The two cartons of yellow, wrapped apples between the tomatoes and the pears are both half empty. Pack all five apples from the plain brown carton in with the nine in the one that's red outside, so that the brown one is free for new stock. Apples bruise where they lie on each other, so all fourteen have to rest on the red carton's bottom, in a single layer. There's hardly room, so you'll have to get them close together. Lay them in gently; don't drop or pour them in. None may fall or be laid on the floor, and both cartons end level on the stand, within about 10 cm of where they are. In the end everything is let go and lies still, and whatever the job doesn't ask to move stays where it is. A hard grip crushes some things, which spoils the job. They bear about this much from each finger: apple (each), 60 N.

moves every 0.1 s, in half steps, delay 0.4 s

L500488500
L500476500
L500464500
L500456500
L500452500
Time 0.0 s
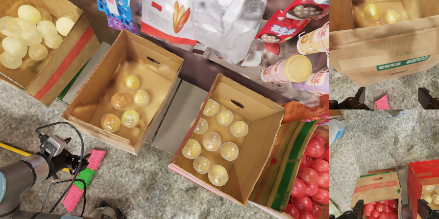C574 R595603153527589536419501558087 L442678261528589536581499441088

L500450500
L500450500
L500450500
L500450500
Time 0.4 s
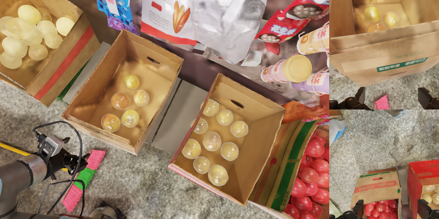C574 R595603153527589536419501558087 L442674261528589537581499441088

L500450500
L501450502
L501450502
L501450502
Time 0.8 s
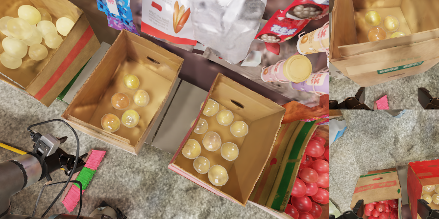C574 R595603153527589536419501558087 L442668261528589537581499441088

L500450500
L500450500
L500450500
L500450500
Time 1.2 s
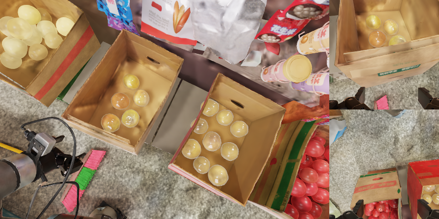C574 R595603153527589536419501558087 L442662261528589537581499441088

L500450500
L500462500
L500474500
L501486502
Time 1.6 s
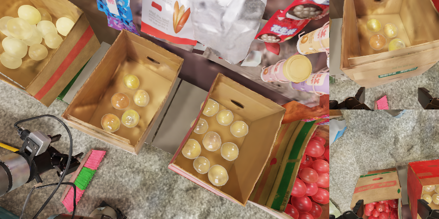C574 R595603153527589536419501558087 L442656261528589537581499441088

L501492502
hold
hold
hold
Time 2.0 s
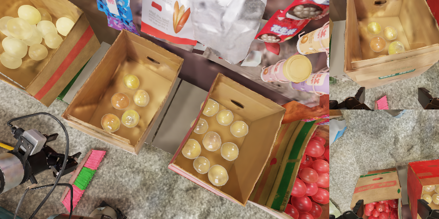C574 R595603153527589536419501558087 L442652261528589537581499441088

hold
hold
hold
hold
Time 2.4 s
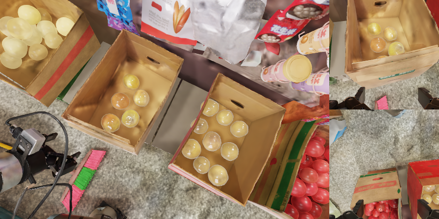C574 R595603153527589536419501558087 L442651261528589536581499441088

L504498504498500501500
L522486518494496501500
L550470538487492502500
L586450560479488504500
L623436577472484507500
L660426588470480511500
L692422590470478515500
L714426581474478520500
L723434568479478521500
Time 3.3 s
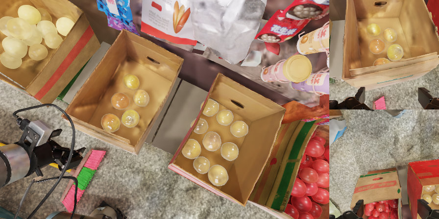C574 R595603153527589536419501558087 L449648267526591532583496444088

L719444550486480521500
L695456533491482518500
L652470518495486513500
L600482508498490510500
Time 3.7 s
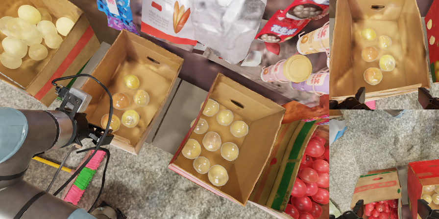C574 R595603153527589536419501558087 L472639277518596522588495452088

L560490504498494505500
L530494501
L513496500
L504498500
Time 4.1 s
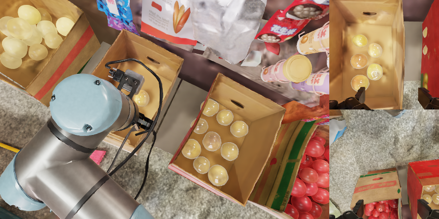C574 R595603153527589536419501558087 L493634282510598519591499459088

hold
hold
hold
hold
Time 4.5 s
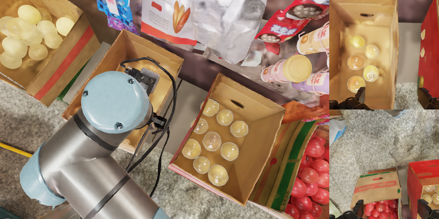C574 R595603153527589536419501558087 L497633282508598519592500460088

L496510502
L492522506
L488532508497500499500
L485540510
L485542510496500500500
L484544512
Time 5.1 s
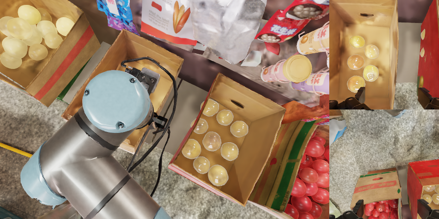C574 R595603153527589536419501558087 L497634282508598519592500460088

L484546512494500501500
L484546512
L483546511
L485546510496500500500
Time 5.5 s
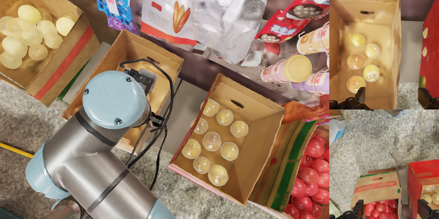C574 R595603153527589536419501558087 L495638283508598518592500460088

L485546510
L485546510496500500500
L483546511496500500500
L484546512494500501500
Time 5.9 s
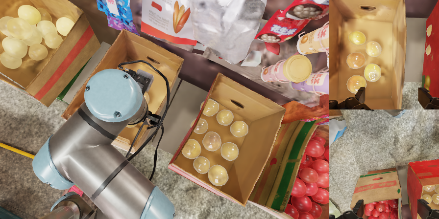C574 R595603153527589536419501558087 L494644285508599515592499460088

L484546512
L484546512495498498500
L484548512496498500500
L484548512496500500500
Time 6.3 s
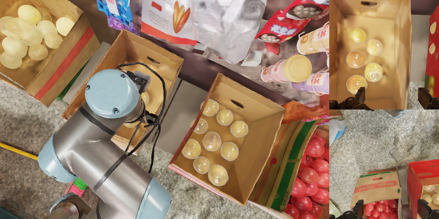C574 R595603153527589536419501558087 L492650286507599513592498460088

L483546511496500500500
L485546510
L485546510496500500500
L485546510
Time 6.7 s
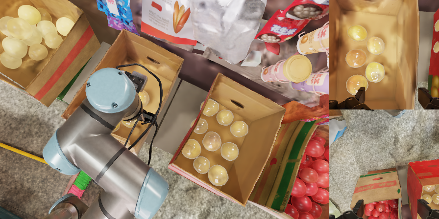C574 R595603153527589536419501558087 L490655287507599511592498461088

L485548510494500501500
L485546510
L486546512
L486548512494500501500
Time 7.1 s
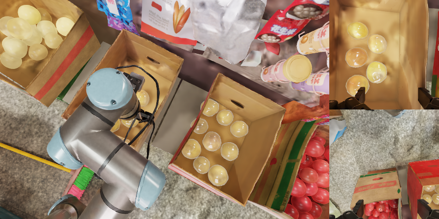C574 R595603153527589536419501558087 L488660289507599510592497461088

L486550512494500501500
L487550511493500499500
L487550511493498499500
L487550511
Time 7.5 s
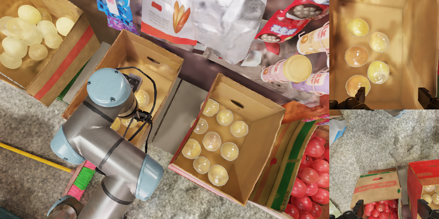C574 R595603153527589536419501558087 L486665290507599508592497461088

L487550511
L487548511496500500500
L489548510496500502500
L489548510496502504500
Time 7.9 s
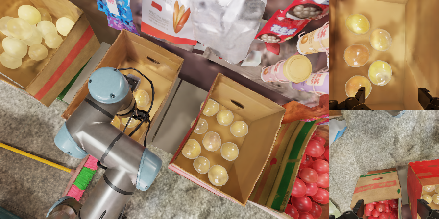C574 R595603153527589536419501558087 L485671291507600505592496461088

L491546509496502504500
L491544509498502505500
L493540508498502505500
L493538508
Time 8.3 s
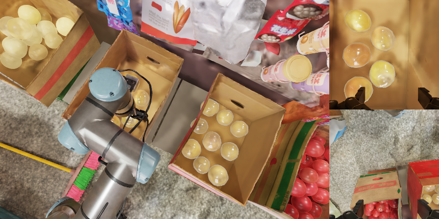C574 R595603153527589536419501558087 L483676292507600503592495462088

L494534505498502505500
L494532505
L496528504
L496526504499502503500
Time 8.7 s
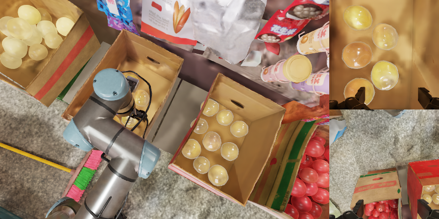C574 R595603153527589536419501558087 L483681293504600502592497461088

L496524504
L496520504499502503500
L497518504
L496518502
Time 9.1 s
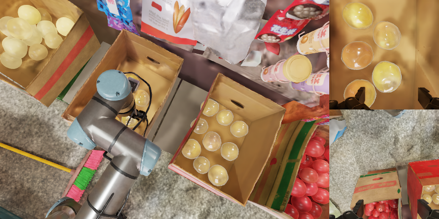C574 R595603153527589536419501558087 L482685294503600501592498460088

L496516502
L496514502499502503500
L496514502
L496512502
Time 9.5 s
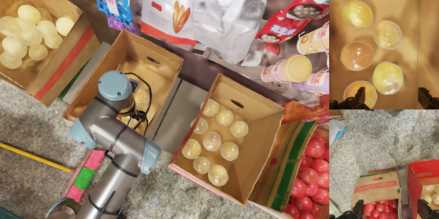C574 R595603153527589536419501558087 L482687294502600501592499460088

L498512501
L498512501
L499510503
L499510503
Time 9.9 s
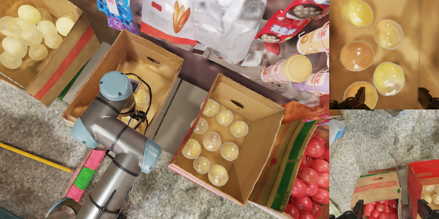C574 R595603153527589536419501558087 L481688295501600501591499459088

L499510503
L498510501
L498512501499502503500
L498512501
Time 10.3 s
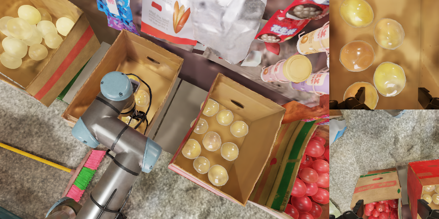C574 R595603153527589536419501558087 L481689295501600501591500459088

L498512501
L498510501
L498508501
L500506500
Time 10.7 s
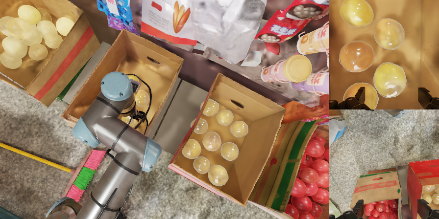C574 R595603153527589536419501558087 L481690295500600500591500459088

hold
hold
hold
hold
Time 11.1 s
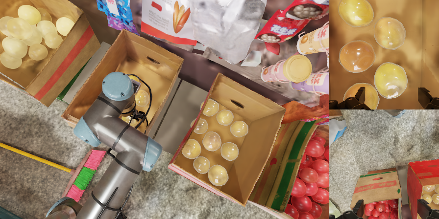C574 R595603153527589536419501558087 L481691295500600500591500459088

hold
hold
hold
L500510500
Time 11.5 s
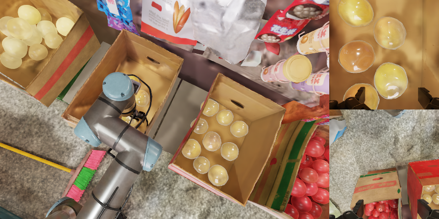C574 R595603153527589536419501558087 L481692295500600500591500458088

L501522497
L501534497
L503540496
L503544496
L503544496
L501544497
L501546497
L501546497
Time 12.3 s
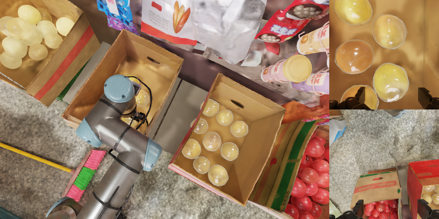C574 R595603153527589536419501558087 L481696295500600500591500458088

L500548500
L500548500
L500546500
L500542500
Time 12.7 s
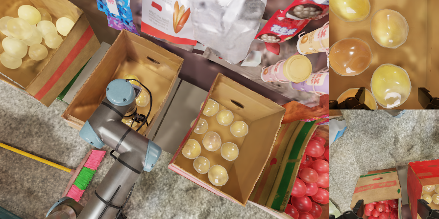C574 R595603153527589536419501558087 L481701295500600500591500458088

L500538500
L500532500
L500526500
L500518500500498500460
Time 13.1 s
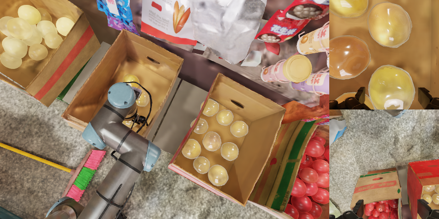C574 R595603153527589536419501558087 L481707295500600500591500458088

L500512500500498500460
L500508500500500500460
L500504500
L500504500500500500460
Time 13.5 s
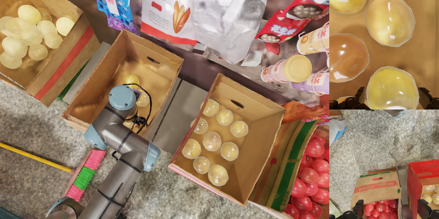C574 R595603153527589536419501558087 L481711295500600500591500458088

L500502500500500500460
L500490500500500500460
L500476500500500500460
L500464500
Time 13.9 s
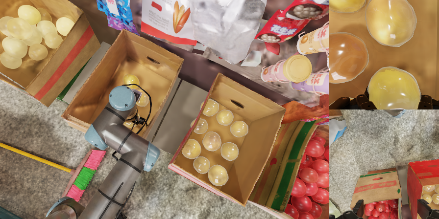C574 R595603153527589536419501558087 L481711295500600500591500458066

L500454500
L500448500
L500446500
L500446500
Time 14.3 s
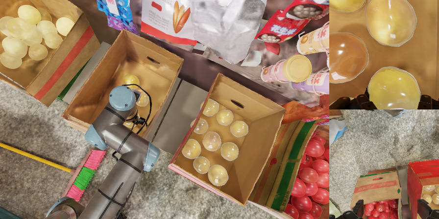C574 R595603153527589536419501558087 L481710294500600500591500458066

L500446500
L503444501
L503444501
L505444502504500498490
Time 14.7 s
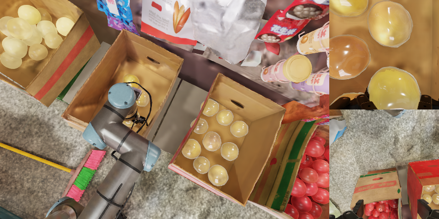C574 R595603153527589536419501558087 L481705294499600500591501458066

L505444502
L505446502
L505444502
L505444502504500498490
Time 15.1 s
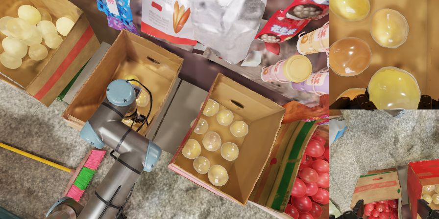C574 R595603153527589536419501558087 L482699295500600500591500458066

L505446502
L505446502
L505446502504500498490
L505452502
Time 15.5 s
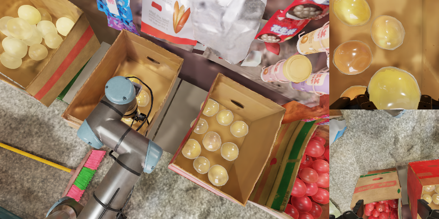C574 R595603153527589536419501558087 L482693295500600501591500458066

L505466502
L503476501
L503486501
L501492502
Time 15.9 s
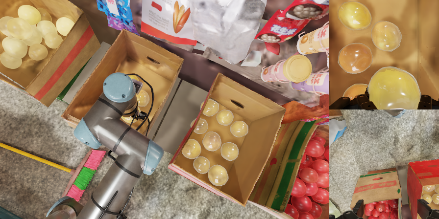C574 R595603153527589536419501558087 L483687295501600503591500458066

L500494500
L500496500
L500496500
hold
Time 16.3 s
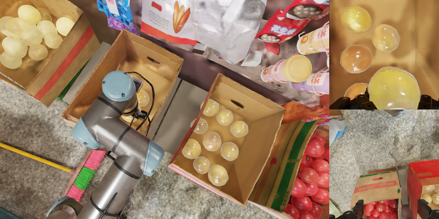C574 R595603153527589536419501558087 L484685295501600503591500458066

hold
hold
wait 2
L503488501
L507478501
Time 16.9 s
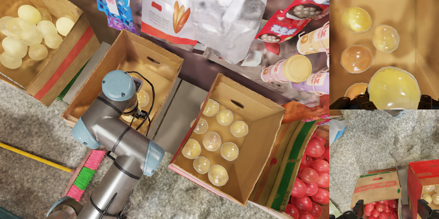C574 R595603153527589536419501558087 L484684295501600503591500458066

L510466502
L513460503502500499490
L513456503
L514454502
L514454502
L515454504
L515456504
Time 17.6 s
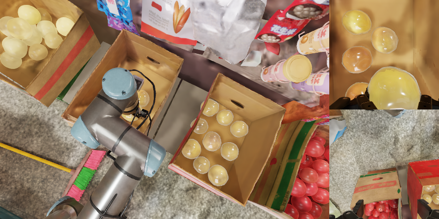C574 R595603153527589536419501558087 L485680295501600504591500458066

L517456503502500499490
L519456502
L519456502
L521456503
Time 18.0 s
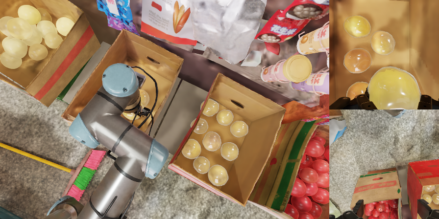C574 R595603153527589536419501558087 L487674296502600504591500458066

L521456503
L521456503
L521456501502500499490
L523458502
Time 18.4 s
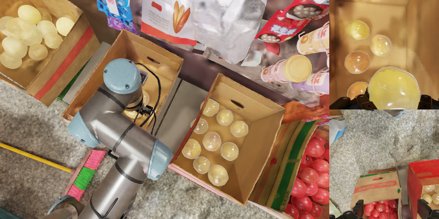C574 R595603153527589536419501558087 L489668296502600505591500458066

L525458501
L527460500
L529462499
L530462498502502499490
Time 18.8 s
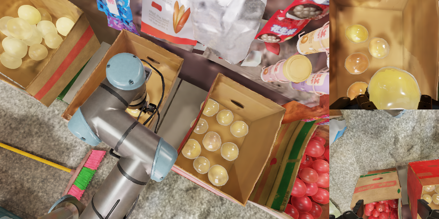C574 R595603153527589536419501558087 L491663296502600505591500458066

L531462500
L535466498
L537468497
L538472497
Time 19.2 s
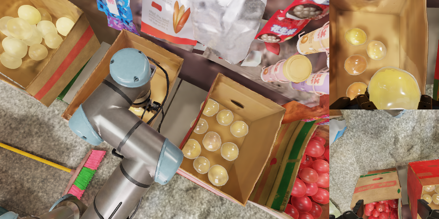C574 R595603153527589536419501558087 L494658296502600506591500458066

L540474496
L540476496
L543480497
L545484496
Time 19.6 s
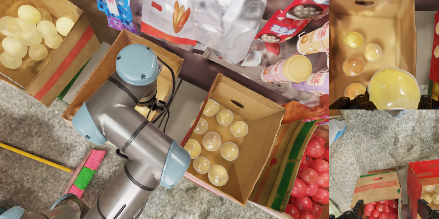C574 R595603153527589536419501558087 L499654296503600507591500458066

L547488495499502498490
L548490494
L549490491
L549492491
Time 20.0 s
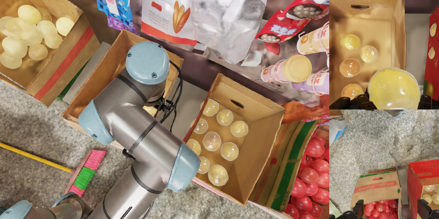C574 R595603153527589536419501558087 L504651295503600507591500458066

L549494491
L549498491
L549500491
L549502491
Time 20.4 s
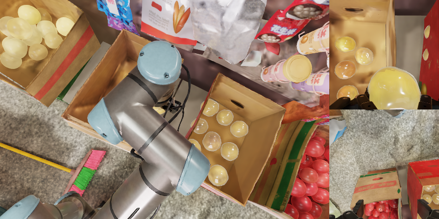C574 R595603153527589536419501558087 L509650295504600506590500457066

L549502491
L549502491
L550502493
L550502493500502500490
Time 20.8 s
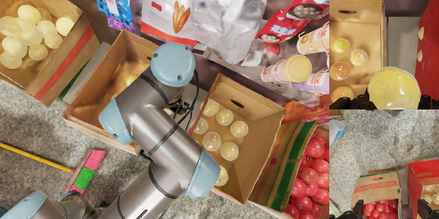C574 R595603153527589536419501558087 L515649293504600506590499457066

L549504491
L549506491
L549506491
L549506491
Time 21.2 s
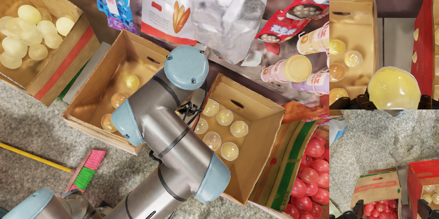C574 R595603153527589536419501558087 L521649292504600506590499457066

L549506491
L549508491498502501490
L549508491
L549508491
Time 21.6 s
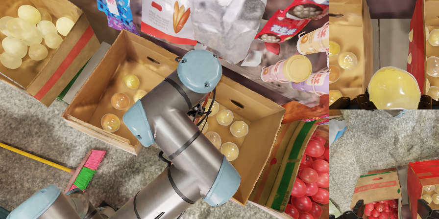C574 R595603153527589536419501558087 L527650291504600506590499456066

L549510491
L549510491
L549510491
L549512491
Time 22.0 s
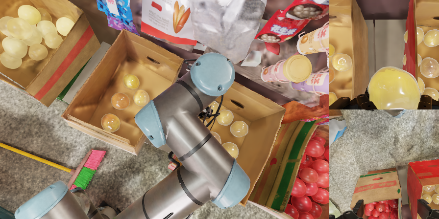C574 R595603153527589536419501558087 L533651290504600506590499456066

L549512491
L549512491
L550512493498502501490
L548512494
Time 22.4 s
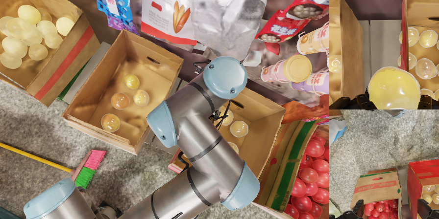C574 R595603153527589536419501558087 L538652289503600505589499455066

L548512494
L547514492
L547516492
L547518492
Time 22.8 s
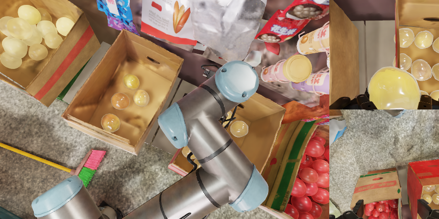C574 R595603153527589536419501558087 L544653288503600505589499455066

L547518492
L548518494
L548518494
L548518494
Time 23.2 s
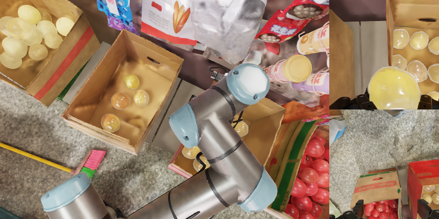C574 R595603153527589536419501558087 L550655287503600505589500455066

L547520495498502501490
L545522496
L545524496
L545526496
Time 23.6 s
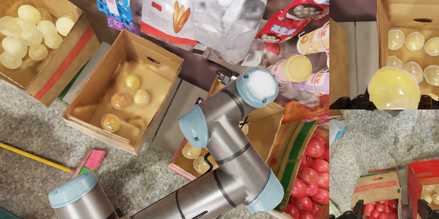C574 R595603153527589536419501558087 L555657286503600504589499455066

L545528496
L545528496
L545528496
L543528497
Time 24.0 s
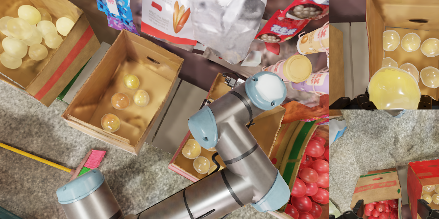C574 R595603153527589536419501558087 L560659286502600504589500454066

L542530495
L540532496
L540534496498502501490
L541536497
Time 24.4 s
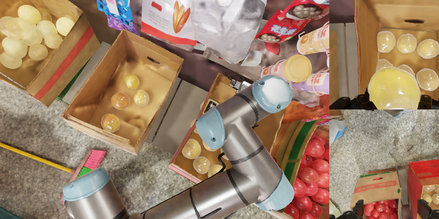C574 R595603153527589536419501558087 L566662285503600504589499454066

L541536497
L541536497
L541534497
L538534497498500501490
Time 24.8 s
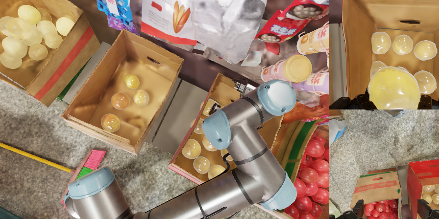C574 R595603153527589536419501558087 L570666285503600504589499453066

L538536497
L537536497
L537536497
L537538497499500503490
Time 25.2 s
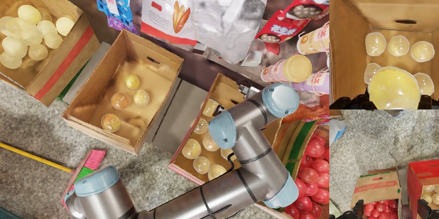C574 R595603153527589536419501558087 L575669284502600503588499453066

L537540497
L537540497
L537538497498500501490
L537538497
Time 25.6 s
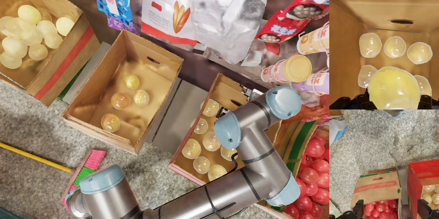C574 R595603153527589536419501558087 L579673284502600503588500453066

L535538498
L532542497496500502490
L530544498
L530544498
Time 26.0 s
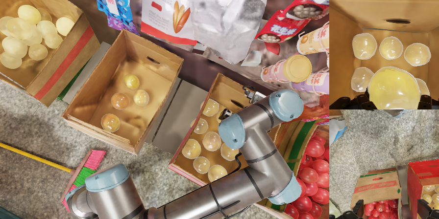C574 R595603153527589536419501558087 L583678284501600502588500453066

L530544498
L530544498
L530544497
L526546498
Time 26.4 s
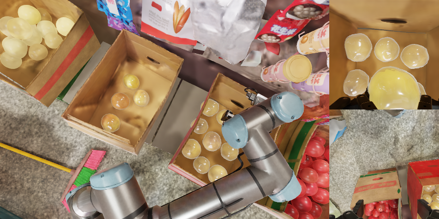C574 R595603153527589536419501558087 L587682283501600501588500453066

L521548498498502501490
L517550498
L513552498
L509554500
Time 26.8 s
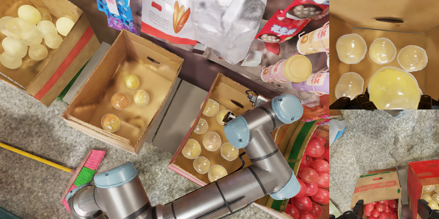C574 R595603153527589536419501558087 L591687283501600501588500453066

L504554500
L502552499
L502548499
L500548500
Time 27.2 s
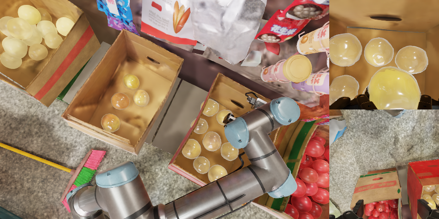C574 R595603153527589536419501558087 L593693283500600501588500453066

L500548500
L499538498
L499536498
L499534498
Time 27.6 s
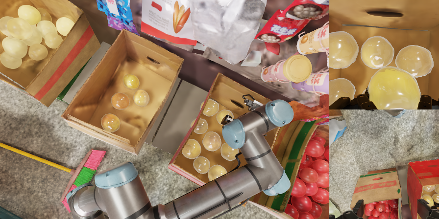C574 R595603153527589536419501558087 L593699283500600500588500453066

L499526498
L500526500
L500526500
L500524500
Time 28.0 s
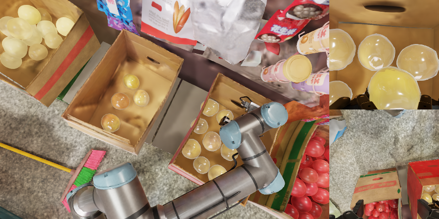C574 R595603153527589536419501558087 L593704283500600500588500452066

L500524500
L500522500
L500522500
L500520500
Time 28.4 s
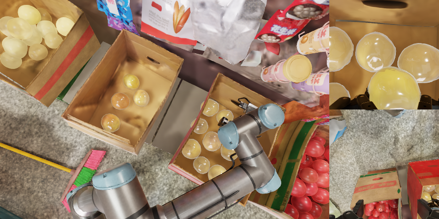C574 R595603153527589536419501558087 L593707283500600500588500452066

L500518500
L501516502
L503514501
L504512503
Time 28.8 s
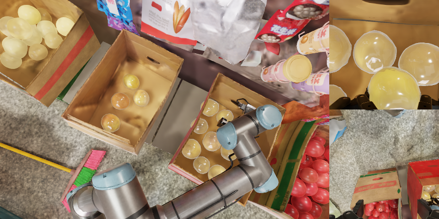C574 R595603153527589536419501558087 L593710283500600500588500452066

L504510504
L505510506
L505512506
L507508505
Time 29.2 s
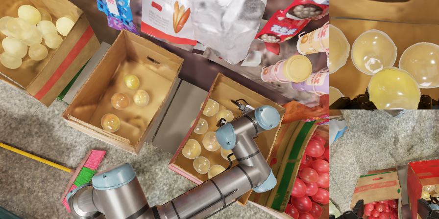C574 R595603153527589536419501558087 L593711283500600500588500452066

L507506505
L507506505
L505504506
L506504508
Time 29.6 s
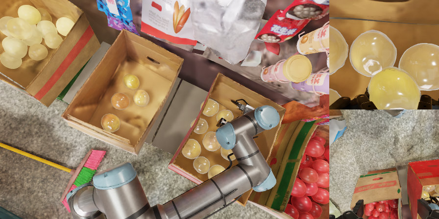C574 R595603153527589536419501558087 L594712284500600500588500452066

L506504508
L506504508
L505504506
L505504506
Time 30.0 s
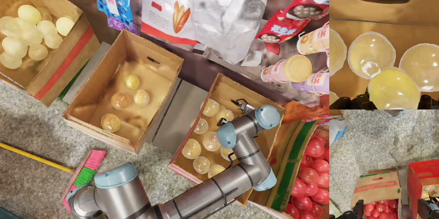C574 R595603153527589536419501558087 L595713284500600500588500452066

L505504506
L504504504
L502504504
L502504504
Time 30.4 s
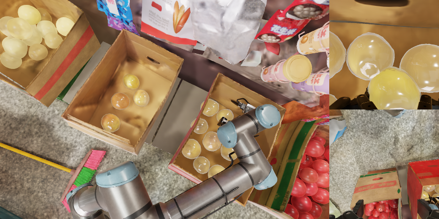C574 R595603153527589536419501558087 L595713285500600500588500452066

hold
hold
hold
hold
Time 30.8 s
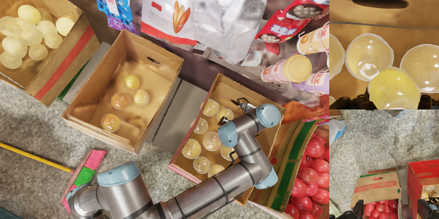C574 R595603153527589536419501558087 L596713286500600500588500452065

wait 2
L500500500500500500514
L499500498500500500509
L499500498500500500509
L499500498500500500509
L499488498500500500509
L500476500
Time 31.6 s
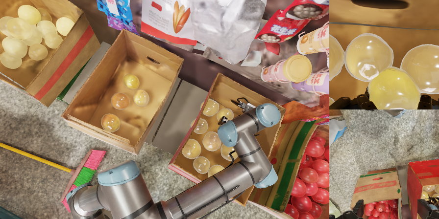C574 R595603153527589536419501558087 L596714286500600500588500452065

L500464500
L500454500
L500450500
L500450500
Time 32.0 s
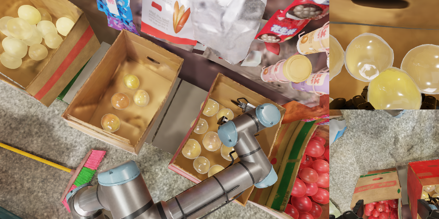C574 R595603153527589536419501558087 L596713286500600500588500452074

L500450500
L502450499
L498452501501498502514
L494452501501498502514
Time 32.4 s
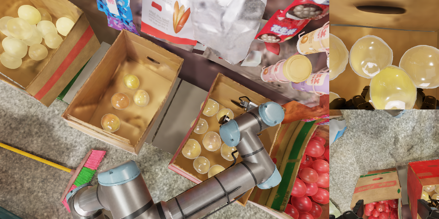C574 R595603153527589536419501558087 L596708286500600500588500452074

L492452502503498501514
L490452503503500501514
L488452504503500501507
L486454503
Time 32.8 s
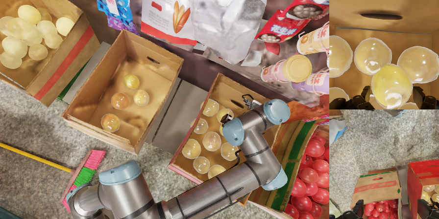C574 R595603153527589536419501558087 L596702286500600500588500453074

L482454504503500501500
L478456504505500502500
L476454505
L474452506
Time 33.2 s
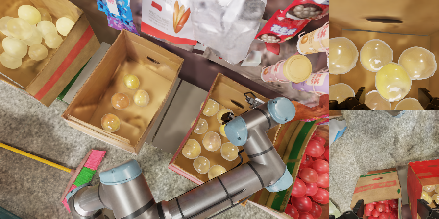C574 R595603153527589536419501558087 L594696286500600501588501453087

L474452506
L474452506504500500500
L474452506
L471454505504498500500
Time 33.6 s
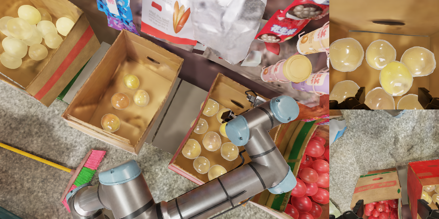C574 R595603153527589536419501558087 L592692287499600503588503453087

L471456505
L470456506504498500500
L468456507
L468456507
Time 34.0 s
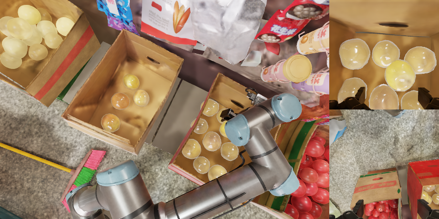C574 R595603153527589536419501558087 L589686287498600504588503453087

L466458508503500501500
L466458508503500501500
L466458508505500502500
L472464507
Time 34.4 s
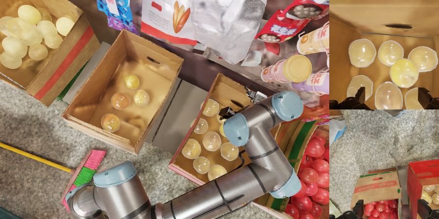C574 R595603153527589536419501558087 L585682288498600506589504454087

L479472506
L486480503
L492486502
L496490500
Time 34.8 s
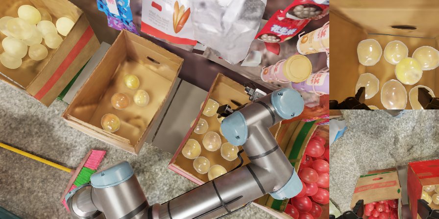C574 R595603153527589536419501558087 L581677289497600507589506454087

L496494502
L498494501
L498496501
hold
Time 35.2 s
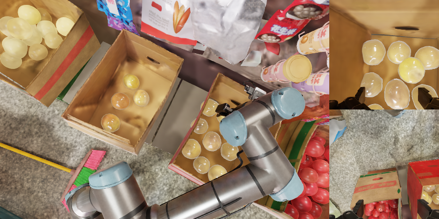C574 R595603153527589536419501558087 L580676289497600508589506454087

hold
hold
hold
hold
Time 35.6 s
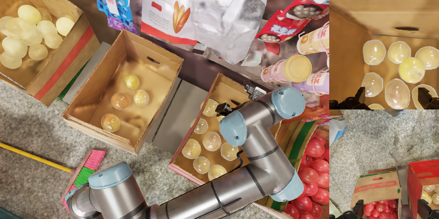C574 R595603153527589536419501558087 L580675289497600508589506454087

L492494502
L482486504
L472480507
L467476510503500501500
L463472511
L461472512
L461472512504498503500
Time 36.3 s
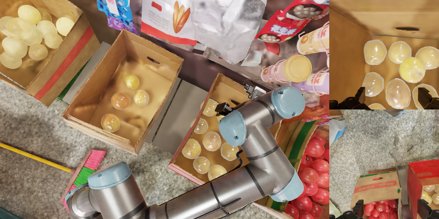C574 R595603153527589536419501558087 L578674290497600508589506454087

L460474513
L460478513502498499500
L458480514
L458482514
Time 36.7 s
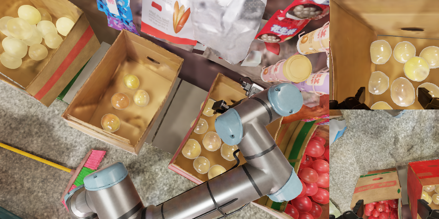C574 R595603153527589536419501558087 L574671291497600509589507454087

L458484514501500497500
L458484514
L456484515
L458484514501500497500
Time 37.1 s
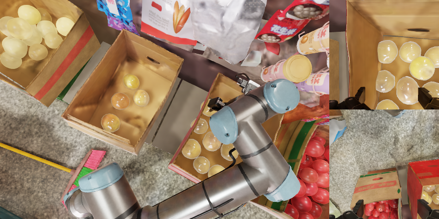C574 R595603153527589536419501558087 L569668293497599510589507455087

L457486517
L457488517500500496500
L457490517
L457492517499500494500
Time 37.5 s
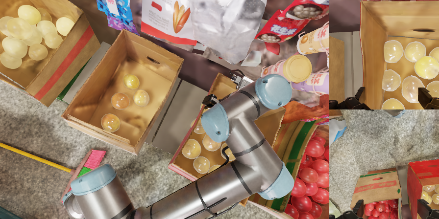C574 R595603153527589536419501558087 L564665295498599511589507455087

L457492517499500494500
L455492518499498494500
L455492518
L457492517497498495500
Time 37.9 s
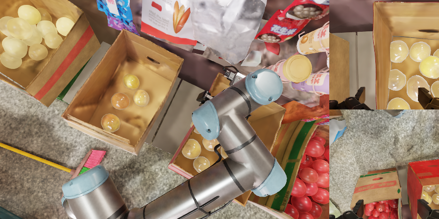C574 R595603153527589536419501558087 L558664297500599511589505455087

L457492517
L456492515
L454494516498500496500
L455494518497500495500
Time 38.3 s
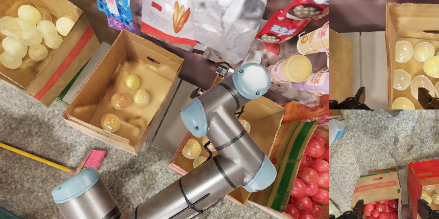C574 R595603153527589536419501558087 L553662299502599511589503455087

L455494518
L455496518
L455496518497500495500
L457496517
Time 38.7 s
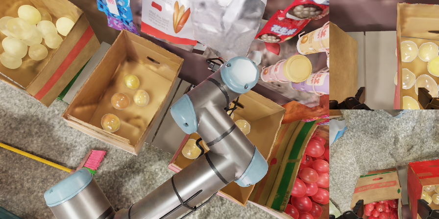C574 R595603153527589536419501558087 L548661301503599510590501456087

L457496517
L457496517498500496500
L455496518497498495500
L455498518
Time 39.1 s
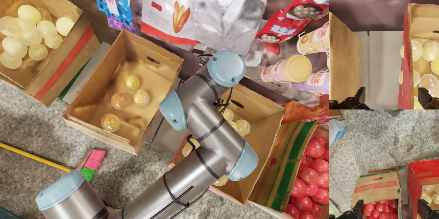C574 R595603153527589536419501558087 L542660303505599509590499456087

L455498518
L455498518496500496500
L455498518
L455498518
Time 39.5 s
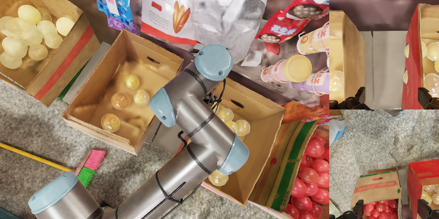C574 R595603153527589536419501558087 L537660305507599508590497456087

L454498516496500496500
L454498516
L454500516496498496500
L455502518496498496500
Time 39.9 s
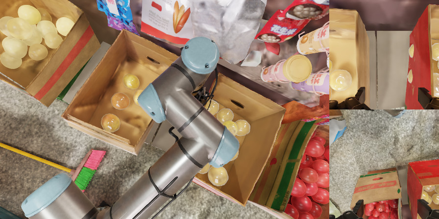C574 R595603153527589536419501558087 L531659307509599507590495456087

L455502518496498496500
L455502518496500496500
L455502518496500496500
L454502516496500496500
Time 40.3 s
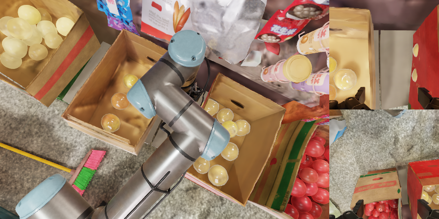C574 R595603153527589536419501558087 L526659309510599506590493456087

L454504516496500496500
L454506516496500496500
L454508516496500496500
L455510518494500496500
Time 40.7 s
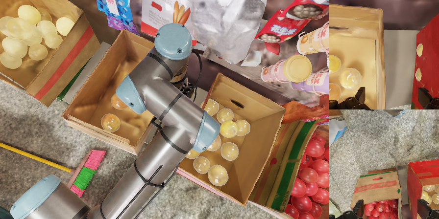C574 R595603153527589536419501558087 L520659311512599504590490457087

L455510518494500496500
L455510518494500496500
L455510518494500496500
L457514517
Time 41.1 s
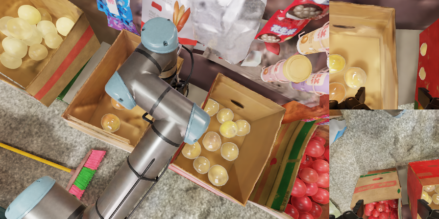C574 R595603153527589536419501558087 L515659313514599502590488457087

L459518516
L460522518
L460526518496498500500
L461526517
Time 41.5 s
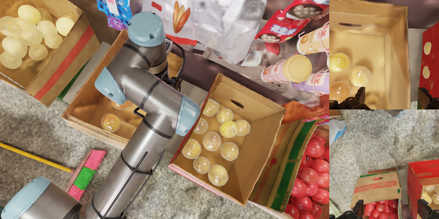C574 R595603153527589536419501558087 L509660315516599500589486457087

L462530514
L467536514496500502500
L469540513497500504500
L470540511
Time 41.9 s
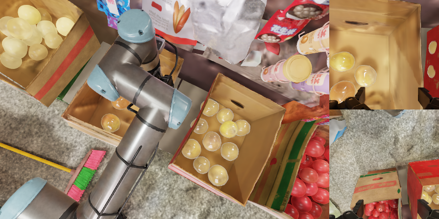C574 R595603153527589536419501558087 L504662317516599499589485458087

L471540510498500505500
L475542508501500506500
L477544507502500508500
L481546507502500508500
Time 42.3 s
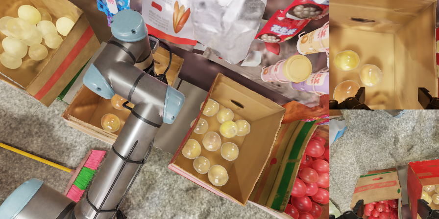C574 R595603153527589536419501558087 L500666319515599498590485458087

L483548506502500508500
L483550506500498509500
L485550505500498509500
L485548505500498509500
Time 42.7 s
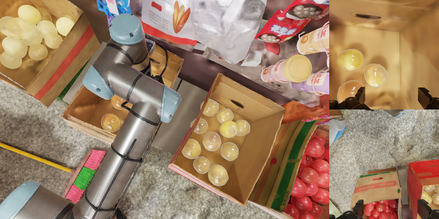C574 R595603153527589536419501558087 L497671320513599498590488458087

L488538504501500506500
L492536502501500506500
L495534503
L496534502501500506500
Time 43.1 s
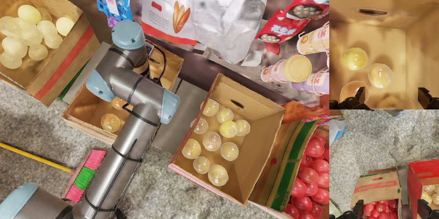C574 R595603153527589536419501558087 L495676321509600498591491459087

L498534501501500506500
L498532501501500506500
L498530501
L498528501
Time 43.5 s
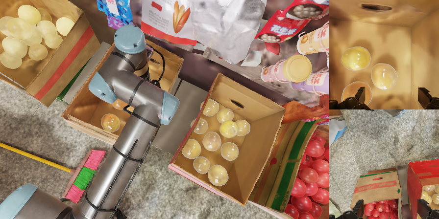C574 R595603153527589536419501558087 L494681321507600499591493459087

L498526501500500504500
L500524500
L500522500
L500520500502500504500
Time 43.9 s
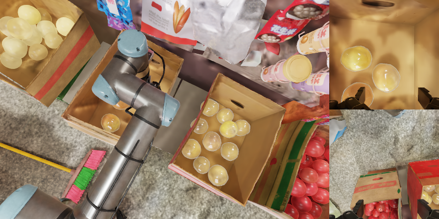C574 R595603153527589536419501558087 L493684321505600499591496459087

L500518500
L500516500
L500516500499500503500
L500514500
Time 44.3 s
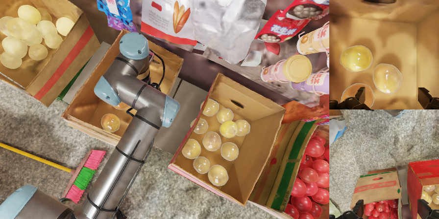C574 R595603153527589536419501558087 L493687321503600499591497459087

L500514500
L500514500499500503500
L500514500
L500514500
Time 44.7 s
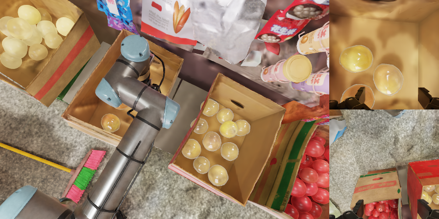C574 R595603153527589536419501558087 L493688321502600500591498458087

L500514500
L502514499501498502500
L502512499
L502512499
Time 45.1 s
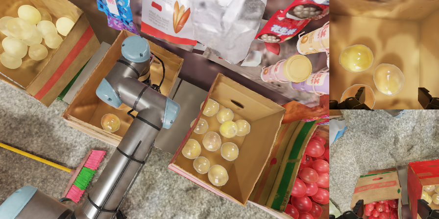C574 R595603153527589536419501558087 L493689321501600500591499458087

L500510500
L500510500501500502500
L501510502
L503508501
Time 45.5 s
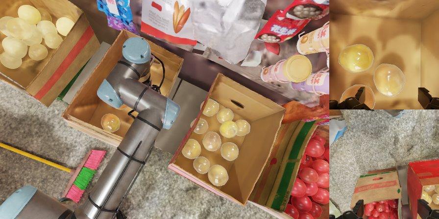C574 R595603153527589536419501558087 L493690321501600500591499459087

L503506501
L502504499
hold
hold
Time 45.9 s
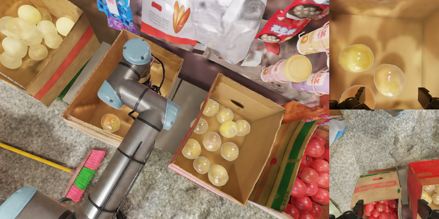C574 R595603153527589536419501558087 L493691321500600500591500459087

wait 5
L500512500
L500524500
L500534500
L499542498
L499546498
L499542498
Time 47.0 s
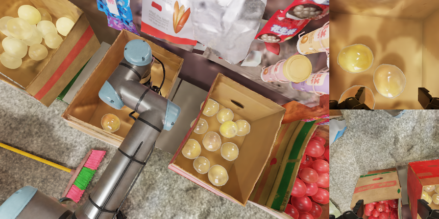C574 R595603153527589536419501558087 L493693321500600500591500459087

L499544498
L500544500
L500546500
L500548500
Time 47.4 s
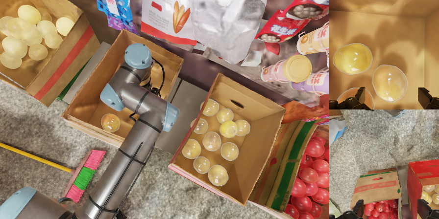C574 R595603153527589536419501558087 L493698321500600500591500459087

L500548500
L498548501
L498542501
L500538500
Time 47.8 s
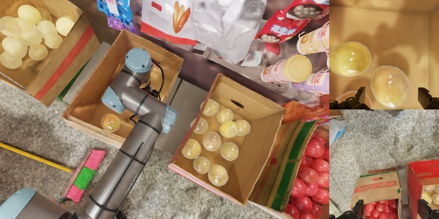C574 R595603153527589536419501558087 L493703321500600500591500459087

L500532500
L500526500
L500518500498500501460
L500514500498500501460
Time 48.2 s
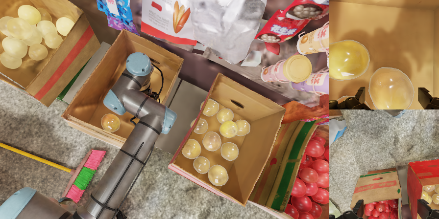C574 R595603153527589536419501558087 L493708321500600501591500459087

L500510500498500501460
L500506500
L500506500500500500460
L500504500500500500460
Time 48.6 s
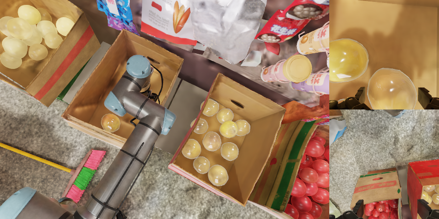C574 R595603153527589536419501558087 L493711321500600501591500459087

L500492500500500500460
L500480500500500500460
L500466500
L500456500
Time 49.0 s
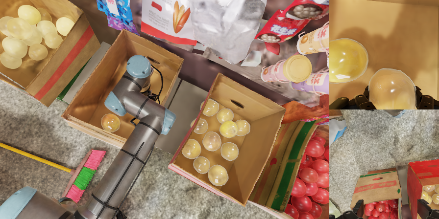C574 R595603153527589536419501558087 L493711321500600500591500459069

L501450502
L501448502
L500446500
L500446500
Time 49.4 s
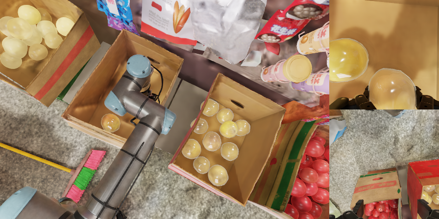C574 R595603153527589536419501558087 L493709321500600500591500459069

L500444500
L501444497
L501444497
L503444496
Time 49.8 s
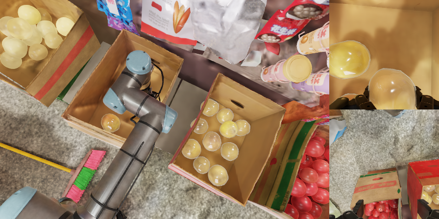C574 R595603153527589536419501558087 L493704321500600500591500459069

L502444495
L504444494
L504444494502500499490
L504446494
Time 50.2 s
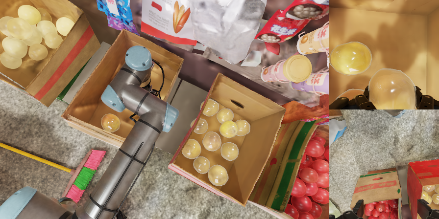C574 R595603153527589536419501558087 L493698321500600500591500459069

L504446494
L504446494504500498490
L504452494
L502464495
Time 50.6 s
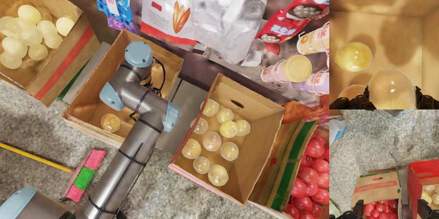C574 R595603153527589536419501558087 L493692320500600500591500459069

L501474497
L501484497
L499488498
L500492500
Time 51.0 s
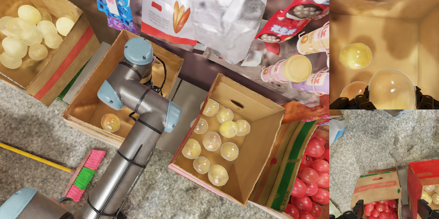C574 R595603153527589536419501558087 L494686319500600501591500459069

L500492500
L500494500
L500496500
hold
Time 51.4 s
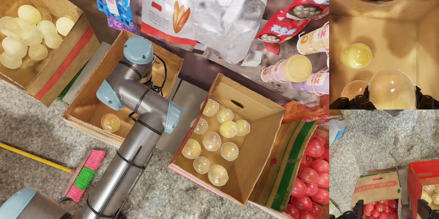C574 R595603153527589536419501558087 L494685319500600501591500459069

hold
hold
hold
L501490497
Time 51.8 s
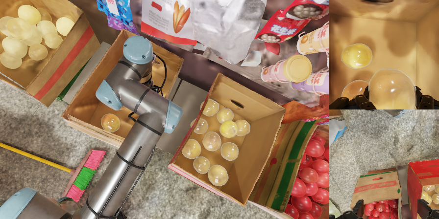C574 R595603153527589536419501558087 L494684319501600502591500459069

L504478496502502499490
L505466493
L506460490504502498490
L506456490
L508454489505500497490
L508452489
L508452489
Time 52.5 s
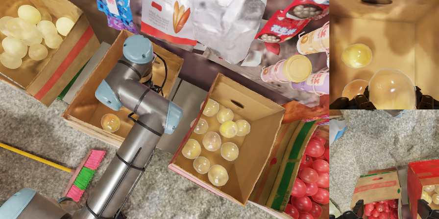C574 R595603153527589536419501558087 L494681318501600502591500459069

L508452489505500497490
L510454488
L512454488505500497490
L512454488505500497490
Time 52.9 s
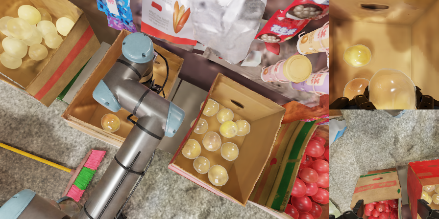C574 R595603153527589536419501558087 L495676317502600504591500458069

L513454487507500496490
L513454487507500496490
L513454487507500496490
L513454487505500497490
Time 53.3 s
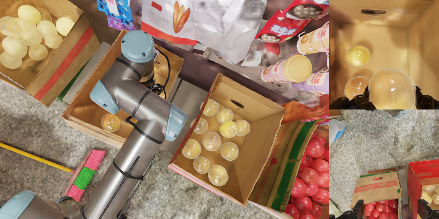C574 R595603153527589536419501558087 L496670316503600506591500458069

L515456486505500497490
L519458484505500497490
L521460483505500497490
L522460480505502497490
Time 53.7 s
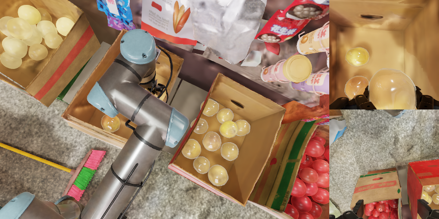C574 R595603153527589536419501558087 L498665314504599509591500458069

L522460480505502497490
L522462480505502497490
L525464479505500497490
L528468480505500497490
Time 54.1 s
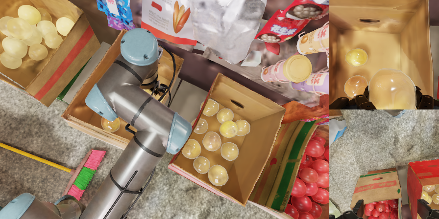C574 R595603153527589536419501558087 L500660312505599511591500458069

L531470478505500497490
L532472475
L532472475505502497490
L534476474
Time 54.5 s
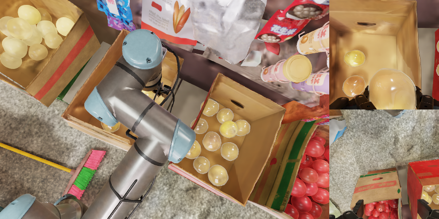C574 R595603153527589536419501558087 L503655310507599514591500458069

L536480473
L536484473503502496490
L538486472
L538486472
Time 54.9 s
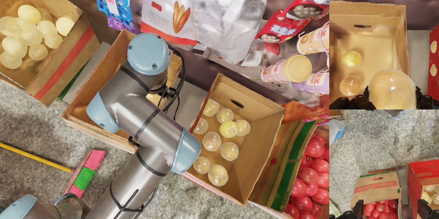C574 R595603153527589536419501558087 L507651307508598516590500457069

L538488472503500496490
L540492473
L539494472
L542500472501502497490
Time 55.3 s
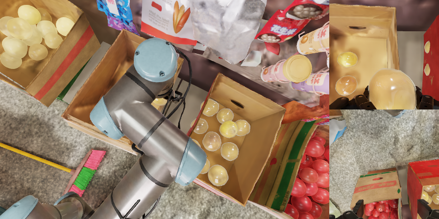C574 R595603153527589536419501558087 L511649304509598517590499457069

L542502472
L542502472
L541502471
L541502471
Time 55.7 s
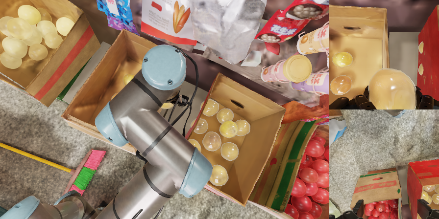C574 R595603153527589536419501558087 L516648300510598518590498457069

L539502472501502497490
L540504473
L540506473
L540508473
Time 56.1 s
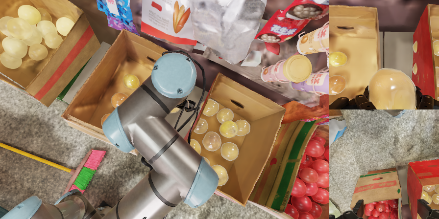C574 R595603153527589536419501558087 L521648297511598518590498456069

L540510473
L542510472499500498490
L542512472
L541512471
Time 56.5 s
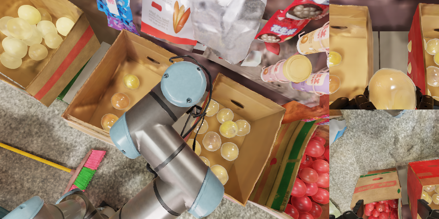C574 R595603153527589536419501558087 L526648294512598518590497456069

L539512472497502499490
L539512472
L540512473
L540514473
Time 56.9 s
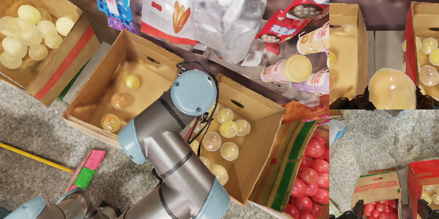C574 R595603153527589536419501558087 L531649290513598518589496455069

L540516473
L540516473
L540516473497502499490
L540516473
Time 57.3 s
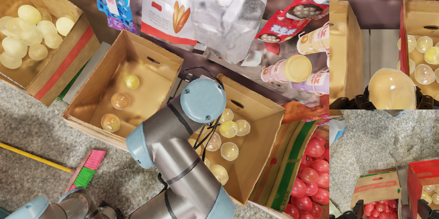C574 R595603153527589536419501558087 L535650287513598517589496455069

L540516473
L540518473
L540520473
L540520473
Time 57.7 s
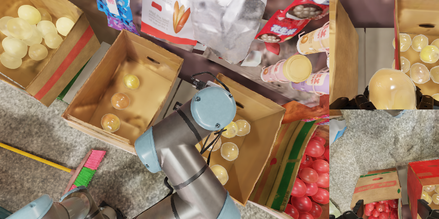C574 R595603153527589536419501558087 L540652284513598516589496455069

L540520473498502501490
L538520472
L538522472496502500490
L540522473
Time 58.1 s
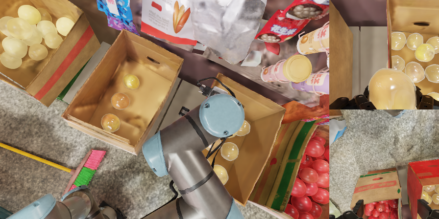C574 R595603153527589536419501558087 L545654280514598516589495454069

L540522473
L540524473
L539526474496502502490
L539528474
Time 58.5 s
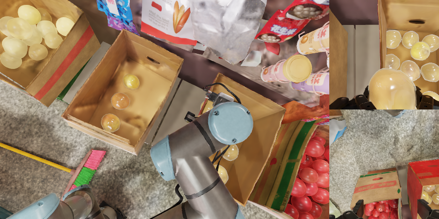C574 R595603153527589536419501558087 L549656277514598515588494453069

L537528475496502504490
L537530475
L537530475
L536530473495500503490
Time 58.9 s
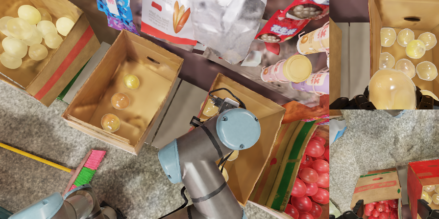C574 R595603153527589536419501558087 L554658274514598513588494453069

L536530473
L537530475495500503490
L535532476
L535534476496502504490
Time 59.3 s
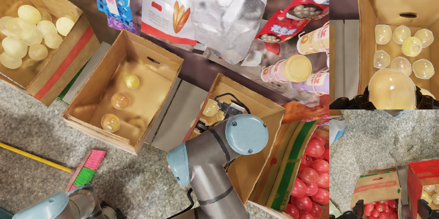C574 R595603153527589536419501558087 L558661271513598512588494453069

L533536477496502504490
L533536477496502504490
L533536477496500504490
L533536477496500504490
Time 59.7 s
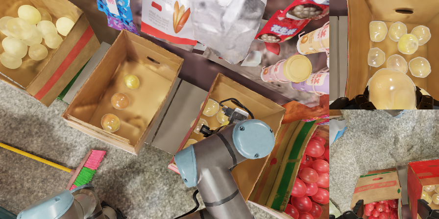C574 R595603153527589536419501558087 L562664268512599510588494453069

L531536478496500504490
L531538478496500506490
L530538479496500506490
L530540479496500506490
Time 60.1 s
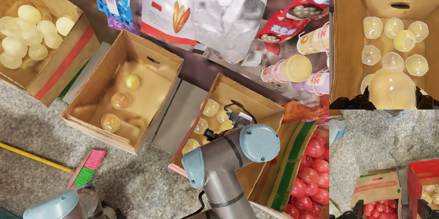C574 R595603153527589536419501558087 L566668265510599509588495452069

L528542480495500507490
L528542480495500507490
L528542480494502505490
L528544480494502505490
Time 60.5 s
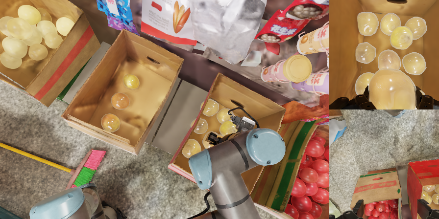C574 R595603153527589536419501558087 L569671262508599507588496453069

L526542480496502504490
L526544480496500506490
L525546483496500506490
L523546484496500506490
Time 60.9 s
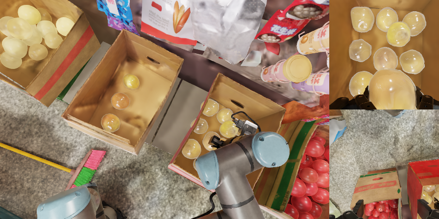C574 R595603153527589536419501558087 L572676260506600505588497452069

L522548485496500506490
L520548486496500504490
L520548486496500504490
L516550488496500504490
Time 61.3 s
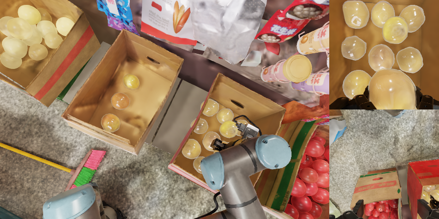C574 R595603153527589536419501558087 L575681258504600504588498452069

L514552488496500504490
L511554490496500504490
L510554493
L506554495
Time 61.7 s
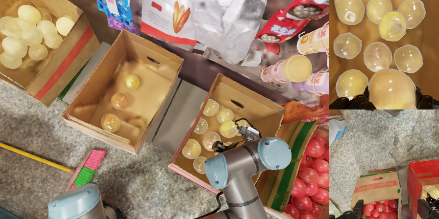C574 R595603153527589536419501558087 L578686256502600502588499452069

L505554497
L504554498
L502554499
L502556499
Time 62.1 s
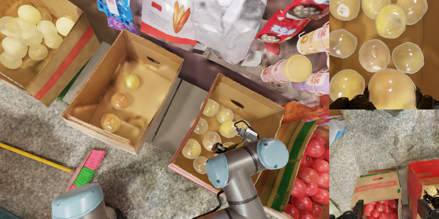C574 R595603153527589536419501558087 L579691255501600501588500452069

L502554499
L502550499
L499546498
L499546498
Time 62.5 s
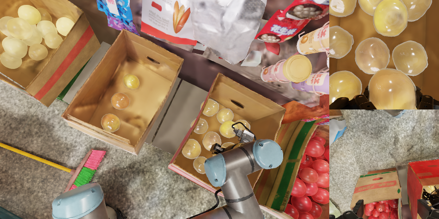C574 R595603153527589536419501558087 L579697255500600500588500452069

L499544498
L499542498
L500540500
L500538500
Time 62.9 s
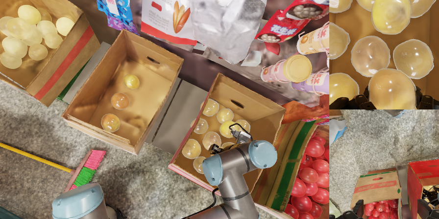C574 R595603153527589536419501558087 L579703255500600500588500452069

L501536502
L502534504
L504530509
L507526514
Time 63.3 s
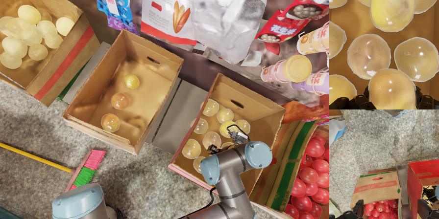C574 R595603153527589536419501558087 L579708255500600500588500452069

L512520525
L516516532
L521510539
L522508540
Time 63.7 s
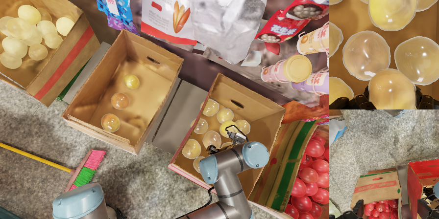C574 R595603153527589536419501558087 L580711255501600500588500452069

L521506539
L518506536
L517506534
L515506530
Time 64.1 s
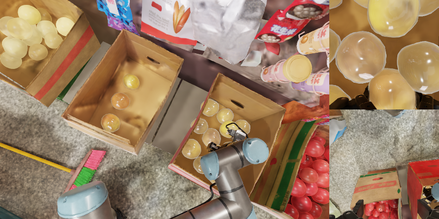C574 R595603153527589536419501558087 L582712259501600500588500452069

L513506527
L512506525
L512504523
L510504520
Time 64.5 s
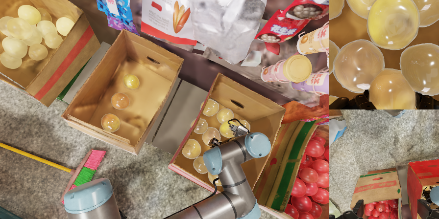C574 R595603153527589536419501558087 L584712263501600500588500452069

L509504518
L508504516
L507506514
L507506514
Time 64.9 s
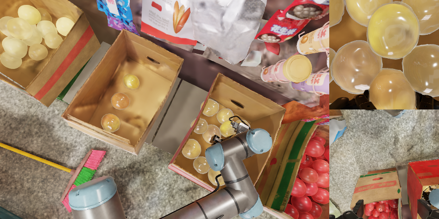C574 R595603153527589536419501558087 L585713266501600500588500452069

L506506513
L506506513
L504504512
L504504512
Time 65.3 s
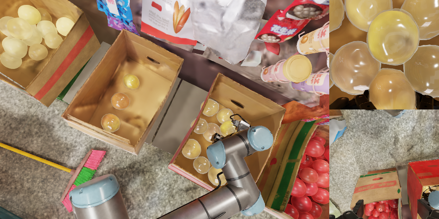C574 R595603153527589536419501558087 L586713267501600500588500452069

L504504509
L504504509
L504504509
L504506509
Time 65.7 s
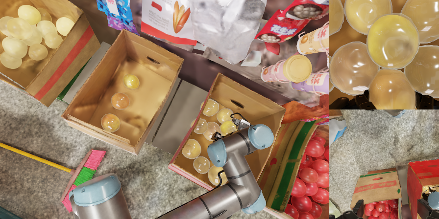C574 R595603153527589536419501558087 L587713269501600500588500452069

L504506509
L504506509
L504506509
L504506509
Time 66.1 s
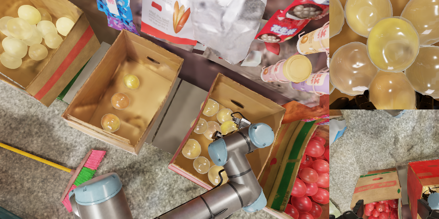C574 R595603153527589536419501558087 L588713270500600500588500452068

L504506507
L503504505
L502504504
L501504502
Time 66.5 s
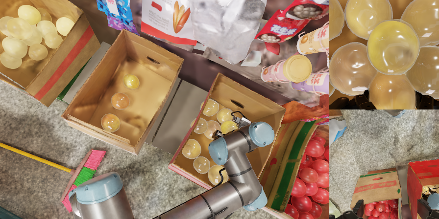C574 R595603153527589536419501558087 L588713271501600500588500452068

L501504502
L501504502
L501504502
L501504502
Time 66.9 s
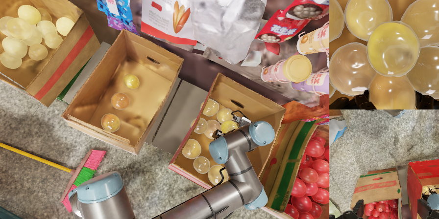C574 R595603153527589536419501558087 L588713271500600500588500452068

L501504502
L500504500
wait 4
L500504500501500502514
L500504500501500502509
L500504500501500502509
L500504500500500500509
L500492500500500500509
L502478499
L500466500
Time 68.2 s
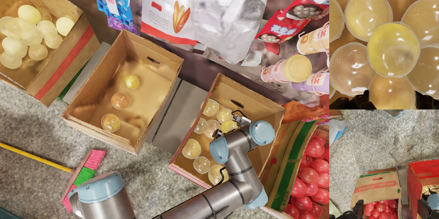C574 R595603153527589536419501558087 L588713271500600500588500452068

L500458500
L499454498
L499452498
L499452498
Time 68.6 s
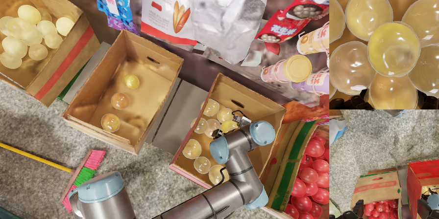C574 R595603153527589536419501558087 L588712271500600501588500452077

L499452498
L499458498500500500510
L497464499500500500510
L497476499500500500510
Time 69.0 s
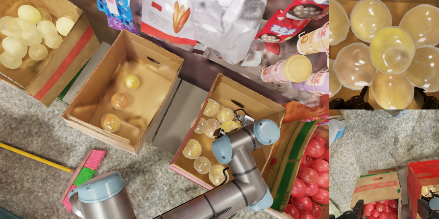C574 R595603153527589536419501558087 L588706271500600501588500452077

L498484501500500500510
L500492500500500500505
L500496500
hold
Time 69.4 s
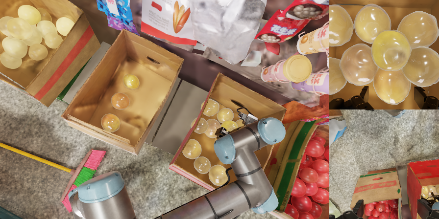C574 R595603153527589536419501558087 L588701271500600501588500452082

hold
hold
hold
L496490500
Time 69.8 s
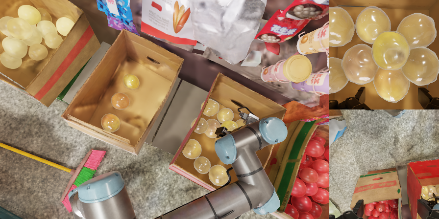C574 R595603153527589536419501558087 L588700271501600501588500452087

L492478502501502502500
L488466504
L485458505503502501500
L483454506
L483454506504502500500
L481452507
L479452506
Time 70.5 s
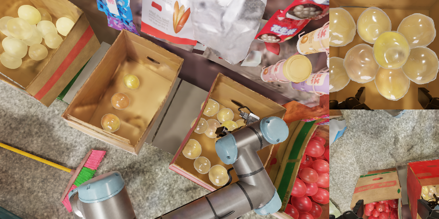C574 R595603153527589536419501558087 L587698271500600501587501452087

L477452507504502500500
L475452508
L473454509504502500500
L473454509
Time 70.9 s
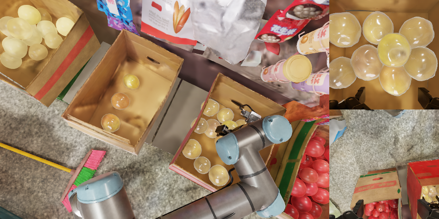C574 R595603153527589536419501558087 L585693272499600502587502451087

L471454510504502500500
L473454509
L471456510504502498500
L470458511504502498500
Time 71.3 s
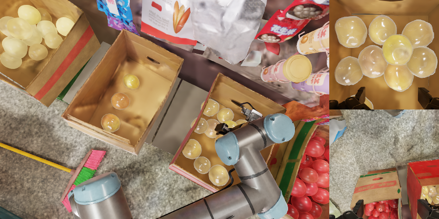C574 R595603153527589536419501558087 L583687273499600504587503450087

L468458512505502497500
L465458511
L465460511504502500500
L465460511504504500500
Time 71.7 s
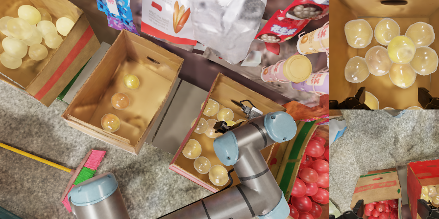C574 R595603153527589536419501558087 L579683274499600505586503450087

L465460511
L466460512
L466462512504504498500
L464464513
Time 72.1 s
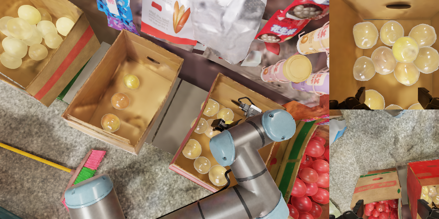C574 R595603153527589536419501558087 L576678275500600507586504449087

L461466512504504498500
L460468513504504498500
L460468513504504498500
L458470514
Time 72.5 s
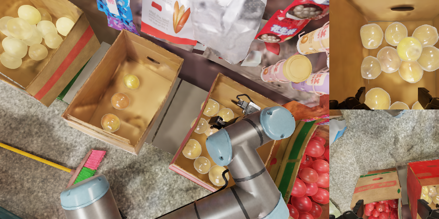C574 R595603153527589536419501558087 L572674277500600508585504448087

L458472514504504498500
L458474514
L456476515502506499500
L456480515502506499500
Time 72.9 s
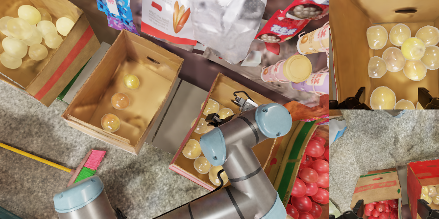C574 R595603153527589536419501558087 L567670278501600509584505446087

L454480516502506499500
L454482516501506497500
L454482516501506497500
L454482516501506497500
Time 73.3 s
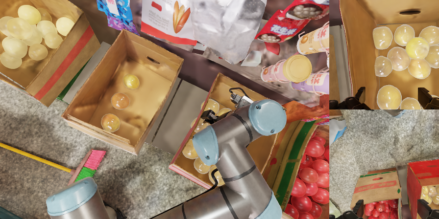C574 R595603153527589536419501558087 L562667280501599510583505445087

L456482515501506497500
L454482516
L454484516501504497500
L454486516501504497500
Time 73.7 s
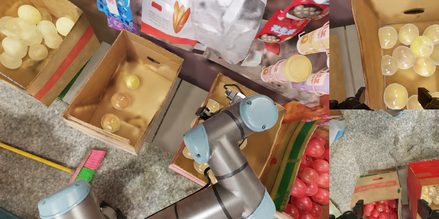C574 R595603153527589536419501558087 L557665282502599511582504443087

L454488516501506497500
L455488518501506497500
L455488518501506497500
L453488519501506497500
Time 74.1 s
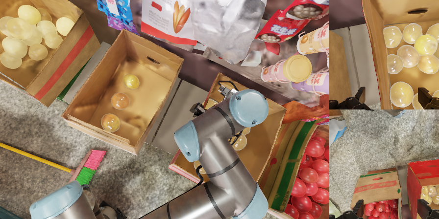C574 R595603153527589536419501558087 L552663284503599511581504441087

L454488516
L453490517501506497500
L454490516
L453492517499506498500
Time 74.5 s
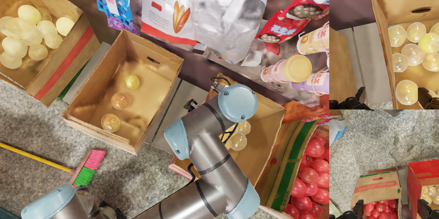C574 R595603153527589536419501558087 L546662286504599511579503439087

L453492517
L453492517499506498500
L453492517
L453492517499506498500
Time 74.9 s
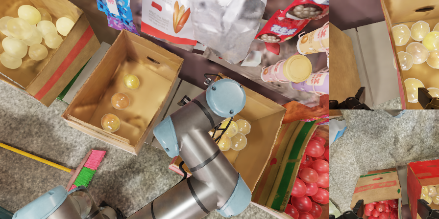C574 R595603153527589536419501558087 L541661288505599511578503437087

L454492516
L453494517499506498500
L453494517499506498500
L453496517499506498500
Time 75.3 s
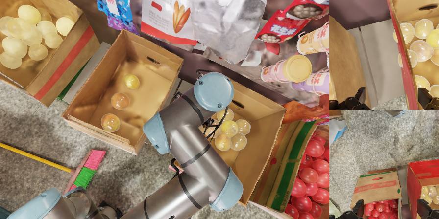C574 R595603153527589536419501558087 L535660291506599510576502436087

L453496517
L453496517499506498500
L453496517
L453496517499506498500
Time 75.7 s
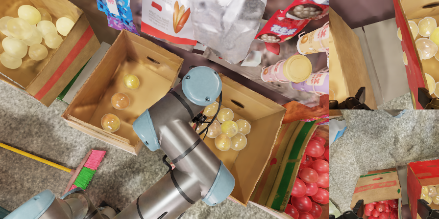C574 R595603153527589536419501558087 L530659293507599510575501434087

L453496517
L453498517499506498500
L453498517
L453500517499506498500
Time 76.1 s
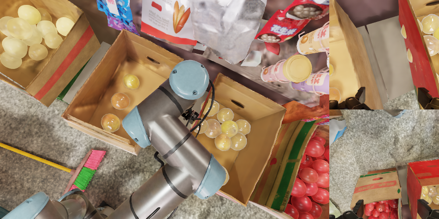C574 R595603153527589536419501558087 L524659295507599509573501432087

L453500517
L453500517499506498500
L453500517
L453502517499506498500
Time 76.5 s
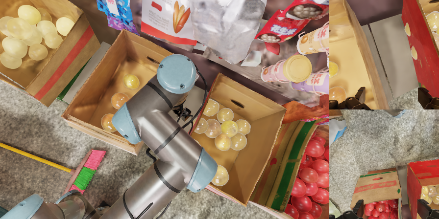C574 R595603153527589536419501558087 L519659297508599509572500430087

L454502516
L454504516499506498500
L454506516
L455506518498506501500
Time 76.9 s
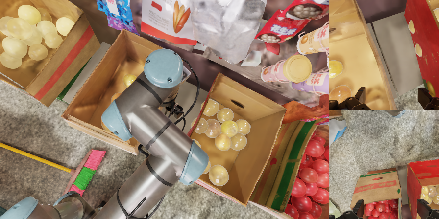C574 R595603153527589536419501558087 L513659299509599508570499429087

L455508518
L455508518498506501500
L454510516498506501500
L454512516498506501500
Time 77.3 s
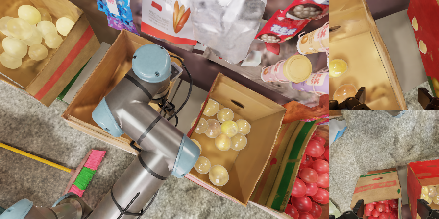C574 R595603153527589536419501558087 L508660301509599507569499427087

L454512516
L454516516498506501500
L457518517
L457520517498504501500
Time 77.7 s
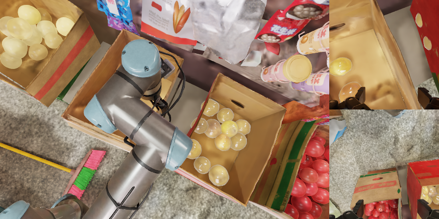C574 R595603153527589536419501558087 L502661303509599506567499426087

L457522517499504503500
L457522517499504503500
L457522517499506503500
L458522519499506503500
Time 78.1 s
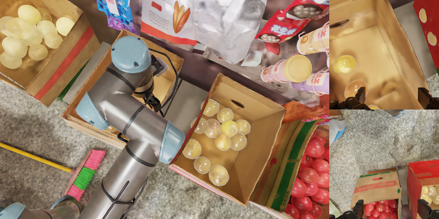C574 R595603153527589536419501558087 L497662305509599505565498424087

L460522518499506503500
L461526517
L461528515497504504500
L462530514
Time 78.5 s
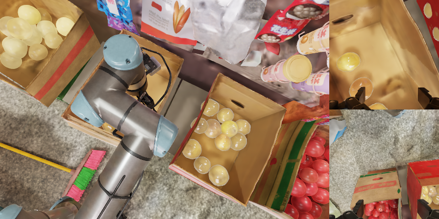C574 R595603153527589536419501558087 L492665307508600505564499423087

L462532514
L463532516499502503500
L463532516499504503500
L463532516
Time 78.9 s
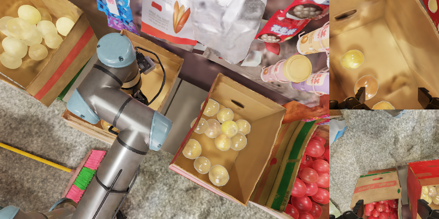C574 R595603153527589536419501558087 L487668309507600504562499422087

L462532514499504503500
L464534513
L466536512497502504500
L467538514
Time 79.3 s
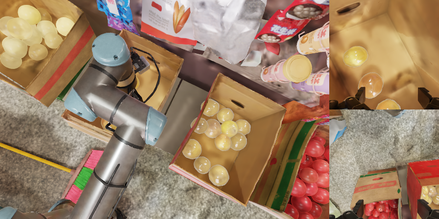C574 R595603153527589536419501558087 L483671311506600503561499421087

L469538513498502505500
L469538513
L470538512
L472536512499502503500
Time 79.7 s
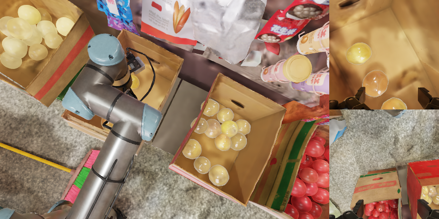C574 R595603153527589536419501558087 L479675312505600502560499420087

L474534511
L476530510
L479530508499502503500
L483528506
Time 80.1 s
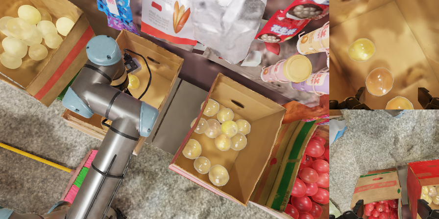C574 R595603153527589536419501558087 L475680314503600502560500420087

L485526505
L487524504
L488522504
L491522504499500503500
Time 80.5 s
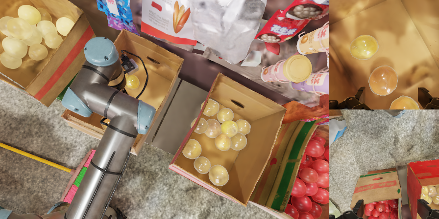C574 R595603153527589536419501558087 L472683315502600501559500419087

L493520504
L493518504
L493516504
L493514504
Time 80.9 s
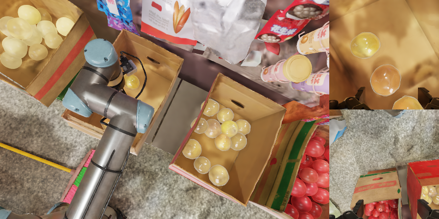C574 R595603153527589536419501558087 L471686315502600501559500419087

L495514503
L494512501
L494512501
L496510500
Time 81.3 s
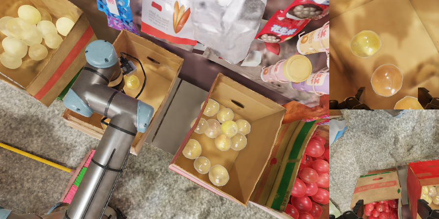C574 R595603153527589536419501558087 L470688316501600501559500419087

L496508502
L496508502498502501500
L496506502
L496506502
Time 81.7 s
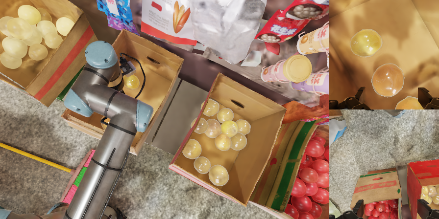C574 R595603153527589536419501558087 L470689316501600501559500419087

L498506501
L498506501
L498508501
L498508501
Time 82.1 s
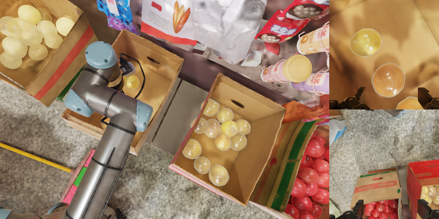C574 R595603153527589536419501558087 L469690316500600500558500419087

L498510501
L500508500
L500506500
hold
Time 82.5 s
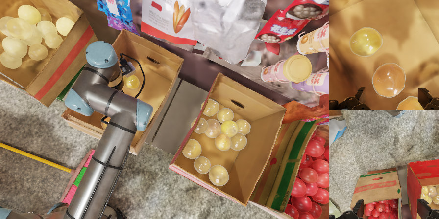C574 R595603153527589536419501558087 L469691316500600500558500419087

hold
hold
hold
hold
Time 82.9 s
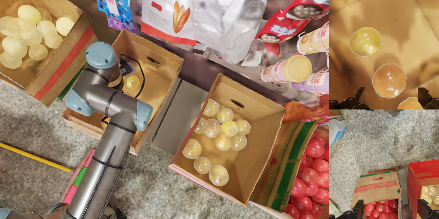C574 R595603153527589536419501558087 L469692316500600500558500419087

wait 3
L499510498
L499522498
L499534498
L500542500
L500546500
L500542500
L500544500
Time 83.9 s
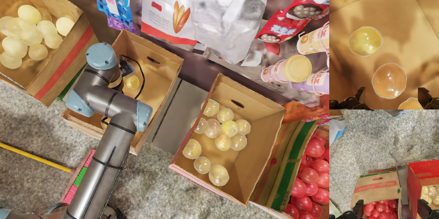C574 R595603153527589536419501558087 L469693316500600500558500419087

L500544500
L500546500
L500548500
L500550500
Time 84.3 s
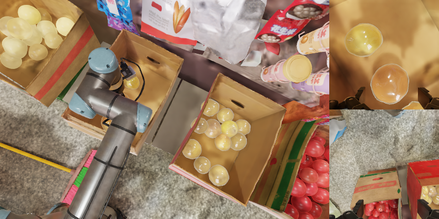C574 R595603153527589536419501558087 L469699316500600500558500419087

L500548500
L500544500
L500540500
L500532500
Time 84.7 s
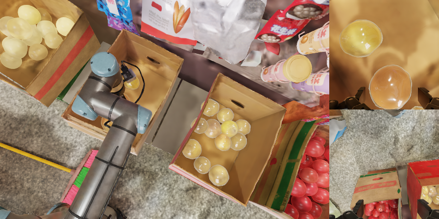C574 R595603153527589536419501558087 L469704316500600500558500419087

L500526500
L500520500500500500460
L500514500500500500460
L501510502500500500460
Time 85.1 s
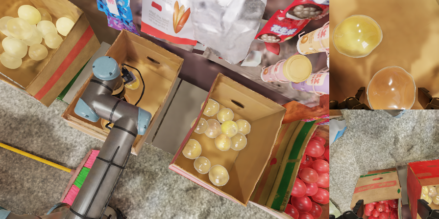C574 R595603153527589536419501558087 L469709316500600500558500419087

L501506502
L501504502500500500460
L500504500498500501460
L500492500498500501460
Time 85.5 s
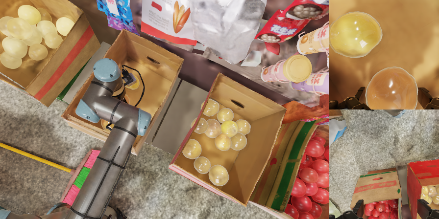C574 R595603153527589536419501558087 L469711316500600500558500419079

L500480500498500501460
L500466500
L500456500
L500448500
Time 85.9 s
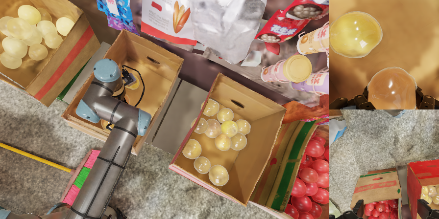C574 R595603153527589536419501558087 L469711316500600501558500419071

L500446500
L500446500
L500444500
L504444498504500498490
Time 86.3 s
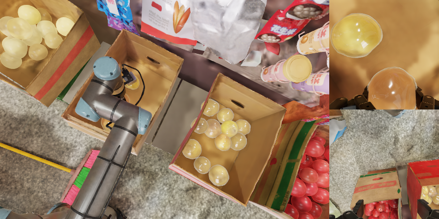C574 R595603153527589536419501558087 L469708316500600500558500419071

L507446496
L508446494
L512446492504500500490
L512446492504500500490
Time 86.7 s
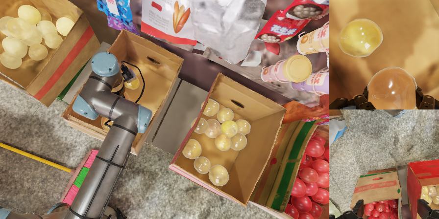C574 R595603153527589536419501558087 L469702316500600499558500419071

L515446490506500499490
L517446489
L519448488
L521448488505500497490
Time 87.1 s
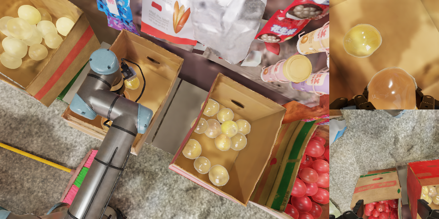C574 R595603153527589536419501558087 L470696316500600501558500419071

L521450488
L519454488
L513464491
L510474493
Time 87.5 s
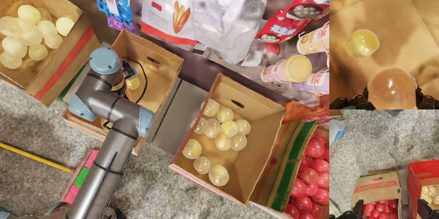C574 R595603153527589536419501558087 L472691315501600503558502419071

L504482496
L503488496
L501490497
L501492497
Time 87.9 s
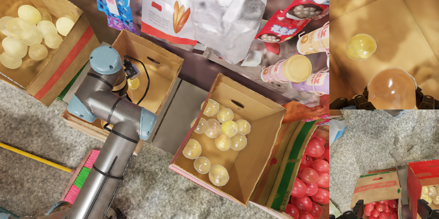C574 R595603153527589536419501558087 L474687314501600504558502419071

L501492497
L499494498
hold
hold
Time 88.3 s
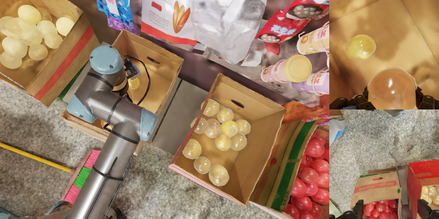C574 R595603153527589536419501558087 L474686313501600504558502419071

hold
hold
hold
L505492497
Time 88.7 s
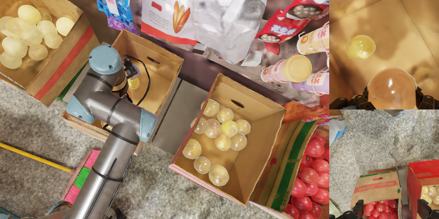C574 R595603153527589536419501558087 L475685313502600504558503419071

L513482494
L520474490500498500490
L522466487
L526464485500496500490
L526460485
L526460485500496500490
L526460485
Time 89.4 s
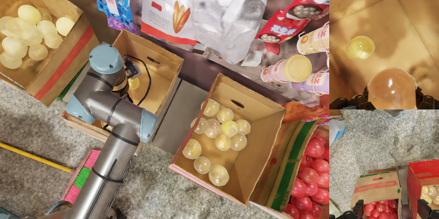C574 R595603153527589536419501558087 L476683312502600504559502419071

L526460485500496500490
L526462485
L528462484500494500490
L528462484
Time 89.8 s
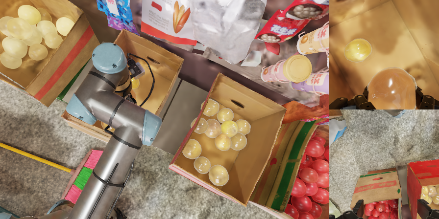C574 R595603153527589536419501558087 L479678310502600504560502420071

L527462482
L527462482500496500490
L530462483
L530464483500496500490
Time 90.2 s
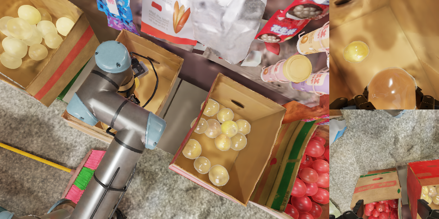C574 R595603153527589536419501558087 L482673309502600504561502421071

L530464483
L530466483500494500490
L530466483
L530466483
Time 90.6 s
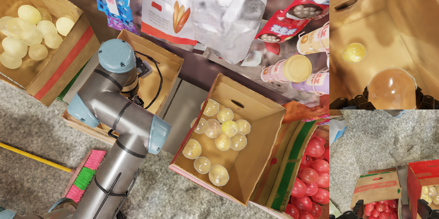C574 R595603153527589536419501558087 L485669306502600504562502422071

L530466483498494501490
L530466483
L531466482
L532466484500496500490
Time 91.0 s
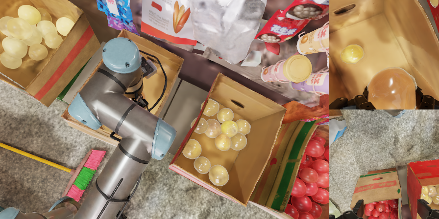C574 R595603153527589536419501558087 L489664304502600504564502423071

L532468484
L534470483500496500490
L533472481500494500490
L535472480
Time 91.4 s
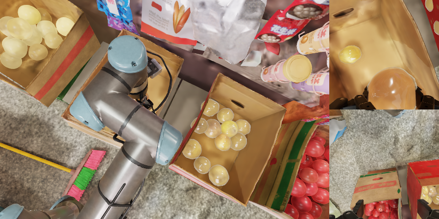C574 R595603153527589536419501558087 L492660302502600504565502424071

L535474480
L536474482498494501490
L538478481
L539480480
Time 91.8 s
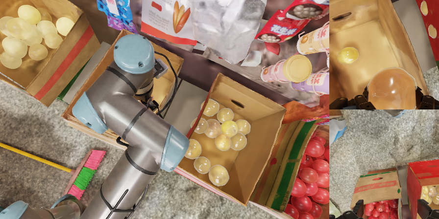C574 R595603153527589536419501558087 L496656300502600504567502426071

L541482480500494500490
L543484479
L543486479
L543486479500494500490
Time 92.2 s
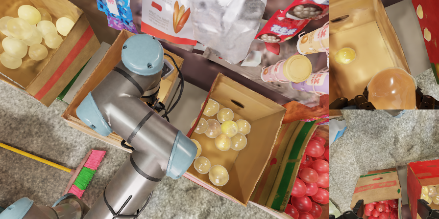C574 R595603153527589536419501558087 L500653298502600504568502427070

L542490477
L543492479
L545496478498496501490
L545498478
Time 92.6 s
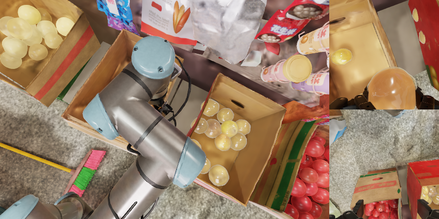C574 R595603153527589536419501558087 L505651295502600504570502428070

L545498478498494501490
L547500477
L547500477
L545500478500494500490
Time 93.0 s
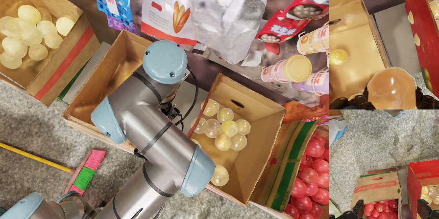C574 R595603153527589536419501558087 L510649292502600504571501430070

L545502478
L545504478
L545506478500496500490
L547506477498496501490
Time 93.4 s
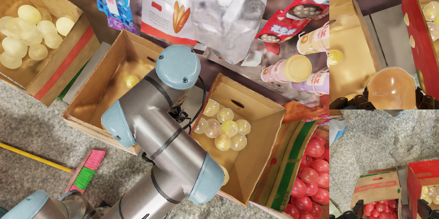C574 R595603153527589536419501558087 L515649289502600503572501431070

L547508477
L547508477498494501490
L547508477
L545508478
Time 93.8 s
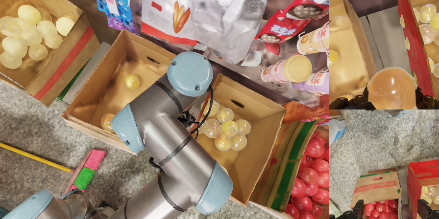C574 R595603153527589536419501558087 L520649287502600504574501432070

L545508478500496500490
L545510478
L545512478500496500490
L545514478498494501490
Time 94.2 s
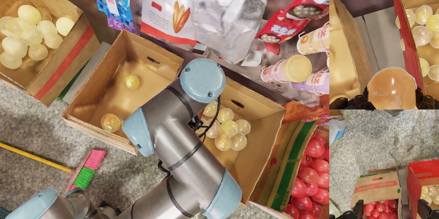C574 R595603153527589536419501558087 L526650284501600503575501434070

L545514478
L547514479
L547514479500496500490
L547514479500496500490
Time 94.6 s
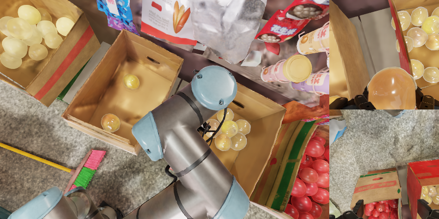C574 R595603153527589536419501558087 L531651281502600503576501435070

L545514478
L545518478500494500490
L543518479
L543520479
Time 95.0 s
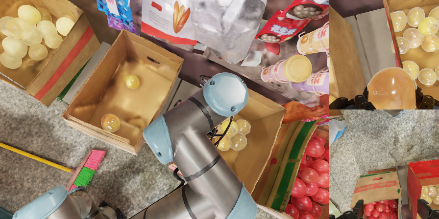C574 R595603153527589536419501558087 L536652278502600503577500436070

L543520479498494501490
L545520478
L545520478
L545520478498496501490
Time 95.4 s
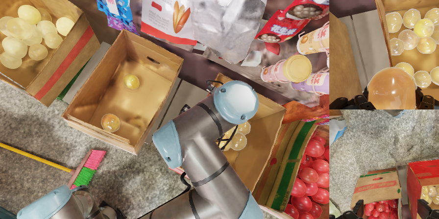C574 R595603153527589536419501558087 L541653276502600503578500438070

L543524479499496503490
L541526480501494502490
L541528480
L539528480500494500490
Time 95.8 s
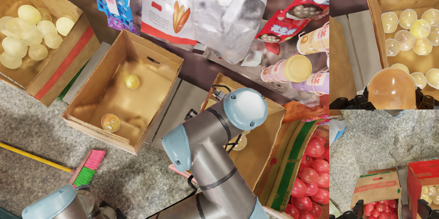C574 R595603153527589536419501558087 L546655273502600502580500439070

L541530480
L539530480
L540530478498496501490
L539530479
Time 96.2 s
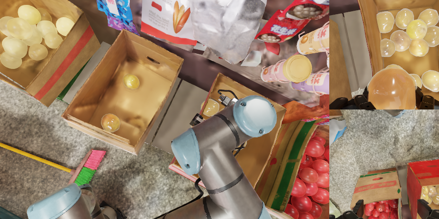C574 R595603153527589536419501558087 L551658271501600502581501441070

L539530479498496501490
L537532480
L538534481498494501490
L536536482
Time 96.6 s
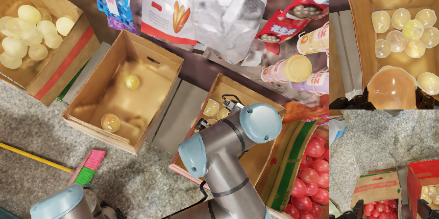C574 R595603153527589536419501558087 L555661268501600502582500442070

L536538482
L536538482500496500490
L535538480500496500490
L535538480
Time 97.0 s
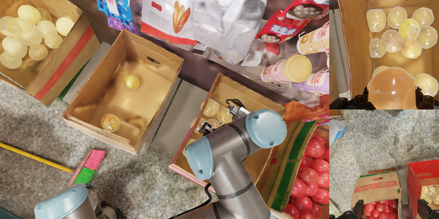C574 R595603153527589536419501558087 L559664266501600501583500444070

L533538481501496502490
L533538481
L532540484499496503490
L532540484
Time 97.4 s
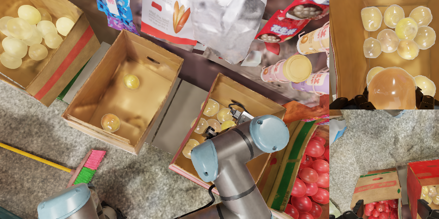C574 R595603153527589536419501558087 L563668264501600501584500445070

L532542484498496501490
L532542484
L531542482498496501490
L530542483
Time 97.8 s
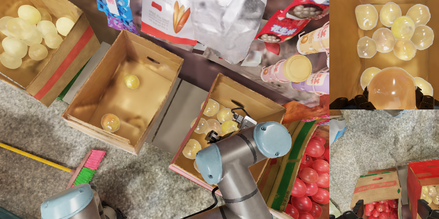C574 R595603153527589536419501558087 L567672262501600501585500447070

L528542484500496500490
L528544484500496500490
L527546487
L527546487498496501490
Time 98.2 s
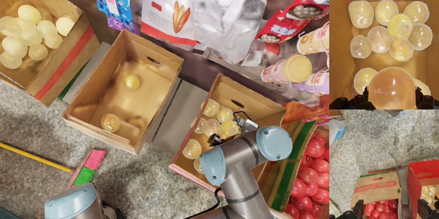C574 R595603153527589536419501558087 L571677260500600501585500448070

L525548488498496501490
L525548488
L524546486498496501490
L521548488501496502490
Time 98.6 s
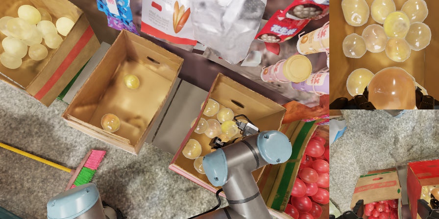C574 R595603153527589536419501558087 L574681258501600501586500449070

L517550489501496502490
L514552493
L513552494500496500490
L509552496
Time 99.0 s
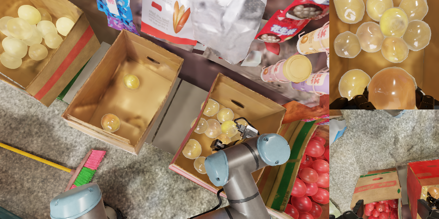C574 R595603153527589536419501558087 L577687256500600500587500450070

L505554497
L504554498
L502552499
L501552497
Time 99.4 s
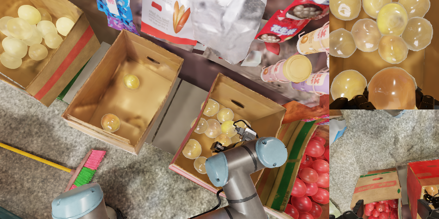C574 R595603153527589536419501558087 L578692256500600501588500452070

L501552497
L501540497
L501538497
L501536497
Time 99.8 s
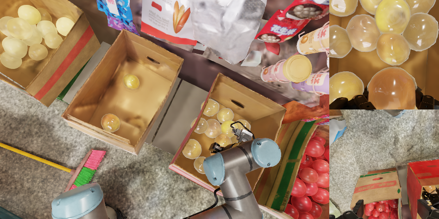C574 R595603153527589536419501558087 L579698256500600500588500452070

L500538500
L500540500
L500538500
L500538500
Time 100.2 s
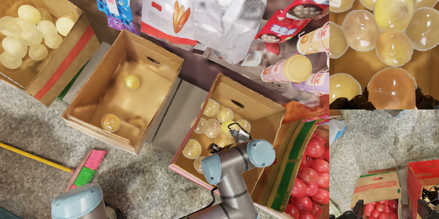C574 R595603153527589536419501558087 L579703255500600500588500452070

L499536498
L496534497
L491530491
L488524488
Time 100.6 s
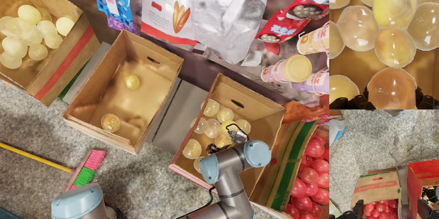C574 R595603153527589536419501558087 L579708255500600500588500452070

L489516487
L487510487
L487508487
L486506485
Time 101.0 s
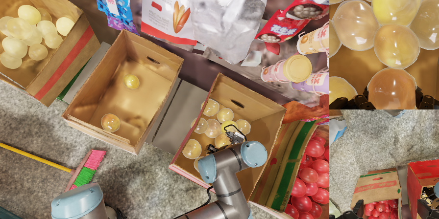C574 R595603153527589536419501558087 L578711255500600500588500452070

L486504485
L486504485
L487504487
L488504488
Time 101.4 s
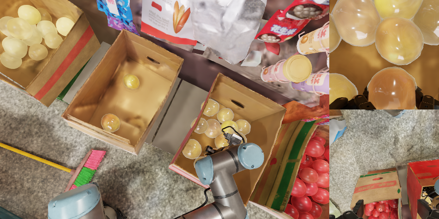C574 R595603153527589536419501558087 L576712254500600500588500452070

L488504488
L490502489
L491502491
L491502491
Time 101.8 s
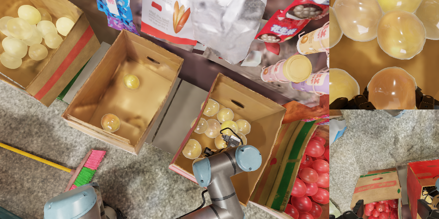C574 R595603153527589536419501558087 L575713252500600500588500452070

L494502492
L494502492
L494502492
L494502492
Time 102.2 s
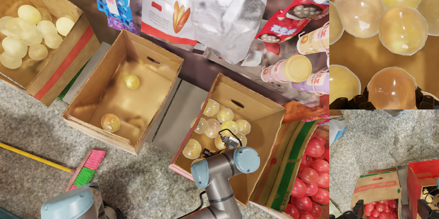C574 R595603153527589536419501558087 L573713251500600500588500452070

L494504492
L494504492
L494504492
L495502494
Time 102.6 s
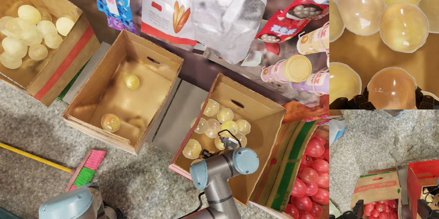C574 R595603153527589536419501558087 L573713250500600500588500452070

L495502494
L495502494
L496502496
L496502496
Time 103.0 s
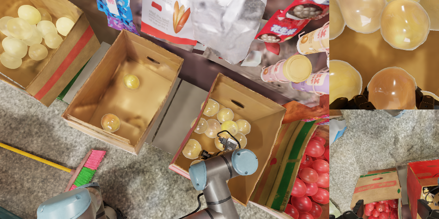C574 R595603153527589536419501558087 L572713250500600500588500452070

L498502496
hold
hold
hold
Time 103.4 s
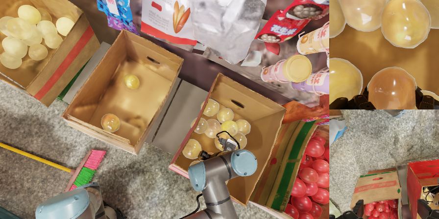C574 R595603153527589536419501558087 L571713249500600500588500452070

L499502498500500500514
L500504500500500500509
L500502500500500500509
L500502500501500502509
L500490500501500502509
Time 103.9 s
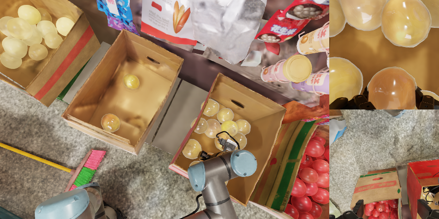C574 R595603153527589536419501558087 L571713249500600500588500452070

L500476500
L500464500
L501456502
L501452502
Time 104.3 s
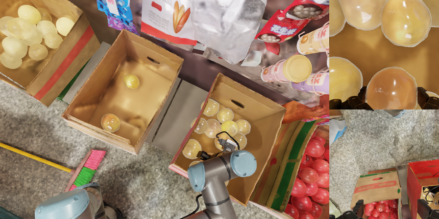C574 R595603153527589536419501558087 L571713249500600500588500452079

L501448502
L501448502
L498448501
L496448502500500500509
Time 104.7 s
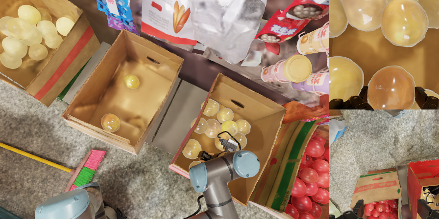C574 R595603153527589536419501558087 L571709249500600501588501452079

L495448503500500500509
L493448504501500502509
L491448504503500501509
L489448505
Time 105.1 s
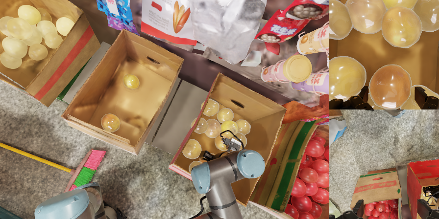C574 R595603153527589536419501558087 L571704249500600501588501452079

L489450505504500503500
L487450506
L484450508
L481452507504500503500
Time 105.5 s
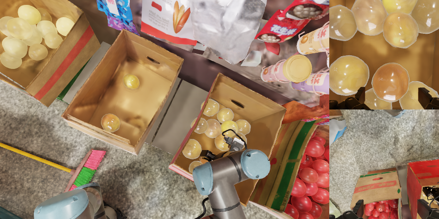C574 R595603153527589536419501558087 L570698249499600501588501452088

L479452508
L478452509504500503500
L478452509504502503500
L478452509
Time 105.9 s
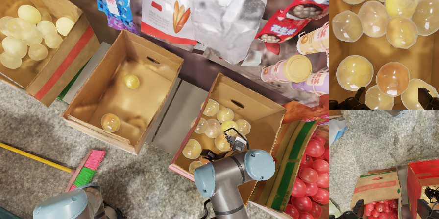C574 R595603153527589536419501558087 L569692249498600502588503452088

L478452509504502503500
L476454510
L474456511504500503500
L472456512
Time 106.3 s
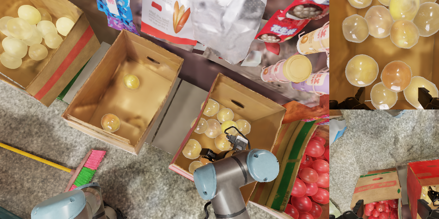C574 R595603153527589536419501558087 L566687250497600504588505452088

L470458512504500503500
L470458512
L470458512
L469458513504500503500
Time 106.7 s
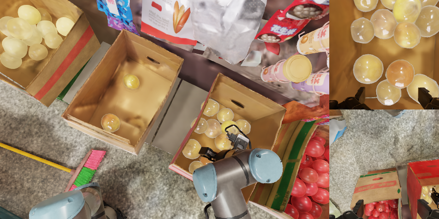C574 R595603153527589536419501558087 L563682251496600505587506452088

L470458512
L476468510
L483476506
L489484505
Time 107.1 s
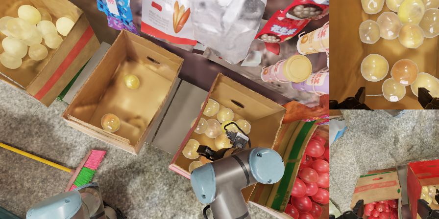C574 R595603153527589536419501558087 L560677252495600506587507452088

L493490504
L496494502
L496496502
L498496501
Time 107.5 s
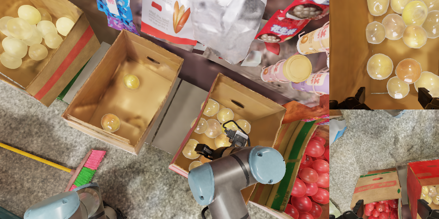C574 R595603153527589536419501558087 L558674253494600507587509452088

hold
hold
hold
hold
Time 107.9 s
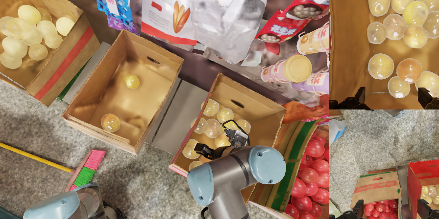C574 R595603153527589536419501558087 L557673253494600507587509452088

hold
L491496504502500499500
L482488509503500496500
L474482511504500496500
L469478513504500494500
L465476515505500493500
L464474513505500493500
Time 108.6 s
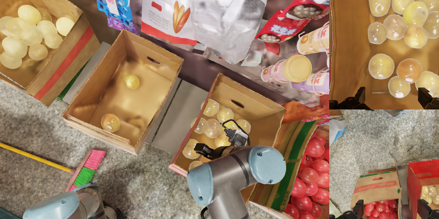C574 R595603153527589536419501558087 L556672254494600507587509452088

L464474513505500493500
L462476514504500494500
L461478517504500494500
L460480518504500496500
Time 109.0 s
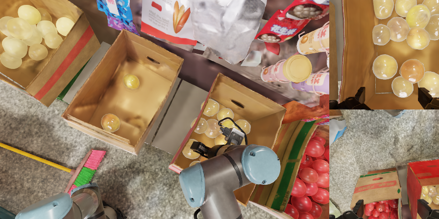C574 R595603153527589536419501558087 L553669255497600509588507452088

L460480518504498496500
L460480518504498496500
L459480516504498496500
L459480516504500496500
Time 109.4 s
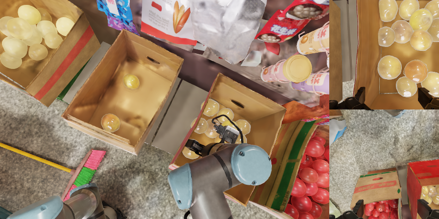C574 R595603153527589536419501558087 L547666257500599511588506452088

L459482516504500494500
L459484516
L458486519
L458486519
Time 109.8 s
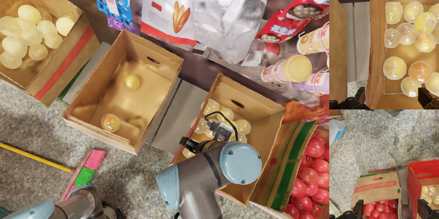C574 R595603153527589536419501558087 L542663259502599513588505453088

L458486519501498497500
L457488517
L457488517
L455488518502498499500
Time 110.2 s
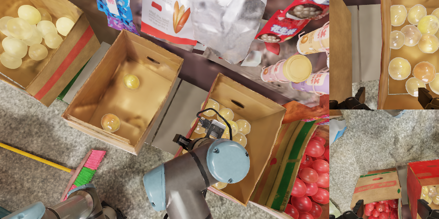C574 R595603153527589536419501558087 L538661261503599514588504453088

L457488517
L455490518
L455492518
L455494518502500499500
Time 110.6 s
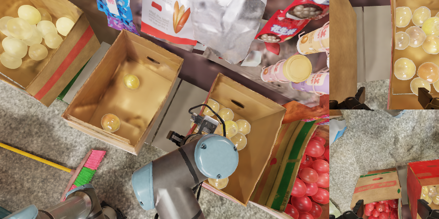C574 R595603153527589536419501558087 L533659263504599515589503454088

L453496517
L453496517
L455496518
L455496518499498498500
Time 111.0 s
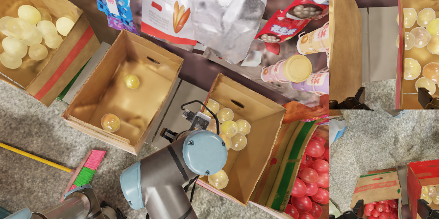C574 R595603153527589536419501558087 L528658266505599515589503454088

L455496518
L455498518
L455500518
L455500518
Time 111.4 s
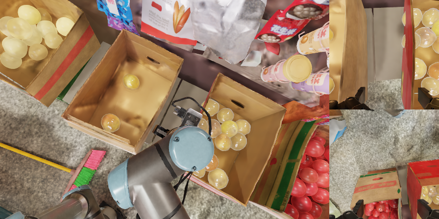C574 R595603153527589536419501558087 L522657268505599516589503454088

L455502518
L455502518498498501500
L455502518
L454502520
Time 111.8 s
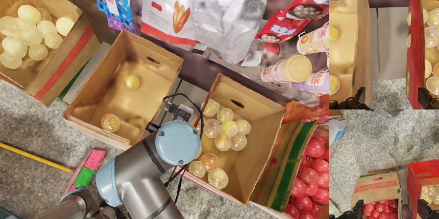C574 R595603153527589536419501558087 L516656270505599516589502455088

L453502519
L453504519
L455506518499498503500
L455508518
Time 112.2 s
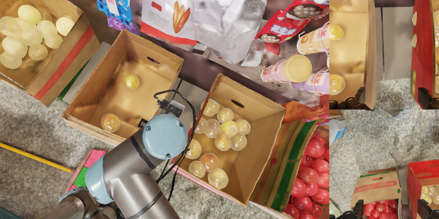C574 R595603153527589536419501558087 L511656272505599515589502455088

L455510518
L453510519496498502500
L453510519
L455510518
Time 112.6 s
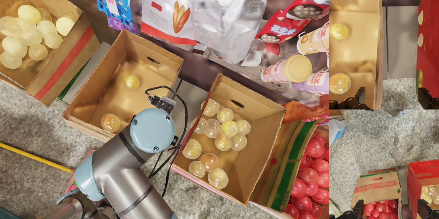C574 R595603153527589536419501558087 L506656274505599515590503456088

L455510518496498502500
L455512518
L455512518496498502500
L454516516495500503500
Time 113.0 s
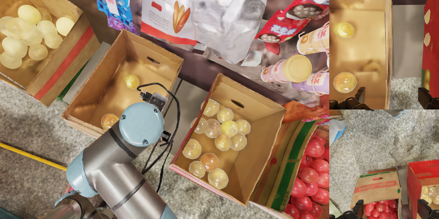C574 R595603153527589536419501558087 L500657277504599514590503456088

L457516517495500503500
L457518517495500503500
L457518517495498503500
L457518517495498503500
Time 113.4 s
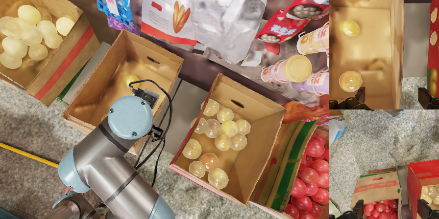C574 R595603153527589536419501558087 L495658279503599513590503457088

L457518517495498503500
L457522517495498503500
L459524516495500503500
L459526516493500504500
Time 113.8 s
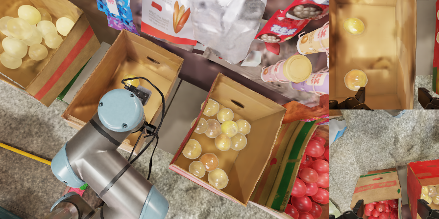C574 R595603153527589536419501558087 L489660281502599512590503457088

L461528515493500504500
L461528517493500504500
L461530515493498504500
L461530515493498504500
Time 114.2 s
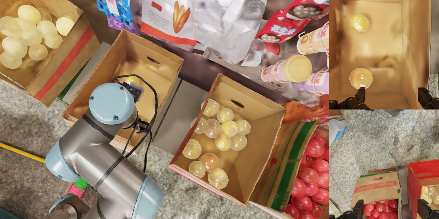C574 R595603153527589536419501558087 L484662283501600510591503458088

L461528515493498504500
L462530514492498502500
L465532515492500502500
L465536515492500502500
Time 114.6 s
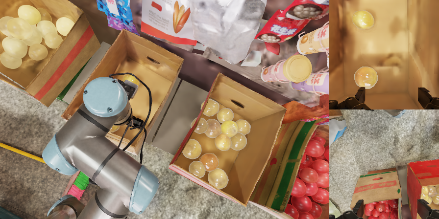C574 R595603153527589536419501558087 L479665285500600507591503458088

L467538514492500502500
L467538514494500501500
L467538514494500501500
L467538514494500501500
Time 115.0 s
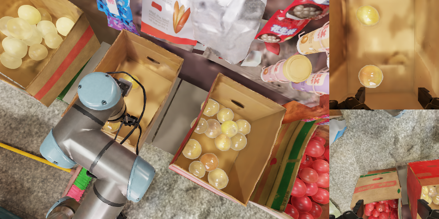C574 R595603153527589536419501558087 L475668287499600504591503458088

L469538513492498502500
L470540512492498502500
L472542512492498502500
L474544511492500502500
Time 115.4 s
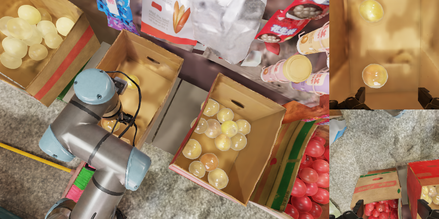C574 R595603153527589536419501558087 L471672288498600502591502458088

L476544510494500501500
L478542509494500501500
L479540508
L481538507494500501500
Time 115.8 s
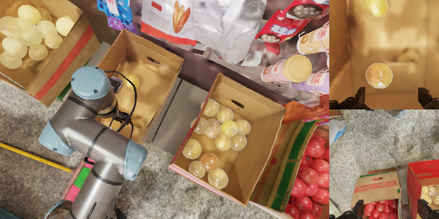C574 R595603153527589536419501558087 L467676290498600499591502459088

L484534508
L487528506
L489528505
L493526504
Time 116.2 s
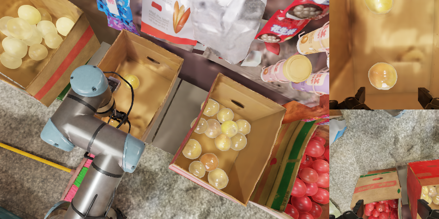C574 R595603153527589536419501558087 L464681291497600496591501459088

L495526503
L494524501496500502500
L496522500
L496520500
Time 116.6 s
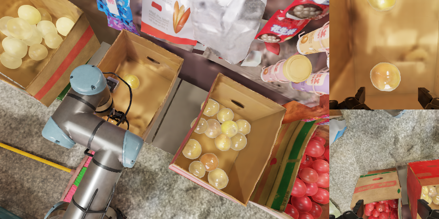C574 R595603153527589536419501558087 L462684291497600495591501459088

L496520502
L496518502
L496518502
L498516501
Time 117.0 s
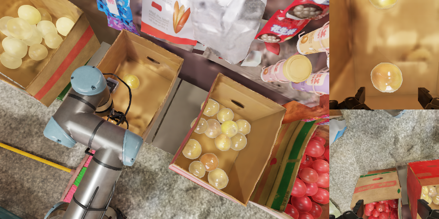C574 R595603153527589536419501558087 L462686291497600494591501459088

L498516501
L498514501
L498512501
L498512501
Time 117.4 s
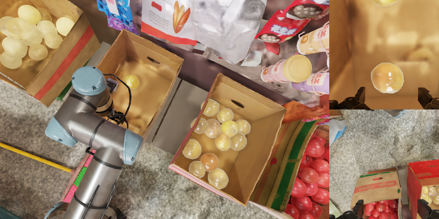C574 R595603153527589536419501558087 L461688291496600494591501459088

L498512501
L498512501497500499500
L498510501
L498510501
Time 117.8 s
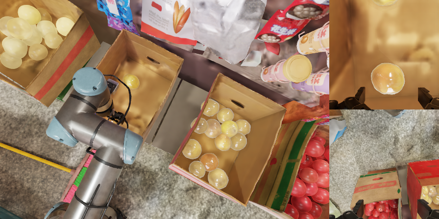C574 R595603153527589536419501558087 L461689292496600494591501459088

L498512501
L498512501
L500512500
L500510500
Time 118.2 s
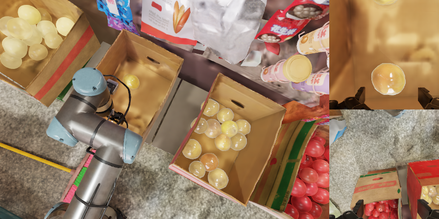C574 R595603153527589536419501558087 L461690292497600493591500459088

L500508500
L500506500
L500504500
hold
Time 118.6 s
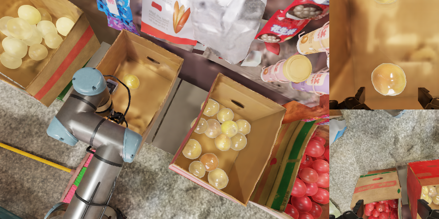C574 R595603153527589536419501558087 L461691292497600493591500459088

hold
hold
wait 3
L500512500
L499524498
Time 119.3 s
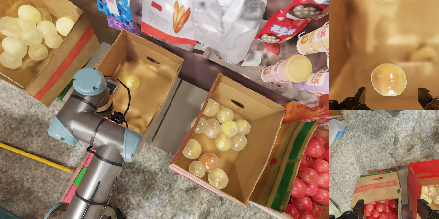C574 R595603153527589536419501558087 L461692292497600492591500459088

L499534498
L497542499
L497544499
L497540499
L496542497
L498542496
L498544496
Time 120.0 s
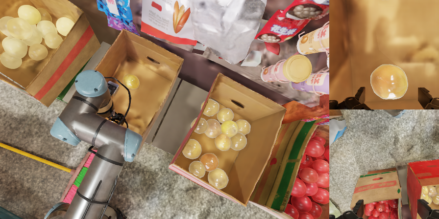C574 R595603153527589536419501558087 L461696292497600492591500459088

L498546496
L498546496
L498546496
L498540496
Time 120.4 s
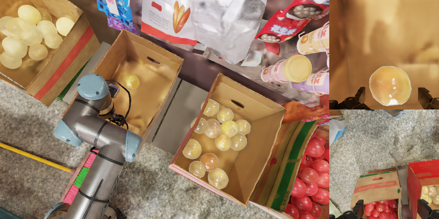C574 R595603153527589536419501558087 L460702291497600492591500459088

L498536496
L498528496
L498522496
L499514498500500500460
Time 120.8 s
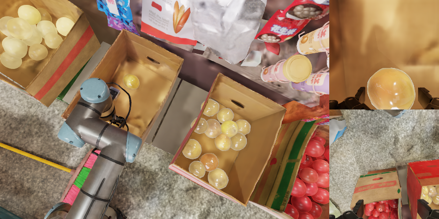C574 R595603153527589536419501558087 L460707291497600492591500459088

L499510498500500500460
L499504498500500500460
hold
L500500500500500500460
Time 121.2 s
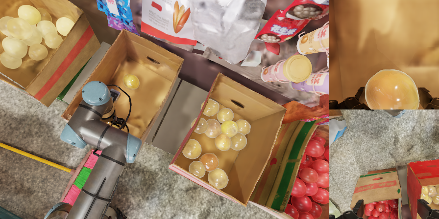C574 R595603153527589536419501558087 L460711291497600492591500459088

L500500500500500500460
L500488500500500500460
L500476500500500500460
L500464500
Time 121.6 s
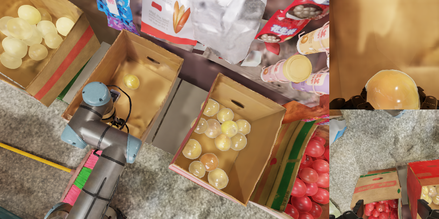C574 R595603153527589536419501558087 L460711291497600492591500459075

L500454500
L500450500
L500448500
L501446502
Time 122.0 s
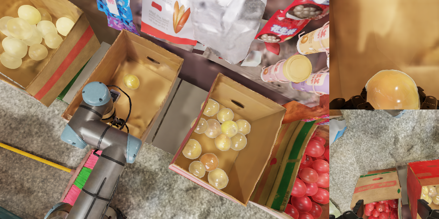C574 R595603153527589536419501558087 L460710290497600492591500459075

L501446502
L504446500
L509448500504500500490
L511448499
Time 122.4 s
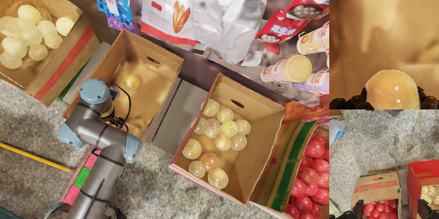C574 R595603153527589536419501558087 L460705290497600492591500459075

L515448499
L515448499504500498490
L515448499
L517450498504502498490
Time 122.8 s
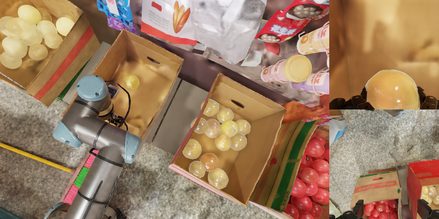C574 R595603153527589536419501558087 L460699290497600492591500459075

L521450496
L523452497505502497490
L525452497
L523456497
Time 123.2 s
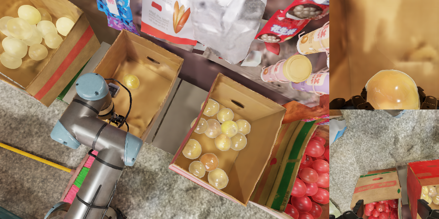C574 R595603153527589536419501558087 L462693290497600493591500459075

L519466497
L513476498
L506484499
L504490500
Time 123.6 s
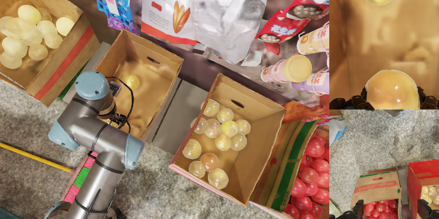C574 R595603153527589536419501558087 L465688290498600495591500458075

L503492501
L503496501
hold
hold
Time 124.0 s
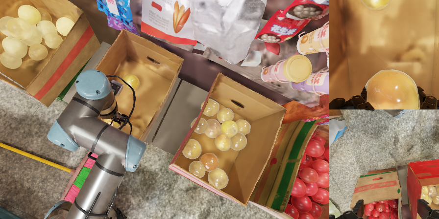C574 R595603153527589536419501558087 L466686290498600495591500458075

hold
hold
L506490499
L513480498
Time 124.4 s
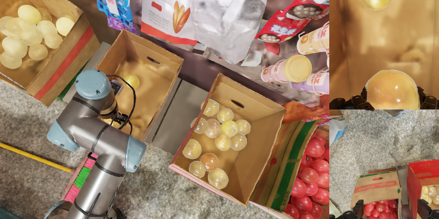C574 R595603153527589536419501558087 L466685290498600496591500458075

L519472497502502499490
L522466496
L527464496
L527462496
L527462496500504500490
L527462496
L529462495
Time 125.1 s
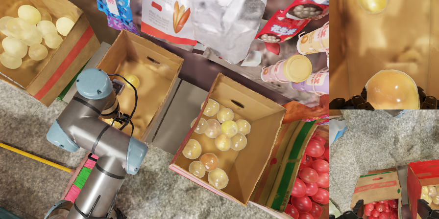C574 R595603153527589536419501558087 L469681289498600497590500457075

L529462495
L530462497500504500490
L531462496
L531464496
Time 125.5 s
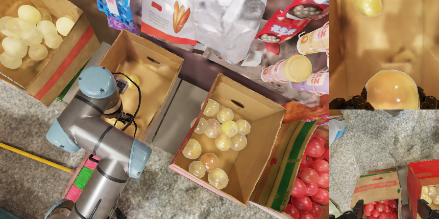C574 R595603153527589536419501558087 L472676289499600497590500456075

L531464496
L531464496500502500490
L531464496
L531464496500504500490
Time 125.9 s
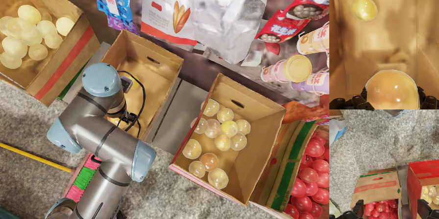C574 R595603153527589536419501558087 L475672288499600497589500455075

L531464496
L533464495
L533466495500504500490
L533466495
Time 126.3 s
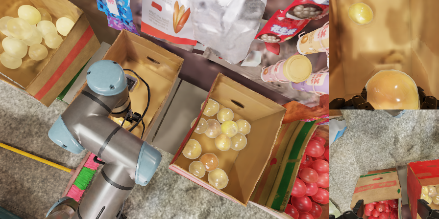C574 R595603153527589536419501558087 L479667288499600497589500454075

L533466495
L533466495500504500490
L533466495
L535468494
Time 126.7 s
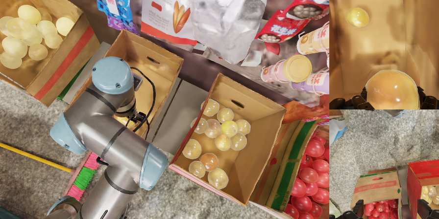C574 R595603153527589536419501558087 L483662287499600498588500453075

L537470493500504500490
L538472492
L540474491
L540474491500504500490
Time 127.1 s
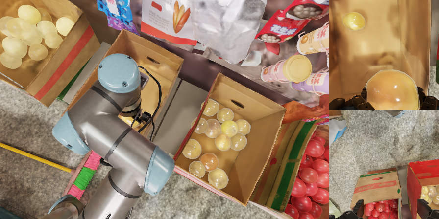C574 R595603153527589536419501558087 L487658286499600498588500452075

L540476491
L543478492
L543482492500504500490
L545484491
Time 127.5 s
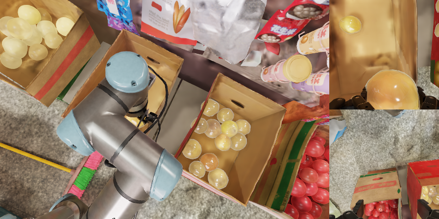C574 R595603153527589536419501558087 L492655285499600498587500451075

L547486490500504500490
L547488490
L546488489500504500490
L546492489
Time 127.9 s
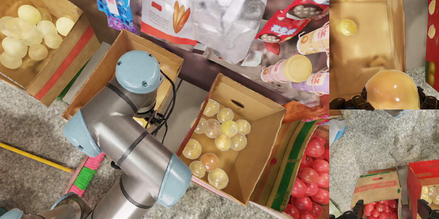C574 R595603153527589536419501558087 L497652284499600498586500449075

L547494488500504500490
L547498488
L548500489500504500490
L548500489
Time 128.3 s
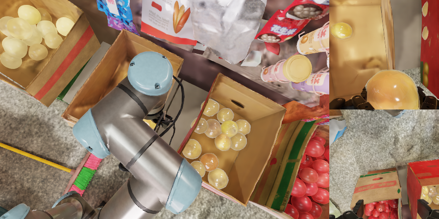C574 R595603153527589536419501558087 L502650283499600499585500448075

L550500489500504500490
L549500487
L547502488500504500490
L547504488
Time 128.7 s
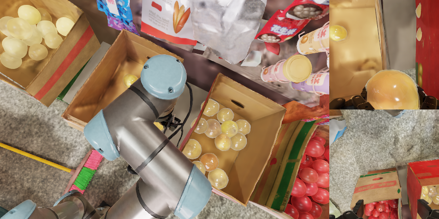C574 R595603153527589536419501558087 L508649281500600499585500447075

L547504488500504500490
L548506489
L550506489500504500490
L550506489
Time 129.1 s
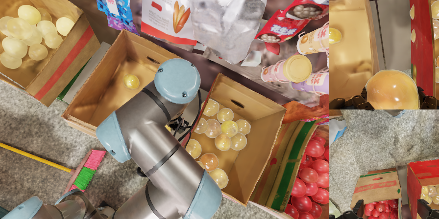C574 R595603153527589536419501558087 L514649280500600499584500445075

L550506489
L550508489500504500490
L548508489
L548508489
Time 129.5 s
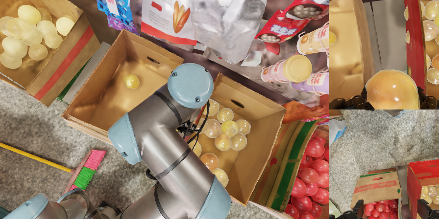C574 R595603153527589536419501558087 L519650278500600499583500444075

L548510489500504500490
L548510489
L550510489
L549510487500504500490
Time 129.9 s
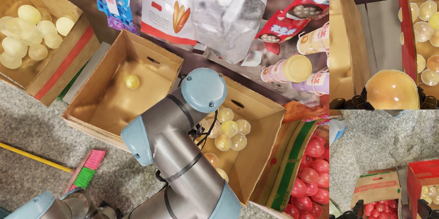C574 R595603153527589536419501558087 L526650277500600499582500443075

L549510487
L549512487500504500490
L548512489
L548512489500504500490
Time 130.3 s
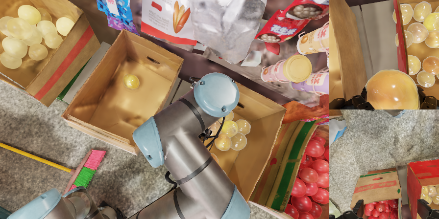C574 R595603153527589536419501558087 L531651275500600499582500442075

L548514489
L548516489500504500490
L547516490
L547518490500504500490
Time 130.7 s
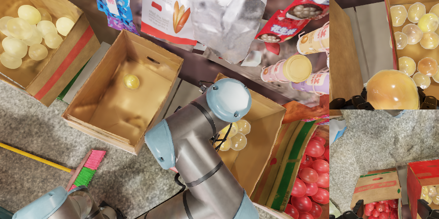C574 R595603153527589536419501558087 L536652274500600499581500441075

L547518490
L547518490500504500490
L547520492
L546522493500504500490
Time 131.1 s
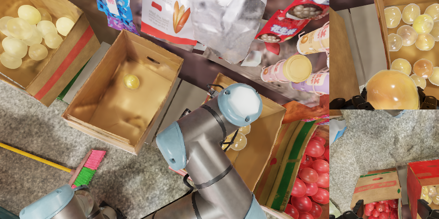C574 R595603153527589536419501558087 L542654272500600499580499440075

L544526494
L544528494500504500490
L544530494
L541532493501504502490
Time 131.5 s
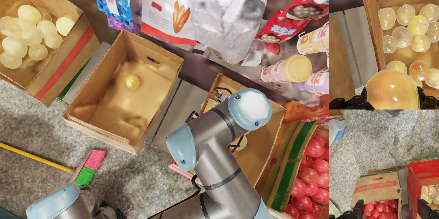C574 R595603153527589536419501558087 L547656271500600499579499438075

L539534494
L538536495
L535540498501504502490
L535542498
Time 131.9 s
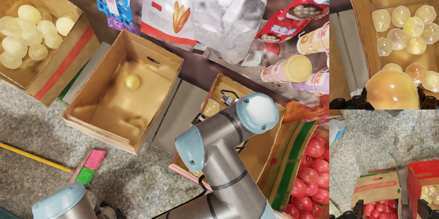C574 R595603153527589536419501558087 L552659270500600499578499437075

L533542499
L533542499
L532542497500504500490
L530544498
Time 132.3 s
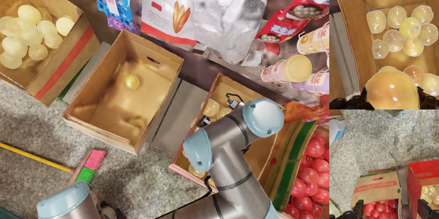C574 R595603153527589536419501558087 L557663270500600500577500436075

L529546499
L527548500
L525548501
L525548501500504500490
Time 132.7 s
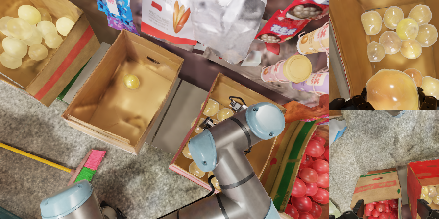C574 R595603153527589536419501558087 L561667269500600500576500435075

L525548501
L525548501
L522548500
L521550501
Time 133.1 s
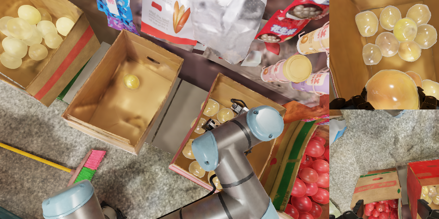C574 R595603153527589536419501558087 L564672269500600500576500435075

L518550500501504502490
L518552500
L516552501
L516552501
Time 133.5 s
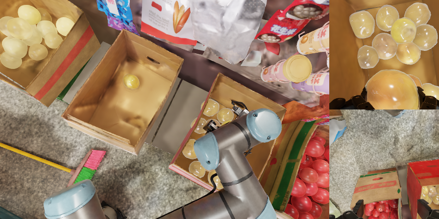C574 R595603153527589536419501558087 L567677269501600500575500434075

L516552501
L516552501498504501490
L513554503
L508554503
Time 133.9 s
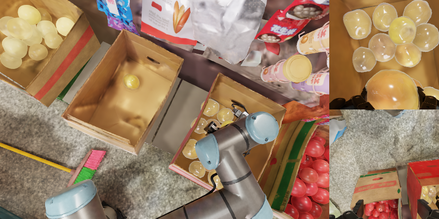C574 R595603153527589536419501558087 L569683269500600501574500433075

L505554502
L503554501
L503554501
L501554502
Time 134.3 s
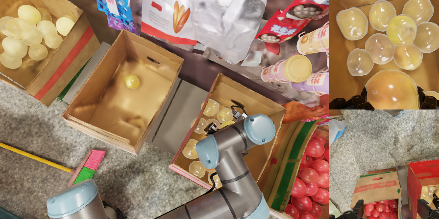C574 R595603153527589536419501558087 L570689269500600500573500432075

L500552500
L500550500
L500540500
L500536500
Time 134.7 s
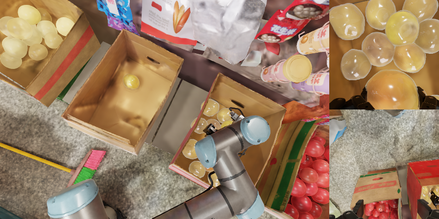C574 R595603153527589536419501558087 L571695270500600500573500432075

L500534500
L498534501
L498534501
L498532501
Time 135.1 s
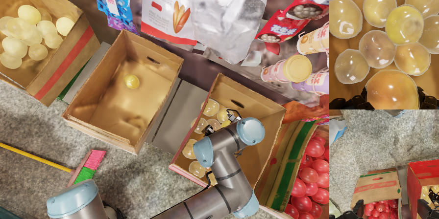C574 R595603153527589536419501558087 L571700270500600500573500432075

L498530501
L498526501
L498524501
L498522501
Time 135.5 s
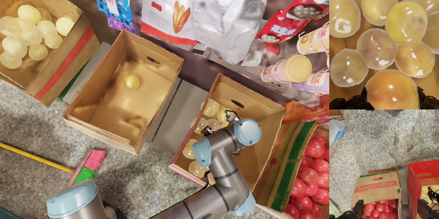C574 R595603153527589536419501558087 L571704270500600500573500432075

L498520501
L498520501
L498518501
L498516501
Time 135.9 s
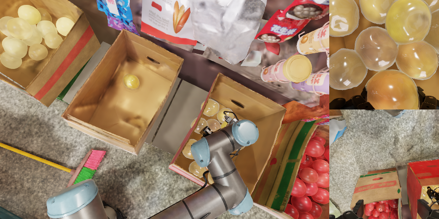C574 R595603153527589536419501558087 L571707270500600500573500432075

L498516501
L500514500
L500514500
L500512500
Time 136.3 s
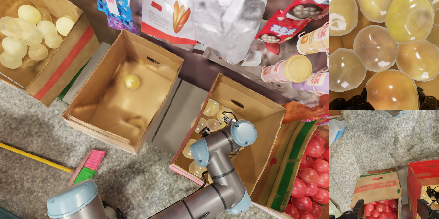C574 R595603153527589536419501558087 L571709270500600500573500432075

L498512501
L498514501
L498514501
L498514501
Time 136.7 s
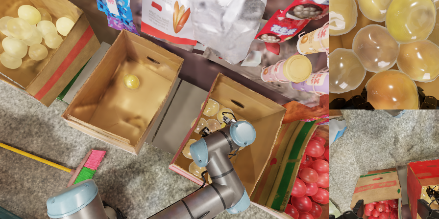C574 R595603153527589536419501558087 L571710270500600500573500432075

L498514501
L500514500
L500514500
L500512500
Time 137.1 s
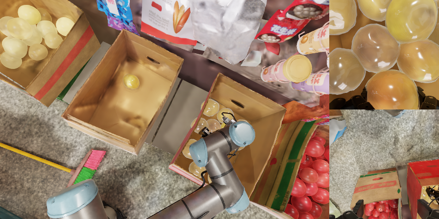C574 R595603153527589536419501558087 L571711270500600500573500432075

L498510501
L498508501
L498508501
L498506501
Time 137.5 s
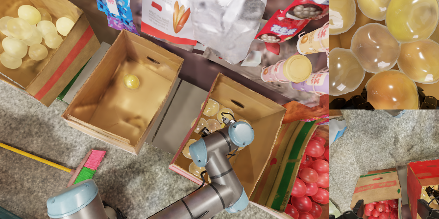C574 R595603153527589536419501558087 L571712270500600500573500432075

L500504500
hold
hold
hold
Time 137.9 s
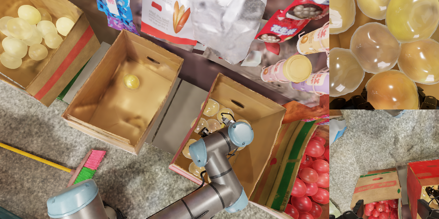C574 R595603153527589536419501558087 L571713270500600500573500432075

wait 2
L500500500502500499514
L500500500502500499509
L500500500502500499509
L500500500500500500509
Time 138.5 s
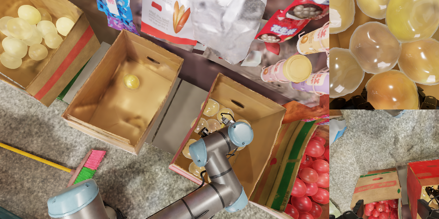C574 R595603153527589536419501558087 L571713270500600500573500432075

L499486498500500500509
L499474498
L499464498
L500454500
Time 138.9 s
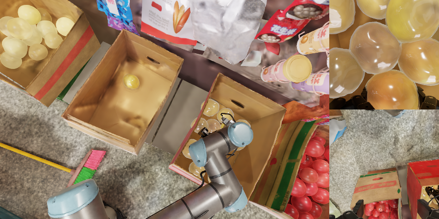C574 R595603153527589536419501558087 L571713270500600500573500432086

L500452500
L500450500
L500448500
L500448500
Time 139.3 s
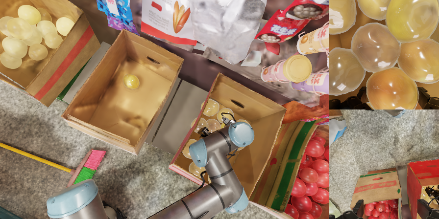C574 R595603153527589536419501558087 L571711270500600500573500432084

L498448501501502502500
L499448503504502503500
L497450504
L497450504504502504500
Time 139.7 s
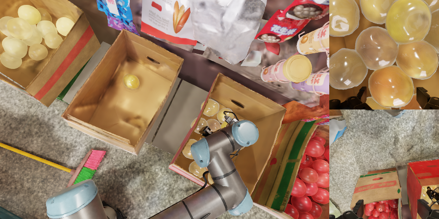C574 R595603153527589536419501558087 L571705270500600500573500432084

L497450504504500504500
L497450504506500504500
L497452504506500504500
L497452504506500504500
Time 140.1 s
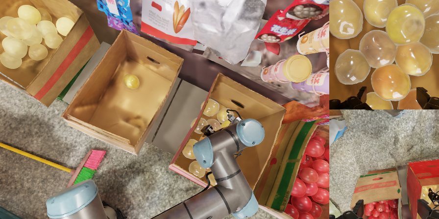C574 R595603153527589536419501558087 L571698270499600502573502431084

L496452506504500504500
L495452507504500504500
L494454510504500504500
L492454511504500504500
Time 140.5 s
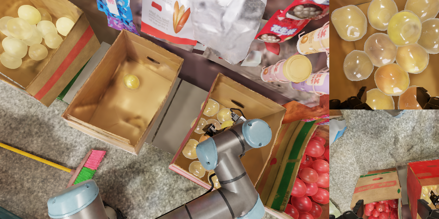C574 R595603153527589536419501558087 L570692270498600504572505431084

L492454511504500504500
L492454511506500504500
L492454511506500504500
L492456511506500504500
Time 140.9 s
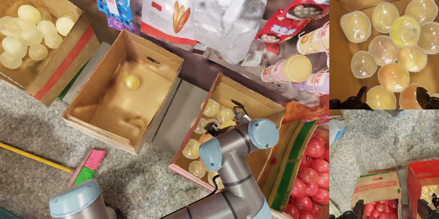C574 R595603153527589536419501558087 L569687271496600506572507431084

L489456514
L486458516
L485458519504498503500
L481460521
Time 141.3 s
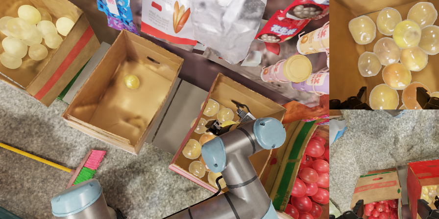C574 R595603153527589536419501558087 L568681273495599509572510432084

L481460521504498503500
L481460521505498502500
L482466518
L484470517
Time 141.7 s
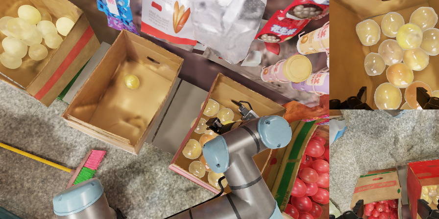C574 R595603153527589536419501558087 L567676274494599511572512432084

L488480512
L491488509
L496494504
L497498504
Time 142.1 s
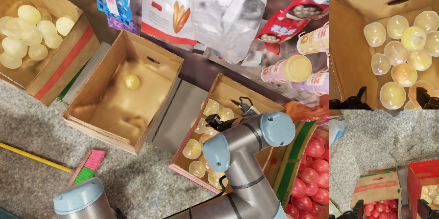C574 R595603153527589536419501558087 L565671276493599513573513433084

hold
hold
hold
hold
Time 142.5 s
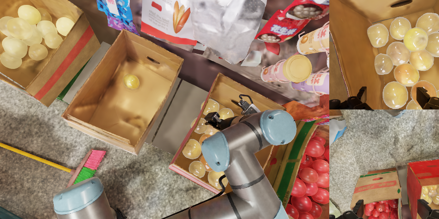C574 R595603153527589536419501558087 L564669277493599513573514433084

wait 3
L494494505501498497500
L486488512
L478482518503496496500
L471476523503496496500
L470472524504496496500
L467474528504494494500
L464476527504494494500
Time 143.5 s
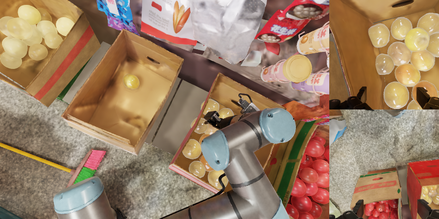C574 R595603153527589536419501558087 L563669279493599513573514433084

L462478528504494494500
L462482528504494494500
L462484528503494496500
L462484528503494496500
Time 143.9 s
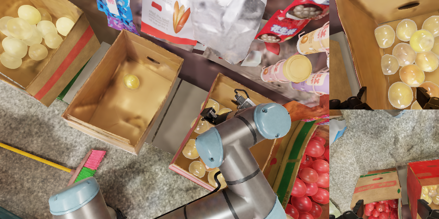C574 R595603153527589536419501558087 L559666282495599514575513435084

L461484528503492496500
L461484528504492496500
L461486528504492494500
L461488528504492494500
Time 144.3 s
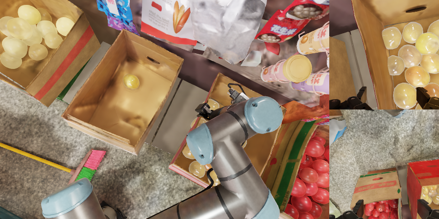C574 R595603153527589536419501558087 L555664285496599515577512437084

L461488528502492495500
L461490528502492495500
L461490528502492495500
L461490528502492495500
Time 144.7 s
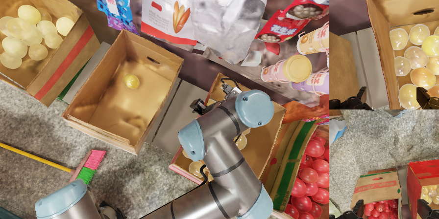C574 R595603153527589536419501558087 L550662288498599516579512440084

L461490528502492495500
L461490528503492496500
L461492528501492497500
L460492527501492497500
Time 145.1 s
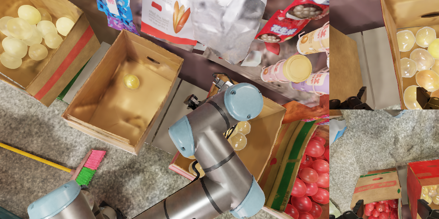C574 R595603153527589536419501558087 L545661292499599517581511443084

L458492528500492496500
L458492528500492496500
L458492528500492496500
L459494529500492496500
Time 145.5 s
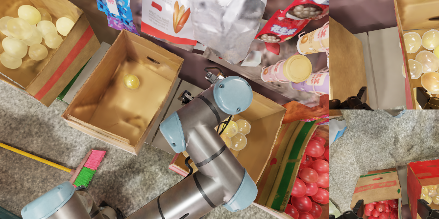C574 R595603153527589536419501558087 L541661295500598517583510445084

L461494528500492496500
L461494528500492496500
L460494527500492496500
L460494527500490496500
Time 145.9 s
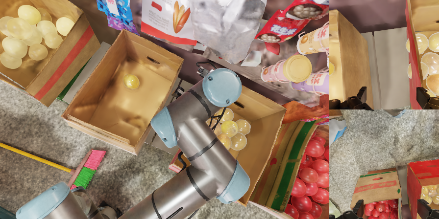C574 R595603153527589536419501558087 L536660299501599517585508448084

L460494527500490496500
L460494527500490496500
L461494528498492496500
L459494529498492496500
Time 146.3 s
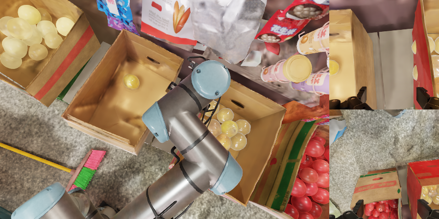C574 R595603153527589536419501558087 L531659302502599517587507451084

L459494529498492496500
L461496528498492496500
L461498528498492496500
L461500528498490496500
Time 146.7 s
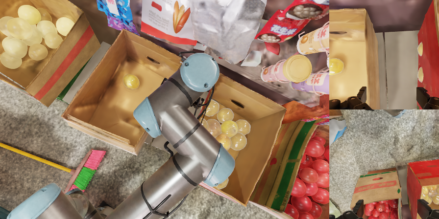C574 R595603153527589536419501558087 L526659306503599517589505455084

L461500528498490496500
L461500528498490496500
L461500528499492498500
L461500528499492498500
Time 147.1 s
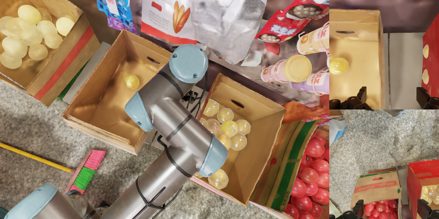C574 R595603153527589536419501558087 L521658309504599516590504458084

L461500530499492498500
L461502528498492496500
L461504528498490496500
L461506528497490499500
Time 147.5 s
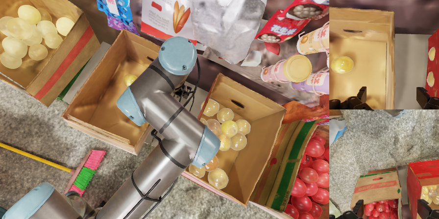C574 R595603153527589536419501558087 L517658313504599515592502461084

L461508530497490499500
L461508530497490499500
L461510530497492499500
L461510530497492499500
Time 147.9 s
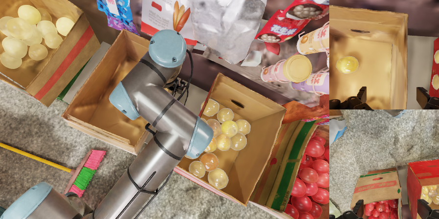C574 R595603153527589536419501558087 L512659316504599515593501465084

L462510528497492499500
L464514527498492501500
L464516527498492501500
L465520528496492502500
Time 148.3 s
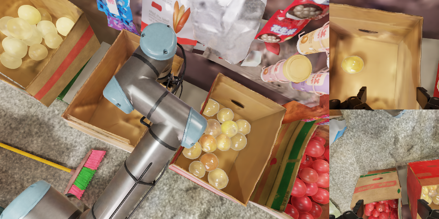C574 R595603153527589536419501558087 L507660320504599514595500468084

L465520528496492502500
L465522528496492502500
L467522528496492502500
L467522528496492502500
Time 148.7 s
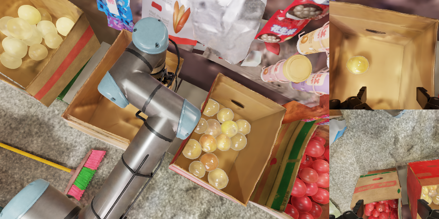C574 R595603153527589536419501558087 L503662323504599513596500471084

L469524527497492504500
L470528524497492504500
L470530524497494504500
L470532524497494504500
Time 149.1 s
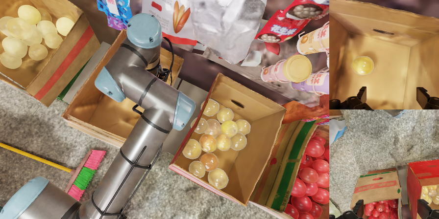C574 R595603153527589536419501558087 L499664326502599511597501475084

L470534526497494504500
L472534525497494504500
L472534525497494504500
L472534525497494504500
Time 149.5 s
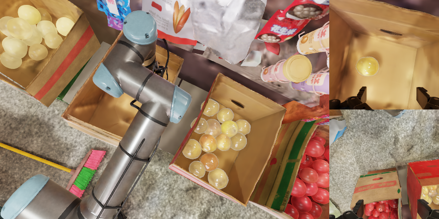C574 R595603153527589536419501558087 L495667329501599510597502477084

L473536522497496504500
L473538522497496504500
L475538521
L475540521497496504500
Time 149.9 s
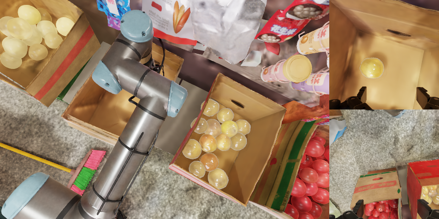C574 R595603153527589536419501558087 L492671332499600509598503480084

L475540521498496505500
L475540521498496505500
L477538520498498505500
L478536520497498504500
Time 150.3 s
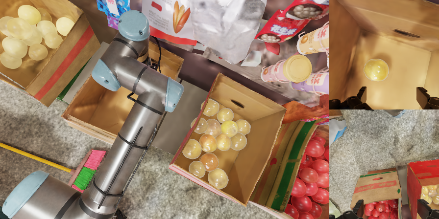C574 R595603153527589536419501558087 L488675335498600508598504481084

L481530516
L485530514497498504500
L486528512
L489528510
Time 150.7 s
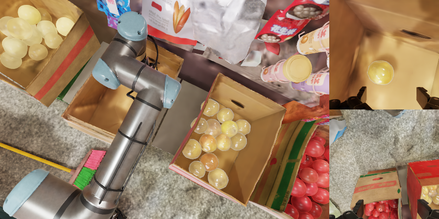C574 R595603153527589536419501558087 L486680337496600507598506482084

L489526510
L490524507499498503500
L492522506
L492520506
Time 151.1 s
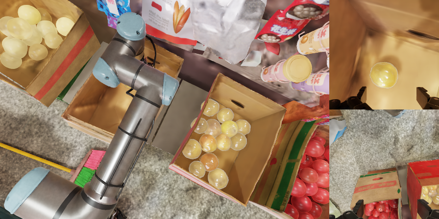C574 R595603153527589536419501558087 L484683339494600506598506483084

L494520505
L494518505498500501500
L494516505
L494514505
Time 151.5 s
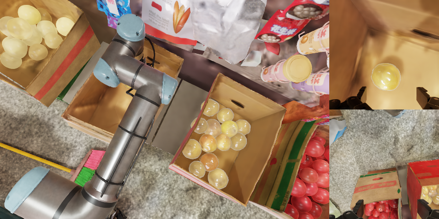C574 R595603153527589536419501558087 L483686340494600506598507483084

L496514504
L497512504498500501500
L496510502
L498510501
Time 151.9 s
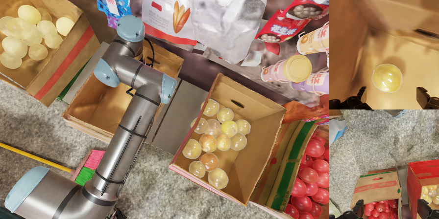C574 R595603153527589536419501558087 L482688341493600505598508484084

L498508501
L498510501
L498510501
L498510501
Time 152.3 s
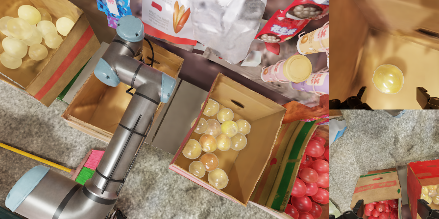C574 R595603153527589536419501558087 L481689341493600504598508484084

L498510501
L498510501499498503500
L498510501
L498510501
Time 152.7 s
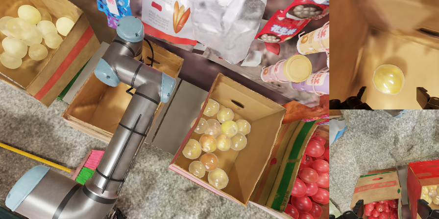C574 R595603153527589536419501558087 L481690341493600504598508484084

L498510501
L500508500
L500506500
hold
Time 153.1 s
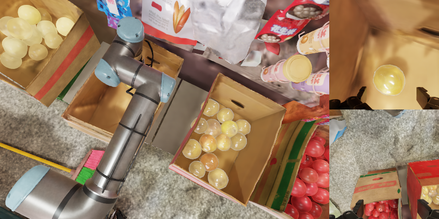C574 R595603153527589536419501558087 L481691341492600504598508484084

hold
hold
hold
hold
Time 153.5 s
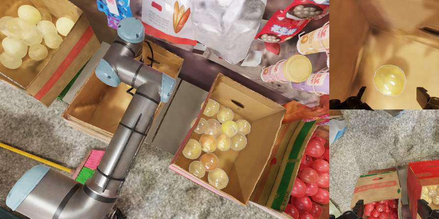C574 R595603153527589536419501558087 L481692341492600504598509484084

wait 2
L500510500
L500522500
L498534501
L498540501
L497544499
L497538499
L496540500
L496540500
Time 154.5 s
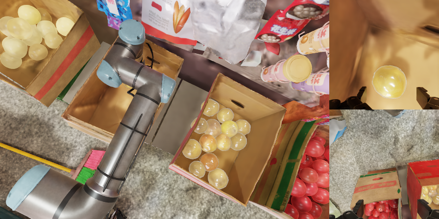C574 R595603153527589536419501558087 L481695341492600503598509484084

L494542501
L494544501
L494544501
L494542501
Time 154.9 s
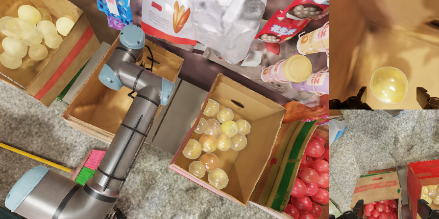C574 R595603153527589536419501558087 L481701341492600504598509484084

L496538500
L496534500
L496526502
L496520502
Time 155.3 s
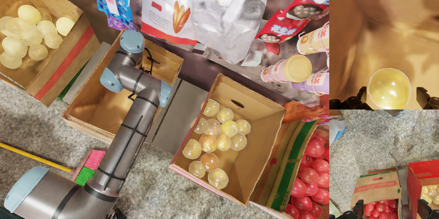C574 R595603153527589536419501558087 L480706342492600504598509484084

L496512502500500500460
L498508501500500500460
L497504499500500500460
hold
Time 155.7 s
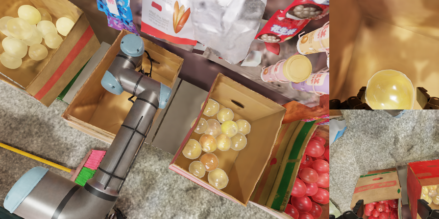C574 R595603153527589536419501558087 L480710342492600504598509484084

L498502501500500500460
L497502499500500500460
L497488499500500500460
L497476499500500500460
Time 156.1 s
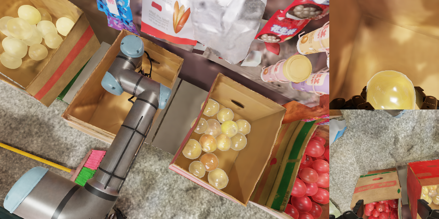C574 R595603153527589536419501558087 L480711342492600504598509484067

L497464499
L498454501
L500448500
L500446500
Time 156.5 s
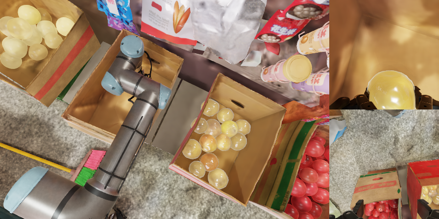C574 R595603153527589536419501558087 L480711342492600504598509484067

L500446500
L500446500
L504446498501500497490
L504448496
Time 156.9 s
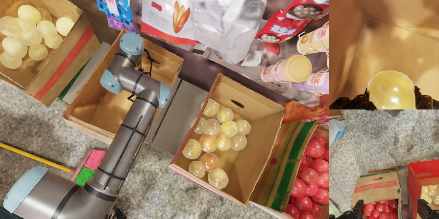C574 R595603153527589536419501558087 L480706342491600503598509484067

L508448494503500496490
L509448491
L511448490504498496490
L514446488
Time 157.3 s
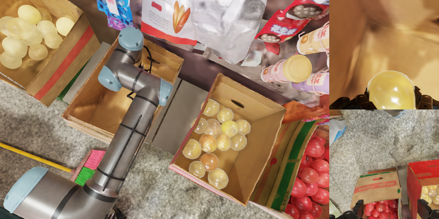C574 R595603153527589536419501558087 L480700342492600504598509484067

L515448486
L517450485505498497490
L519450484
L519450484
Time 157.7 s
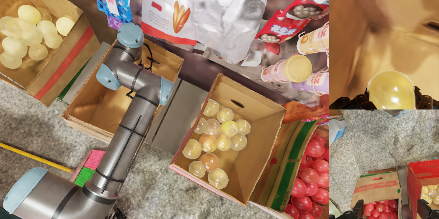C574 R595603153527589536419501558087 L481695341493600505599508485067

L518450482505498497490
L513460487
L511470490
L506480495
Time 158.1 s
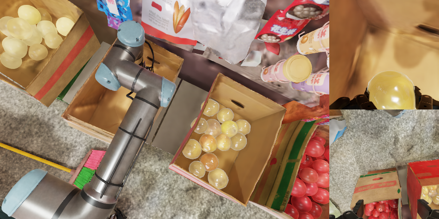C574 R595603153527589536419501558087 L483690339494600506599507486067

L503486496
L501490497
L501492497
L501492497
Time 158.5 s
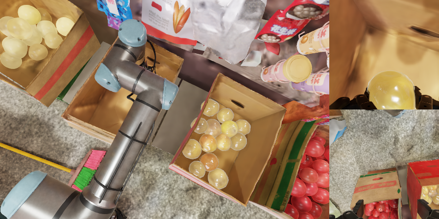C574 R595603153527589536419501558087 L485686338494600507599506486067

L500494500
L500498500
hold
hold
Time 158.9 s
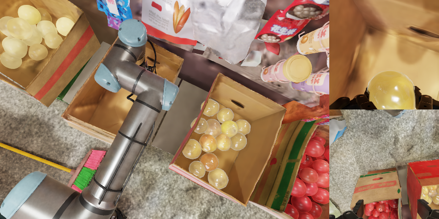C574 R595603153527589536419501558087 L485685337495600508599506487067

hold
L504492496
L509482491502498499490
L515472486
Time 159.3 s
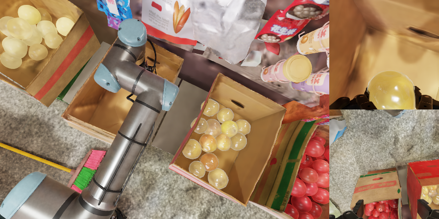C574 R595603153527589536419501558087 L485684337495600508599506487067

L519466484503498496490
L520462481
L522460480503498496490
L522460480
L522460480504498498490
L523460480504498498490
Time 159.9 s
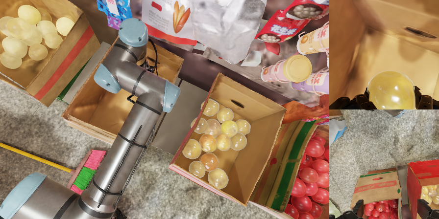C574 R595603153527589536419501558087 L487681336496600509599505487067

L523460480505496497490
L523460480504496496490
L523462480504496496490
L523462480504496496490
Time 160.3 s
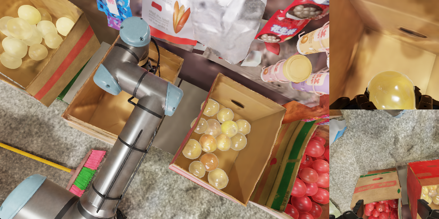C574 R595603153527589536419501558087 L489676333497599510599504488067

L525462479504496496490
L524462477505496497490
L522462478505496497490
L524462477504494498490
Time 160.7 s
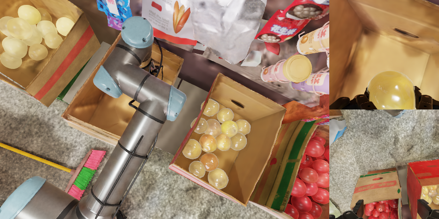C574 R595603153527589536419501558087 L492672331498599512599503490067

L525464479503494496490
L525464479503494496490
L527464478503494496490
L526464476503494496490
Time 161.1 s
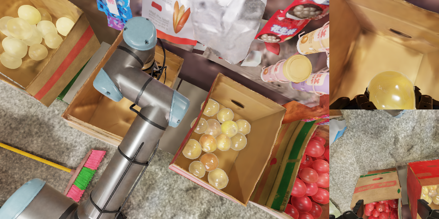C574 R595603153527589536419501558087 L495667328499599514600502491067

L528464475503492496490
L528464475504492496490
L526466476504492496490
L528468475502492495490
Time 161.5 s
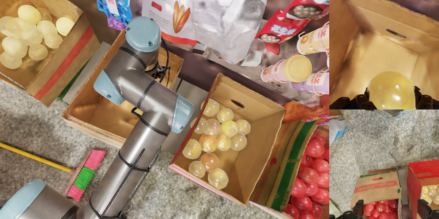C574 R595603153527589536419501558087 L498663326500599515600500494067

L528470475502492495490
L530470474502490495490
L531472473502490495490
L531472473502490495490
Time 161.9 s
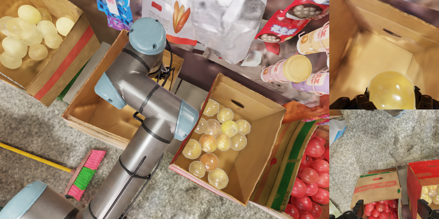C574 R595603153527589536419501558087 L501659323502599516600499497067

L533472472502490495490
L531474473500490496490
L533476472500490496490
L535478472500490496490
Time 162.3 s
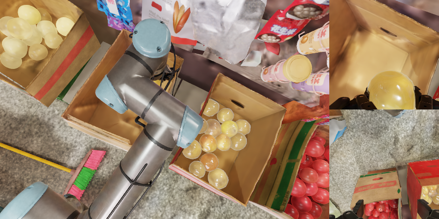C574 R595603153527589536419501558087 L505655320503598517600496501067

L535480472499490494490
L537482471499488494490
L537484471499488494490
L537484471499488494490
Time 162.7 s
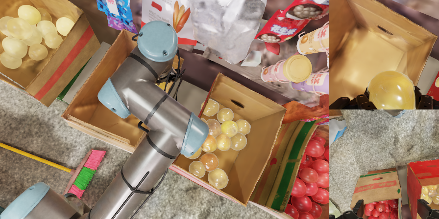C574 R595603153527589536419501558087 L509652316505598518600494505067

L538488472500488496490
L539490472498488496490
L539494472498488496490
L539494470497488495490
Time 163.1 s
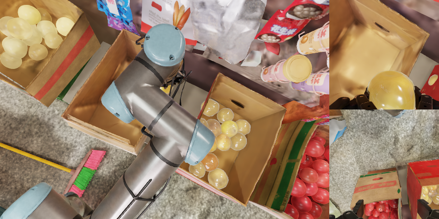C574 R595603153527589536419501558087 L513650313506598518599492510067

L539496470497488495490
L540496469497488495490
L539498470497490495490
L540502469498490496490
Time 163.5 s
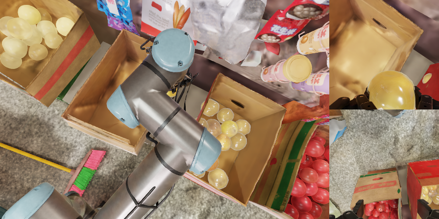C574 R595603153527589536419501558087 L518649310507598517598490515067

L541504471498490496490
L541504471498488496490
L541506471498488496490
L539506472497488495490
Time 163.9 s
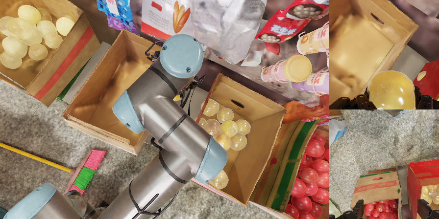C574 R595603153527589536419501558087 L522648306509598517597488520067

L539506472497488495490
L541508471497490495490
L539508472497490495490
L539508472498490496490
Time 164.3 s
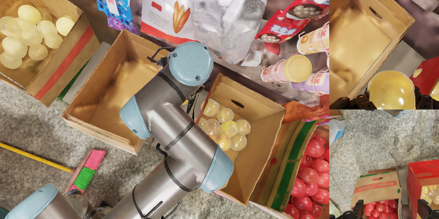C574 R595603153527589536419501558087 L527648302510598517596486524067

L539510472496490497490
L539510472496490497490
L541512471496488497490
L541512471496488497490
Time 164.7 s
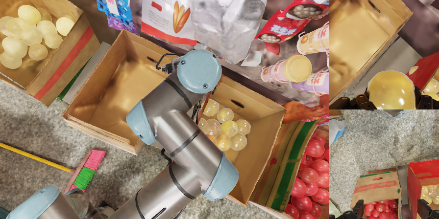C574 R595603153527589536419501558087 L532649299511598516594485529067

L541512471496488497490
L541512471496490496490
L539512472497490495490
L539514472496490496490
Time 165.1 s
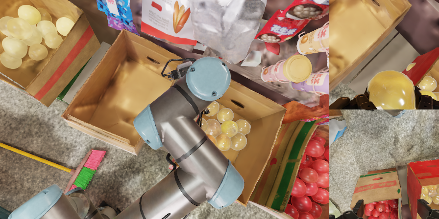C574 R595603153527589536419501558087 L537650295512598515593484533067

L539514472496490497490
L539516472496490497490
L539516472496490497490
L539516472496490497490
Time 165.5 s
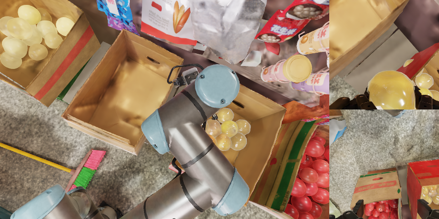C574 R595603153527589536419501558087 L541651292513598514591483538067

L539516472496490497490
L539516472496490497490
L538516472496490497490
L538518472496488497490
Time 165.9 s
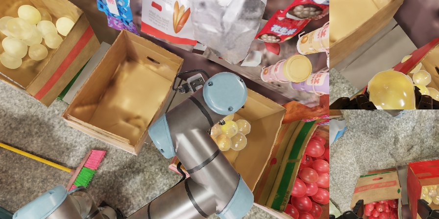C574 R595603153527589536419501558087 L546653289513598513589482542067

L538518472496488497490
L538518472496488497490
L539518472495490498490
L539520472495490498490
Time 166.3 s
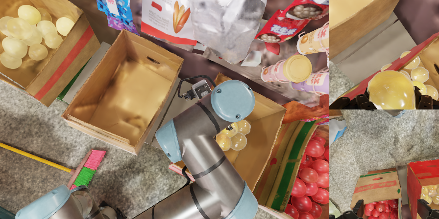C574 R595603153527589536419501558087 L550655285514598513587482546067

L539520472495490498490
L540522473495490498490
L539522474495490498490
L539524474495490498490
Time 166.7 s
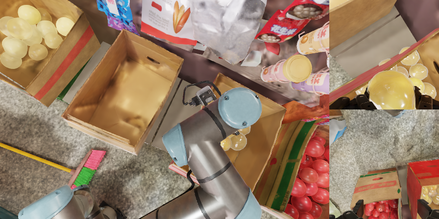C574 R595603153527589536419501558087 L555656282515598512585481550067

L539524474495490498490
L538526472496490500490
L538526472496490500490
L538528472496490500490
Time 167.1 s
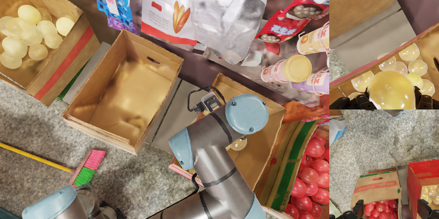C574 R595603153527589536419501558087 L559658278515598510582482554067

L538528472496490500490
L538528472494490501490
L537528475494490501490
L537528475494492501490
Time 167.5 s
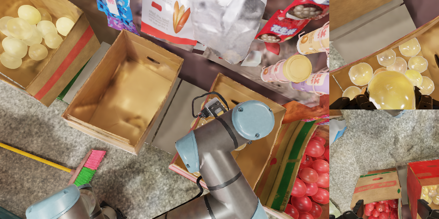C574 R595603153527589536419501558087 L564661275515598509580482558067

L537530475494492501490
L536530473496492500490
L536532473496492500490
L534532474495492503490
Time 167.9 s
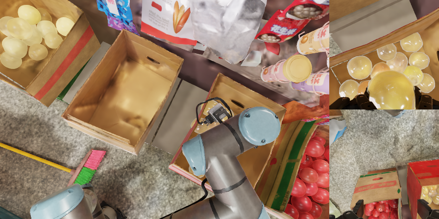C574 R595603153527589536419501558087 L568664272515599507577484561067

L534532474495494503490
L534532474495494503490
L535532476495494503490
L535534476495494503490
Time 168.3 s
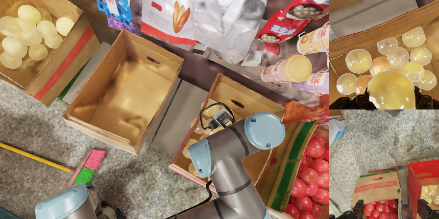C574 R595603153527589536419501558087 L572667269515599506575485564067

L533534477495494503490
L533536477495494503490
L532536475495494503490
L532538475495494503490
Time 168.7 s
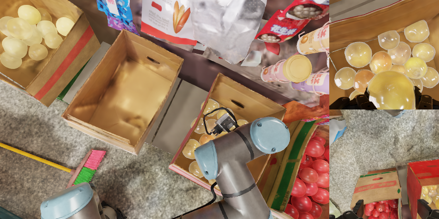C574 R595603153527589536419501558087 L576670266514599504574487566067

L532538475496496504490
L530538476496496504490
L531536478496496504490
L530538479496496504490
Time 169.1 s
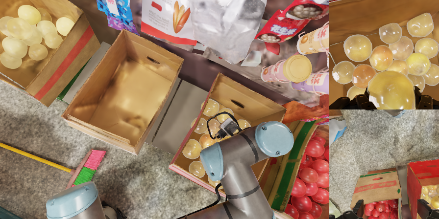C574 R595603153527589536419501558087 L579673263513599502572489568067

L530540479496496504490
L528542480496496504490
L528542480496496504490
L528542480496496504490
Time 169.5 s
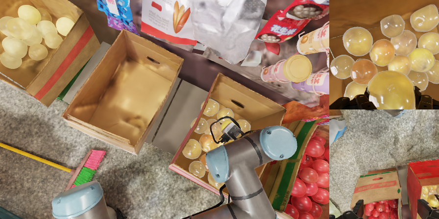C574 R595603153527589536419501558087 L583677260512599501571491570067

L528544480
L528542480
L524546481496498502490
L521548483495498503490
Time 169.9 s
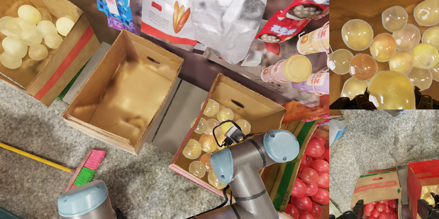C574 R595603153527589536419501558087 L586682258510599499570493571067

L520550486495498503490
L516550488496498504490
L513550489
L508552494
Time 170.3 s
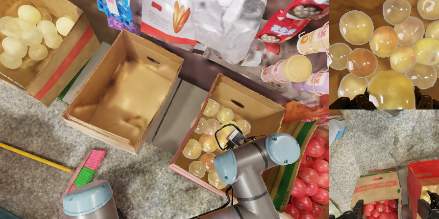C574 R595603153527589536419501558087 L589686255509600498569495572067

L504554496
L504554498
L502554499
L502552499
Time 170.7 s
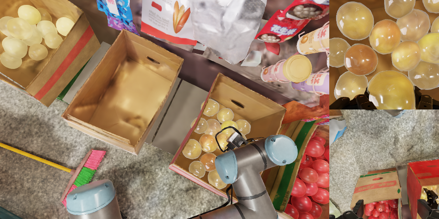C574 R595603153527589536419501558087 L591692254508600496569497572067

L502550499
L502546499
L500542500
L500530500
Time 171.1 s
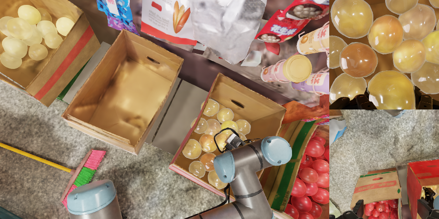C574 R595603153527589536419501558087 L591698254508600496569498573067

L499528498
L499526498
L499526498
L500524500
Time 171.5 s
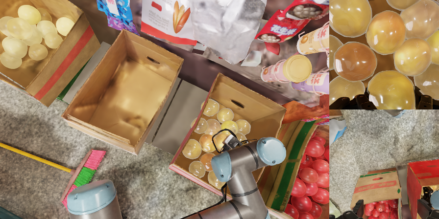C574 R595603153527589536419501558087 L591703254507600496569498573067

L500524500
L500522500
L500520500
L500520500
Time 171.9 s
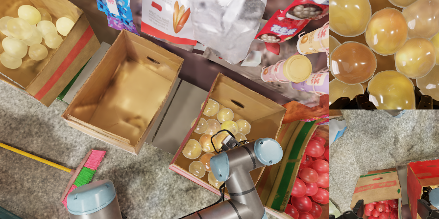C574 R595603153527589536419501558087 L591706254507600496569498573067

L500518500
L500518500
L500516500
L500516500
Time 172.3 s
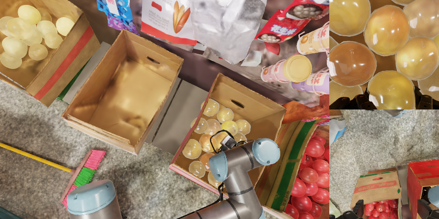C574 R595603153527589536419501558087 L591708254508600496569498573067

L500514500
L500514500
L500514500
L500514500
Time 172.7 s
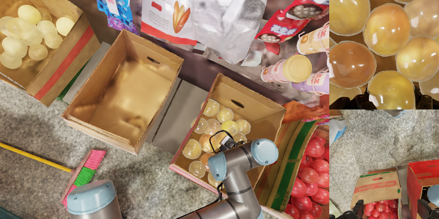C574 R595603153527589536419501558087 L591709254508600496569497573067

L500514500
L500514500
L500514500
L500514500
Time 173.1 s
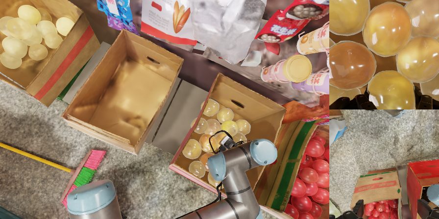C574 R595603153527589536419501558087 L591710254508600496569497573067

L500514500
L500512500
L500512500
L500510500
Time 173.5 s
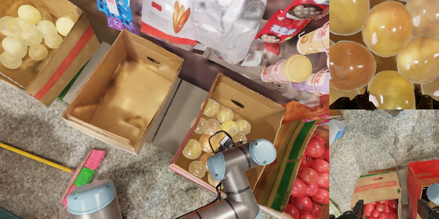C574 R595603153527589536419501558087 L591711254508600496569497573067

L500508500
L500506500
L500506500
L500506500
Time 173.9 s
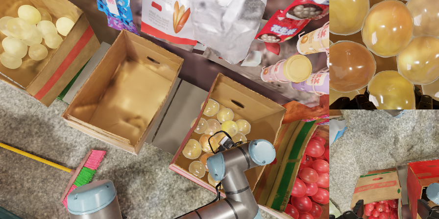C574 R595603153527589536419501558087 L591712254508600496569497573067

L500504500
hold
hold
hold
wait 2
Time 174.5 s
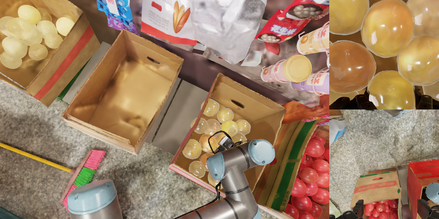C574 R595603153527589536419501558087 L591713254507600496569498573067

L500500500500500500514
L500500500500500500509
L500500500500500500509
L500500500500500500509
L500488500500500500509
L498476501
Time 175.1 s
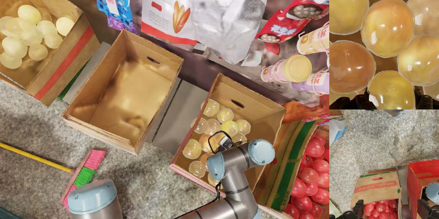C574 R595603153527589536419501558087 L591713254507600496569498573067

L498464501
L496456502
L496450502
L495448503
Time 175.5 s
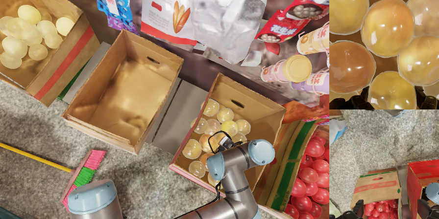C574 R595603153527589536419501558087 L591713254507600496569498573075

L495446503
L495448503
L495446503500500500512
L494448501500500500512
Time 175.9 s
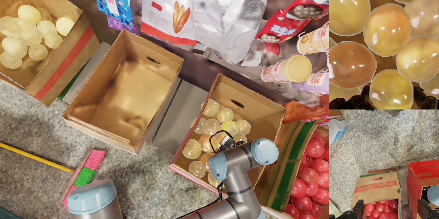C574 R595603153527589536419501558087 L591708254507600496569498573075

L492446502500500500512
L491446500501500502512
L491446500501500502506
L491446500
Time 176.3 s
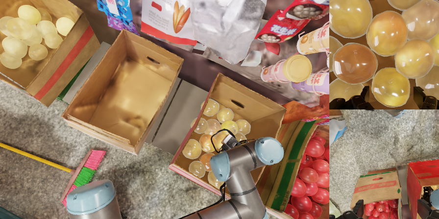C574 R595603153527589536419501558087 L591702254507600496569498573075

L491448500
L491448500
L491448500501500502500
L490448498
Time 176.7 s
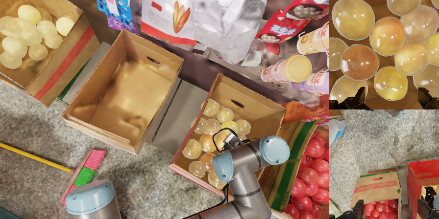C574 R595603153527589536419501558087 L590696254506600496569498573087

L490448498502500504500
L490450498
L489452496
L489452496
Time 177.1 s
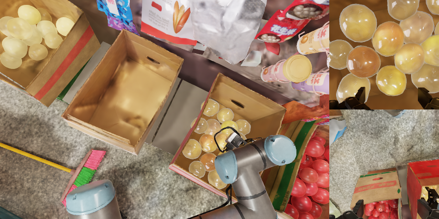C574 R595603153527589536419501558087 L589690254506600496569499573087

L489452496502500504500
L489452496
L487452497
L487452497
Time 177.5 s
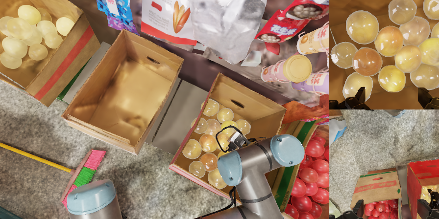C574 R595603153527589536419501558087 L587684254505600497569499573087

L487452497504500503500
L489452496
L489452496
L489450496
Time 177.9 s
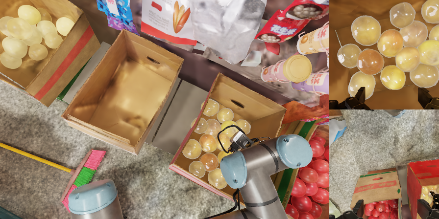C574 R595603153527589536419501558087 L586677253504600498569499573087

L489450496502500504500
L489452496
L487452497
L487452497
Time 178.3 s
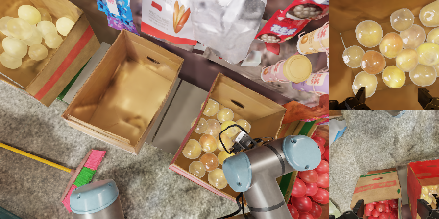C574 R595603153527589536419501558087 L585672253503600499569499573087

L487452497
L487452497502500504500
L489452496
L489452496
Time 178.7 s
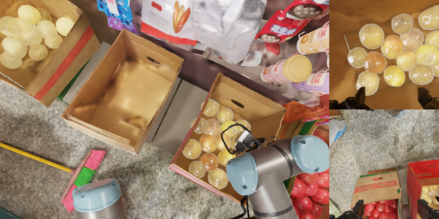C574 R595603153527589536419501558087 L583666253502600499569499573087

L489456496
L492468497
L495478498
L497488499
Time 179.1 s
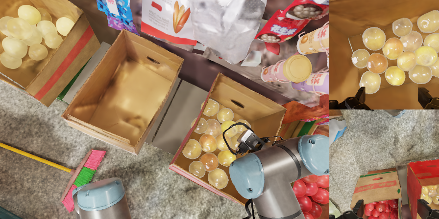C574 R595603153527589536419501558087 L582661252501600500569500573087

L498494501
hold
hold
hold
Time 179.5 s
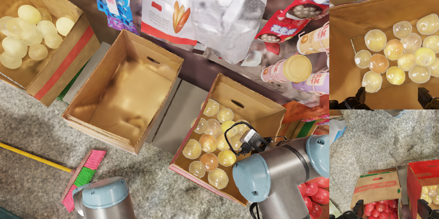C574 R595603153527589536419501558087 L581657252500600500569500573087

hold
hold
hold
hold
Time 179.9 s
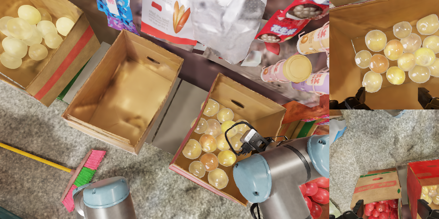C574 R595603153527589536419501558087 L581656252500600500569500573087

hold
hold
hold
hold
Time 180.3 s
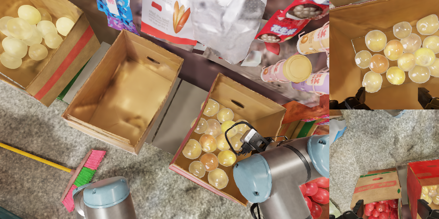C574 R595603153527589536419501558087 L581656252500600500569500573087

hold
hold
hold
hold
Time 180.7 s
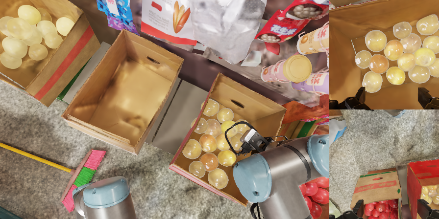C574 R595603153527589536419501558087 L581656252500600500569500573087

done
